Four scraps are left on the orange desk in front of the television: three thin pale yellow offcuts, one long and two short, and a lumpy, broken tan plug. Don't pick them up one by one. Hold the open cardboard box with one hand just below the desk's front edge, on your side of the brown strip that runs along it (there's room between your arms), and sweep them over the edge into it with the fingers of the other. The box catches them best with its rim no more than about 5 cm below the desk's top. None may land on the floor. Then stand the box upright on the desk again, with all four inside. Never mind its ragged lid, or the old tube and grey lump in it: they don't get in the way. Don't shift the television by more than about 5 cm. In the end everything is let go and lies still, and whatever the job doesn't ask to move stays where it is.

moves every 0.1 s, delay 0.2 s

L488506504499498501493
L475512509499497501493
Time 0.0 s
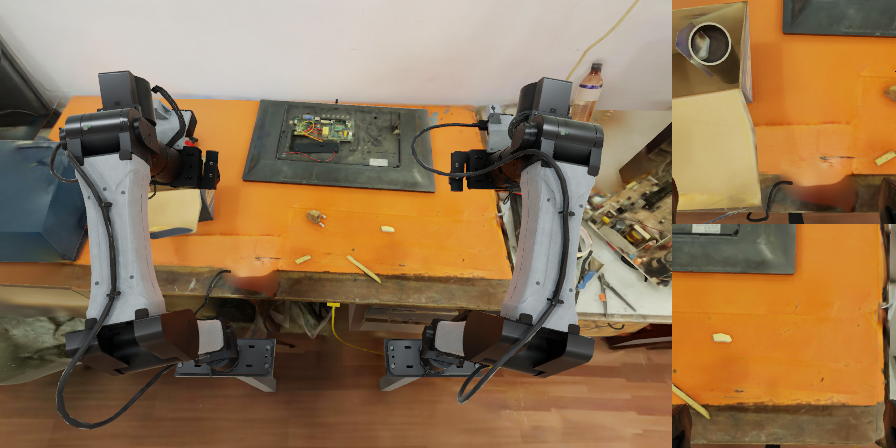C561 R569631352497589546600505496098 L433638351502588548600498498098

L465519513498496502486
L461522515498496502489
L463520517498497502494
L463518517499498503489
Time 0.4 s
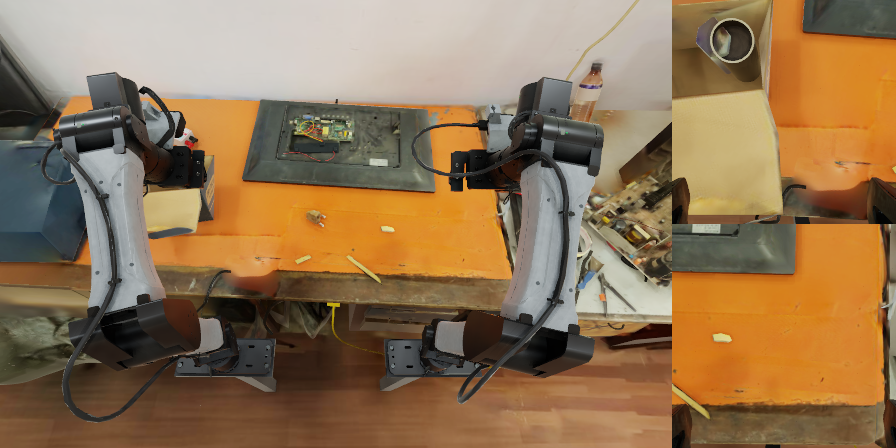C561 R569631352497589546600505496098 L426642353498589546600500504085

L462518517500498503489
L461518516500498503494
L472513512
L472514513499498502489
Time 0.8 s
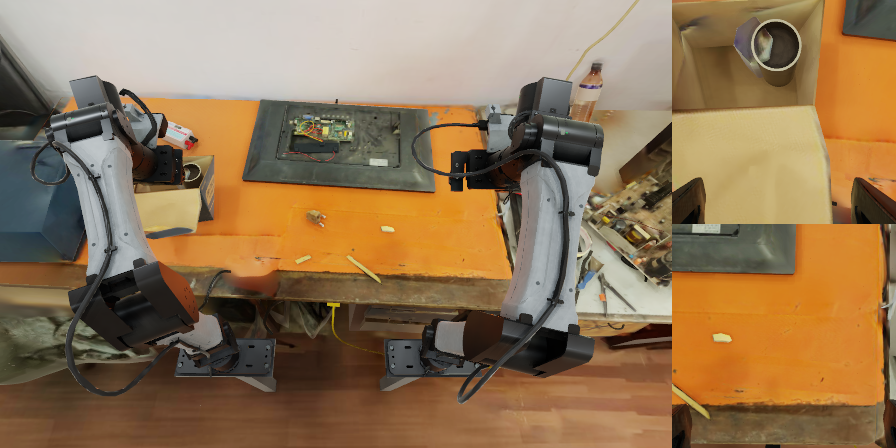C561 R569631352497589546600505496098 L412649359493590543600503510071

L470515513499498502489
L462517514499496503494
L469511511500497503500
L471507512501497504490
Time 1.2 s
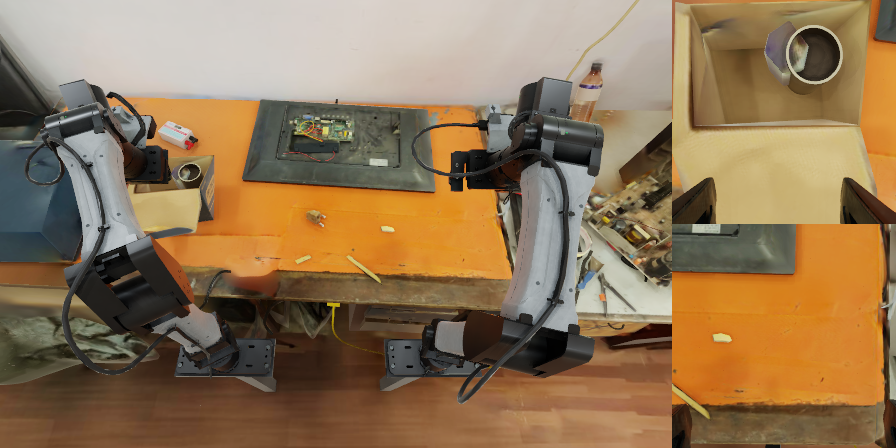C561 R569631352497589546600505496098 L405655362492591541599503512061

L473503512501498504490
L471504511501498504495
L473505510500497503500
L479503507500498503500
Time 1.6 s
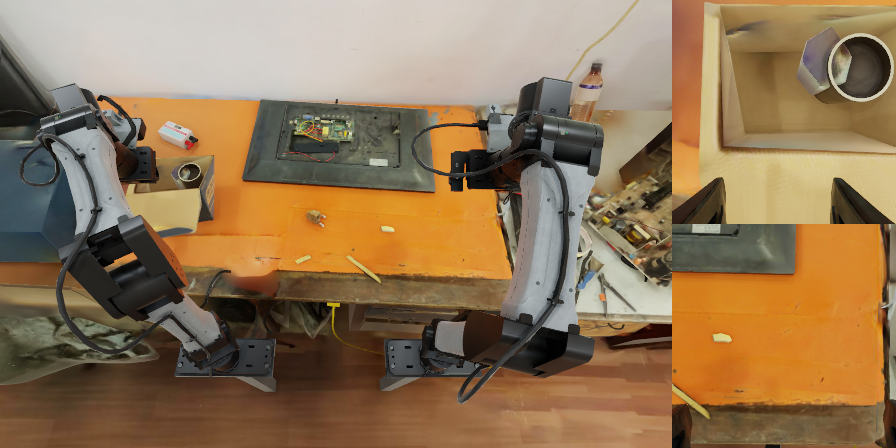C561 R569631352497589546600505496098 L396660366489591539599505516052

L482500507501499503495
L484499505501499503495
L485499504
L486499504
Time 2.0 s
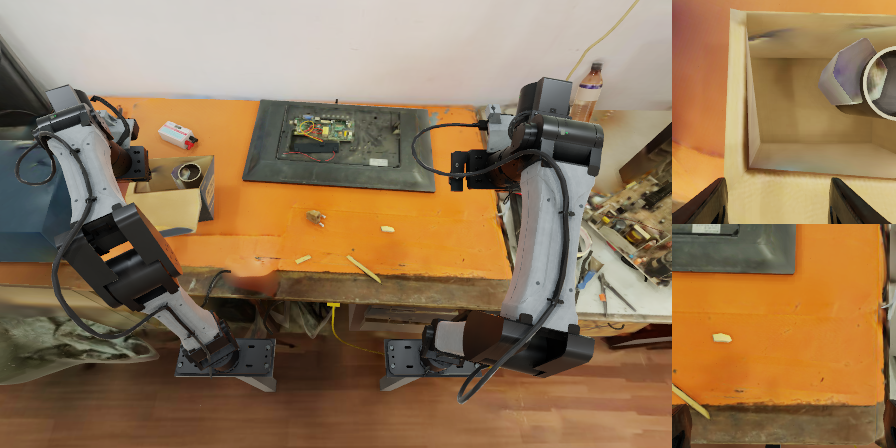C561 R569631352497589546600505496098 L391662368487591538598507518048

L486500504500499502500
L486500504
L488499504
L490498502
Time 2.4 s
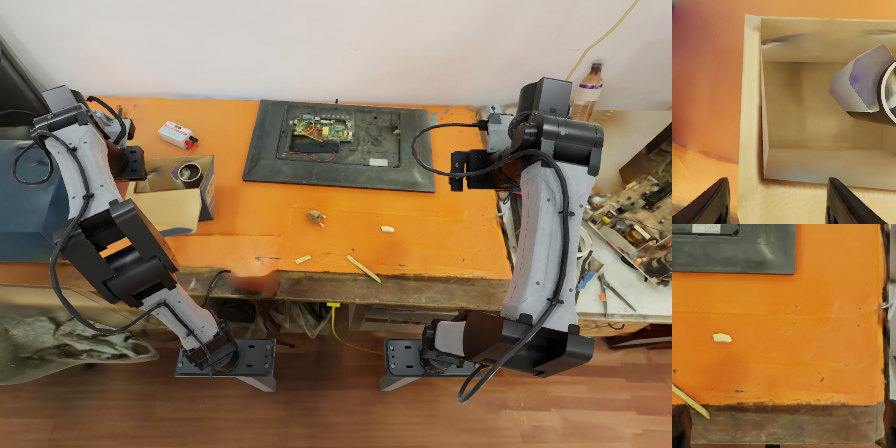C561 R569631352497589546600505496098 L389663369486591538598508518048

L492497501
L494496501
L494496501
L494496501
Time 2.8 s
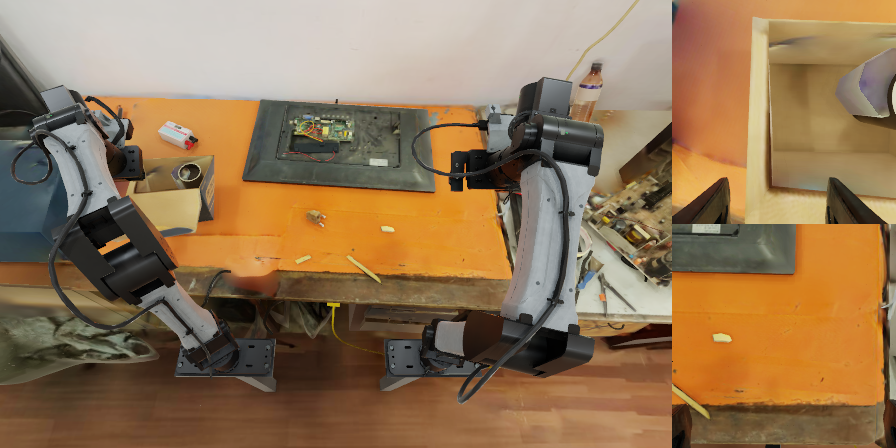C561 R569631352497589546600505496098 L387664369485591538598508518048

L494496501
L496497500
L498499499
hold
hold
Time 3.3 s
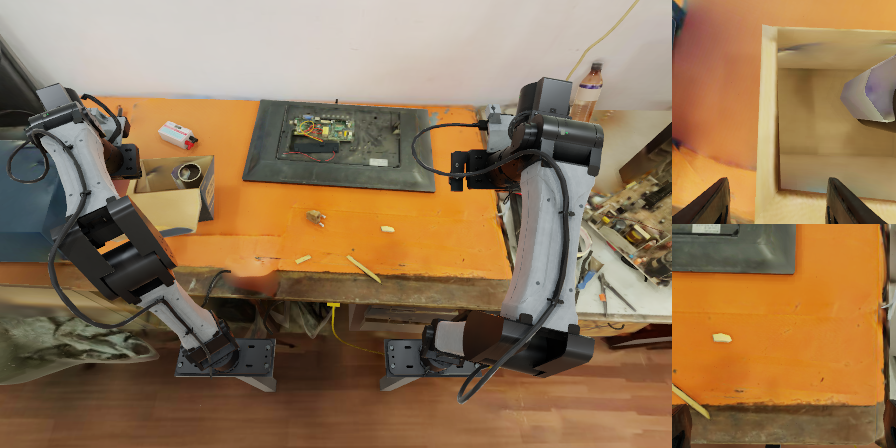C561 R569631352497589546600505496098 L386663370484591539598509519048

L498511503500499500500
L495520507
L493533511500499500495
L492543514499499499495
L492544515499499499494
L492540517
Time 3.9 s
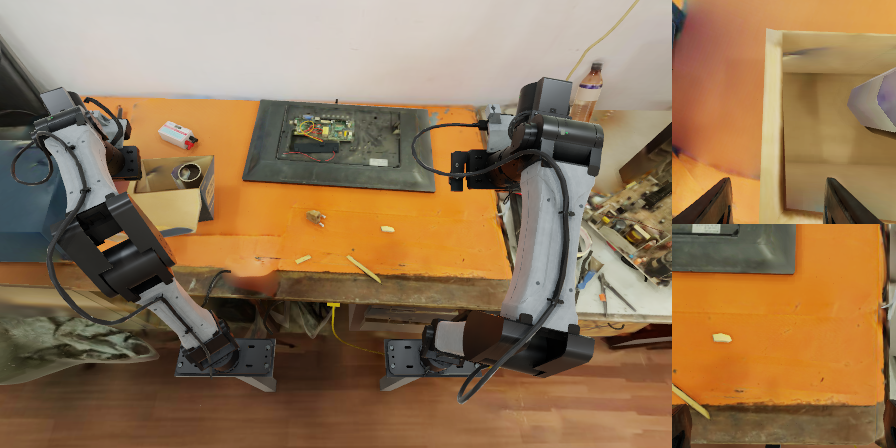C561 R569631352497589546600505496098 L384670372484591538598509519043

L495532515502499501495
L497526513
L499518510502499500490
L500513508501499500492
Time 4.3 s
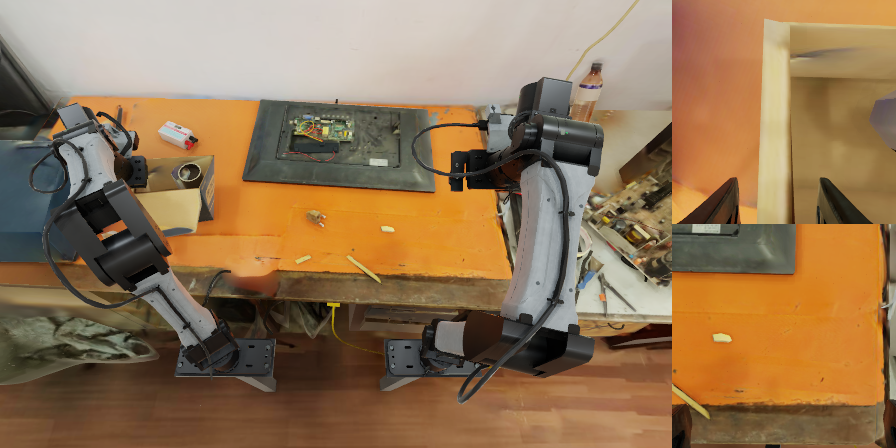C561 R569631352497589546600505496098 L381681376484592537598509519037

L503510505501499499466
L504508503500499499470
L503506501500499500489
L506507501500499498495
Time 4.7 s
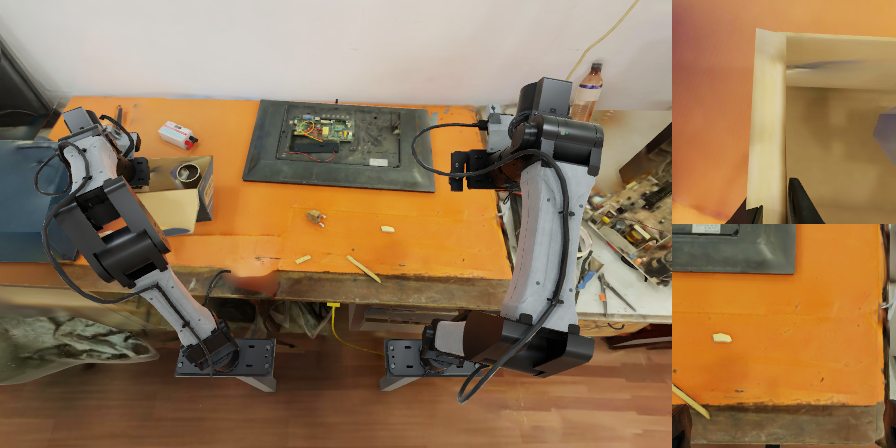C561 R569631352497589546600505496098 L380682378483591538598510519006

L506507501500499498495
L506507501500499498495
L505496501
L504485500
L504474500
L504462500
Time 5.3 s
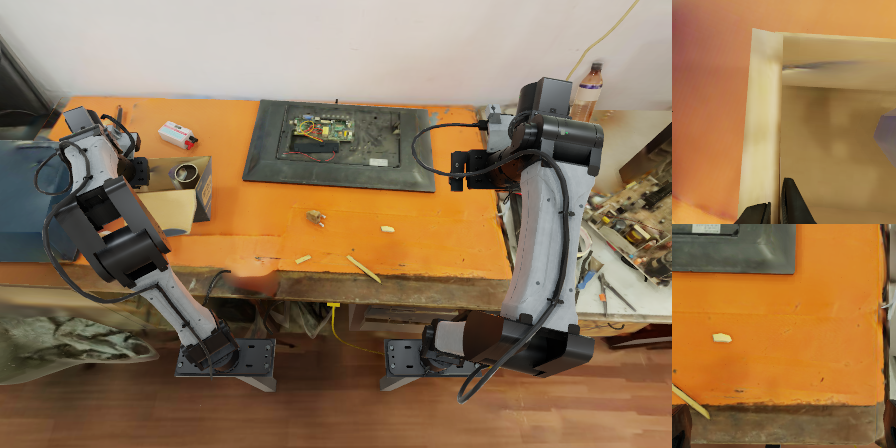C561 R569631352497589546600505496098 L380682378482591538597511520006

L504464501
L503470503504500500495
L504481503504500500495
L505484502504500500495
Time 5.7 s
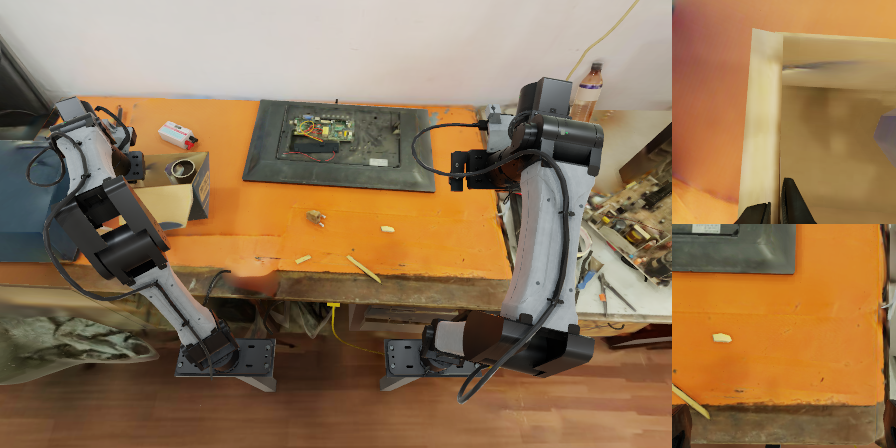C561 R569631352497589546600505496098 L380677377483592535597510520006

L504483504504500500495
L503483504505500500495
L503483504505500500495
L502483505505501501495
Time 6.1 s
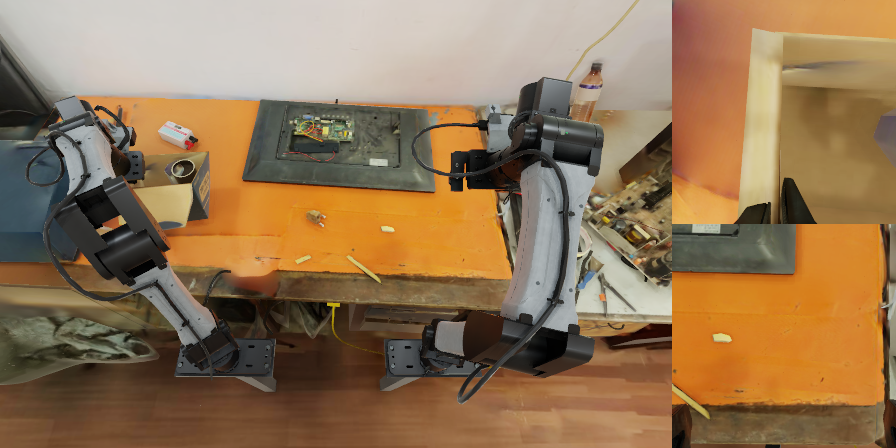C561 R569631352497589546600505496098 L381677376484593533597510520006

L502484505505501501495
L502485505504501501495
L502489503504501500495
L502492502
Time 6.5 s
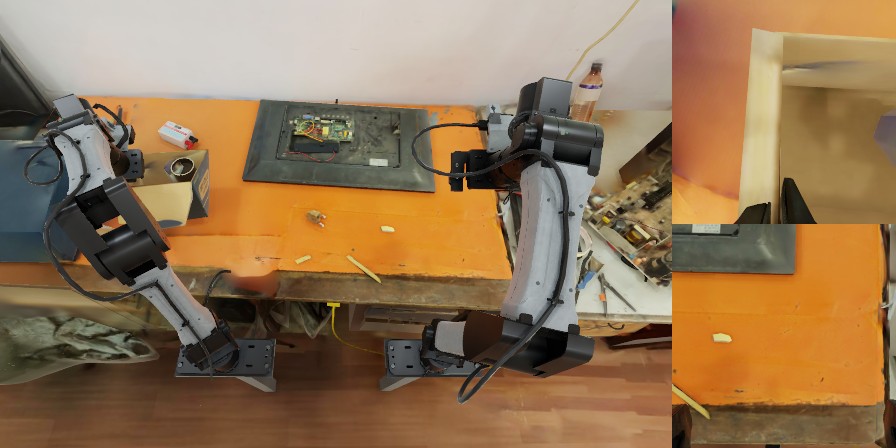C561 R569631352497589546600505496098 L381675377484592535597509521006

L501497501
hold
L499503500
L499503500
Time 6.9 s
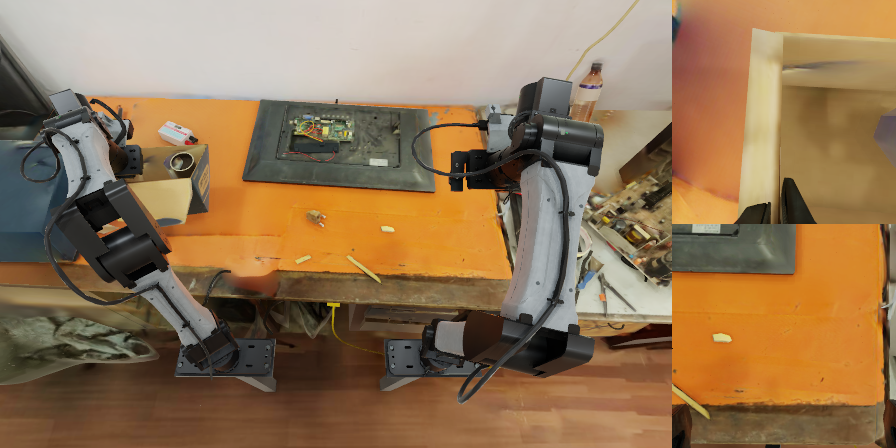C561 R569631352497589546600505496098 L381672378484591538598509520006

L499503500
L499503500
L499503500
L499503500
L500503500
L500503500
L500503500
L500503500
L500503500
L514503495
L528503490499501500495
L540500484
L544492484500501502495
L540488485502500503495
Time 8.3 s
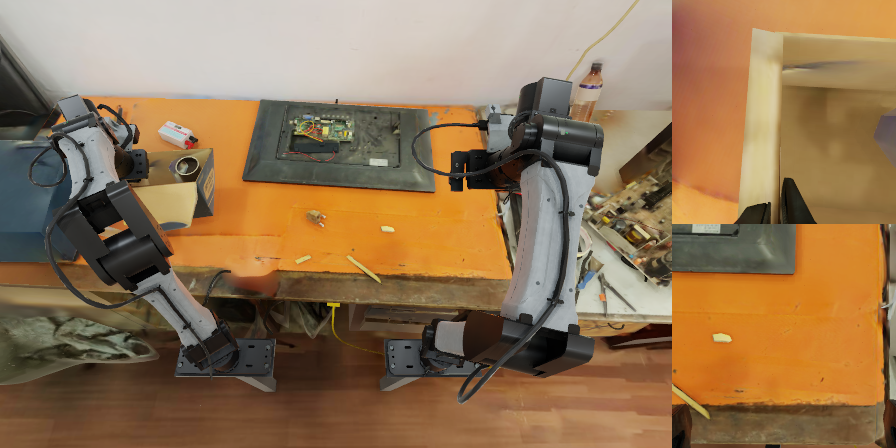C561 R569631352497589546600505496098 L389676375487592536598507518006

L523490489502498504495
L521495488501498503495
L525499487500498503495
L532500483499498503495
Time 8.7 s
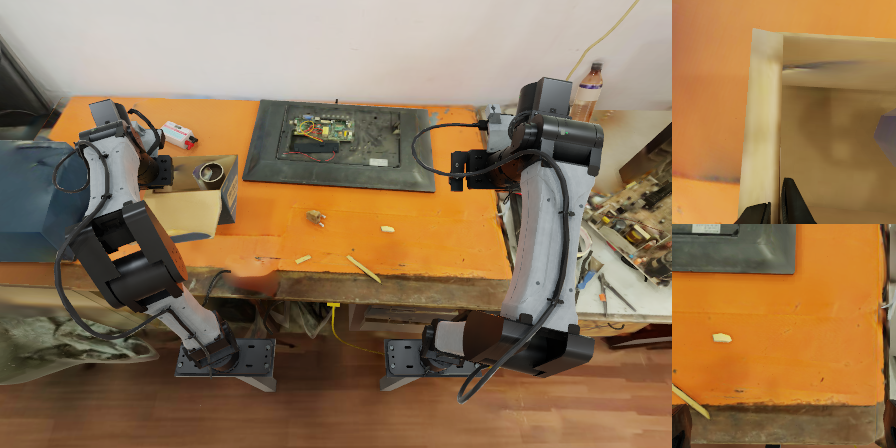C561 R569631352497589546600505496098 L401673372488591539599507515006

L526498486499498503495
L526496487500498502495
L527498485500497502495
L532500480499497503495
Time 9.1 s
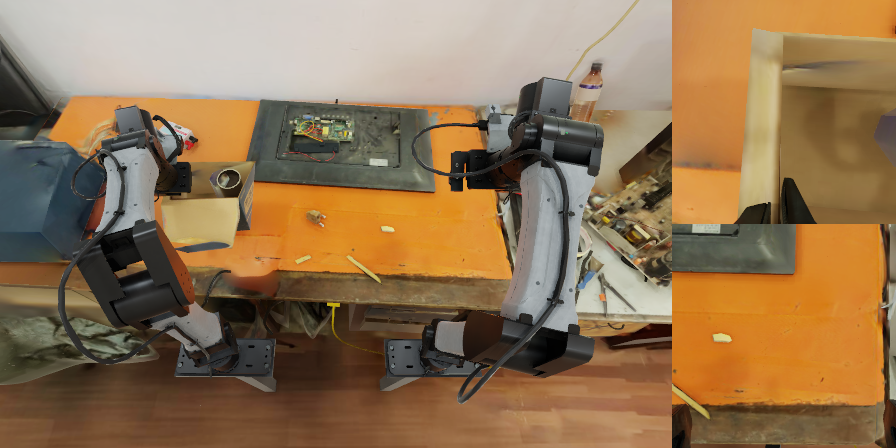C561 R569631352497589546600505496098 L413672368488591540599507512006

L525500485499498503495
L525499486499497502495
L526500485499496502495
L531502480498496503495
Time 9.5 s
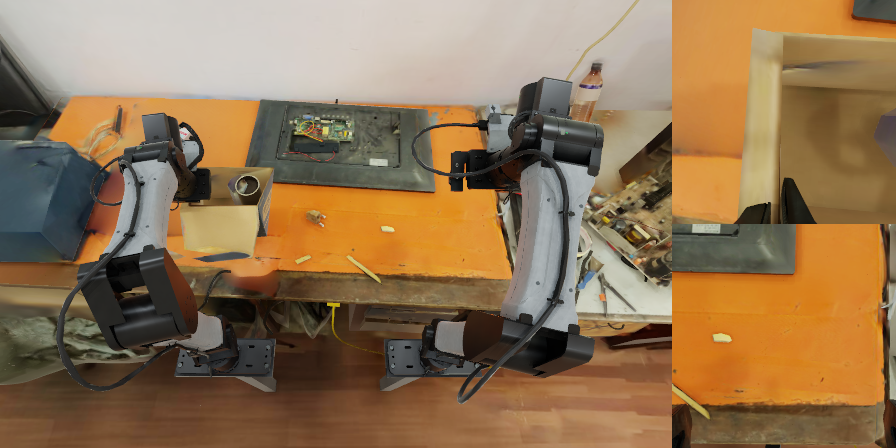C561 R569631352497589546600505496098 L424672363489590541599507510006

L525501483498497503495
L524501483498496503495
L523502483498495503495
L528502480498496503495
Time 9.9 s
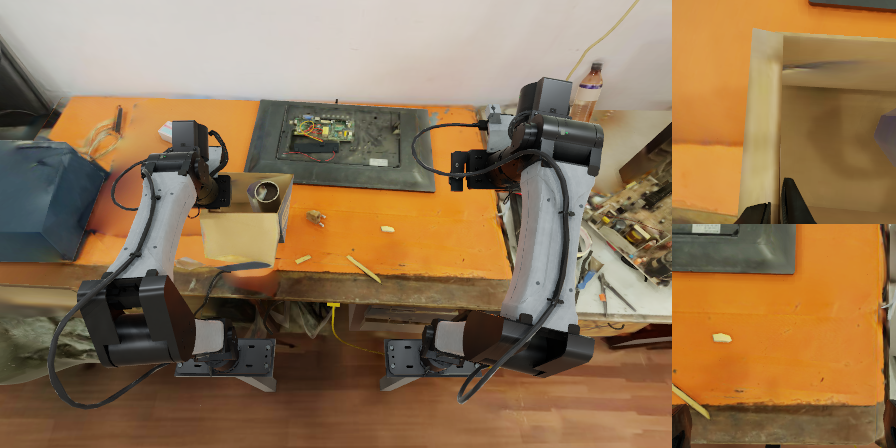C561 R569631352497589546600505496098 L435671359491590542599507508006

L522502483498496503495
L520501483498495503495
L522502482499495504495
L526502480499495505495
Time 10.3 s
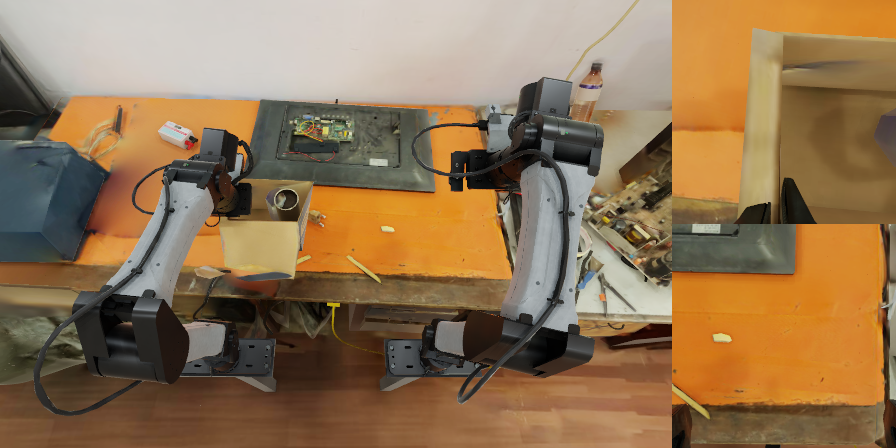C561 R569631352497589546600505496098 L447671354492591541600506506006

L519502483499495504495
L516501481499494504495
L514501479500493505495
L520501474500494506495
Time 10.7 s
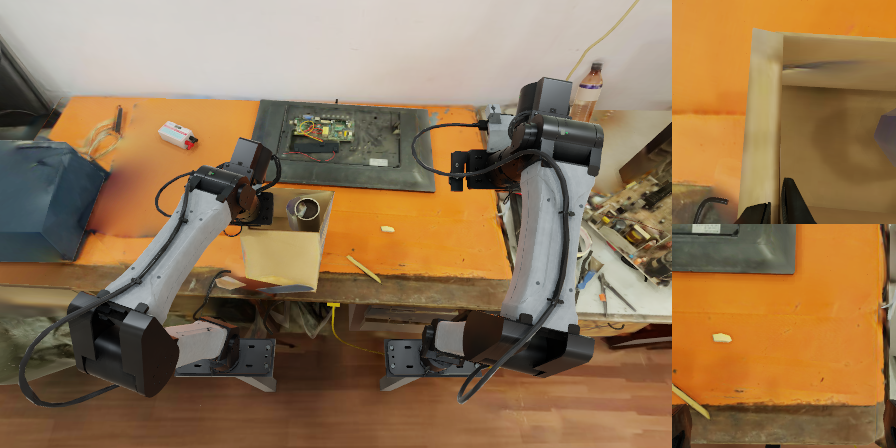C561 R569631352497589546600505496098 L458671349493591541600505504006

L513501479500495505495
L509501477500494505495
L506501475501492506495
L511500469502494507495
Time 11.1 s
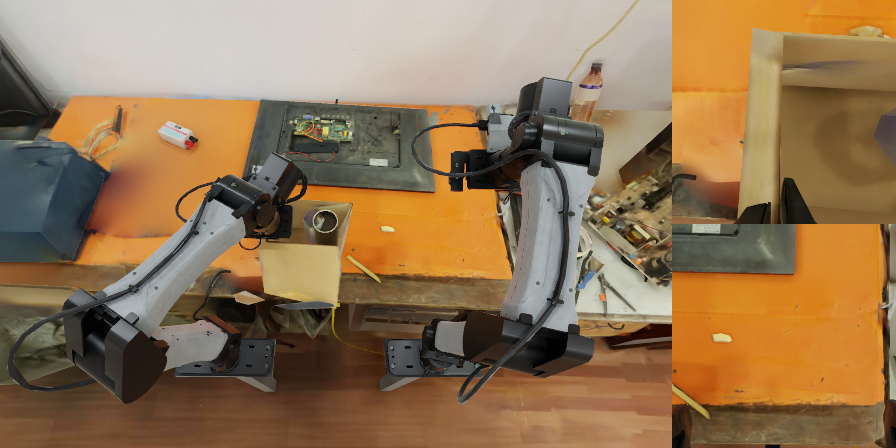C561 R569631352497589546600505496098 L467671341494592540600505503006

L506500477501495506495
L501500476502493506495
L498500474502491507495
L503499467503493508495
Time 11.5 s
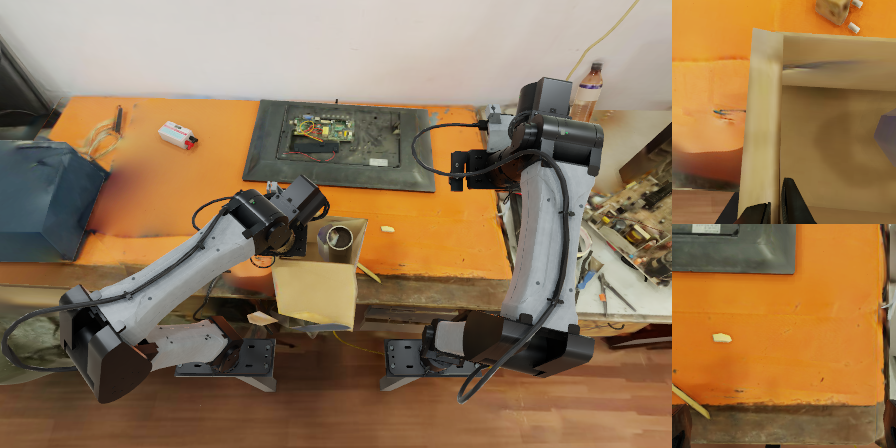C561 R569631352497589546600505496098 L474672331495592539600505502006

L502500462503494507495
L497500462504493507495
L493498465505492508495
L490498466506491508495
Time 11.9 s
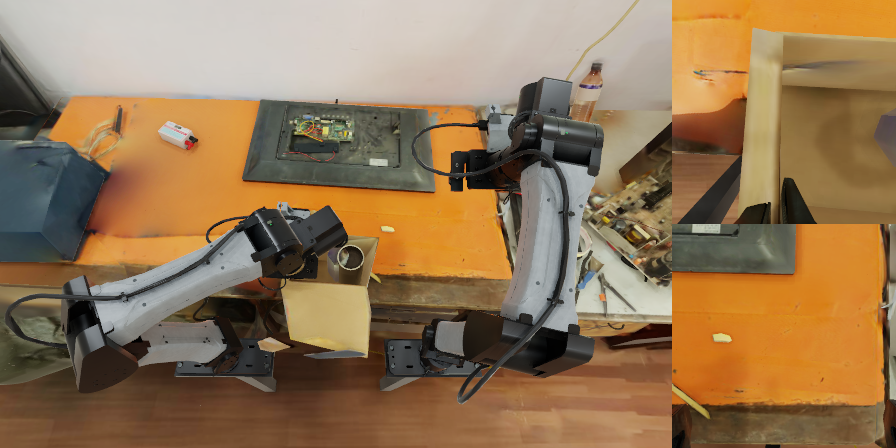C561 R569631352497589546600505496098 L481672317496593537600504500006

L489498467506491508495
L488497469507491508495
L489501470508491508495
L490504471508491508495
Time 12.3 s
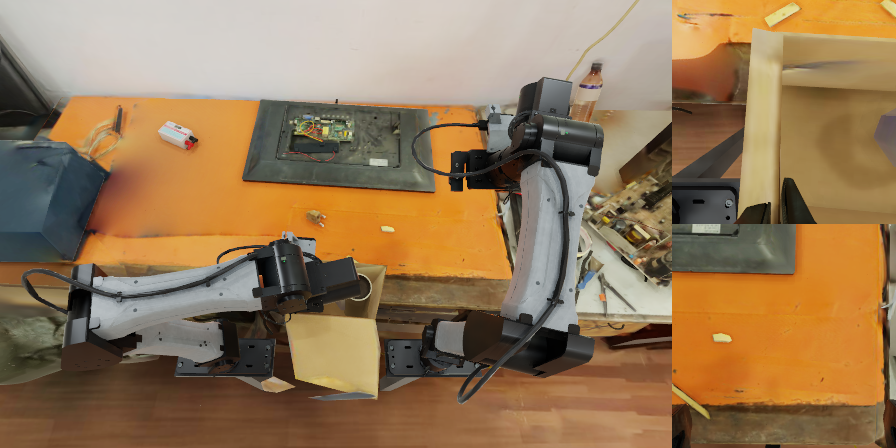C561 R569631352497589546600505496098 L483672302496593535600504500006

L492507475508492508495
R493508497498504501493 L490519485508492507495
R485517495497508501493 L489530494509493507495
R483520493496511501500 L488534500509494507495
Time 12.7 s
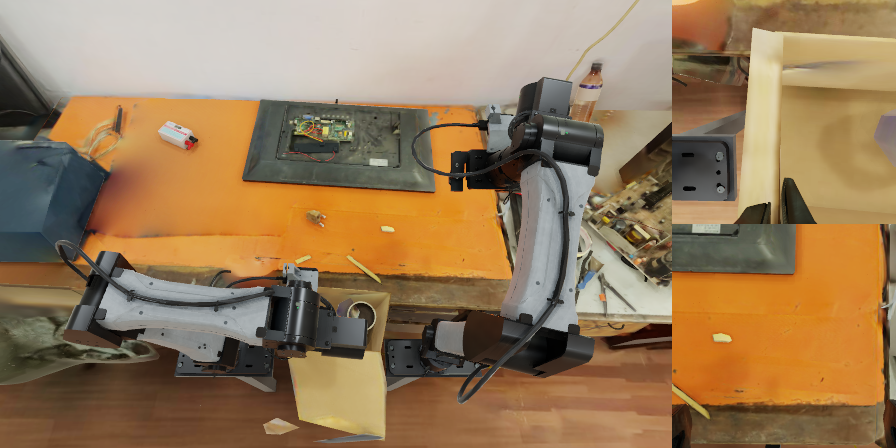C561 R569631352498589546600505495095 L485675289495594535600505502006

R480522492497515501489 L491536506509496506495
R480522492498519501489 L495536509509498504495
R479524492498520501494 L496536512509499504495
R479525492497522501490 L496537512510500504495
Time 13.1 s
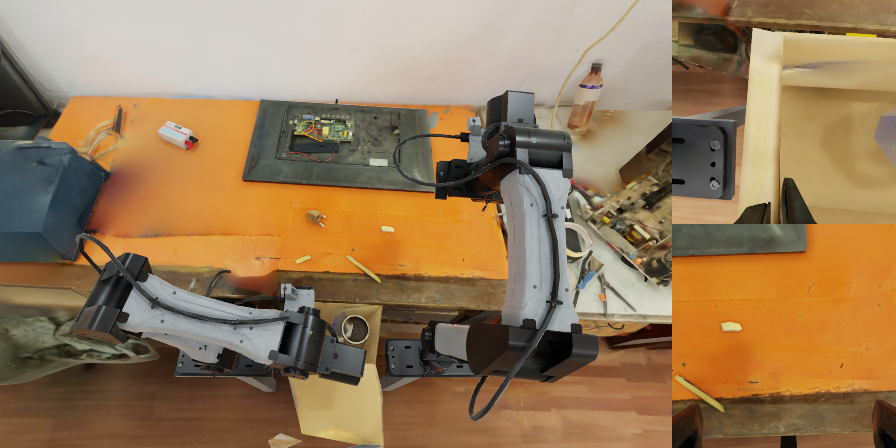C561 R561640350499592539599507487081 L482687286490593534599508507006

R480526493497524501490 L496537513510501504495
R481526493497523501494 L496535513510501503495
R481527492497524501489 L496533515512501503495
R480528493497524501489 L496532515513501503495
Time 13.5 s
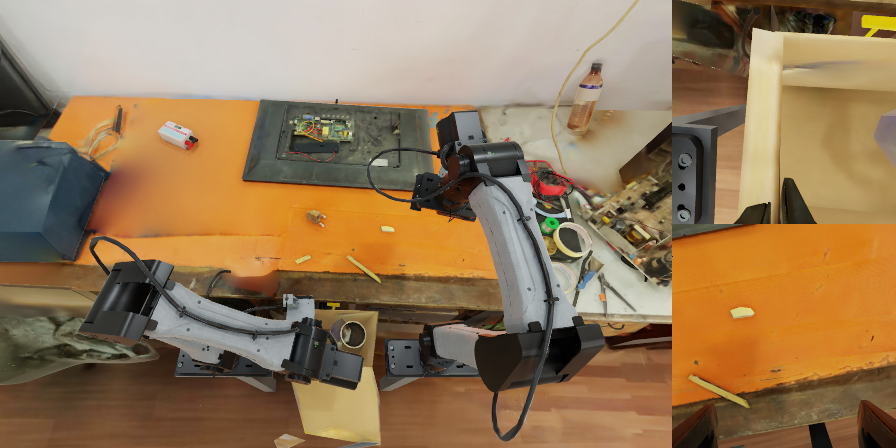C561 R551650347503594533596507472071 L482700286489593535599509508006

R480528493497523501495 L496530516514501503495
R479530493496524500490 L495529519515501503495
R479531493496524500490 L495529521517502503495
R479530493496523500494 L494527522517502503495
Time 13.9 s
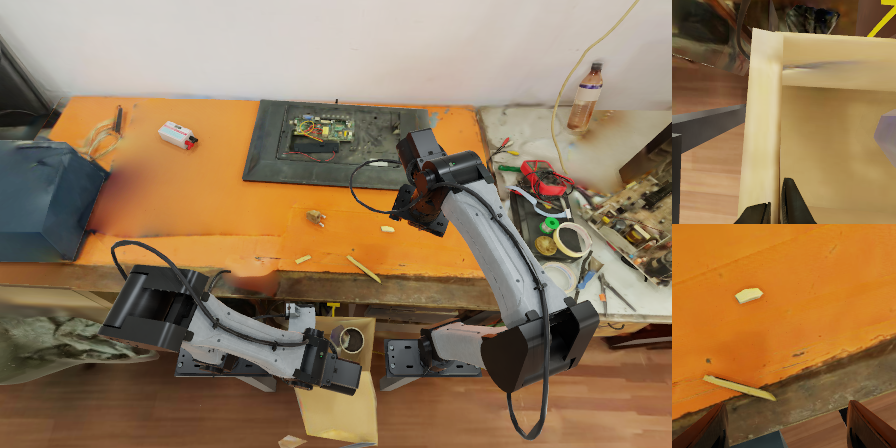C561 R544659345506596527589507455057 L482712285489593535599509509006

R480531492496521500491 L494527522518502503495
R479531491497520500492 L494526522518502503495
R479533489497519499500 L494526523518502503495
R480532489498515499500 L492518529518502503495
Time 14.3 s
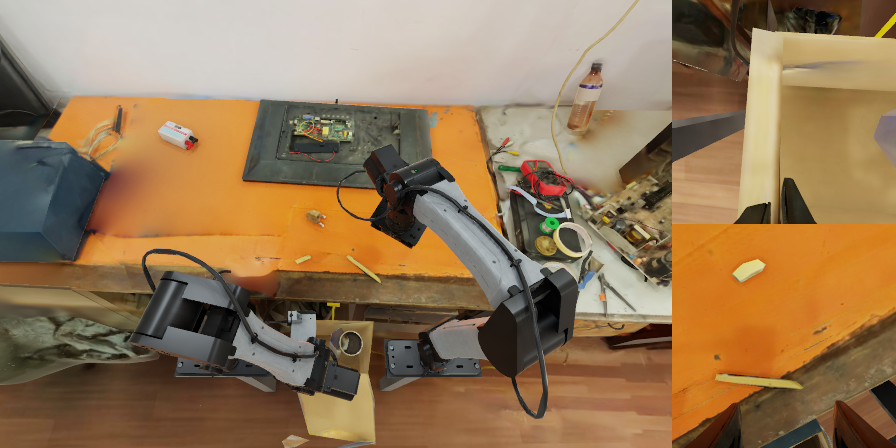C561 R535670343508598520579505440044 L483723285489591539599508510006

R484529491499512499500 L491510533518502503495
R487524492500510499500 L491503535517502503495
R490520493500508499500 L489500535517503505495
R493515495500506499500 L486498533517503507495
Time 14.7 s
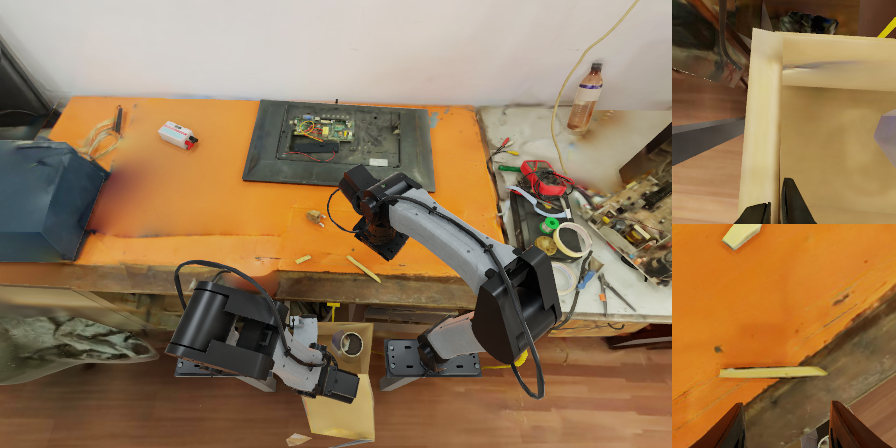C561 R529678340510598517573504432044 L484729287490590542599506511006

R496513495499504498500 L483497532516504508495
R497511494499503498500 L482495531516504509495
R498511493499502497500 L481494531516504509495
R499511492498502497500 L481493530516504510495
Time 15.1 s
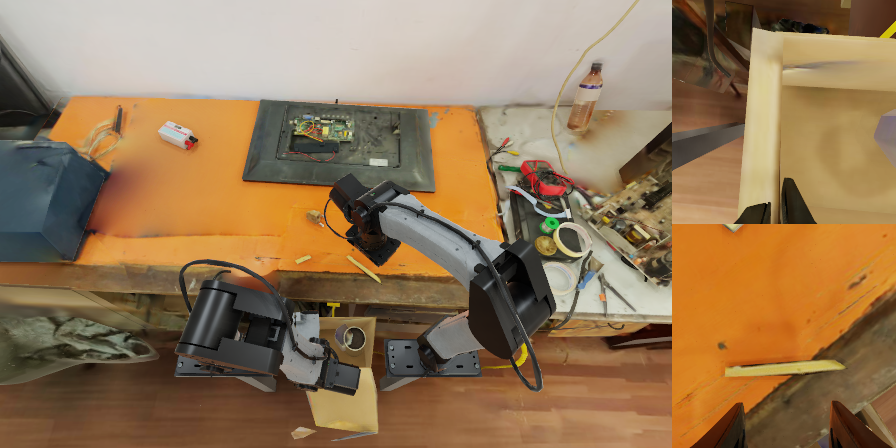C561 R526683339509598517570506428044 L486731291493590544599502512006

R500511493498501497500 L481493530515504510495
R500511493498501497500 L480493530515503510495
R501510493498501497500 L480493529515503510495
R502507494498501497500 L480493526515503510495
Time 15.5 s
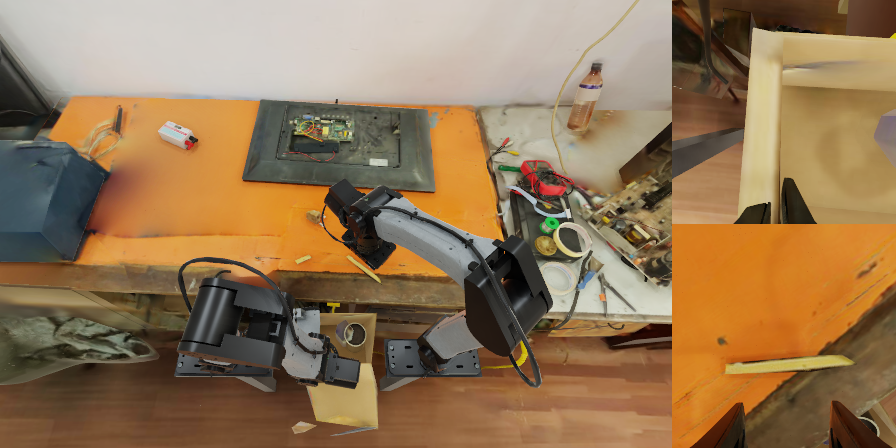C561 R524686339509598517569506428044 L486731293493589545599502511006

R503505495498501497500 L481493523514503510495
R504504495498500497500 L480493522514503510495
R504504494498500496500 L480493522514503510495
R505504494498500496500 L480493522514503509495
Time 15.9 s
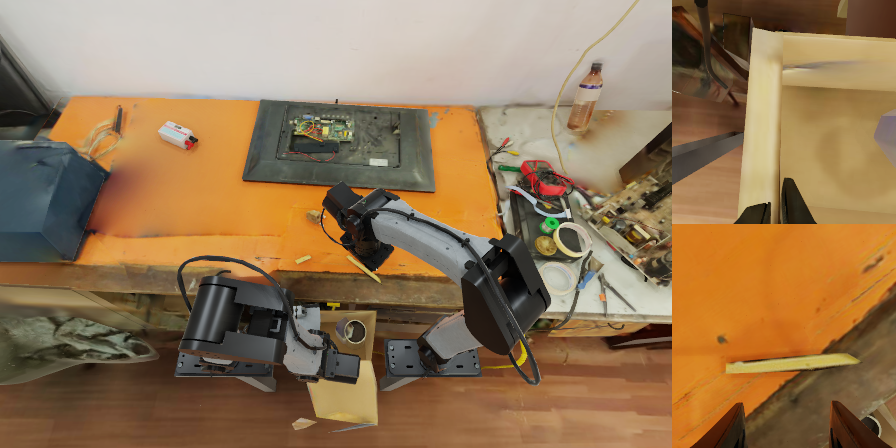C561 R523686339509598518569507428044 L486731294493589546599502511006

R505503494498500496500 L481493520513502509495
R506503495498500496500 L485493517512502507495
R506501496498500497500 L492493513510502505495
R505501497 L497494510507501502495
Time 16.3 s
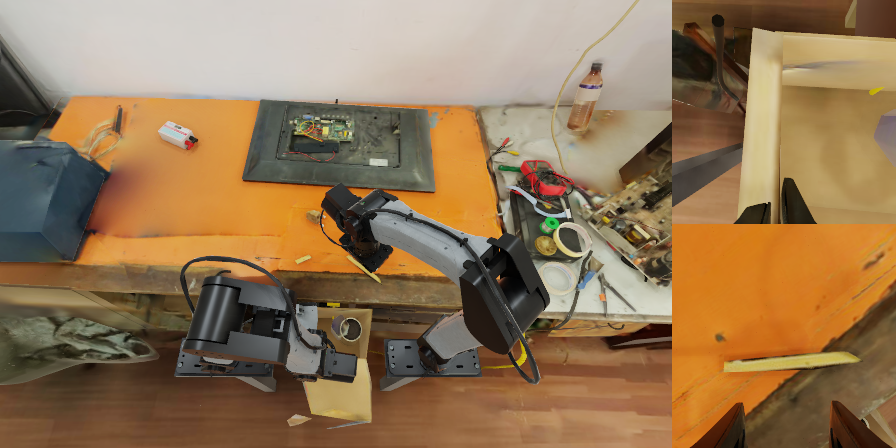C561 R523687338509598517569506428044 L483731297490586550599506510006

R503500498 L499495507505501500495
R502500499 L500497504503501500495
L500498502
hold
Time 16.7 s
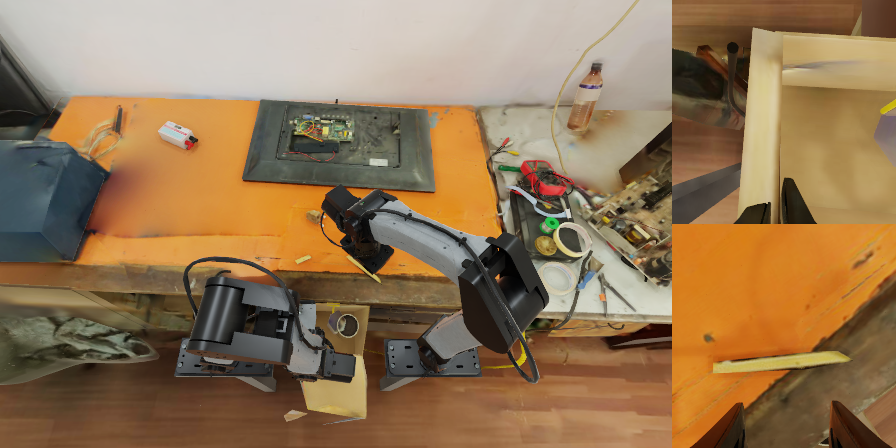C561 R524687337511598515569503428044 L481730300488582556599509509006

hold
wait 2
R504510506
R509520511
R512528515
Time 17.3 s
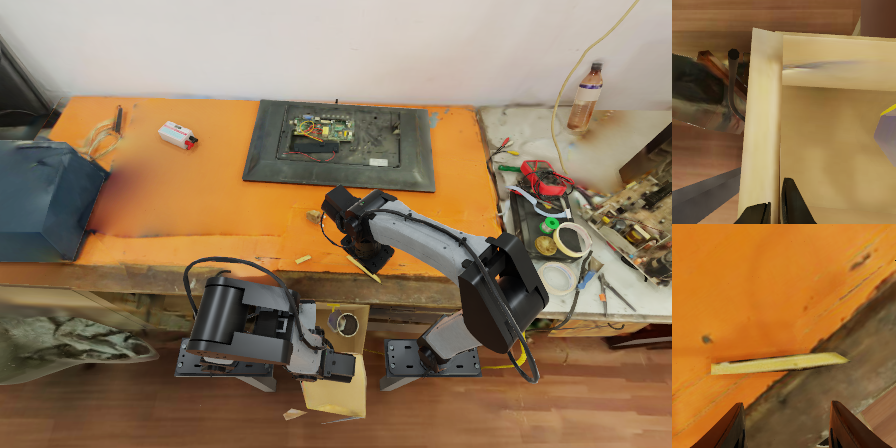C561 R524688337512598515569503428044 L481729300488581557599509509006

R510528519
R504522520503498503500
R499517518504498503500
R497515515504498503500
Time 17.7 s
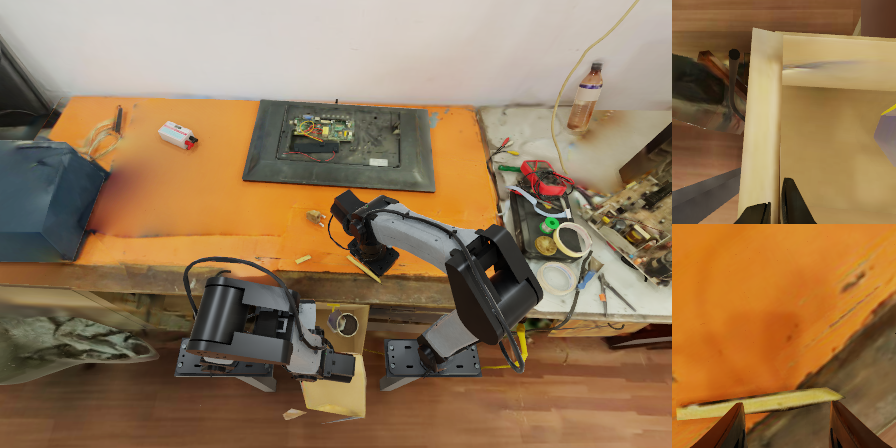C561 R530697338514598512568499426044 L481729300488581557599509509006

R498513512504498503500
R498511510503499502500
R498508510503499502500
R497507509503499502500
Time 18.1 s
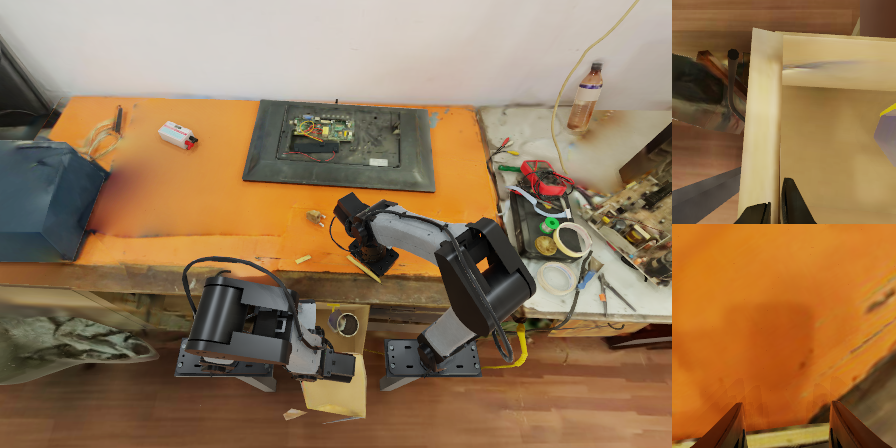C561 R530702340513598513569500427044 L481729300488581557599509509006

R498508507502499502500
R499508506
R499508507
R499507507
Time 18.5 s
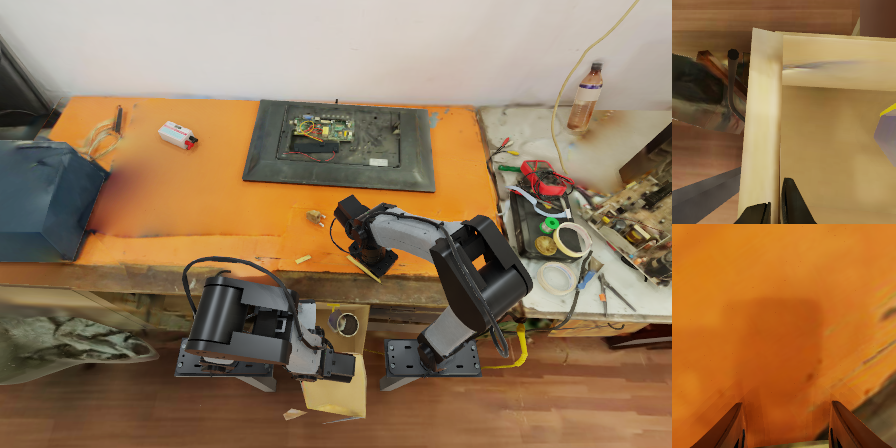C561 R530704341513598514569501428044 L481729300488581557599509509006

R499507506
R499507506
R499507506
R499507506
R499507505
R499507506
R499507506
R498508504
R497508503
R495508501
R494508499
R493508496
R490508494
R486508489500500503500
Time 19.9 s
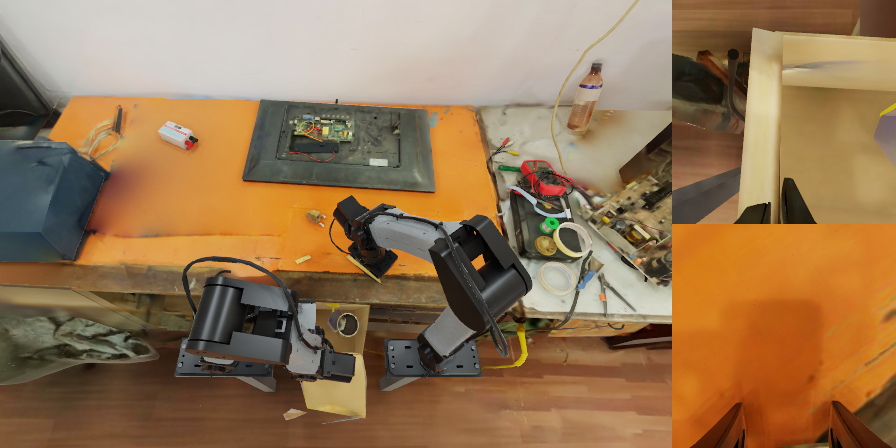C561 R530704341515598516569501428044 L481729300488581557599509509006

R483508485499500504500
R480508481497500505500
R480508478496501505500
R480507476495500505500
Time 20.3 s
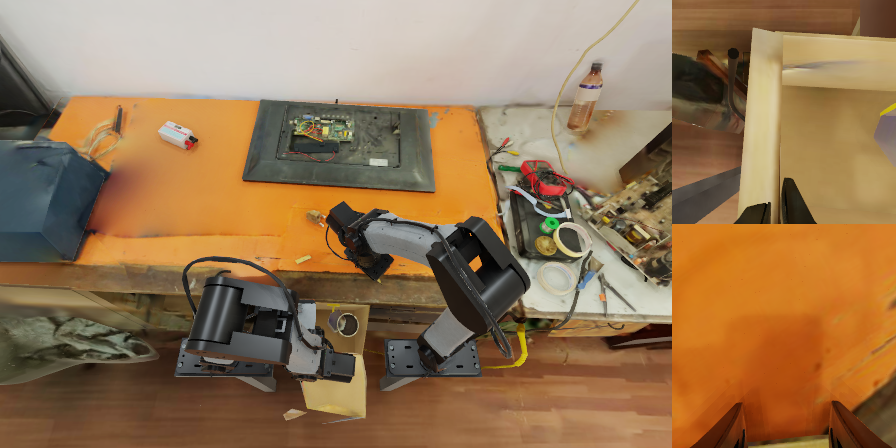C561 R527704339517596520570503428043 L481729300488582557599509509006

R481507475494500504500
R482506475494499504500
R482506475494498505500
R482505475493497505500
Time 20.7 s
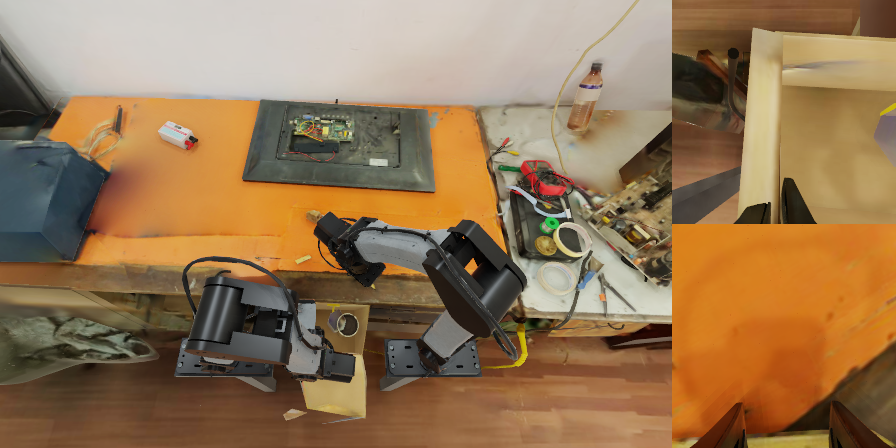C561 R522704335516596522571504430043 L481729300488582557599509509006

R482505475492497505500
R482505474491496506500
R482505473490495507500
R482505473489495507500
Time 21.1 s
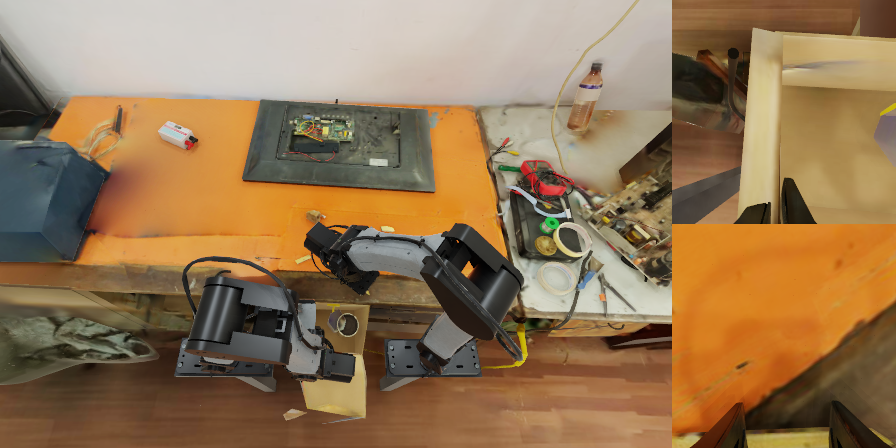C561 R517704331515596522575504434043 L481729300488582557599509509006

R482505472488495508500
R482505471487494508500
R482505470487494508500
R482505469487494508500
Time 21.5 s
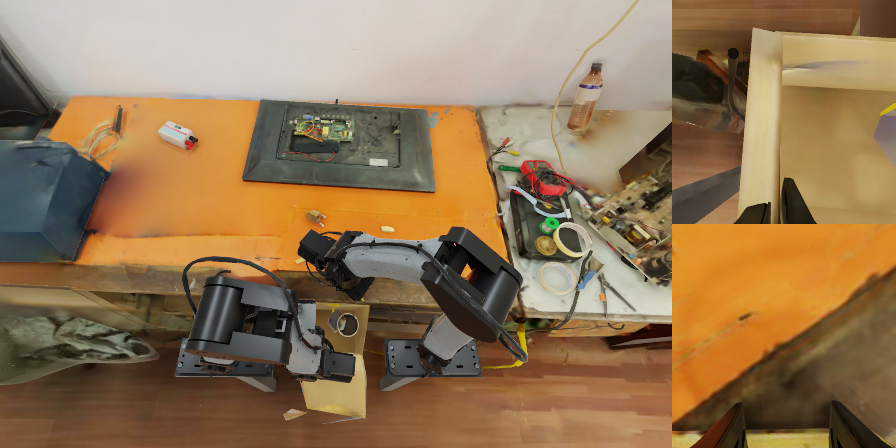C561 R514704327511597520578504438043 L481729300488582557599509509006

R482505469486494508500
R483505469486496508500
R483505469486497507500
R486498473488498506500
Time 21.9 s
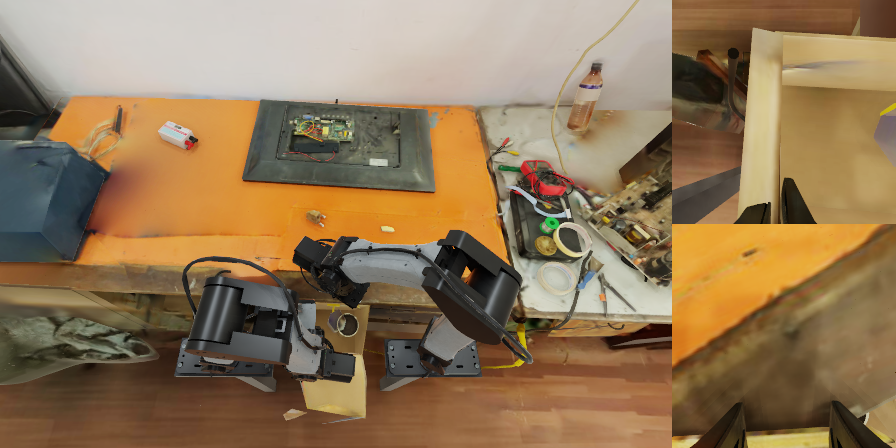C561 R510704322506599515581504442043 L481729300488582557599509509006

R489491479489499506500
R493476488491500504500
R495461497493500504500
R490452508497495504495
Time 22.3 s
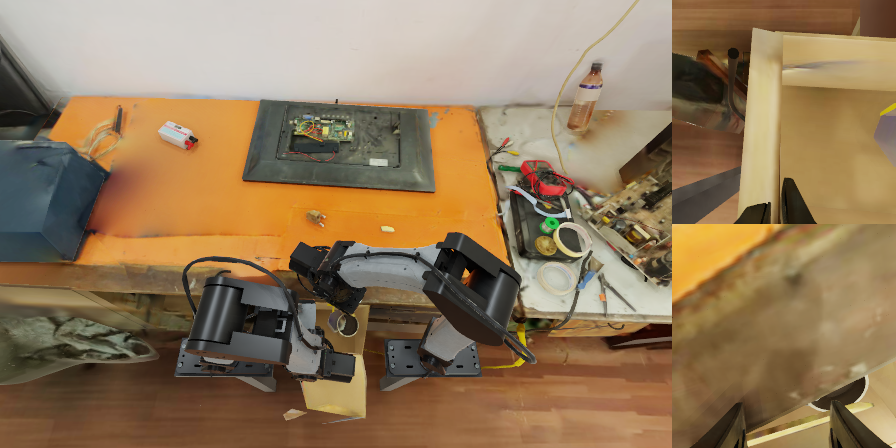C561 R508704317503600507582501443043 L481729300488582557599509509006

R488452515499489504495
R488465516500482502495
R489477515500477501500
R488489515501474500500
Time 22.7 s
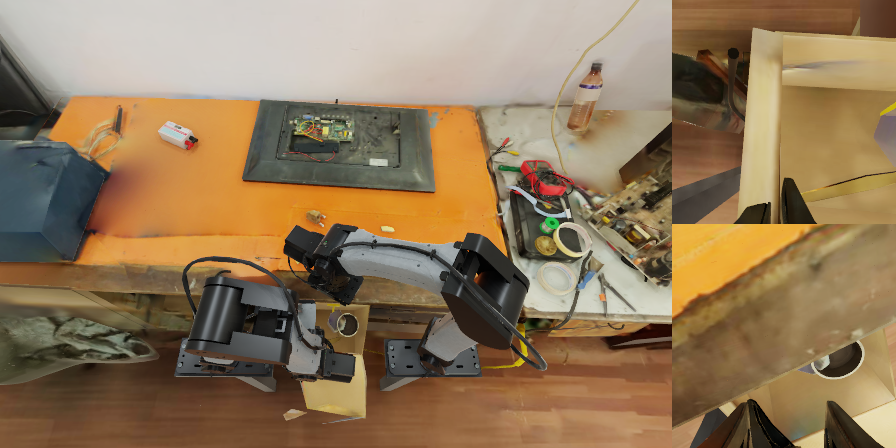C561 R503691321499600507586504449038 L481729300488582557599509509006

R486495517502473500500
R484497519503473501494
R481496521504473503494
R478495523505473504494
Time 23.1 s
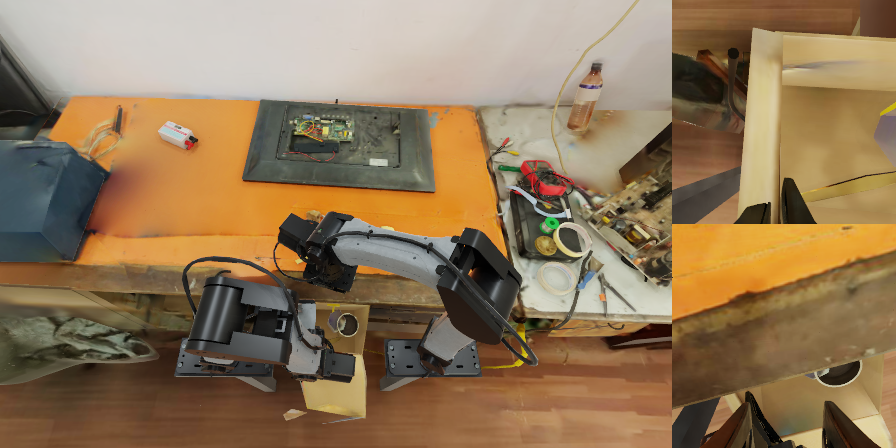C561 R501690324500600506596502471034 L481729300488582557599509509006

R476495524505472504500
R475496525505472505500
R475496525505472505500
R476496525505472505495
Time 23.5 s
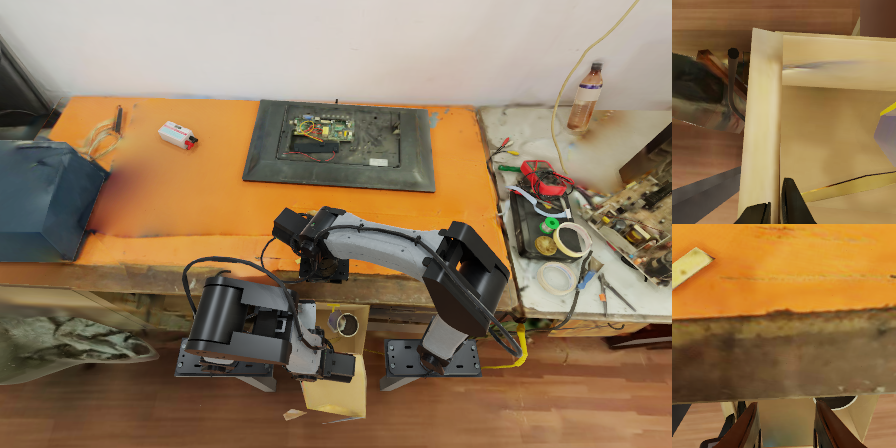C561 R496691328498600508600502496029 L481729300488582557599509509006

R475495525506472505495
R474495525506472505495
R474495525506472505500
R475495525505474505500
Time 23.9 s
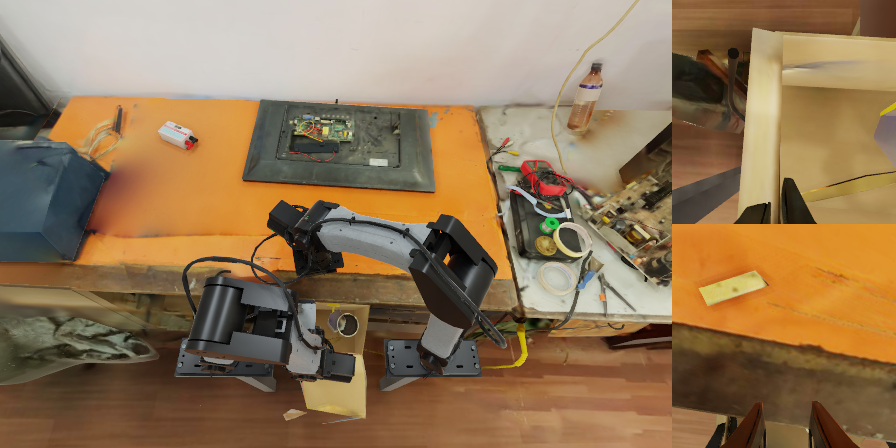C561 R492692332496599510598502519024 L481729300488582557599509509006

R477495523505476506500
R479494521504480506500
R482494516503485506500
R482493514503487506494
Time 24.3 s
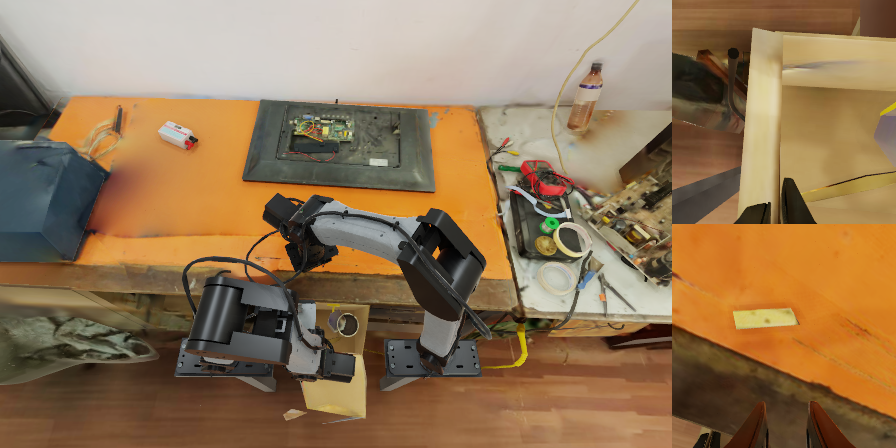C561 R488693336494599511591501541022 L481729300488582557599509509006

R482494513503488506494
R481494514502488506500
R480494516502488506500
R481494515502489506500
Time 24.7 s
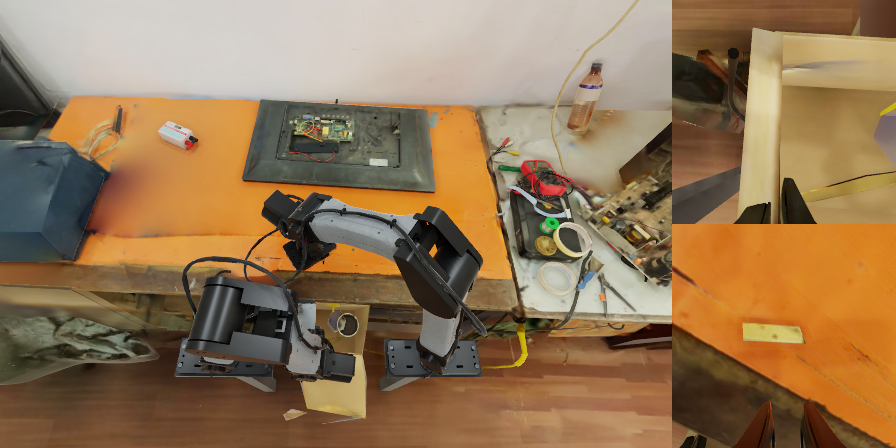C561 R486693338493599511585500553016 L481729300488582557599509509006

R483493512502492506500
R485493509501494506500
R486493508501496507500
R487493508501497507500
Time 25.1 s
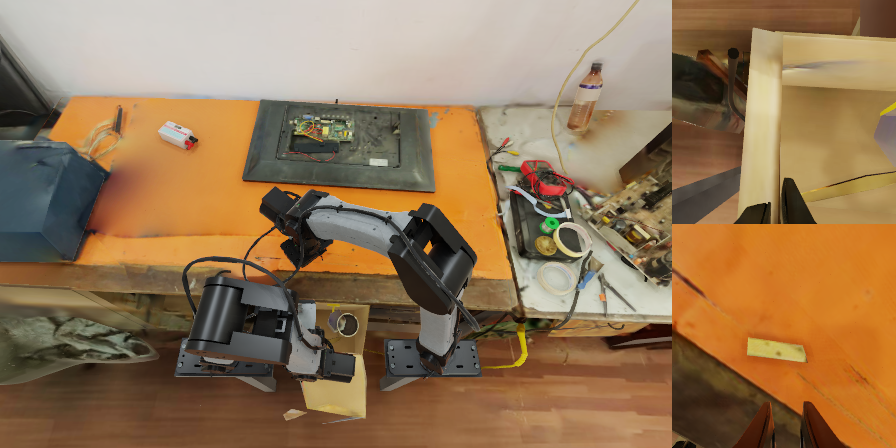C561 R485693339492599512580500559016 L481729300488582557599509509006

R487493507501498507500
R488494507500499506500
R490494506500499505500
R492495505501499504500
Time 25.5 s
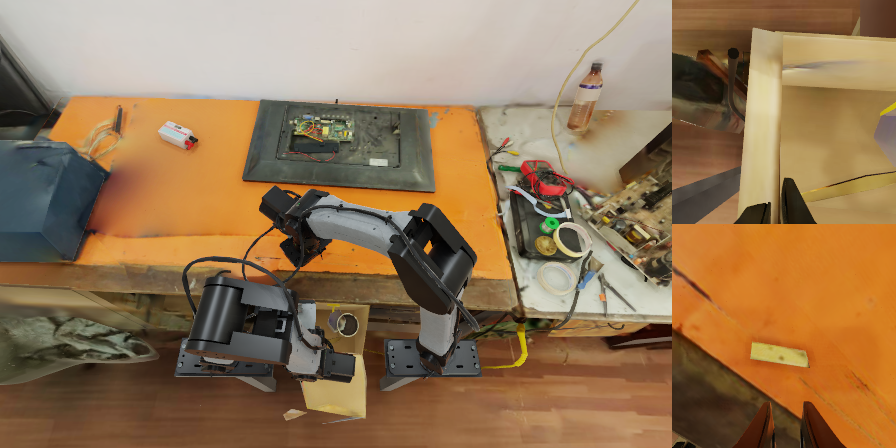C561 R484693340490599512579501561016 L481729300488582557599509509006

R496498502
hold
hold
hold
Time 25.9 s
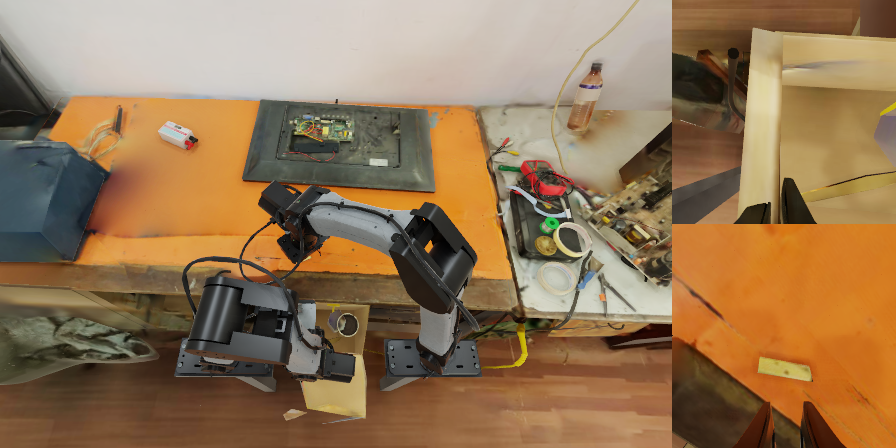C561 R482691342486598513579503561016 L481729300488582557599509509006

hold
R496508506500504500500
R491515513500507500500
R487524519500509500500
R485527522500510500500
R489524516500508501500
R492519512501506501500
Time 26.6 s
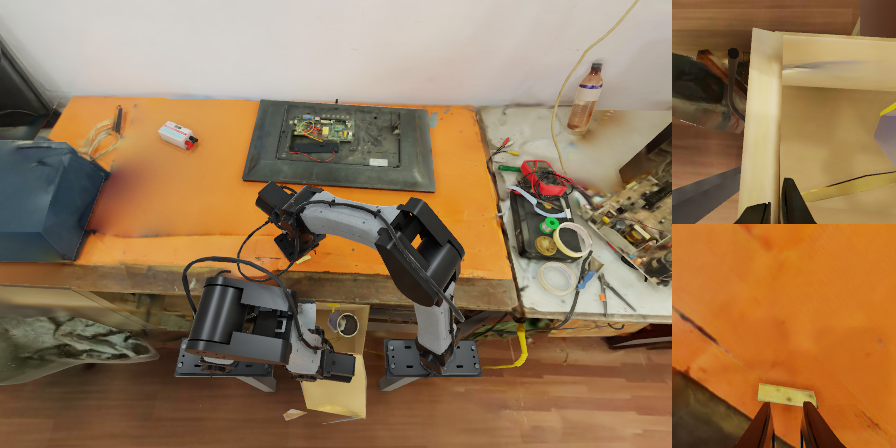C561 R479698346488599512582503557016 L481729300488582557599509509006

R496512507502505501500
R498510504502504501500
R501510501501503500500
R505512498
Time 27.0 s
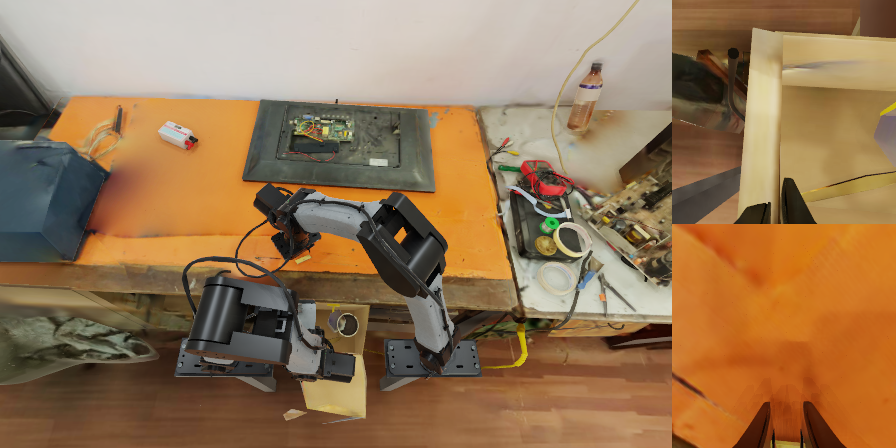C561 R476702348486598513584504555016 L481729300488582557599509509006

R509512494
R511510492499502498500
R511507490
R511505488
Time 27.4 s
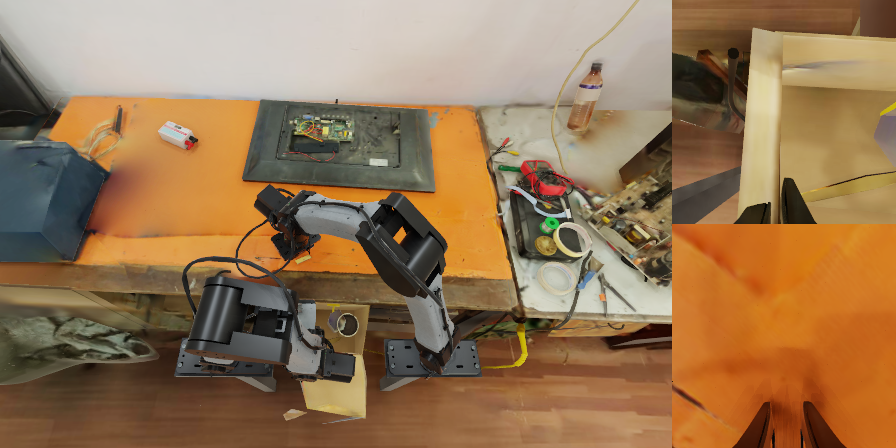C561 R477704348486598514584505554016 L481729300488582557599509509006

R515505483
R519505480499502497500
R522506475498500496500
R522506473498498496500
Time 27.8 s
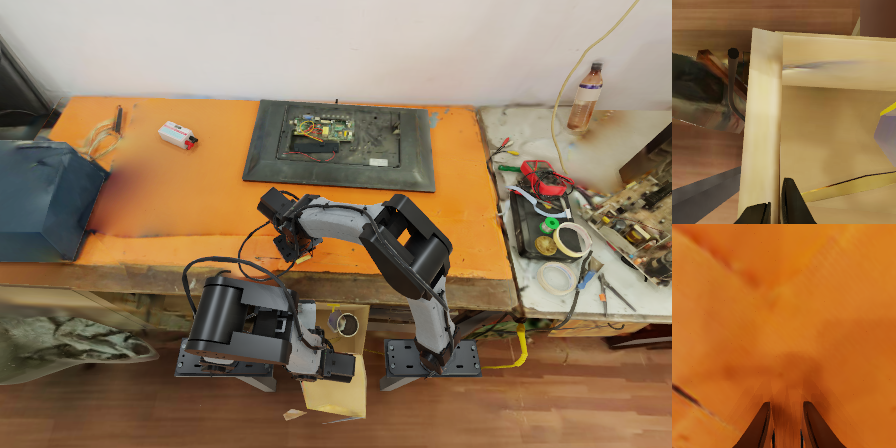C561 R478704347483597516584506553016 L481729300488582557599509509006

R520506474498490496500
R518506476498483495500
R517506478498477495500
R516506478498474495500
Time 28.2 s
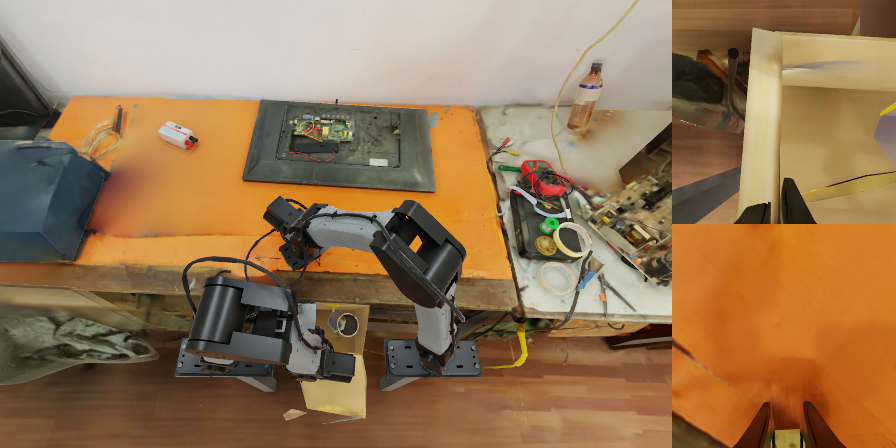C561 R481704342483597516581505559016 L481729300488582557599509509006

R519506476497474496500
R522506476497474496500
R525506477497481496500
R527506477497488496500
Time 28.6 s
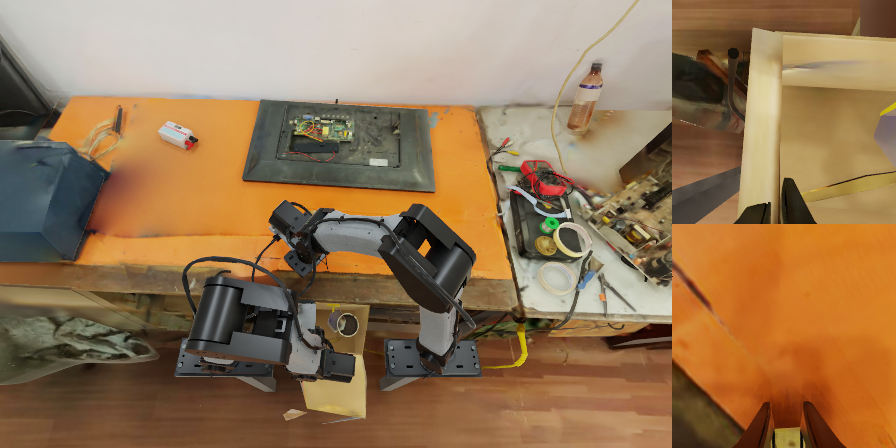C561 R483704339480597514567503574016 L481729300488582557599509509006

R528506478497493496500
R530506479496497496500
R529506482496502496500
R529506484496507496500
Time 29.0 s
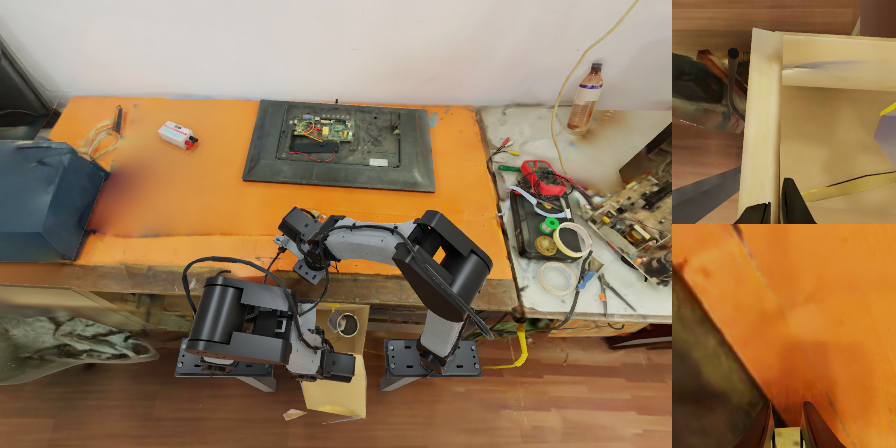C561 R488704333479597511557503582016 L481729300488582557599509509006

R527506485497515496500
R526506486497521496500
R525506487497526496500
R525506487497528496500
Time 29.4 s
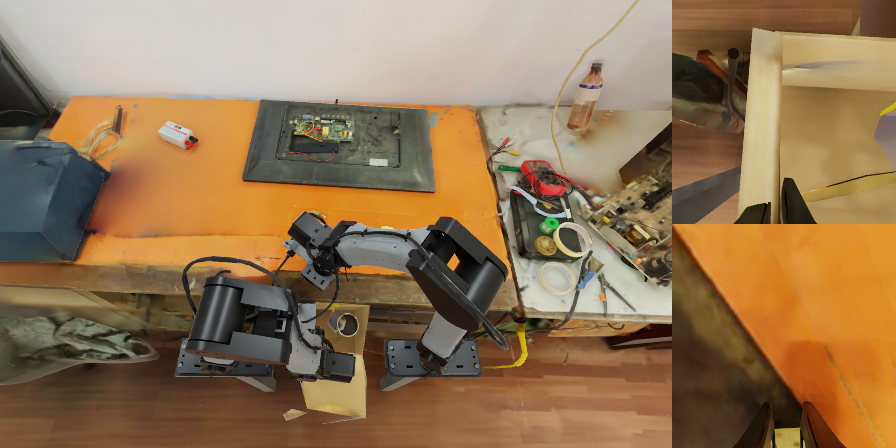C561 R493704331479597512564505577016 L481729300488582557599509509006

R525506485497529495500
R525506483497530495500
R525506480496527495500
R526506476496524494500
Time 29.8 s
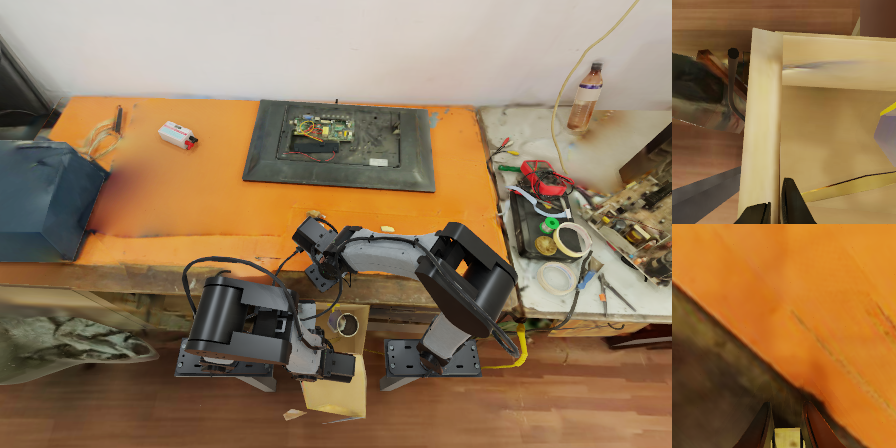C561 R496704330482597516581506558016 L481729300488582557599509509006

R526506474496516494500
R526506472496510494500
R527506472496507494500
R527506472496505494500
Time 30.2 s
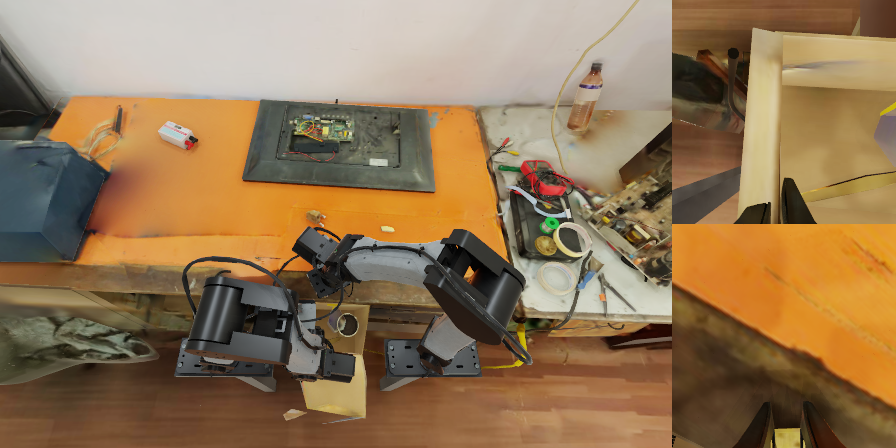C561 R498704325484597517590507544016 L481729300488582557599509509006

R526506472496503494500
R526506473496503494500
R526506473496502494500
R526506473496502494500
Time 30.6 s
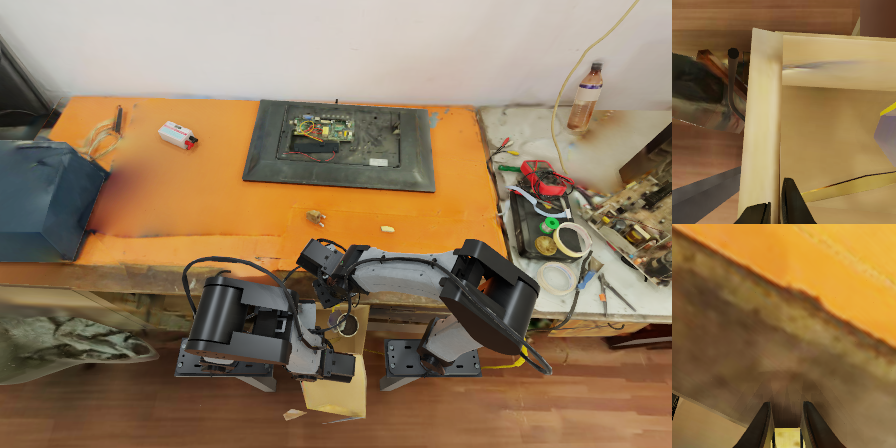C561 R502704319485598516591507542016 L481729300488582557599509509006

R522499478497502494500
R519492484497502494500
R515477494498503495500
R509463502499502497500
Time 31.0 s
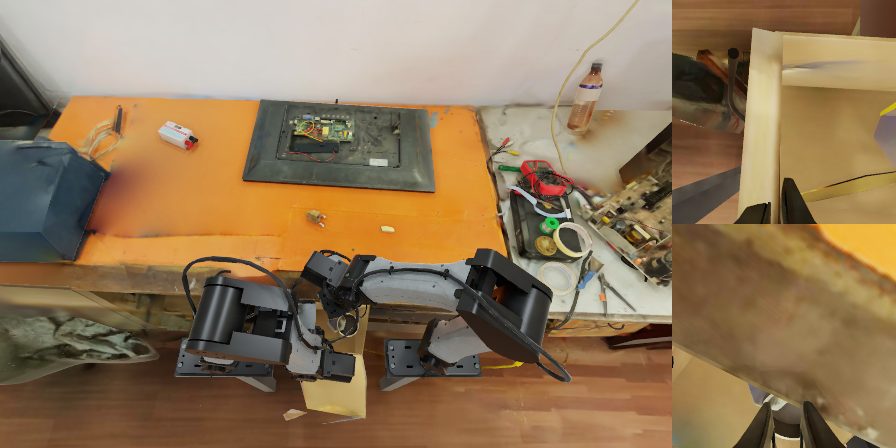C561 R506704313489598513591505542016 L481729300488582557599509509006

R510453517500506499500
R517453528500510499500
R529471533499514497500
R533487531499515495500
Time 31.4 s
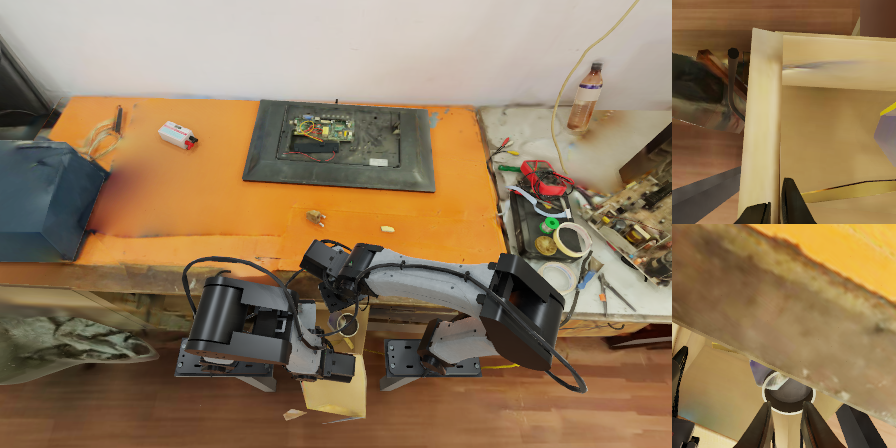C561 R506691319487598515593507535016 L481729300488582557599509509006

R529498523498512495500
R525500525499512497500
R523501531500513498500
R519500530501513499500
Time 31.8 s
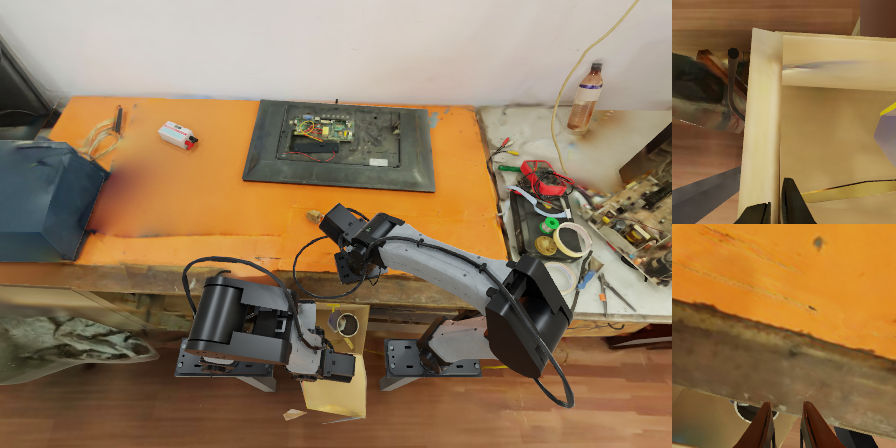C561 R516689329493599515598504519016 L481729300488582557599509509006

R518500532502513500500
R518500534502514500500
R517500533502513500500
R517500535502514500500
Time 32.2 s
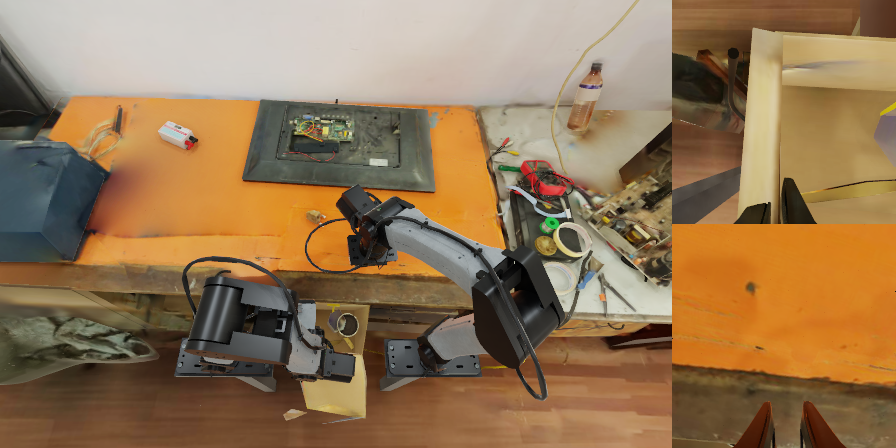C561 R524690340496599515600503502016 L481729300488582557599509509006

R518500535502514500500
R517499533503514500500
R516500531503514499500
R515500528502513499500
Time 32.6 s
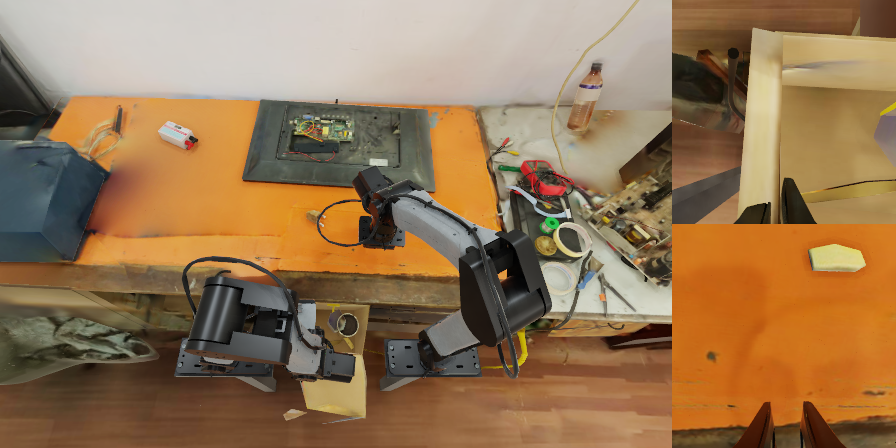C561 R530690349498599516599504488016 L481729300488582557599509509006

R515500527502513499500
R515499524502512499500
R510499515502508499500
R508499512502507498500
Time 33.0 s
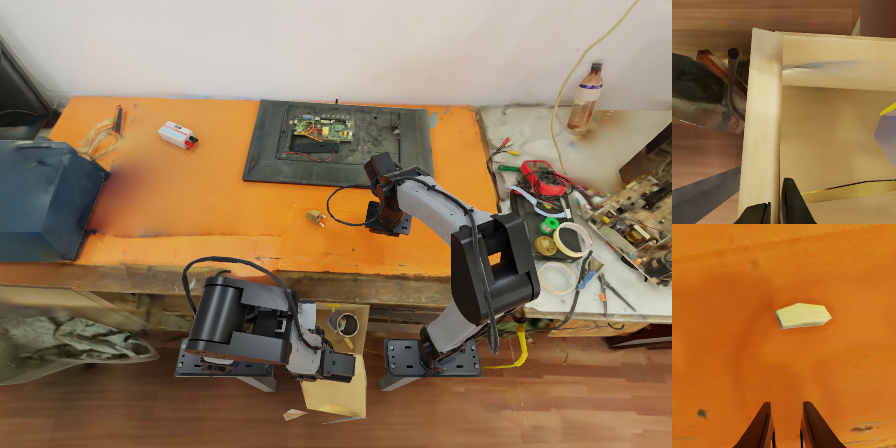C561 R535691358500599517597504476016 L481729300488582557599509509006

R508499511501506498500
R508499512501507498500
R509499511501507498500
R509499509501506498500
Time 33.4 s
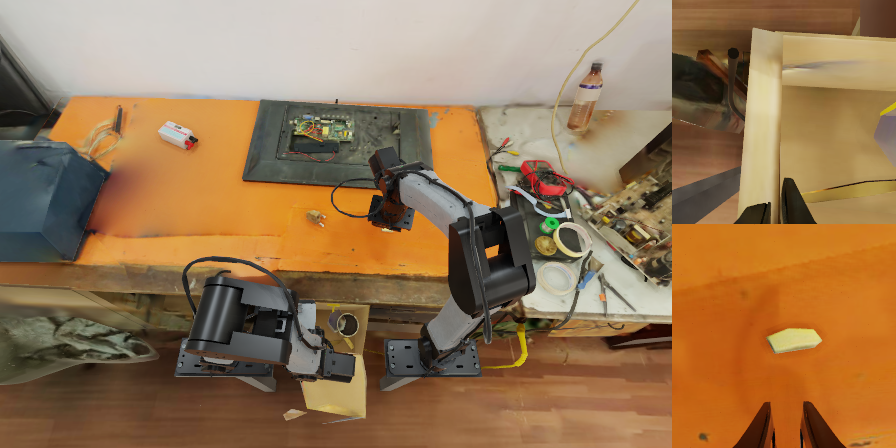C561 R537691362501598518595505470016 L481729300488582557599509509006

R508499509501506498500
R508499510501506498500
R507499507501505498500
R506499504501504498500
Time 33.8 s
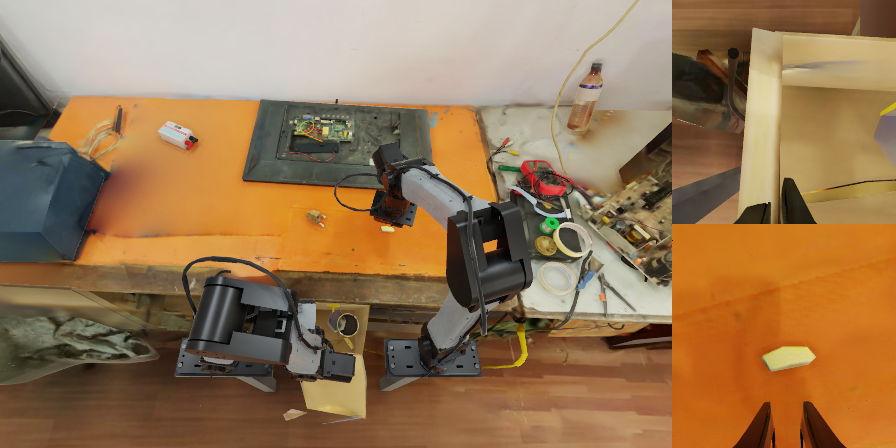C561 R538691365501598518594505466016 L481729300488582557599509509006

R505499502501503498500
R504499502501503498500
R504499501501503498500
R504499502501503498500
R503499501
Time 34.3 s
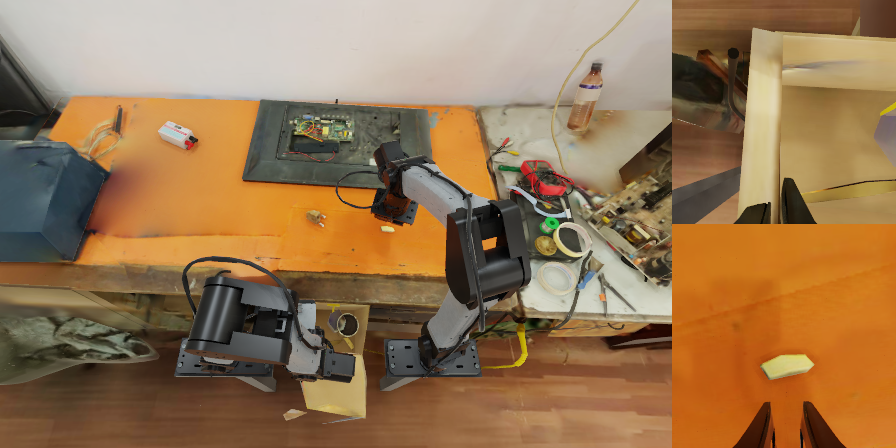C561 R539692366502598518593505464016 L481729300488582557599509509006

R502499501
hold
hold
hold
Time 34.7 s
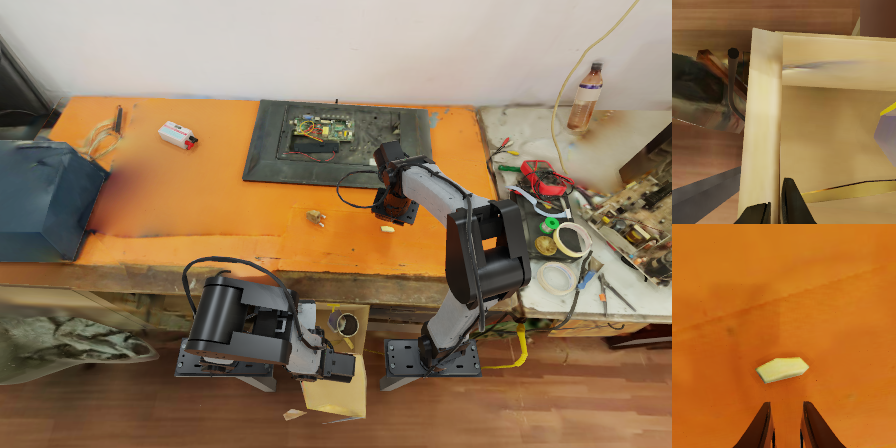C561 R540691366504598519592504462016 L481729300488582557599509509006

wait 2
R503508507
R506515515
R509523522
R508526524
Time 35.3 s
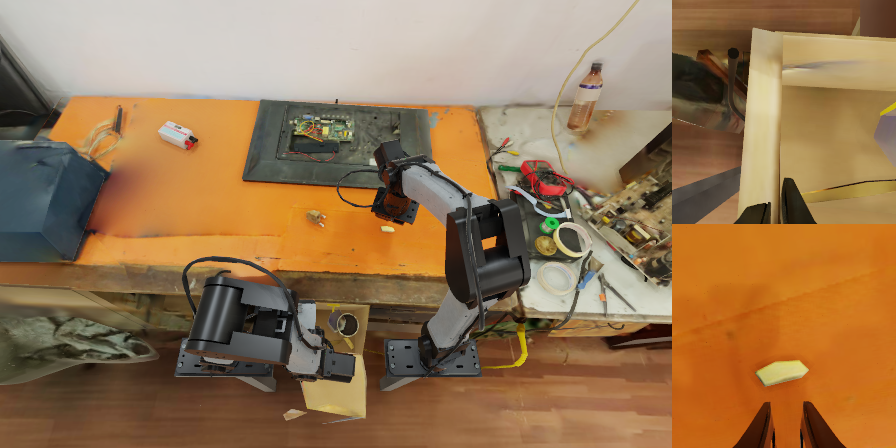C561 R541693368505598518592503461016 L481729300488582557599509509006

R504524519501497501500
R500520514502496501500
R497514509502496501500
R497511505502497502500
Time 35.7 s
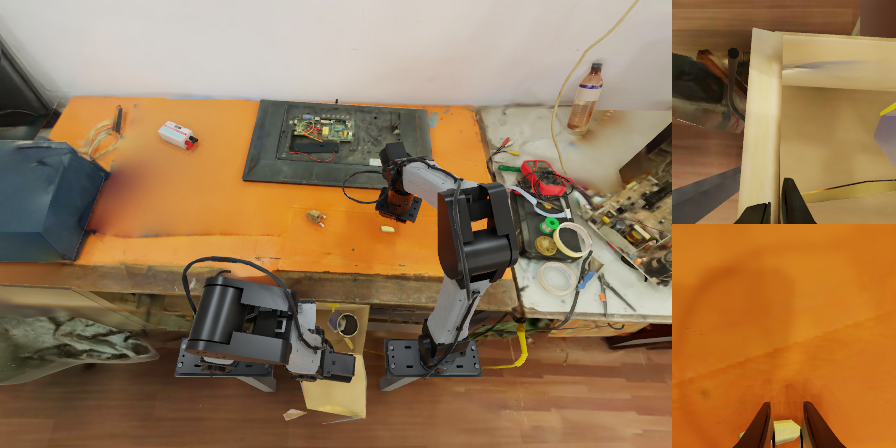C561 R544701373506598517591501460016 L481729300488582557599509509006

R497511499
R497513495
R497512489
R496510487498498501500
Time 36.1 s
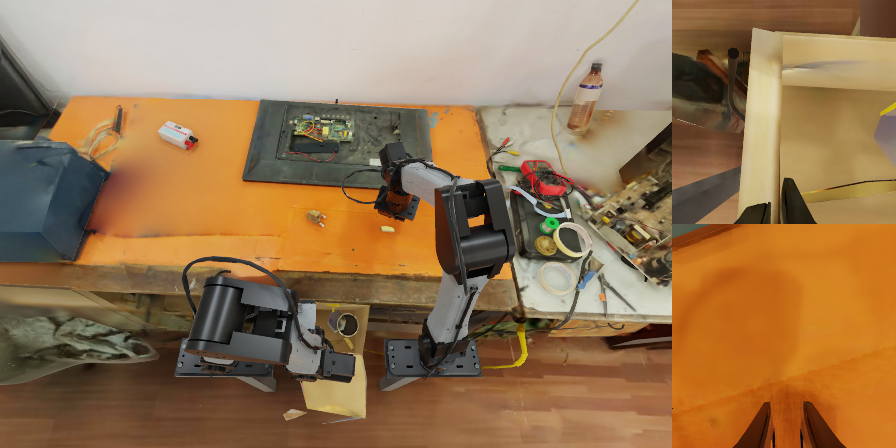C561 R544702375505598520592503461016 L481729300488582557599509509006

R495508484
R495505484
R493504479
R491505473
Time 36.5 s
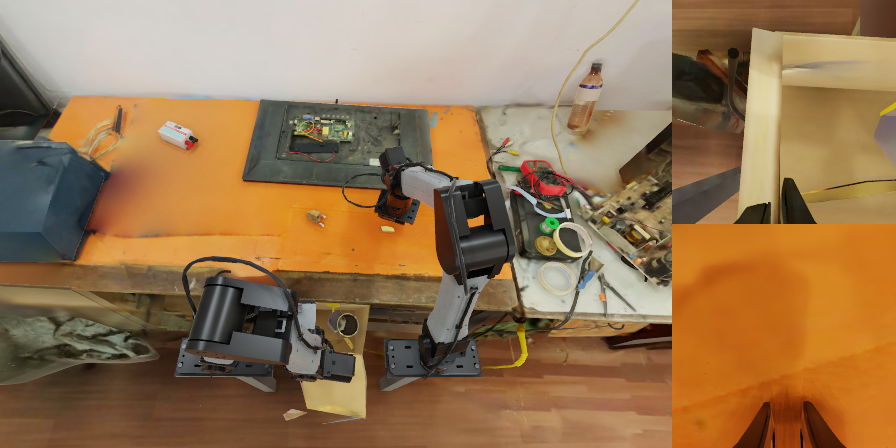C561 R544704374505598520592504460016 L481729300488582557599509509006

R490505468
R491505467497500501500
R492505466497507501500
R493505466496514501500
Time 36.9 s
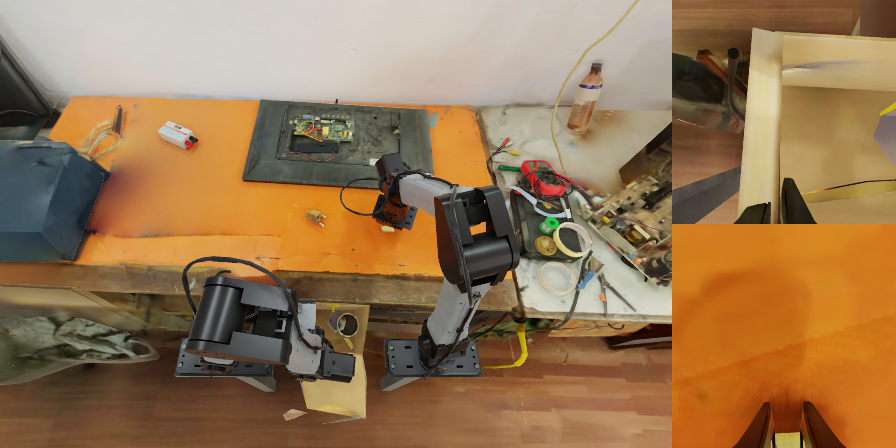C561 R542704369505597522592504461016 L481729300488582557599509509006

R494505466496519501500
R495505465496522500500
R494505464496517500500
R493505463495512500500
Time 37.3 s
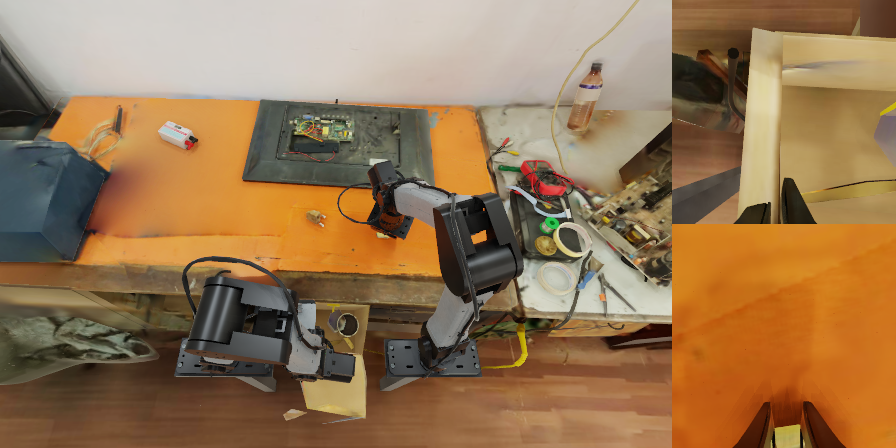C561 R539704363507597522585506448016 L481729300488582557599509509006

R493505464495507500500
R493505465495505500500
R492505465495503499500
R492505465495502499500
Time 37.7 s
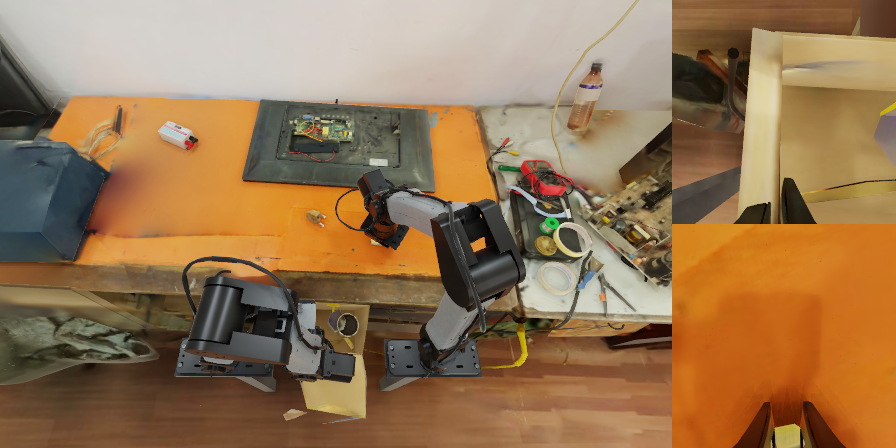C561 R535704357508597521580506441016 L481729300488582557599509509006

R492506465495501499500
R494505466495501500500
R494505466495501500500
R494506465495501500500
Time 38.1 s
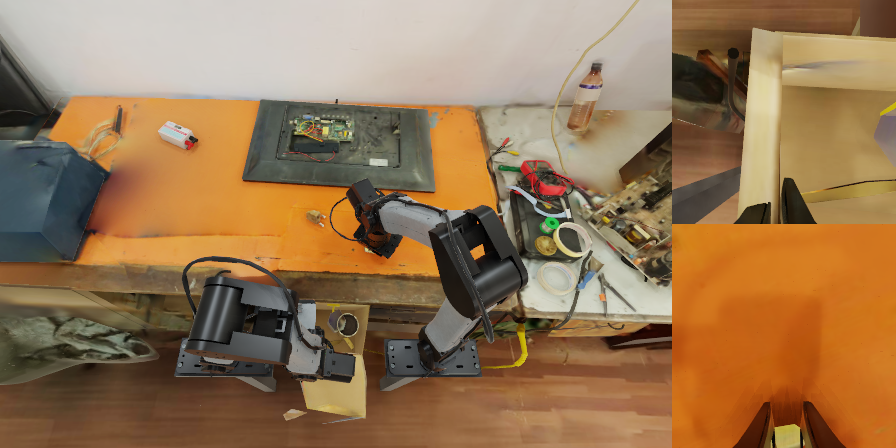C561 R532704352509597521580506440016 L481729300488582557599509509006

R493506465495501499500
R494506465495501499500
R494506465495501499500
R496506465495501499500
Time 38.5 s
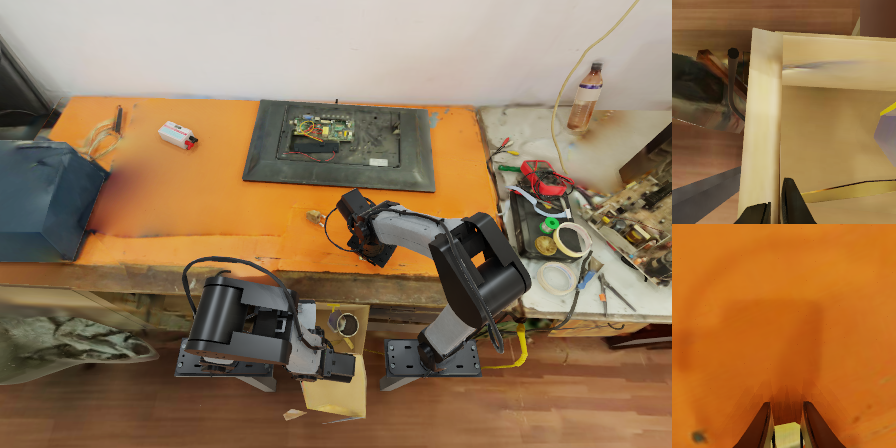C561 R527704347508597522580506440016 L481729300488582557599509509006

R496506465495501499500
R497506465494501499500
R497506465494501499500
R497506466494501499500
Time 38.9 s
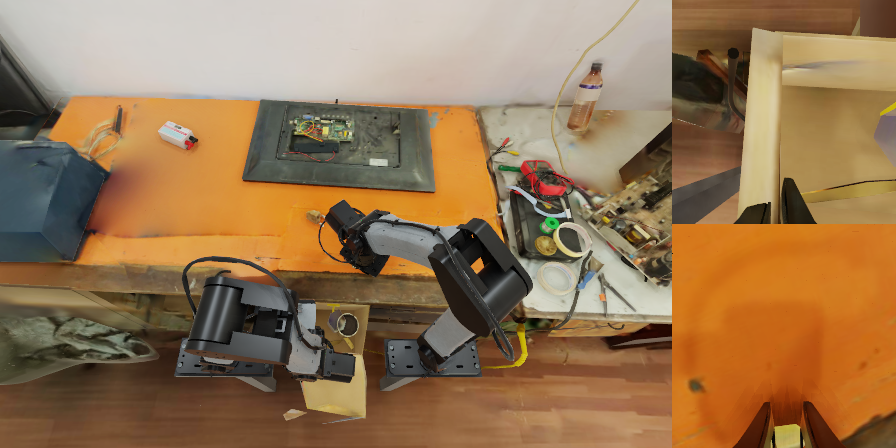C561 R522704340508597522580507440016 L481729300488582557599509509006

R497506466495501499500
R498506466495501498500
R498506466494501498500
R499506466494501498500
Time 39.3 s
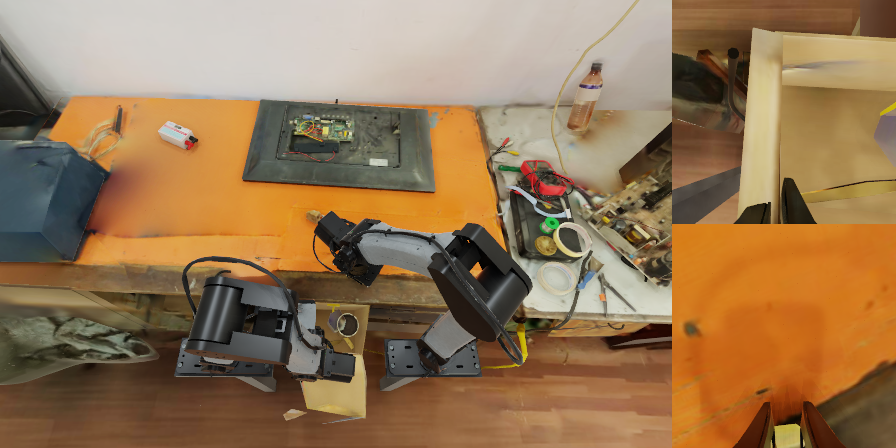C561 R518704335507597522580508440016 L481729300488582557599509509006

R500506467494502498500
R500506467494502499500
R499506467494501499500
R499506467494501498500
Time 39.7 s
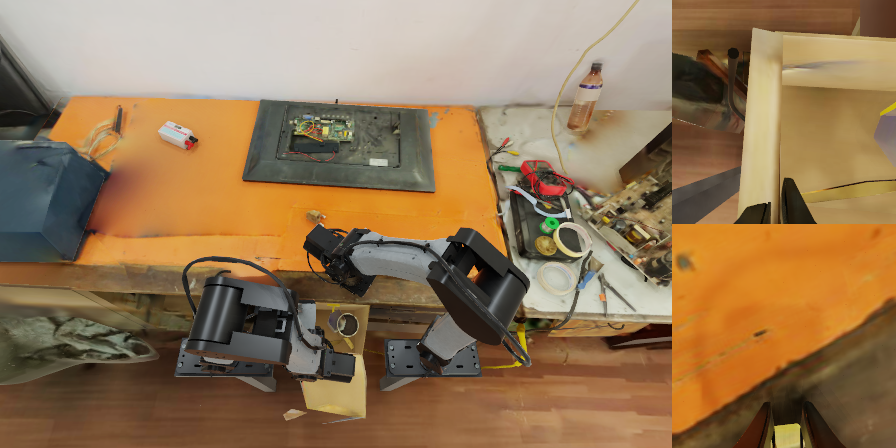C561 R514704329507597522580508440016 L481729300488582557599509509006

R499506468493501498500
R500506469493501498500
R500506470493502498500
R499506469494501498500
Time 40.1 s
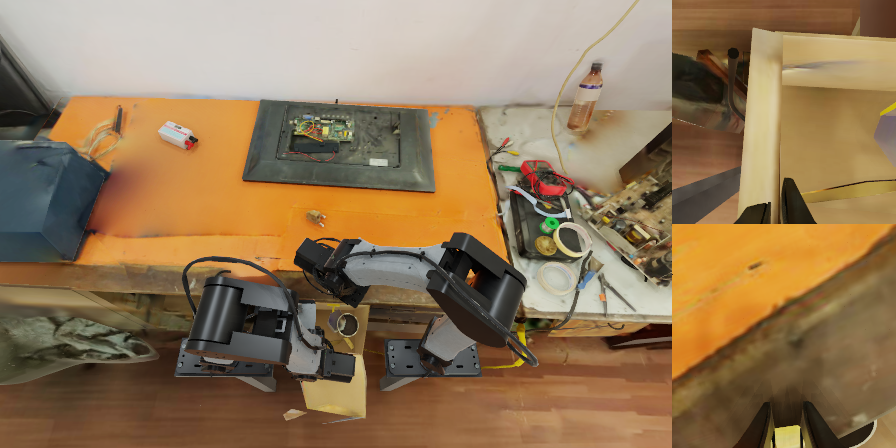C561 R510704323506598520580508440016 L481729300488582557599509509006

R498506469494501498500
R498506470494501497500
R502499478495502497500
R505491485495501497500
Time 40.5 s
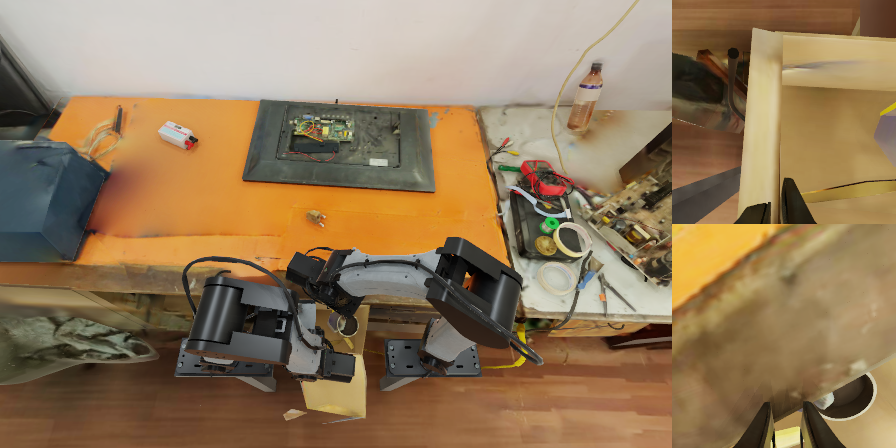C561 R507704316504598519580508440016 L481729300488582557599509509006

R507475494496501497500
R507461499497500498500
R505448508498497498500
R507443515497494497500
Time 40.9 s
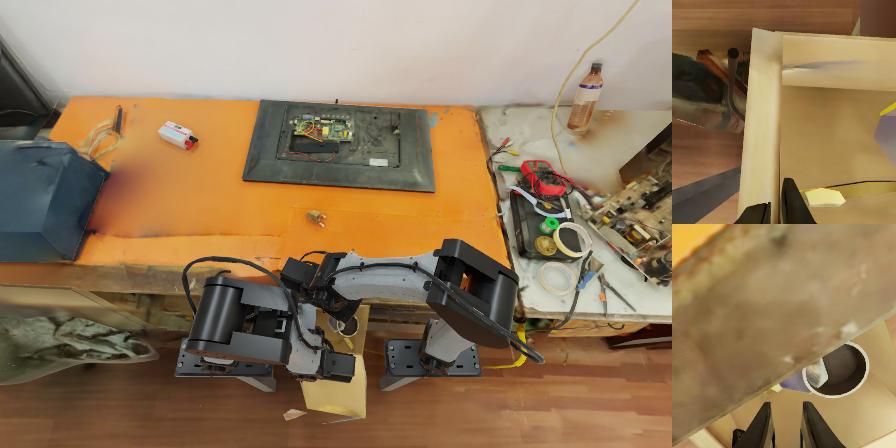C561 R505699315505598517579506439016 L481729300488582557599509509006

R512462509497494495500
R516482499496494494500
R519497490495494493500
R515500491496496495500
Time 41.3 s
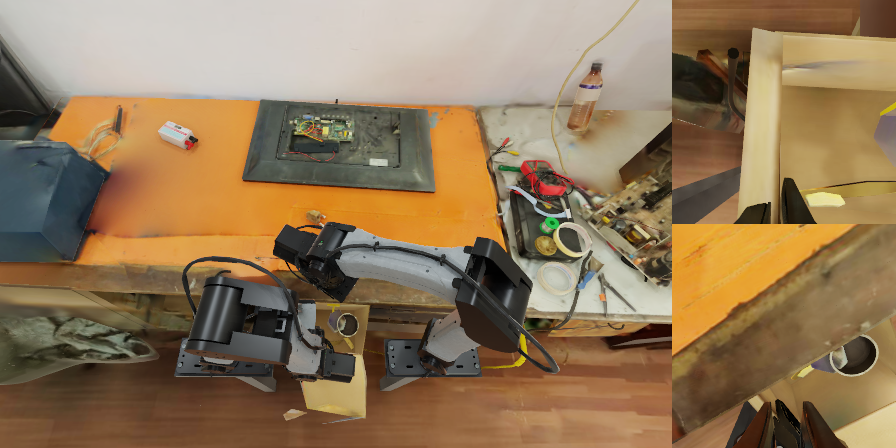C561 R503685321503598518579509440016 L481729300488582557599509509006

R510499492497496497500
R508499492497497497500
R507500493498498498500
R506500495
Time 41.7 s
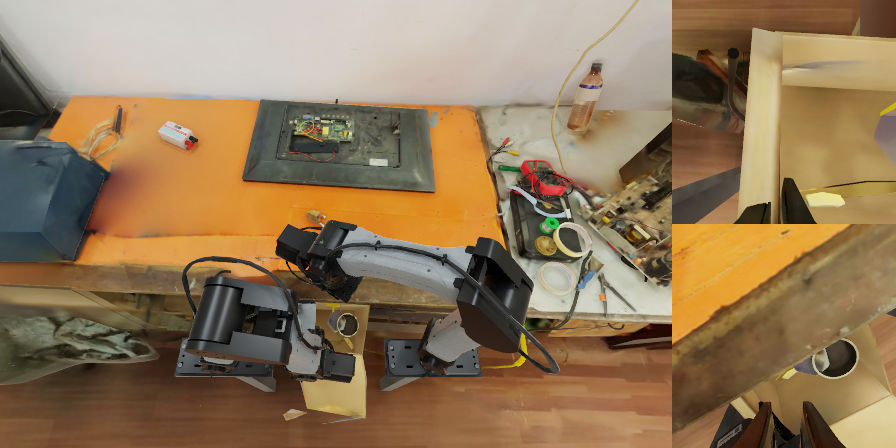C561 R505685320505599516581505442016 L481729300488582557599509509006

R504501497
R502501498
hold
hold
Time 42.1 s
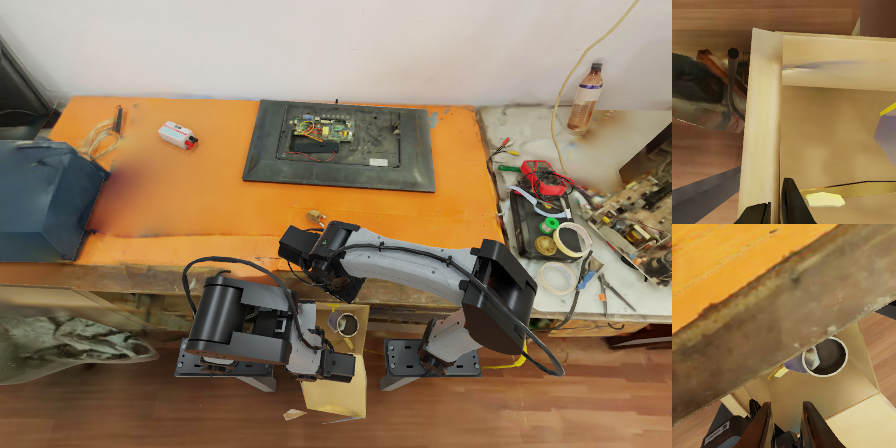C561 R506685319506599515582503442016 L481729300488582557599509509006

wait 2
R495500515500493500500
R490498529500487500500
R488498532500486500500
R482498540500482502500
R480499542500479502500
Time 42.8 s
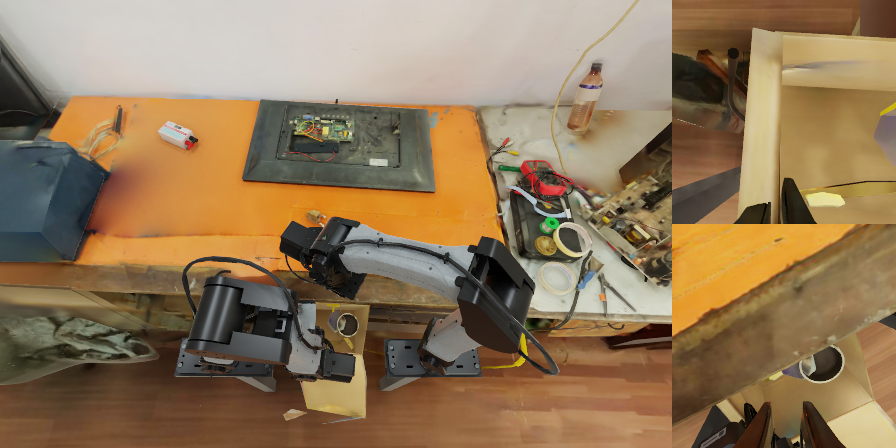C561 R506685324507599513586501448016 L481729300488582557599509509006

R481499538501481502500
R480500540501480503500
R479500542501478503500
R480500539501481503500
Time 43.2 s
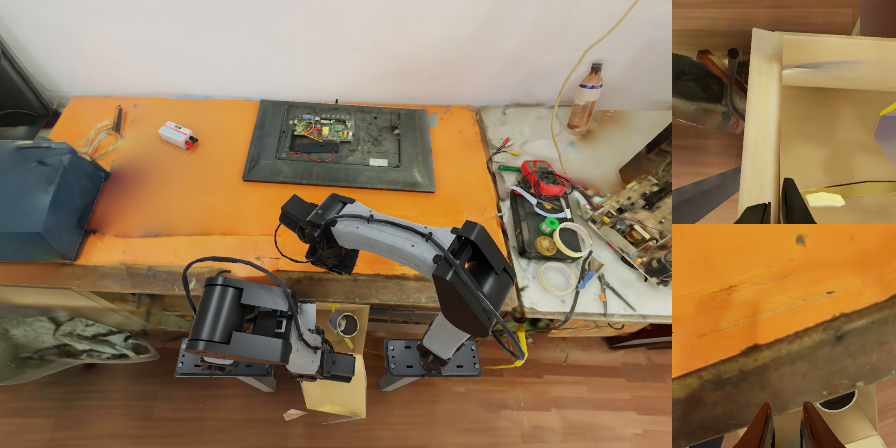C561 R503686334505599513593500464016 L481729300488582556599509509006

R480501542501480503500
R480501542501478502500
R481500539501481502500
R481501541501480502500
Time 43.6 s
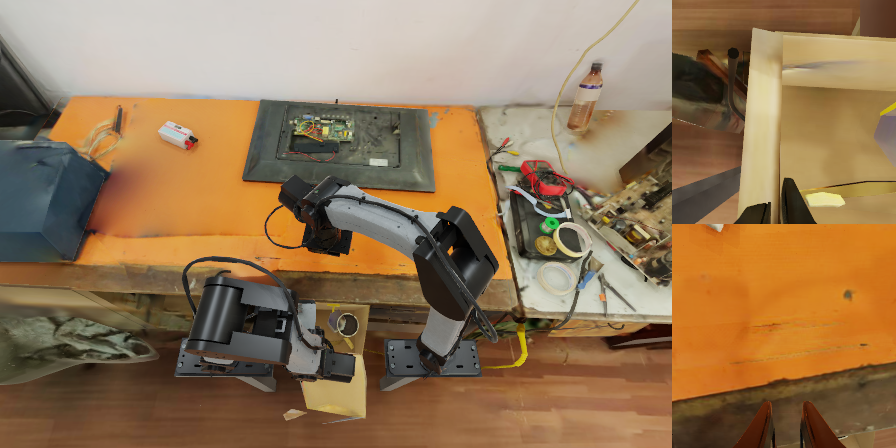C561 R499686345502599512598501482016 L481729300488582556599509509006

R481502542500479502500
R483502538500482502500
R485503537500482502500
R487502532500483502500
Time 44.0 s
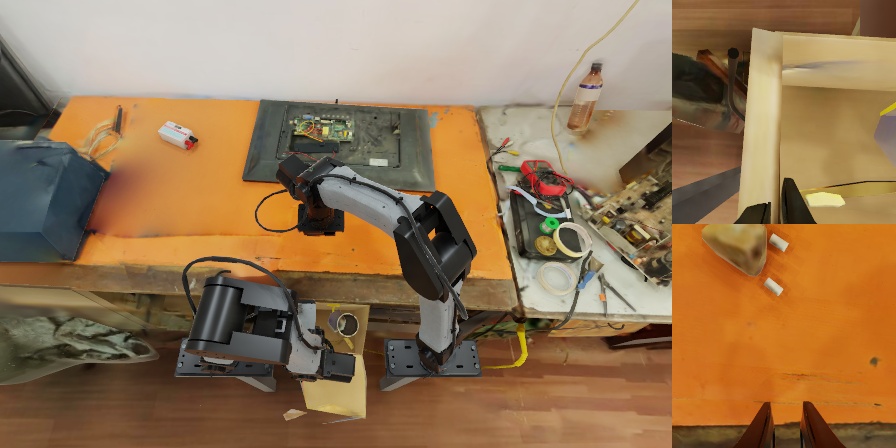C561 R494687357498599513600502499016 L481729300488582556599509509006

R487501531500484502500
R489502528500486501500
R491503523500488501500
R492503520500490501500
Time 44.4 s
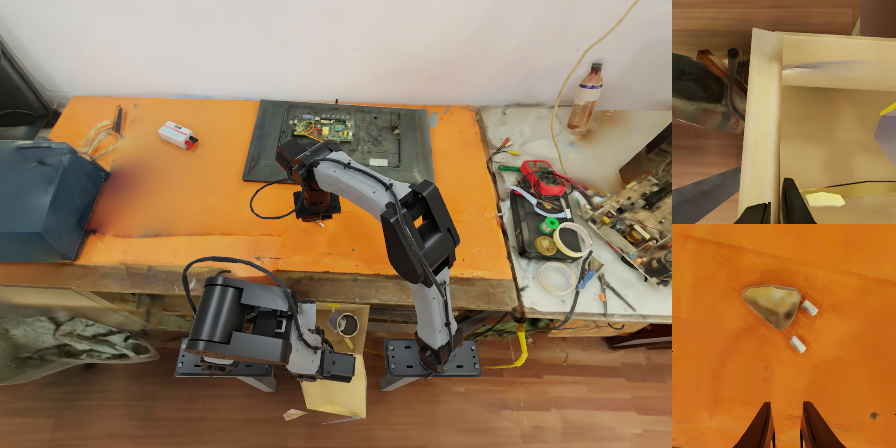C561 R491687365496599512599502514016 L481729300488582556599509509006

R493503517500492501500
R493502517500494501500
R493502517500495502500
R494503516500495502500
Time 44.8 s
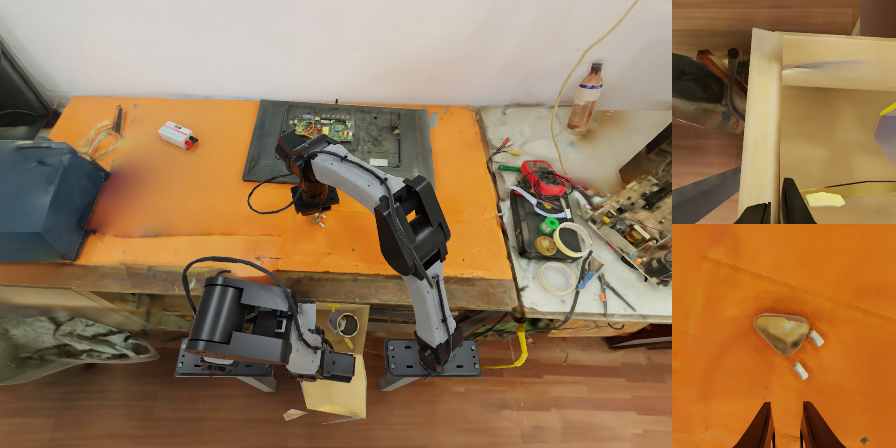C561 R490688368495599511597502523016 L481729300488582556599509509006

R494503516500496502500
R495503514500497501500
R495503512
R496503509
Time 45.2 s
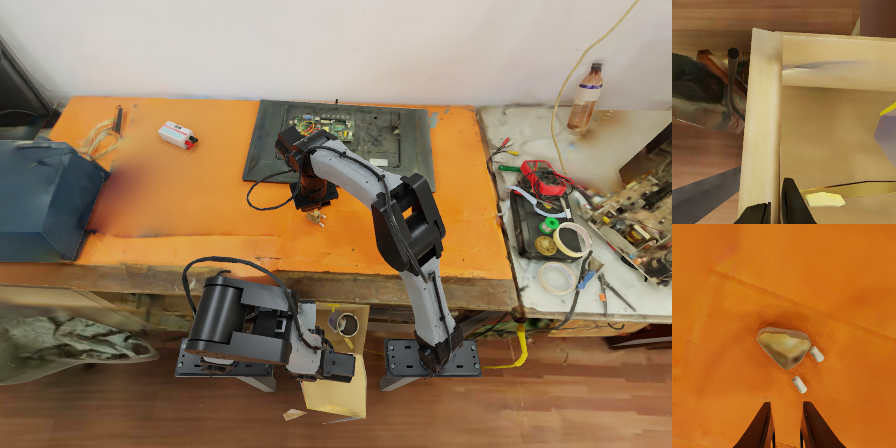C561 R489688371495599510596502528016 L481729300488582556599509509006

R497503508
R496503508
R496503509
R497502508
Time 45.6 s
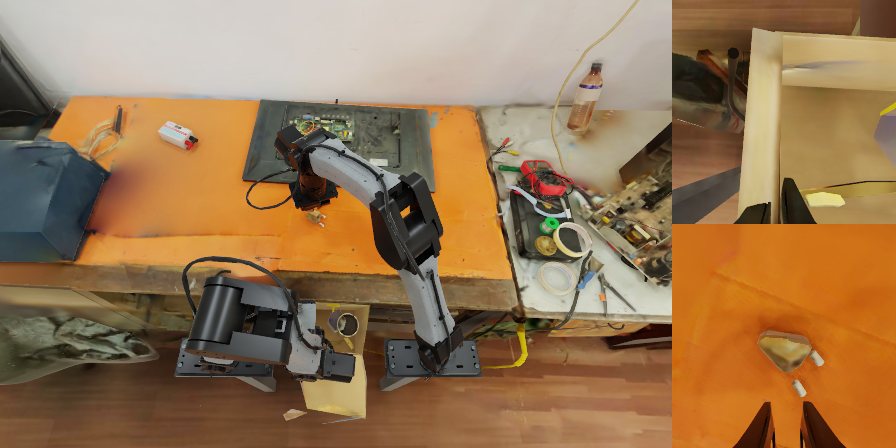C561 R489688371495599510596502529016 L481729300488582556599509509006

R498501505
R498500503
R498499501
R498499501
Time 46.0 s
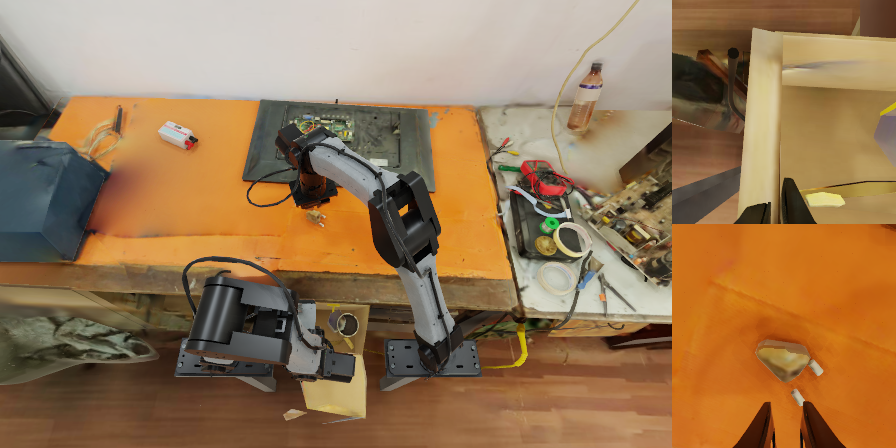C561 R489689373495599509596503528016 L481729300488582556599509509006

R498499501
hold
hold
hold
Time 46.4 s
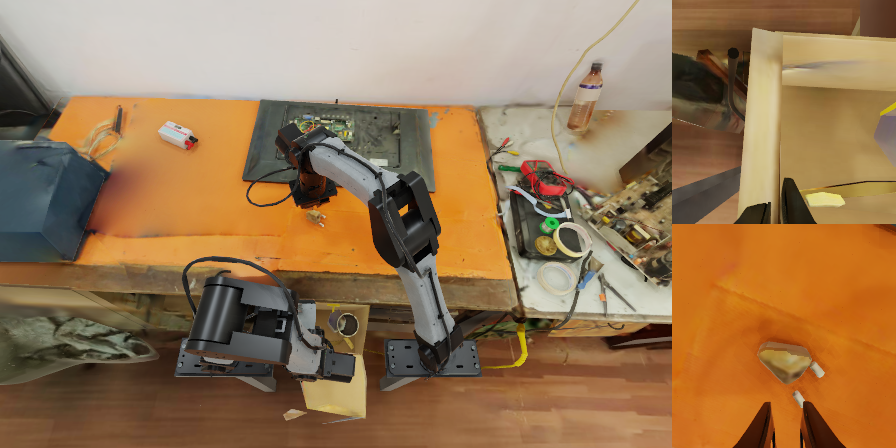C561 R488688373494599510596503528016 L481729300488582556599509509006

hold
R496507509
R493512518500502500500
R491519526500503500500
R493522528499505499500
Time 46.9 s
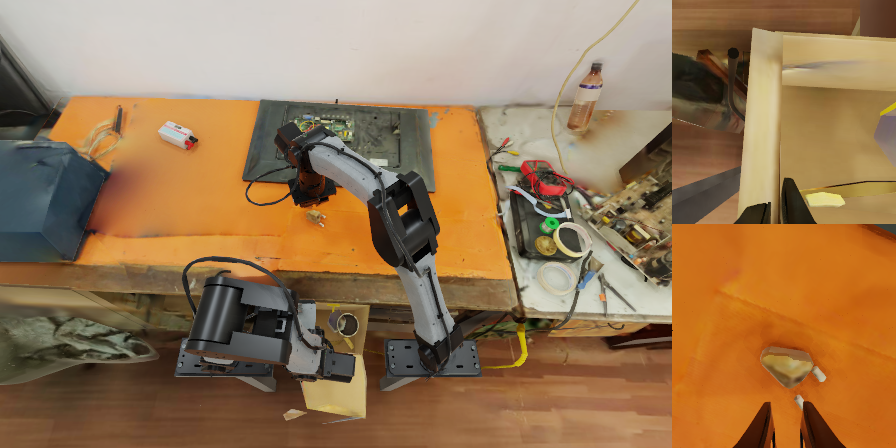C561 R486689376493599511596504528016 L481729300488582556599509509006

R496524521499504499500
R498525514499504499500
R502523504498503499500
R502521502
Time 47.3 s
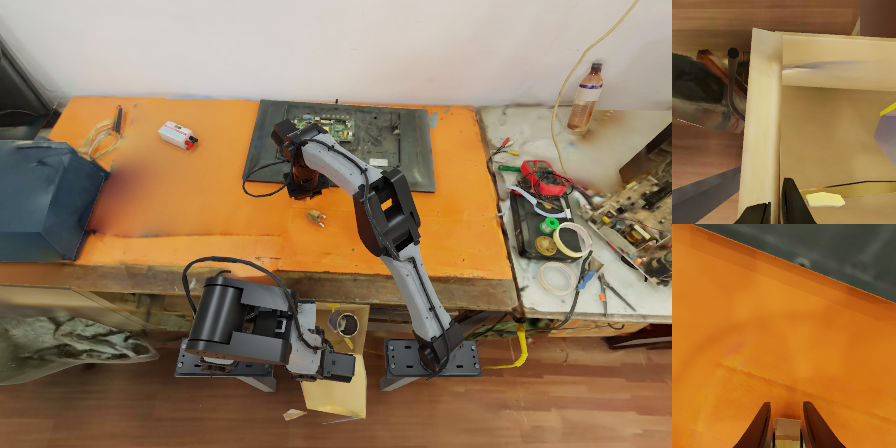C561 R484696384493599511596504526016 L481729300488582556599509509006

R503516500
R505513497
R506510493
R506505492
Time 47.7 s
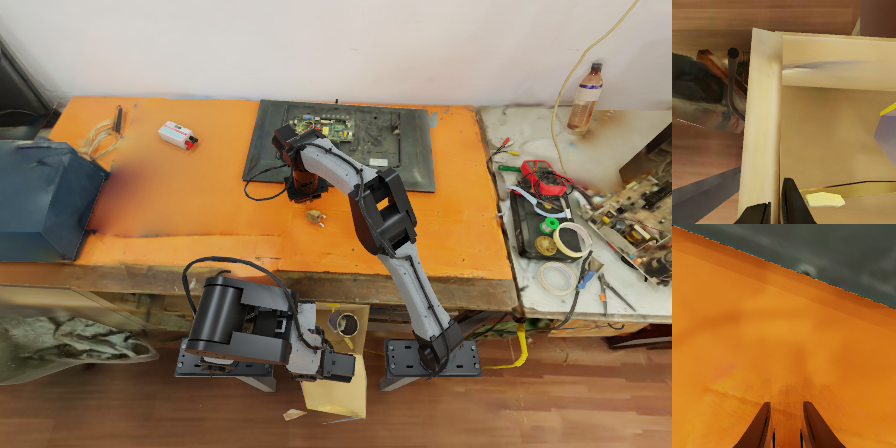C561 R483702385494599511597503526016 L481729300488582556599509509006

R506500490
R506496488
R508497480
R511497473
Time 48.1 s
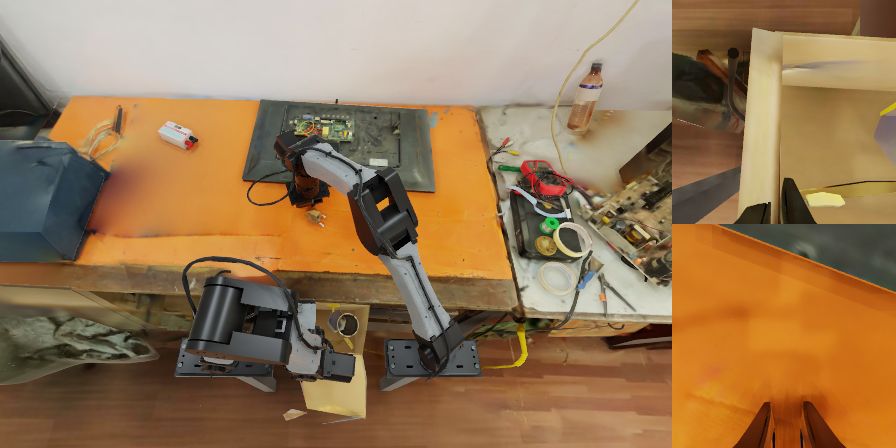C561 R484705383493599511597504525016 L481729300488582556599509509006

R513497468
R511497466
R510497465
R510497466
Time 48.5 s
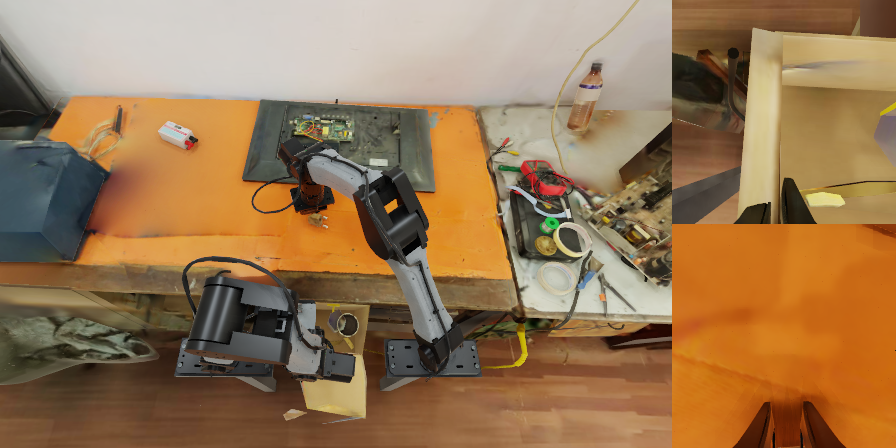C561 R488705376494599511597504524016 L481729300488582556599509509006

R511497466
R511497467
R511497467
R511497467
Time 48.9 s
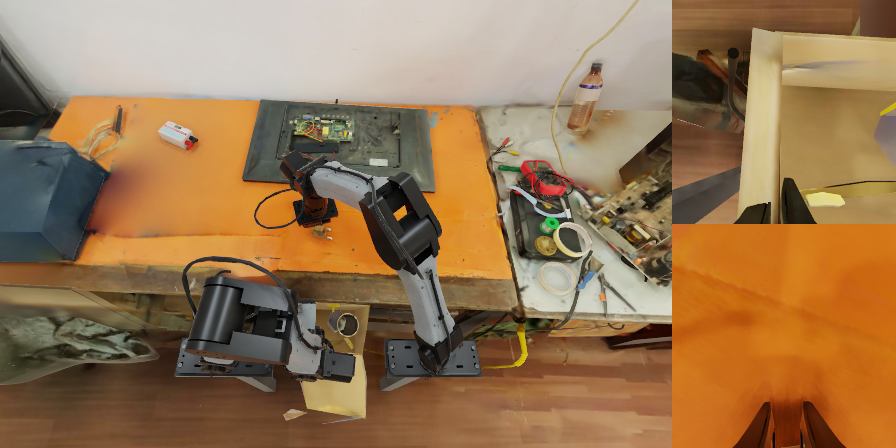C561 R490705367493599510597504524016 L481729300488582556599509509006

R511497467
R512497467
R512497467
R513497468
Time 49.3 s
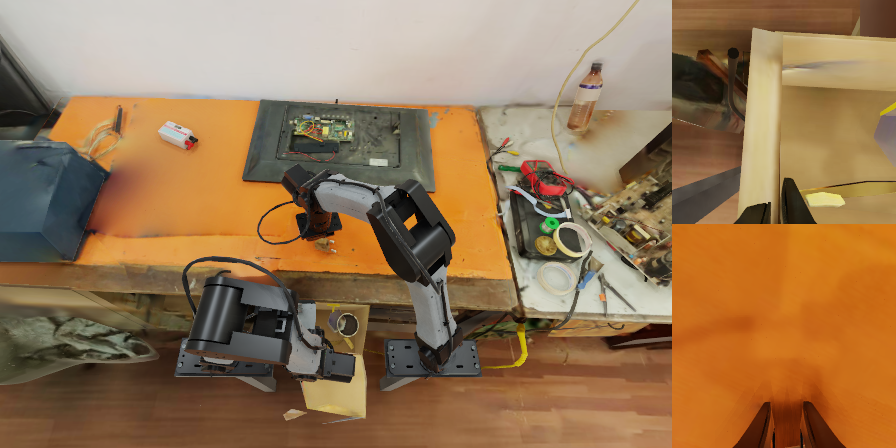C561 R492705359493599510597504524016 L481729300488582556599509509006

R513497468
R513497469
R513497468
R513497469
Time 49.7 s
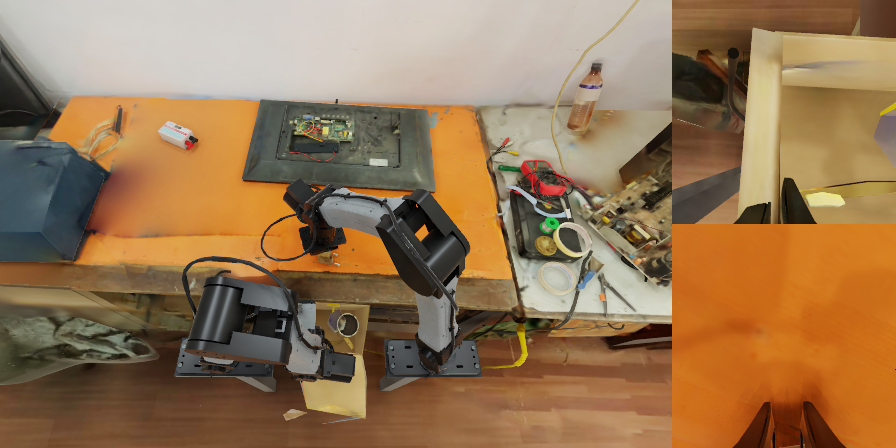C561 R494705348493599510597504525016 L481729300488582556599509509006

R514497469
R514497469
R514497470
R514497470
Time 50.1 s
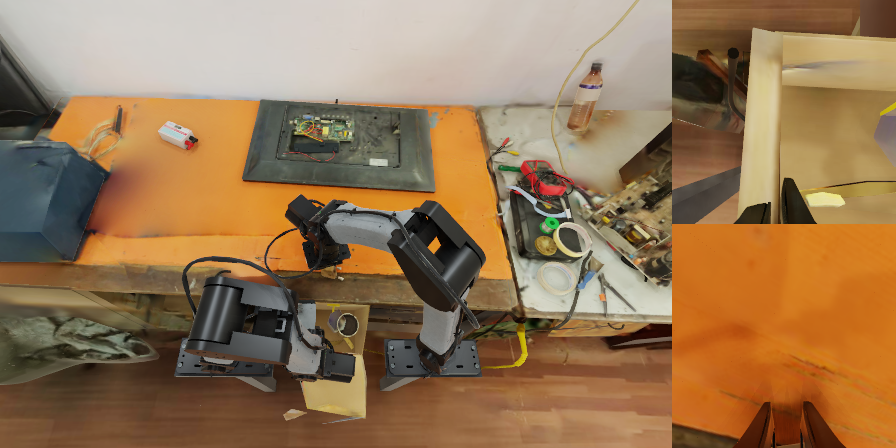C561 R497705340493599509597504525016 L481729300488582556599509509006

R514497471
R514497471501503499500
R514497472501503499500
R515497472501503499500
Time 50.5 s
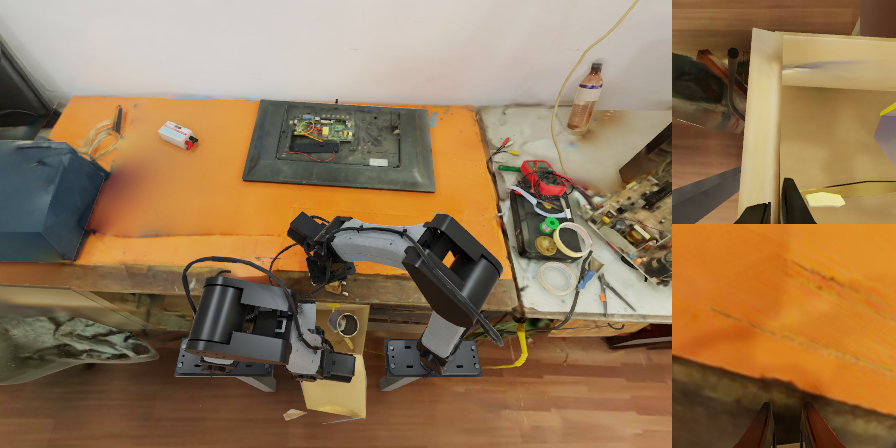C561 R499704329493599509597504525016 L481729300488582556599509509006

R516498471501503499500
R517498471501503499500
R517498471500503499500
R517499472500503498500
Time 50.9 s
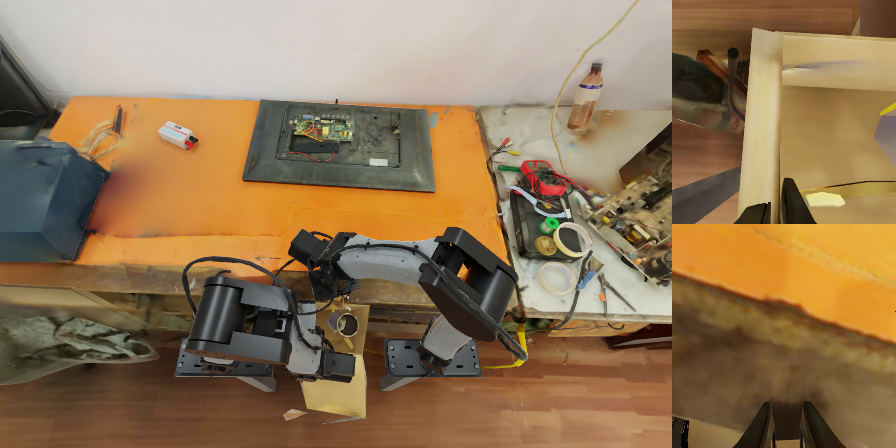C561 R501704320493599508597505526016 L481729300488582556599509509006

R515492481500503498500
R513485489501503498500
R516473500501504498500
R519462507501503498500
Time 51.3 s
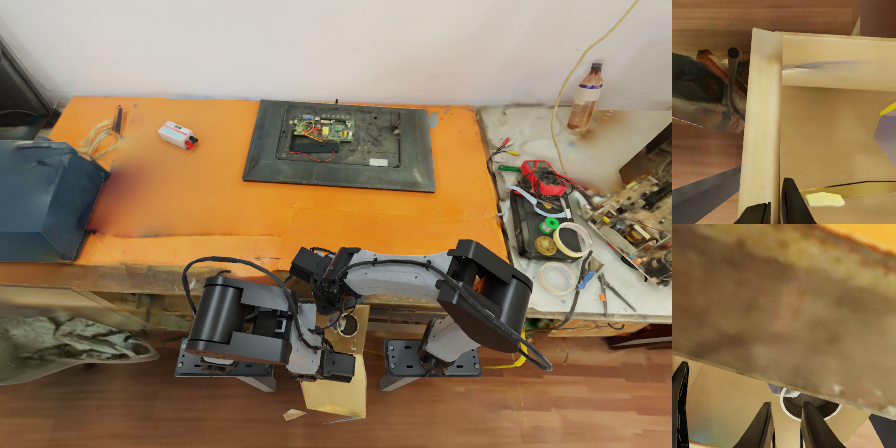C561 R503703313493599508597505525016 L481729300488582556599509509006

R526452516502503499500
R536448520502503498500
R545459518502503497500
R548469514502502496500
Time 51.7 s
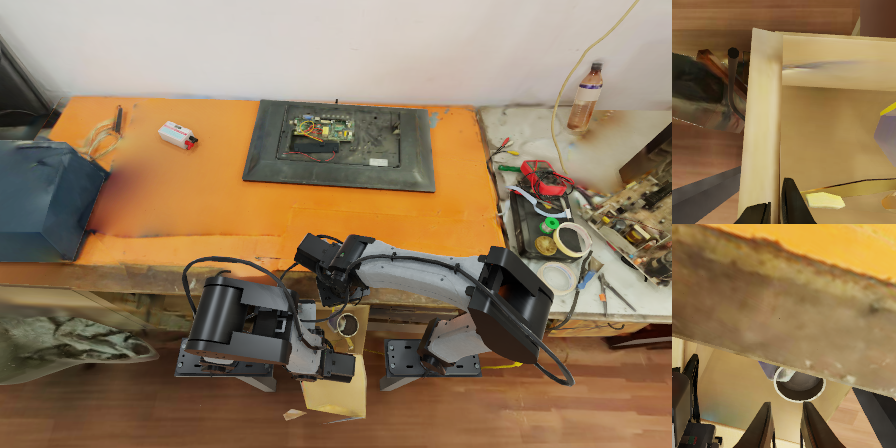C561 R507689319491599510598507520016 L481729300488582556599509509006

R549479512502502495500
R547481513502502496500
R545482515503503497500
R544481516504503497500
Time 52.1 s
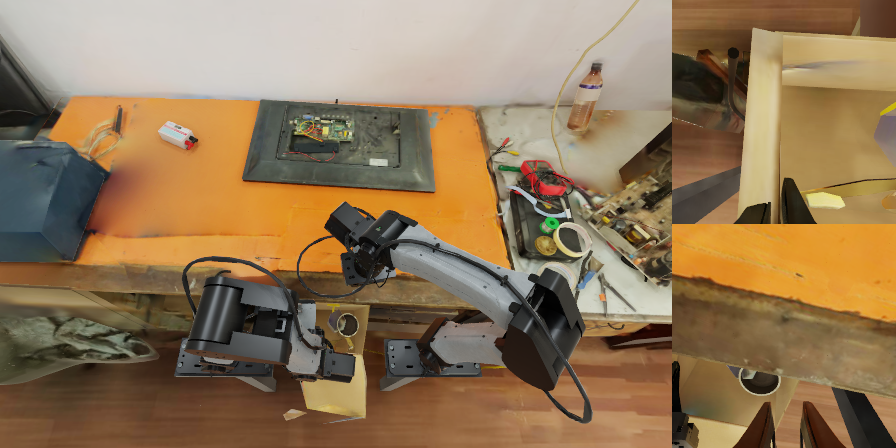C561 R520681325493599512599506514016 L481729300488582556599509509006

R542481516504502498500
R541481516505502498500
R541481516505502499500
R540481516505501499500
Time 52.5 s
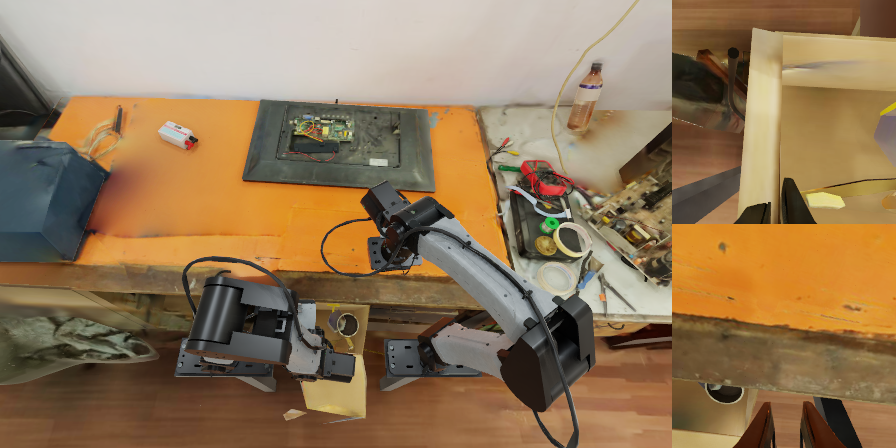C561 R532677330494599515600505506016 L481729300488582556599509509006

R539481516504501499500
R537481516504500500500
R534482514504500500500
R529486512503500500500
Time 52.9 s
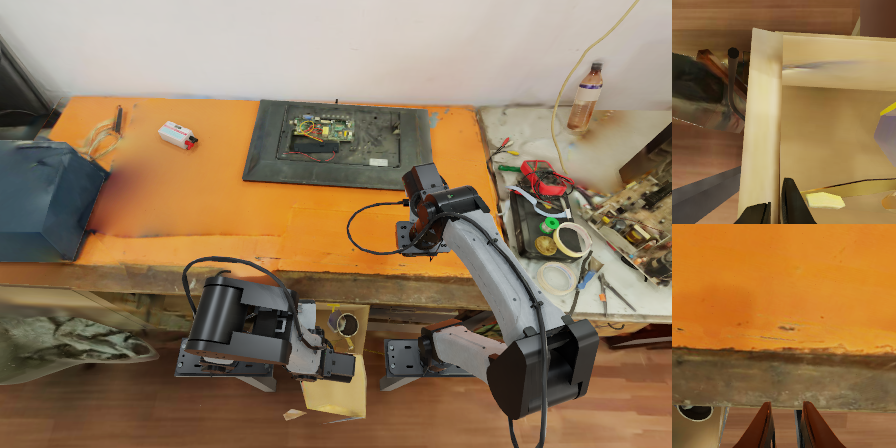C561 R548671337498598521600503497016 L481729300488582556599509509006

R523489509
R518491508501499500500
R512492505
R509493503502499501500
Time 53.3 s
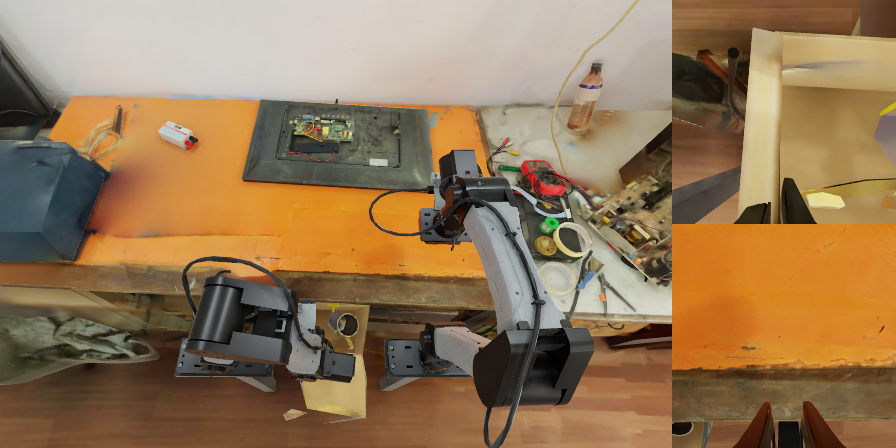C561 R557667341499597523600503494016 L481729300488582556599509509006

R508494502
R508494502
R507494503502500501500
R506494502
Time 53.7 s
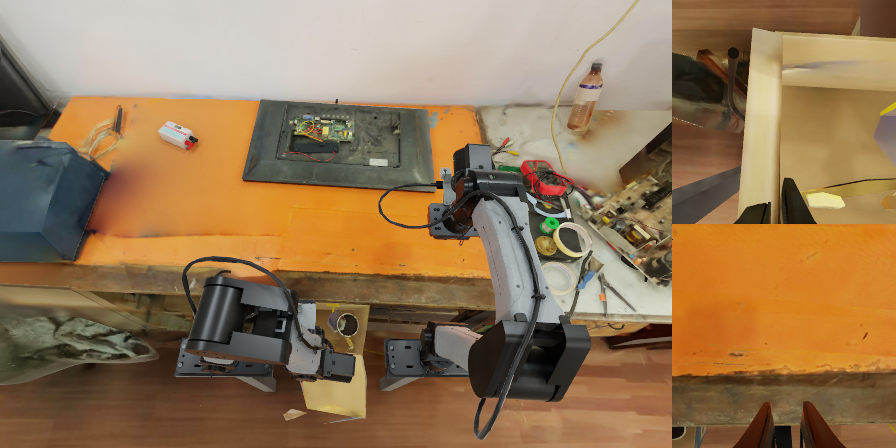C561 R562666343499597524600503494016 L481729300488582556599509509006

R506494502
R506494503502501501500
R504495501
R502496499
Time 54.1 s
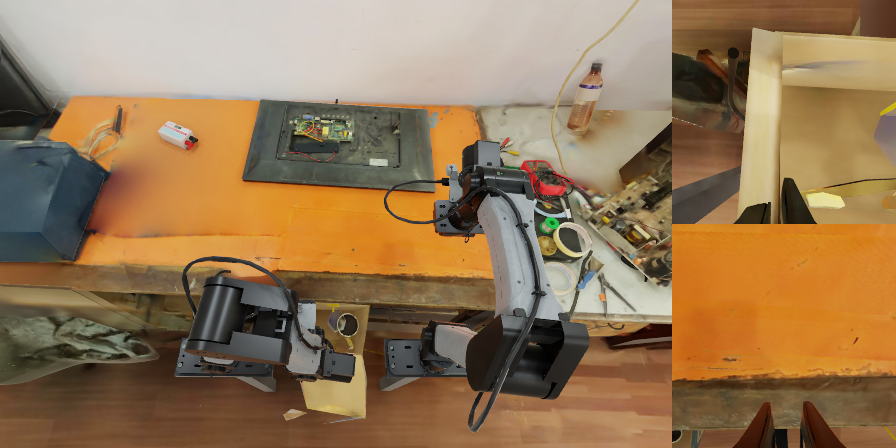C561 R564665345499597525600503493016 L481729300488582556599509509006

R500496499
R500497499
R500497499
R500497499
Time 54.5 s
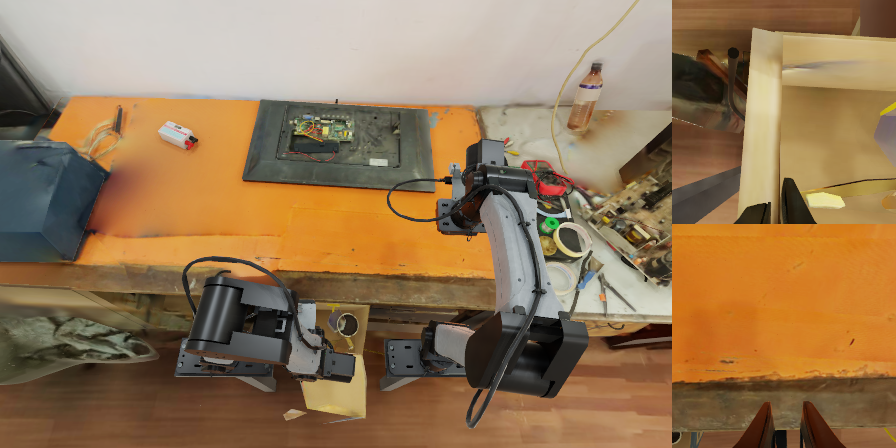C561 R565664345498597525600504492016 L481729300488582556599509509006

R499497499
R499497499
R499497499
R500497499
R500498499
hold
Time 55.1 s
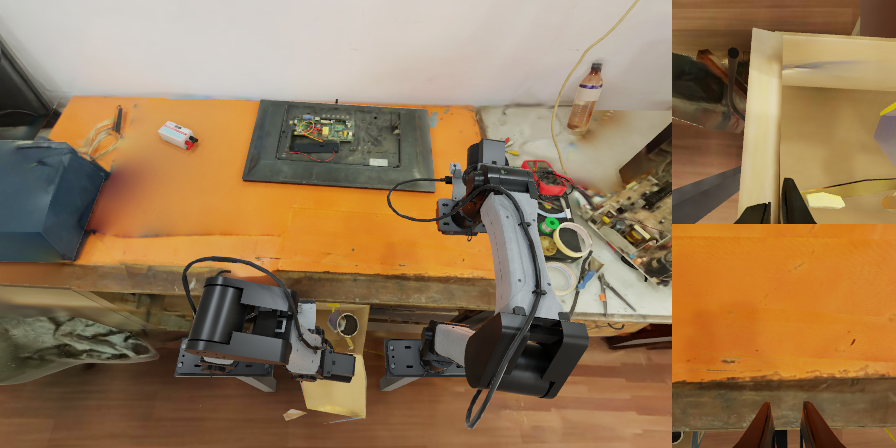C561 R565664345498597526600504493016 L481729300488582556599509509006

hold
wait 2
L500500491499500500495
L500500481498500500495
L500489474495499500495
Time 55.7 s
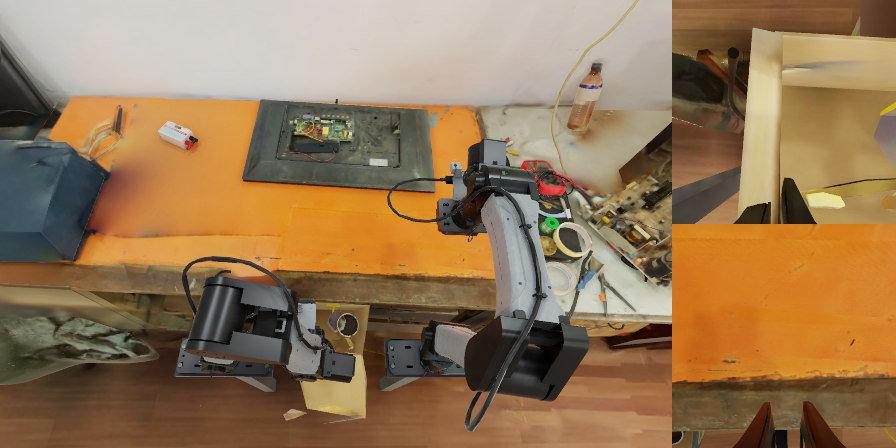C561 R565663345498596526600504493016 L481729300488582556599508509006

L499478470493498500495
L497459478490496501495
L494446485490496502495
L490438490489497505495
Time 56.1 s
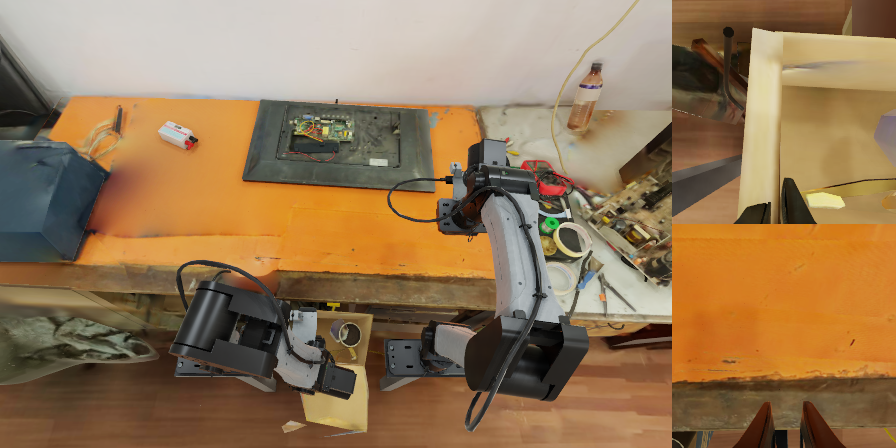C561 R565663345498596526600504493016 L483724292493584553600505506006

L485436494490498508495
L482436495492500511495
L481436496493501511495
L483435496495501511495
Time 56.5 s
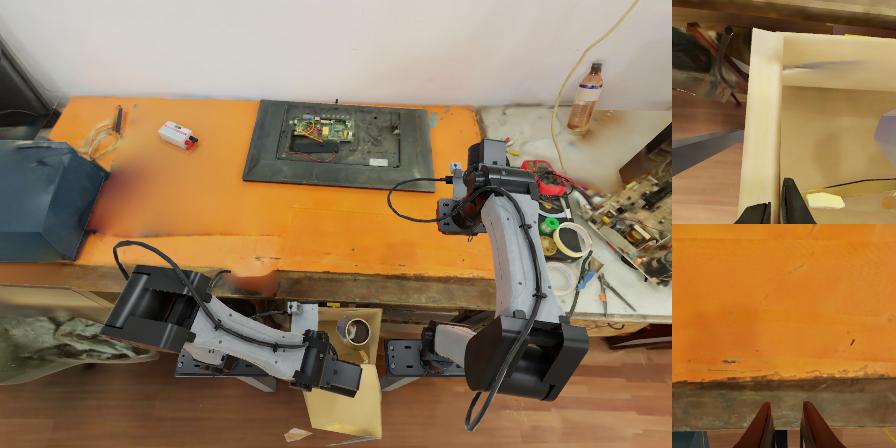C561 R565663345498596526600504493016 L486706290496589546600500509006

L485434497496501509495
L486437505497501508495
L485440513497501507495
L483458527497501507495
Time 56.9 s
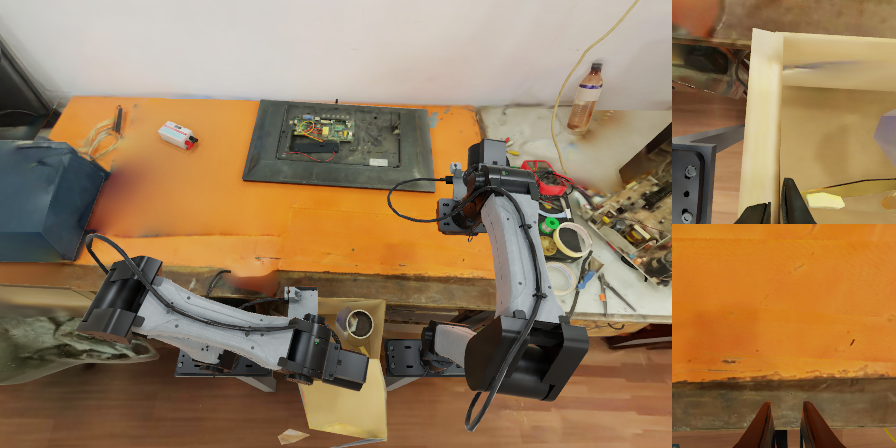C561 R565663345498596526600504493016 L485686290493589544600504508006

L484474535497502507495
L487487533498504506495
L493492535498507504495
L500494538499508501495
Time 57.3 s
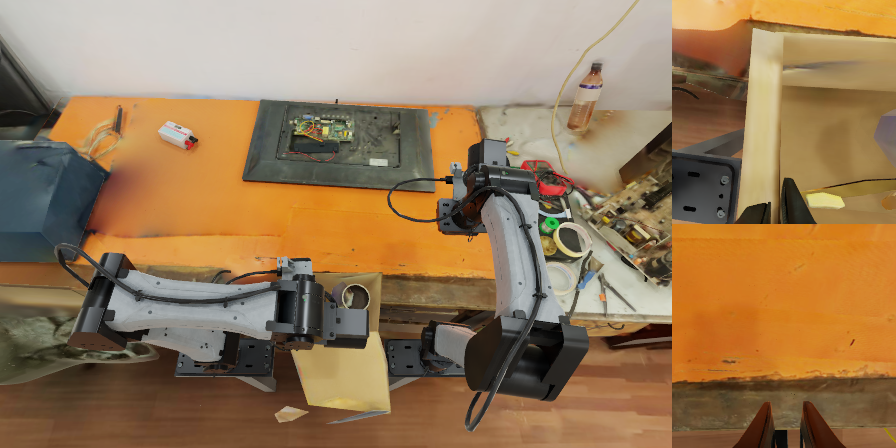C561 R565663345498596526600504493016 L480673300485590542598509514006

L504494536499507499495
L507495539500508497495
L510495541500508496495
L511495540501508495495
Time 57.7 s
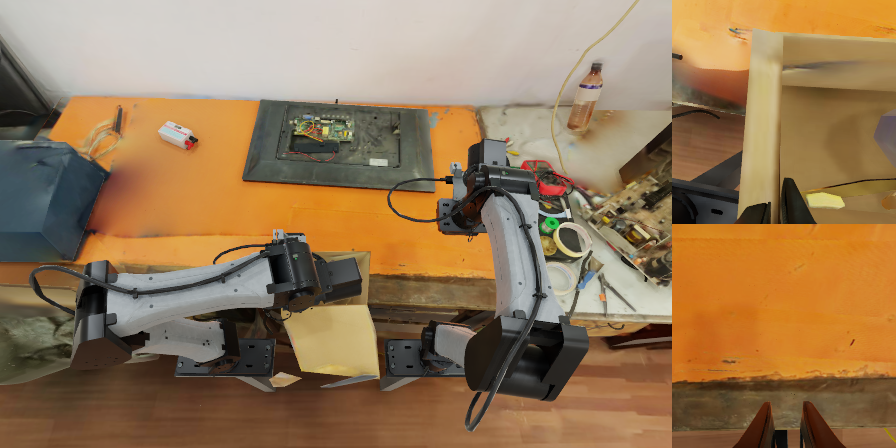C561 R565663345498596526600504493016 L477673310481590540598514514006

L514495542501508495495
L516495545501508495495
L516495544501507495495
L518495547502507493495
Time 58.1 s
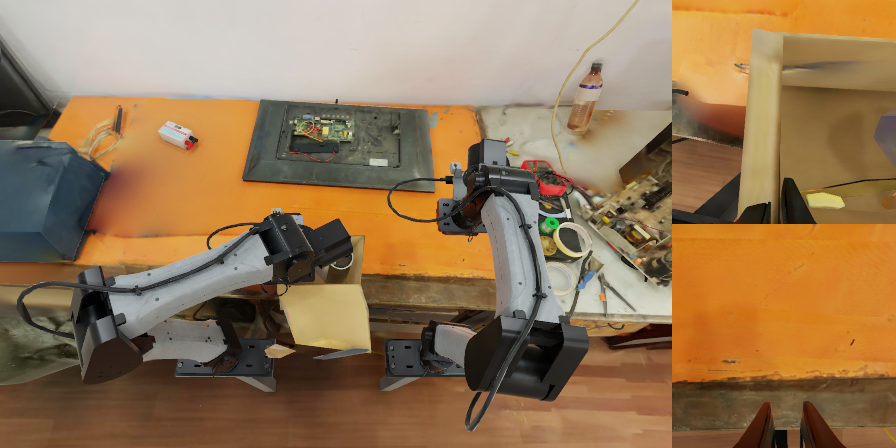C561 R565663345498596526600504493016 L474673323479590539598517513006

L518494548502508492495
L518494545502507492495
L519501542502507491495
L521506538502507491495
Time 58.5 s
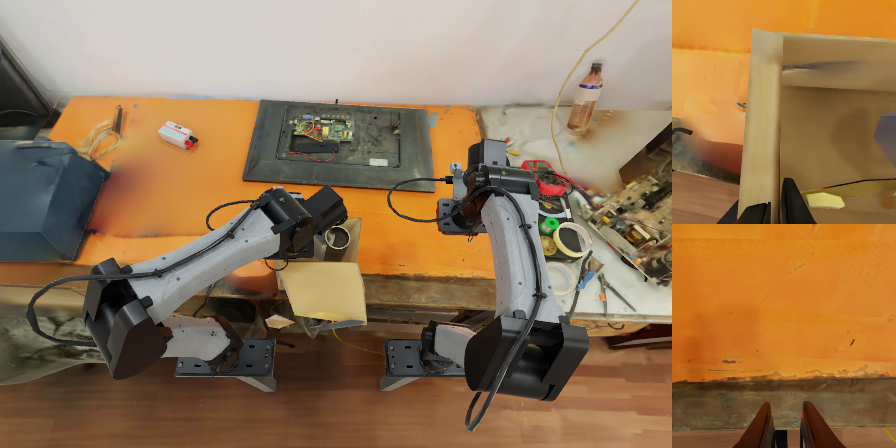C561 R565663345498596526600504493016 L473674335478589539597519513006

L521508534502506491495
L521510526502506491495
L521510520503505490495
L520511515503505490495
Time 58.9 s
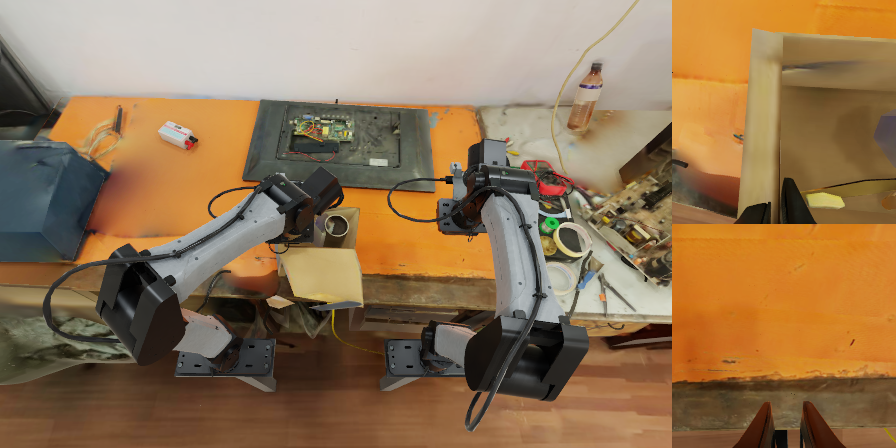C561 R565663345498596526600504493016 L473677342478589539597520511006

L518511511502504491495
L517510509501503491495
L517508510501503491495
L517510509501503492495
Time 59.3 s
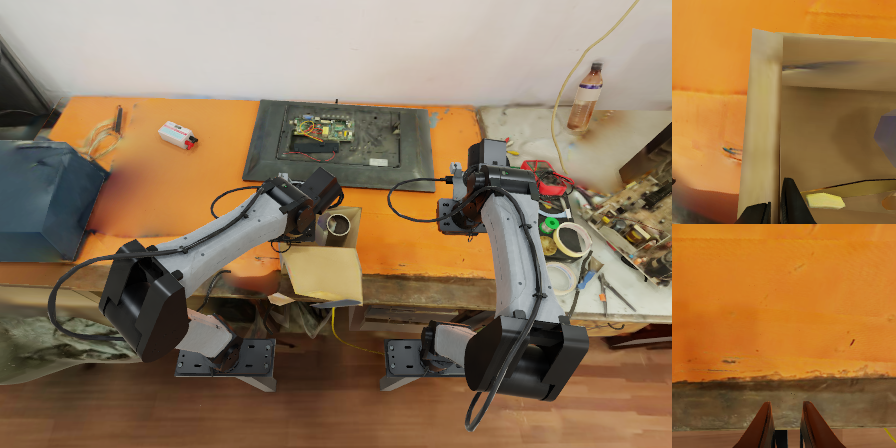C561 R565663345498596526600504493016 L474680345480589541598518509006

L516511508500503492495
L516513507500503492495
L515513506500503493495
L514512506500503493495
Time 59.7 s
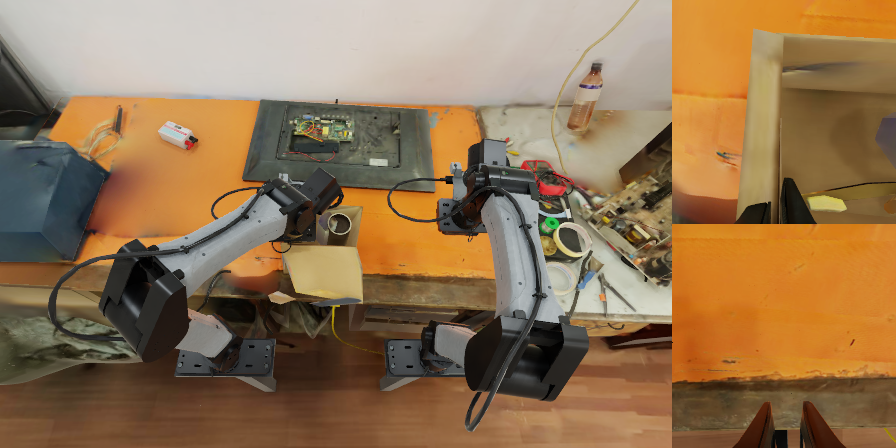C561 R565663345498596526600504493016 L475681345481589541598516510006

L514510505499503494495
L513508504499503494495
L513507504498503495495
L513507504498503495495
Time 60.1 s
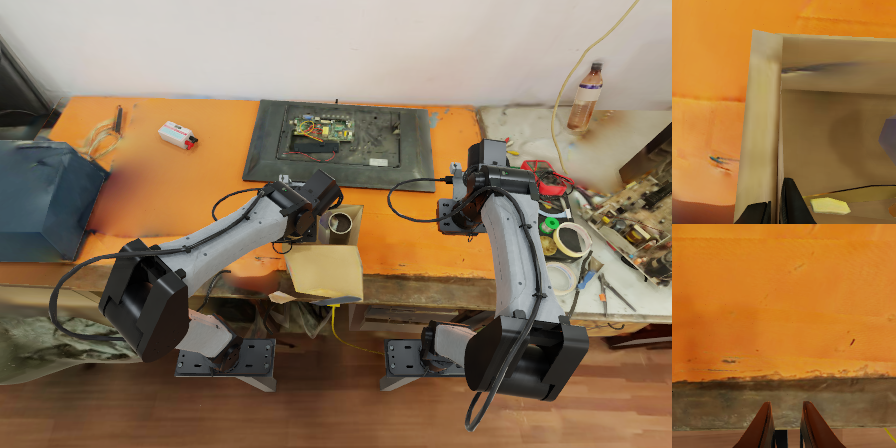C561 R565664344498597526600504493016 L475682346482589542598515510006

L513507504498503495495
L513507504499503495495
L512507504499503495495
L510507503499502495495
L509507501498501496495
L508507500498501496495
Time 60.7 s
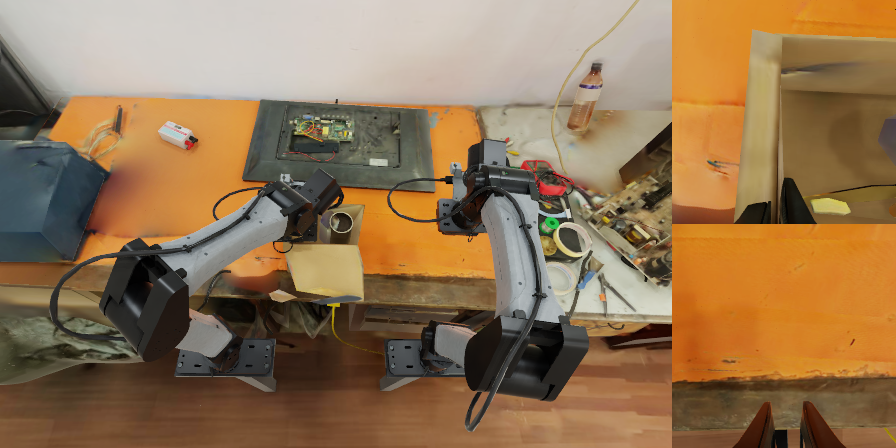C561 R565664344498597526600504493016 L476682347483589543599515508006

L508507500498501496536
L508507500498501496536
L505506499498500497524
L496501495
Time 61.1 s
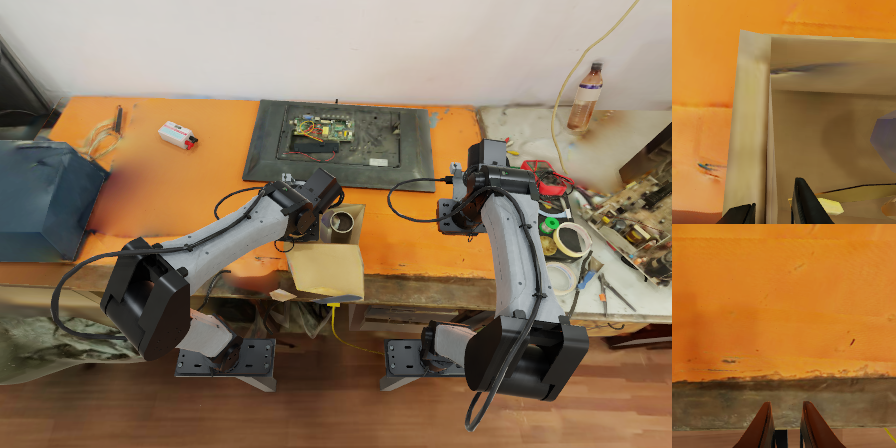C561 R565664344498597526600504493016 L478683348487589543599511507028

L494499494
L494499494
L496485489
L499472485
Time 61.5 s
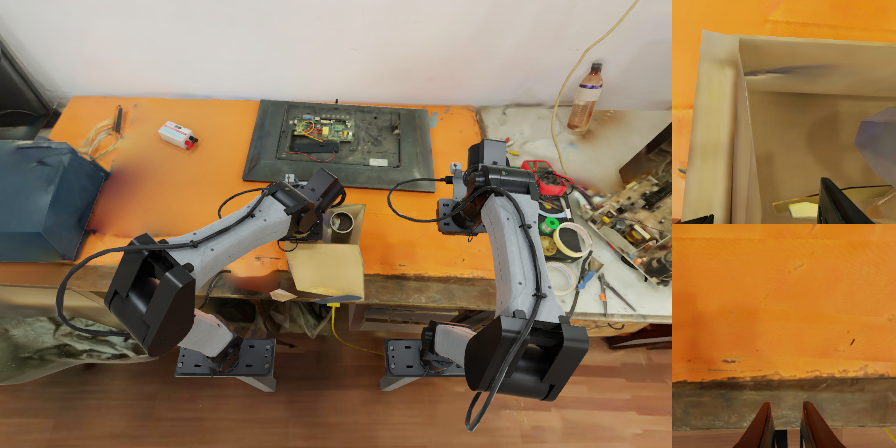C561 R565664344498597526600504493016 L480685348489590542599509507040

L503453481
L506440481
L507433486502499502516
L505433491500498503516
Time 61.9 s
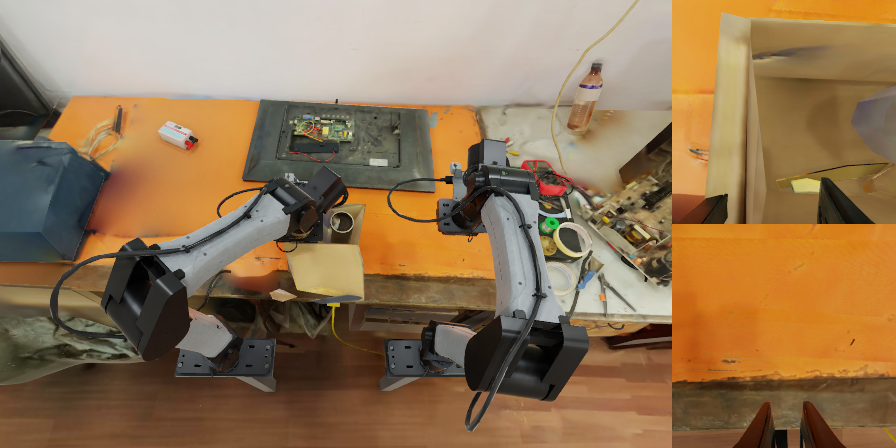C561 R565664344498597526600504493016 L482675344490591541599508506040

L503440495499498505521
L501450498498498507513
L496473496497499508507
L492488495497499508500
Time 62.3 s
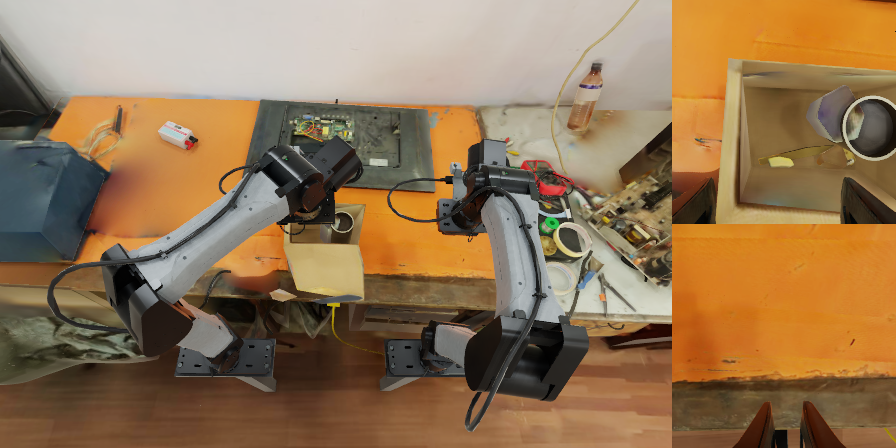C561 R565664344498597526600504493016 L487656344494590544600503507065

L489497494498499508500
L492498498500499506500
L495496501502499504500
L497495502502500504500
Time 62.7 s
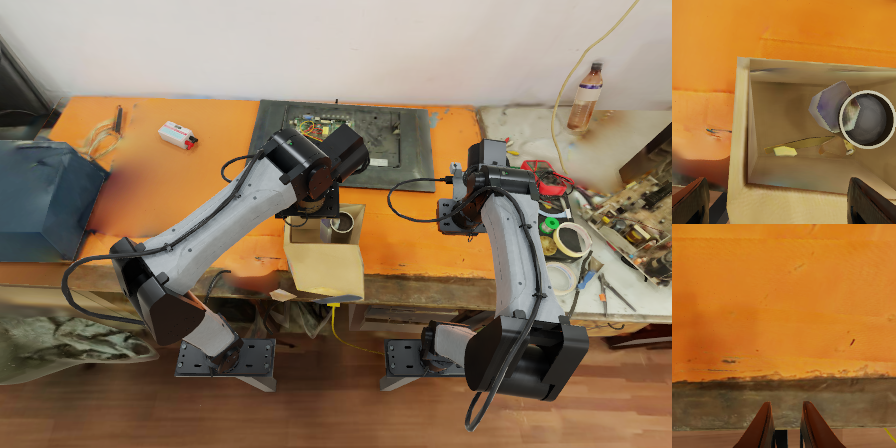C561 R565664344498597526600504493016 L487652342490591540599507507068

L498495502502500503500
L499496502
L499499501
hold
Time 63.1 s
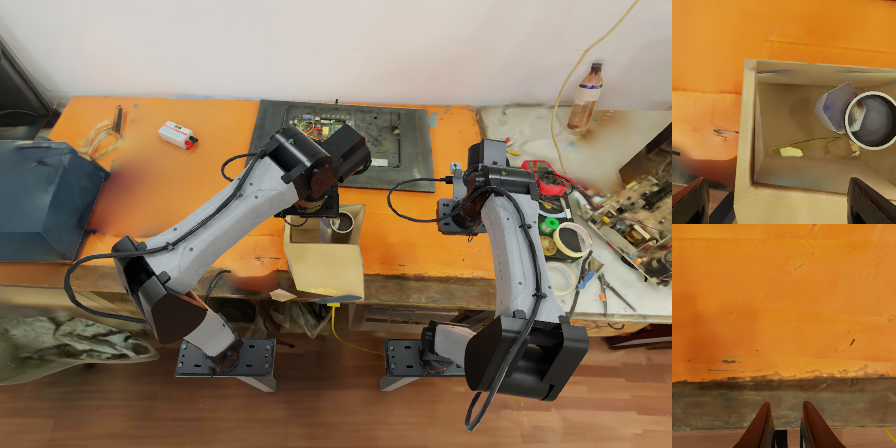C561 R565664344498597526600504493016 L486651343488590541599510507068

hold
hold
hold
hold
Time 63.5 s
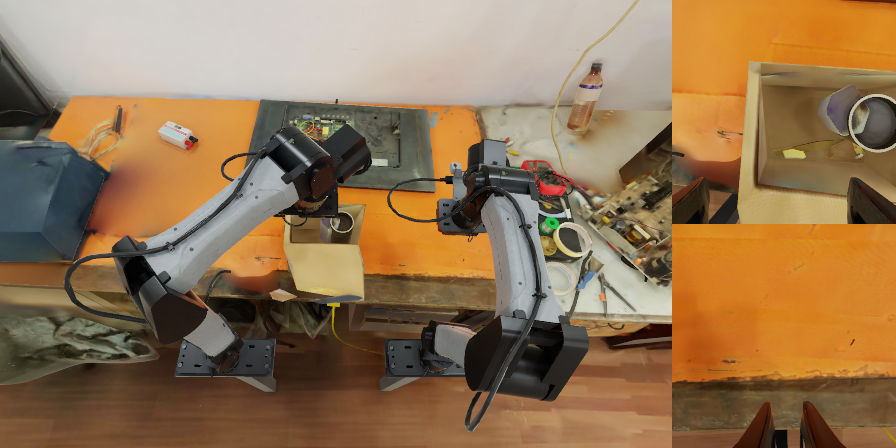C561 R565664344498597526600504493016 L486650343487590542599511508068

hold
hold
hold
hold
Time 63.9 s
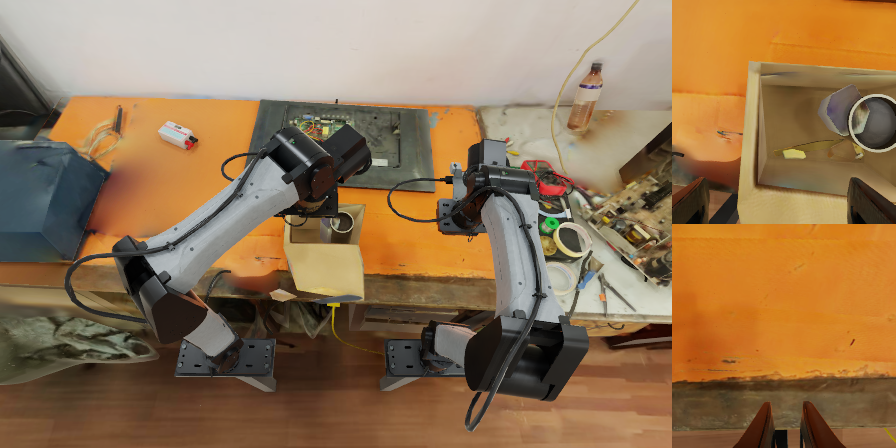C561 R565664344498597526600504493016 L486651343487590542599511508068

hold
hold
hold
hold
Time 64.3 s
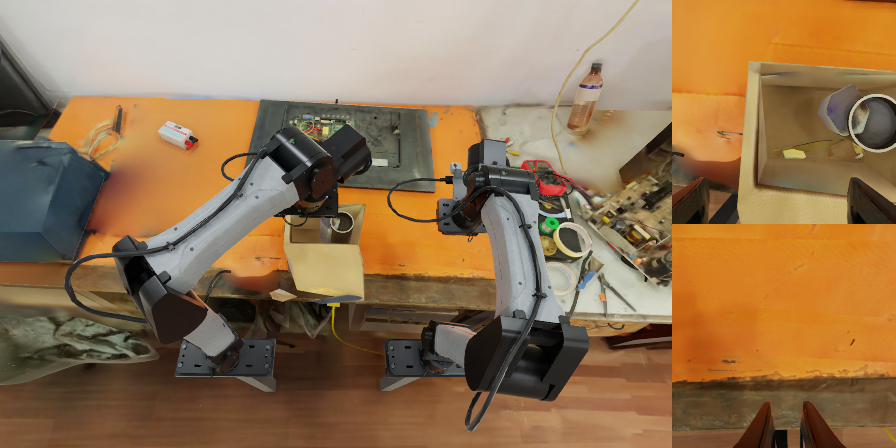C561 R565664344498597526600504493016 L486651343487590542599511508068

hold
hold
hold
hold
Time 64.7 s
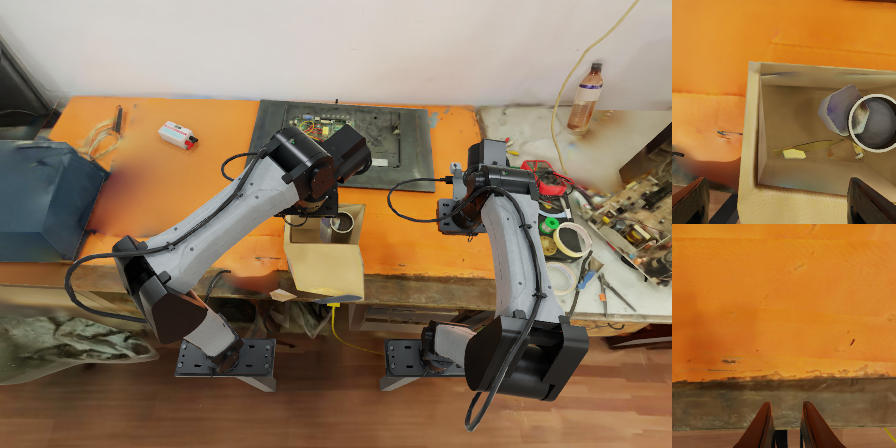C561 R565664344498597526600504493016 L486651343487590542599511508068

done
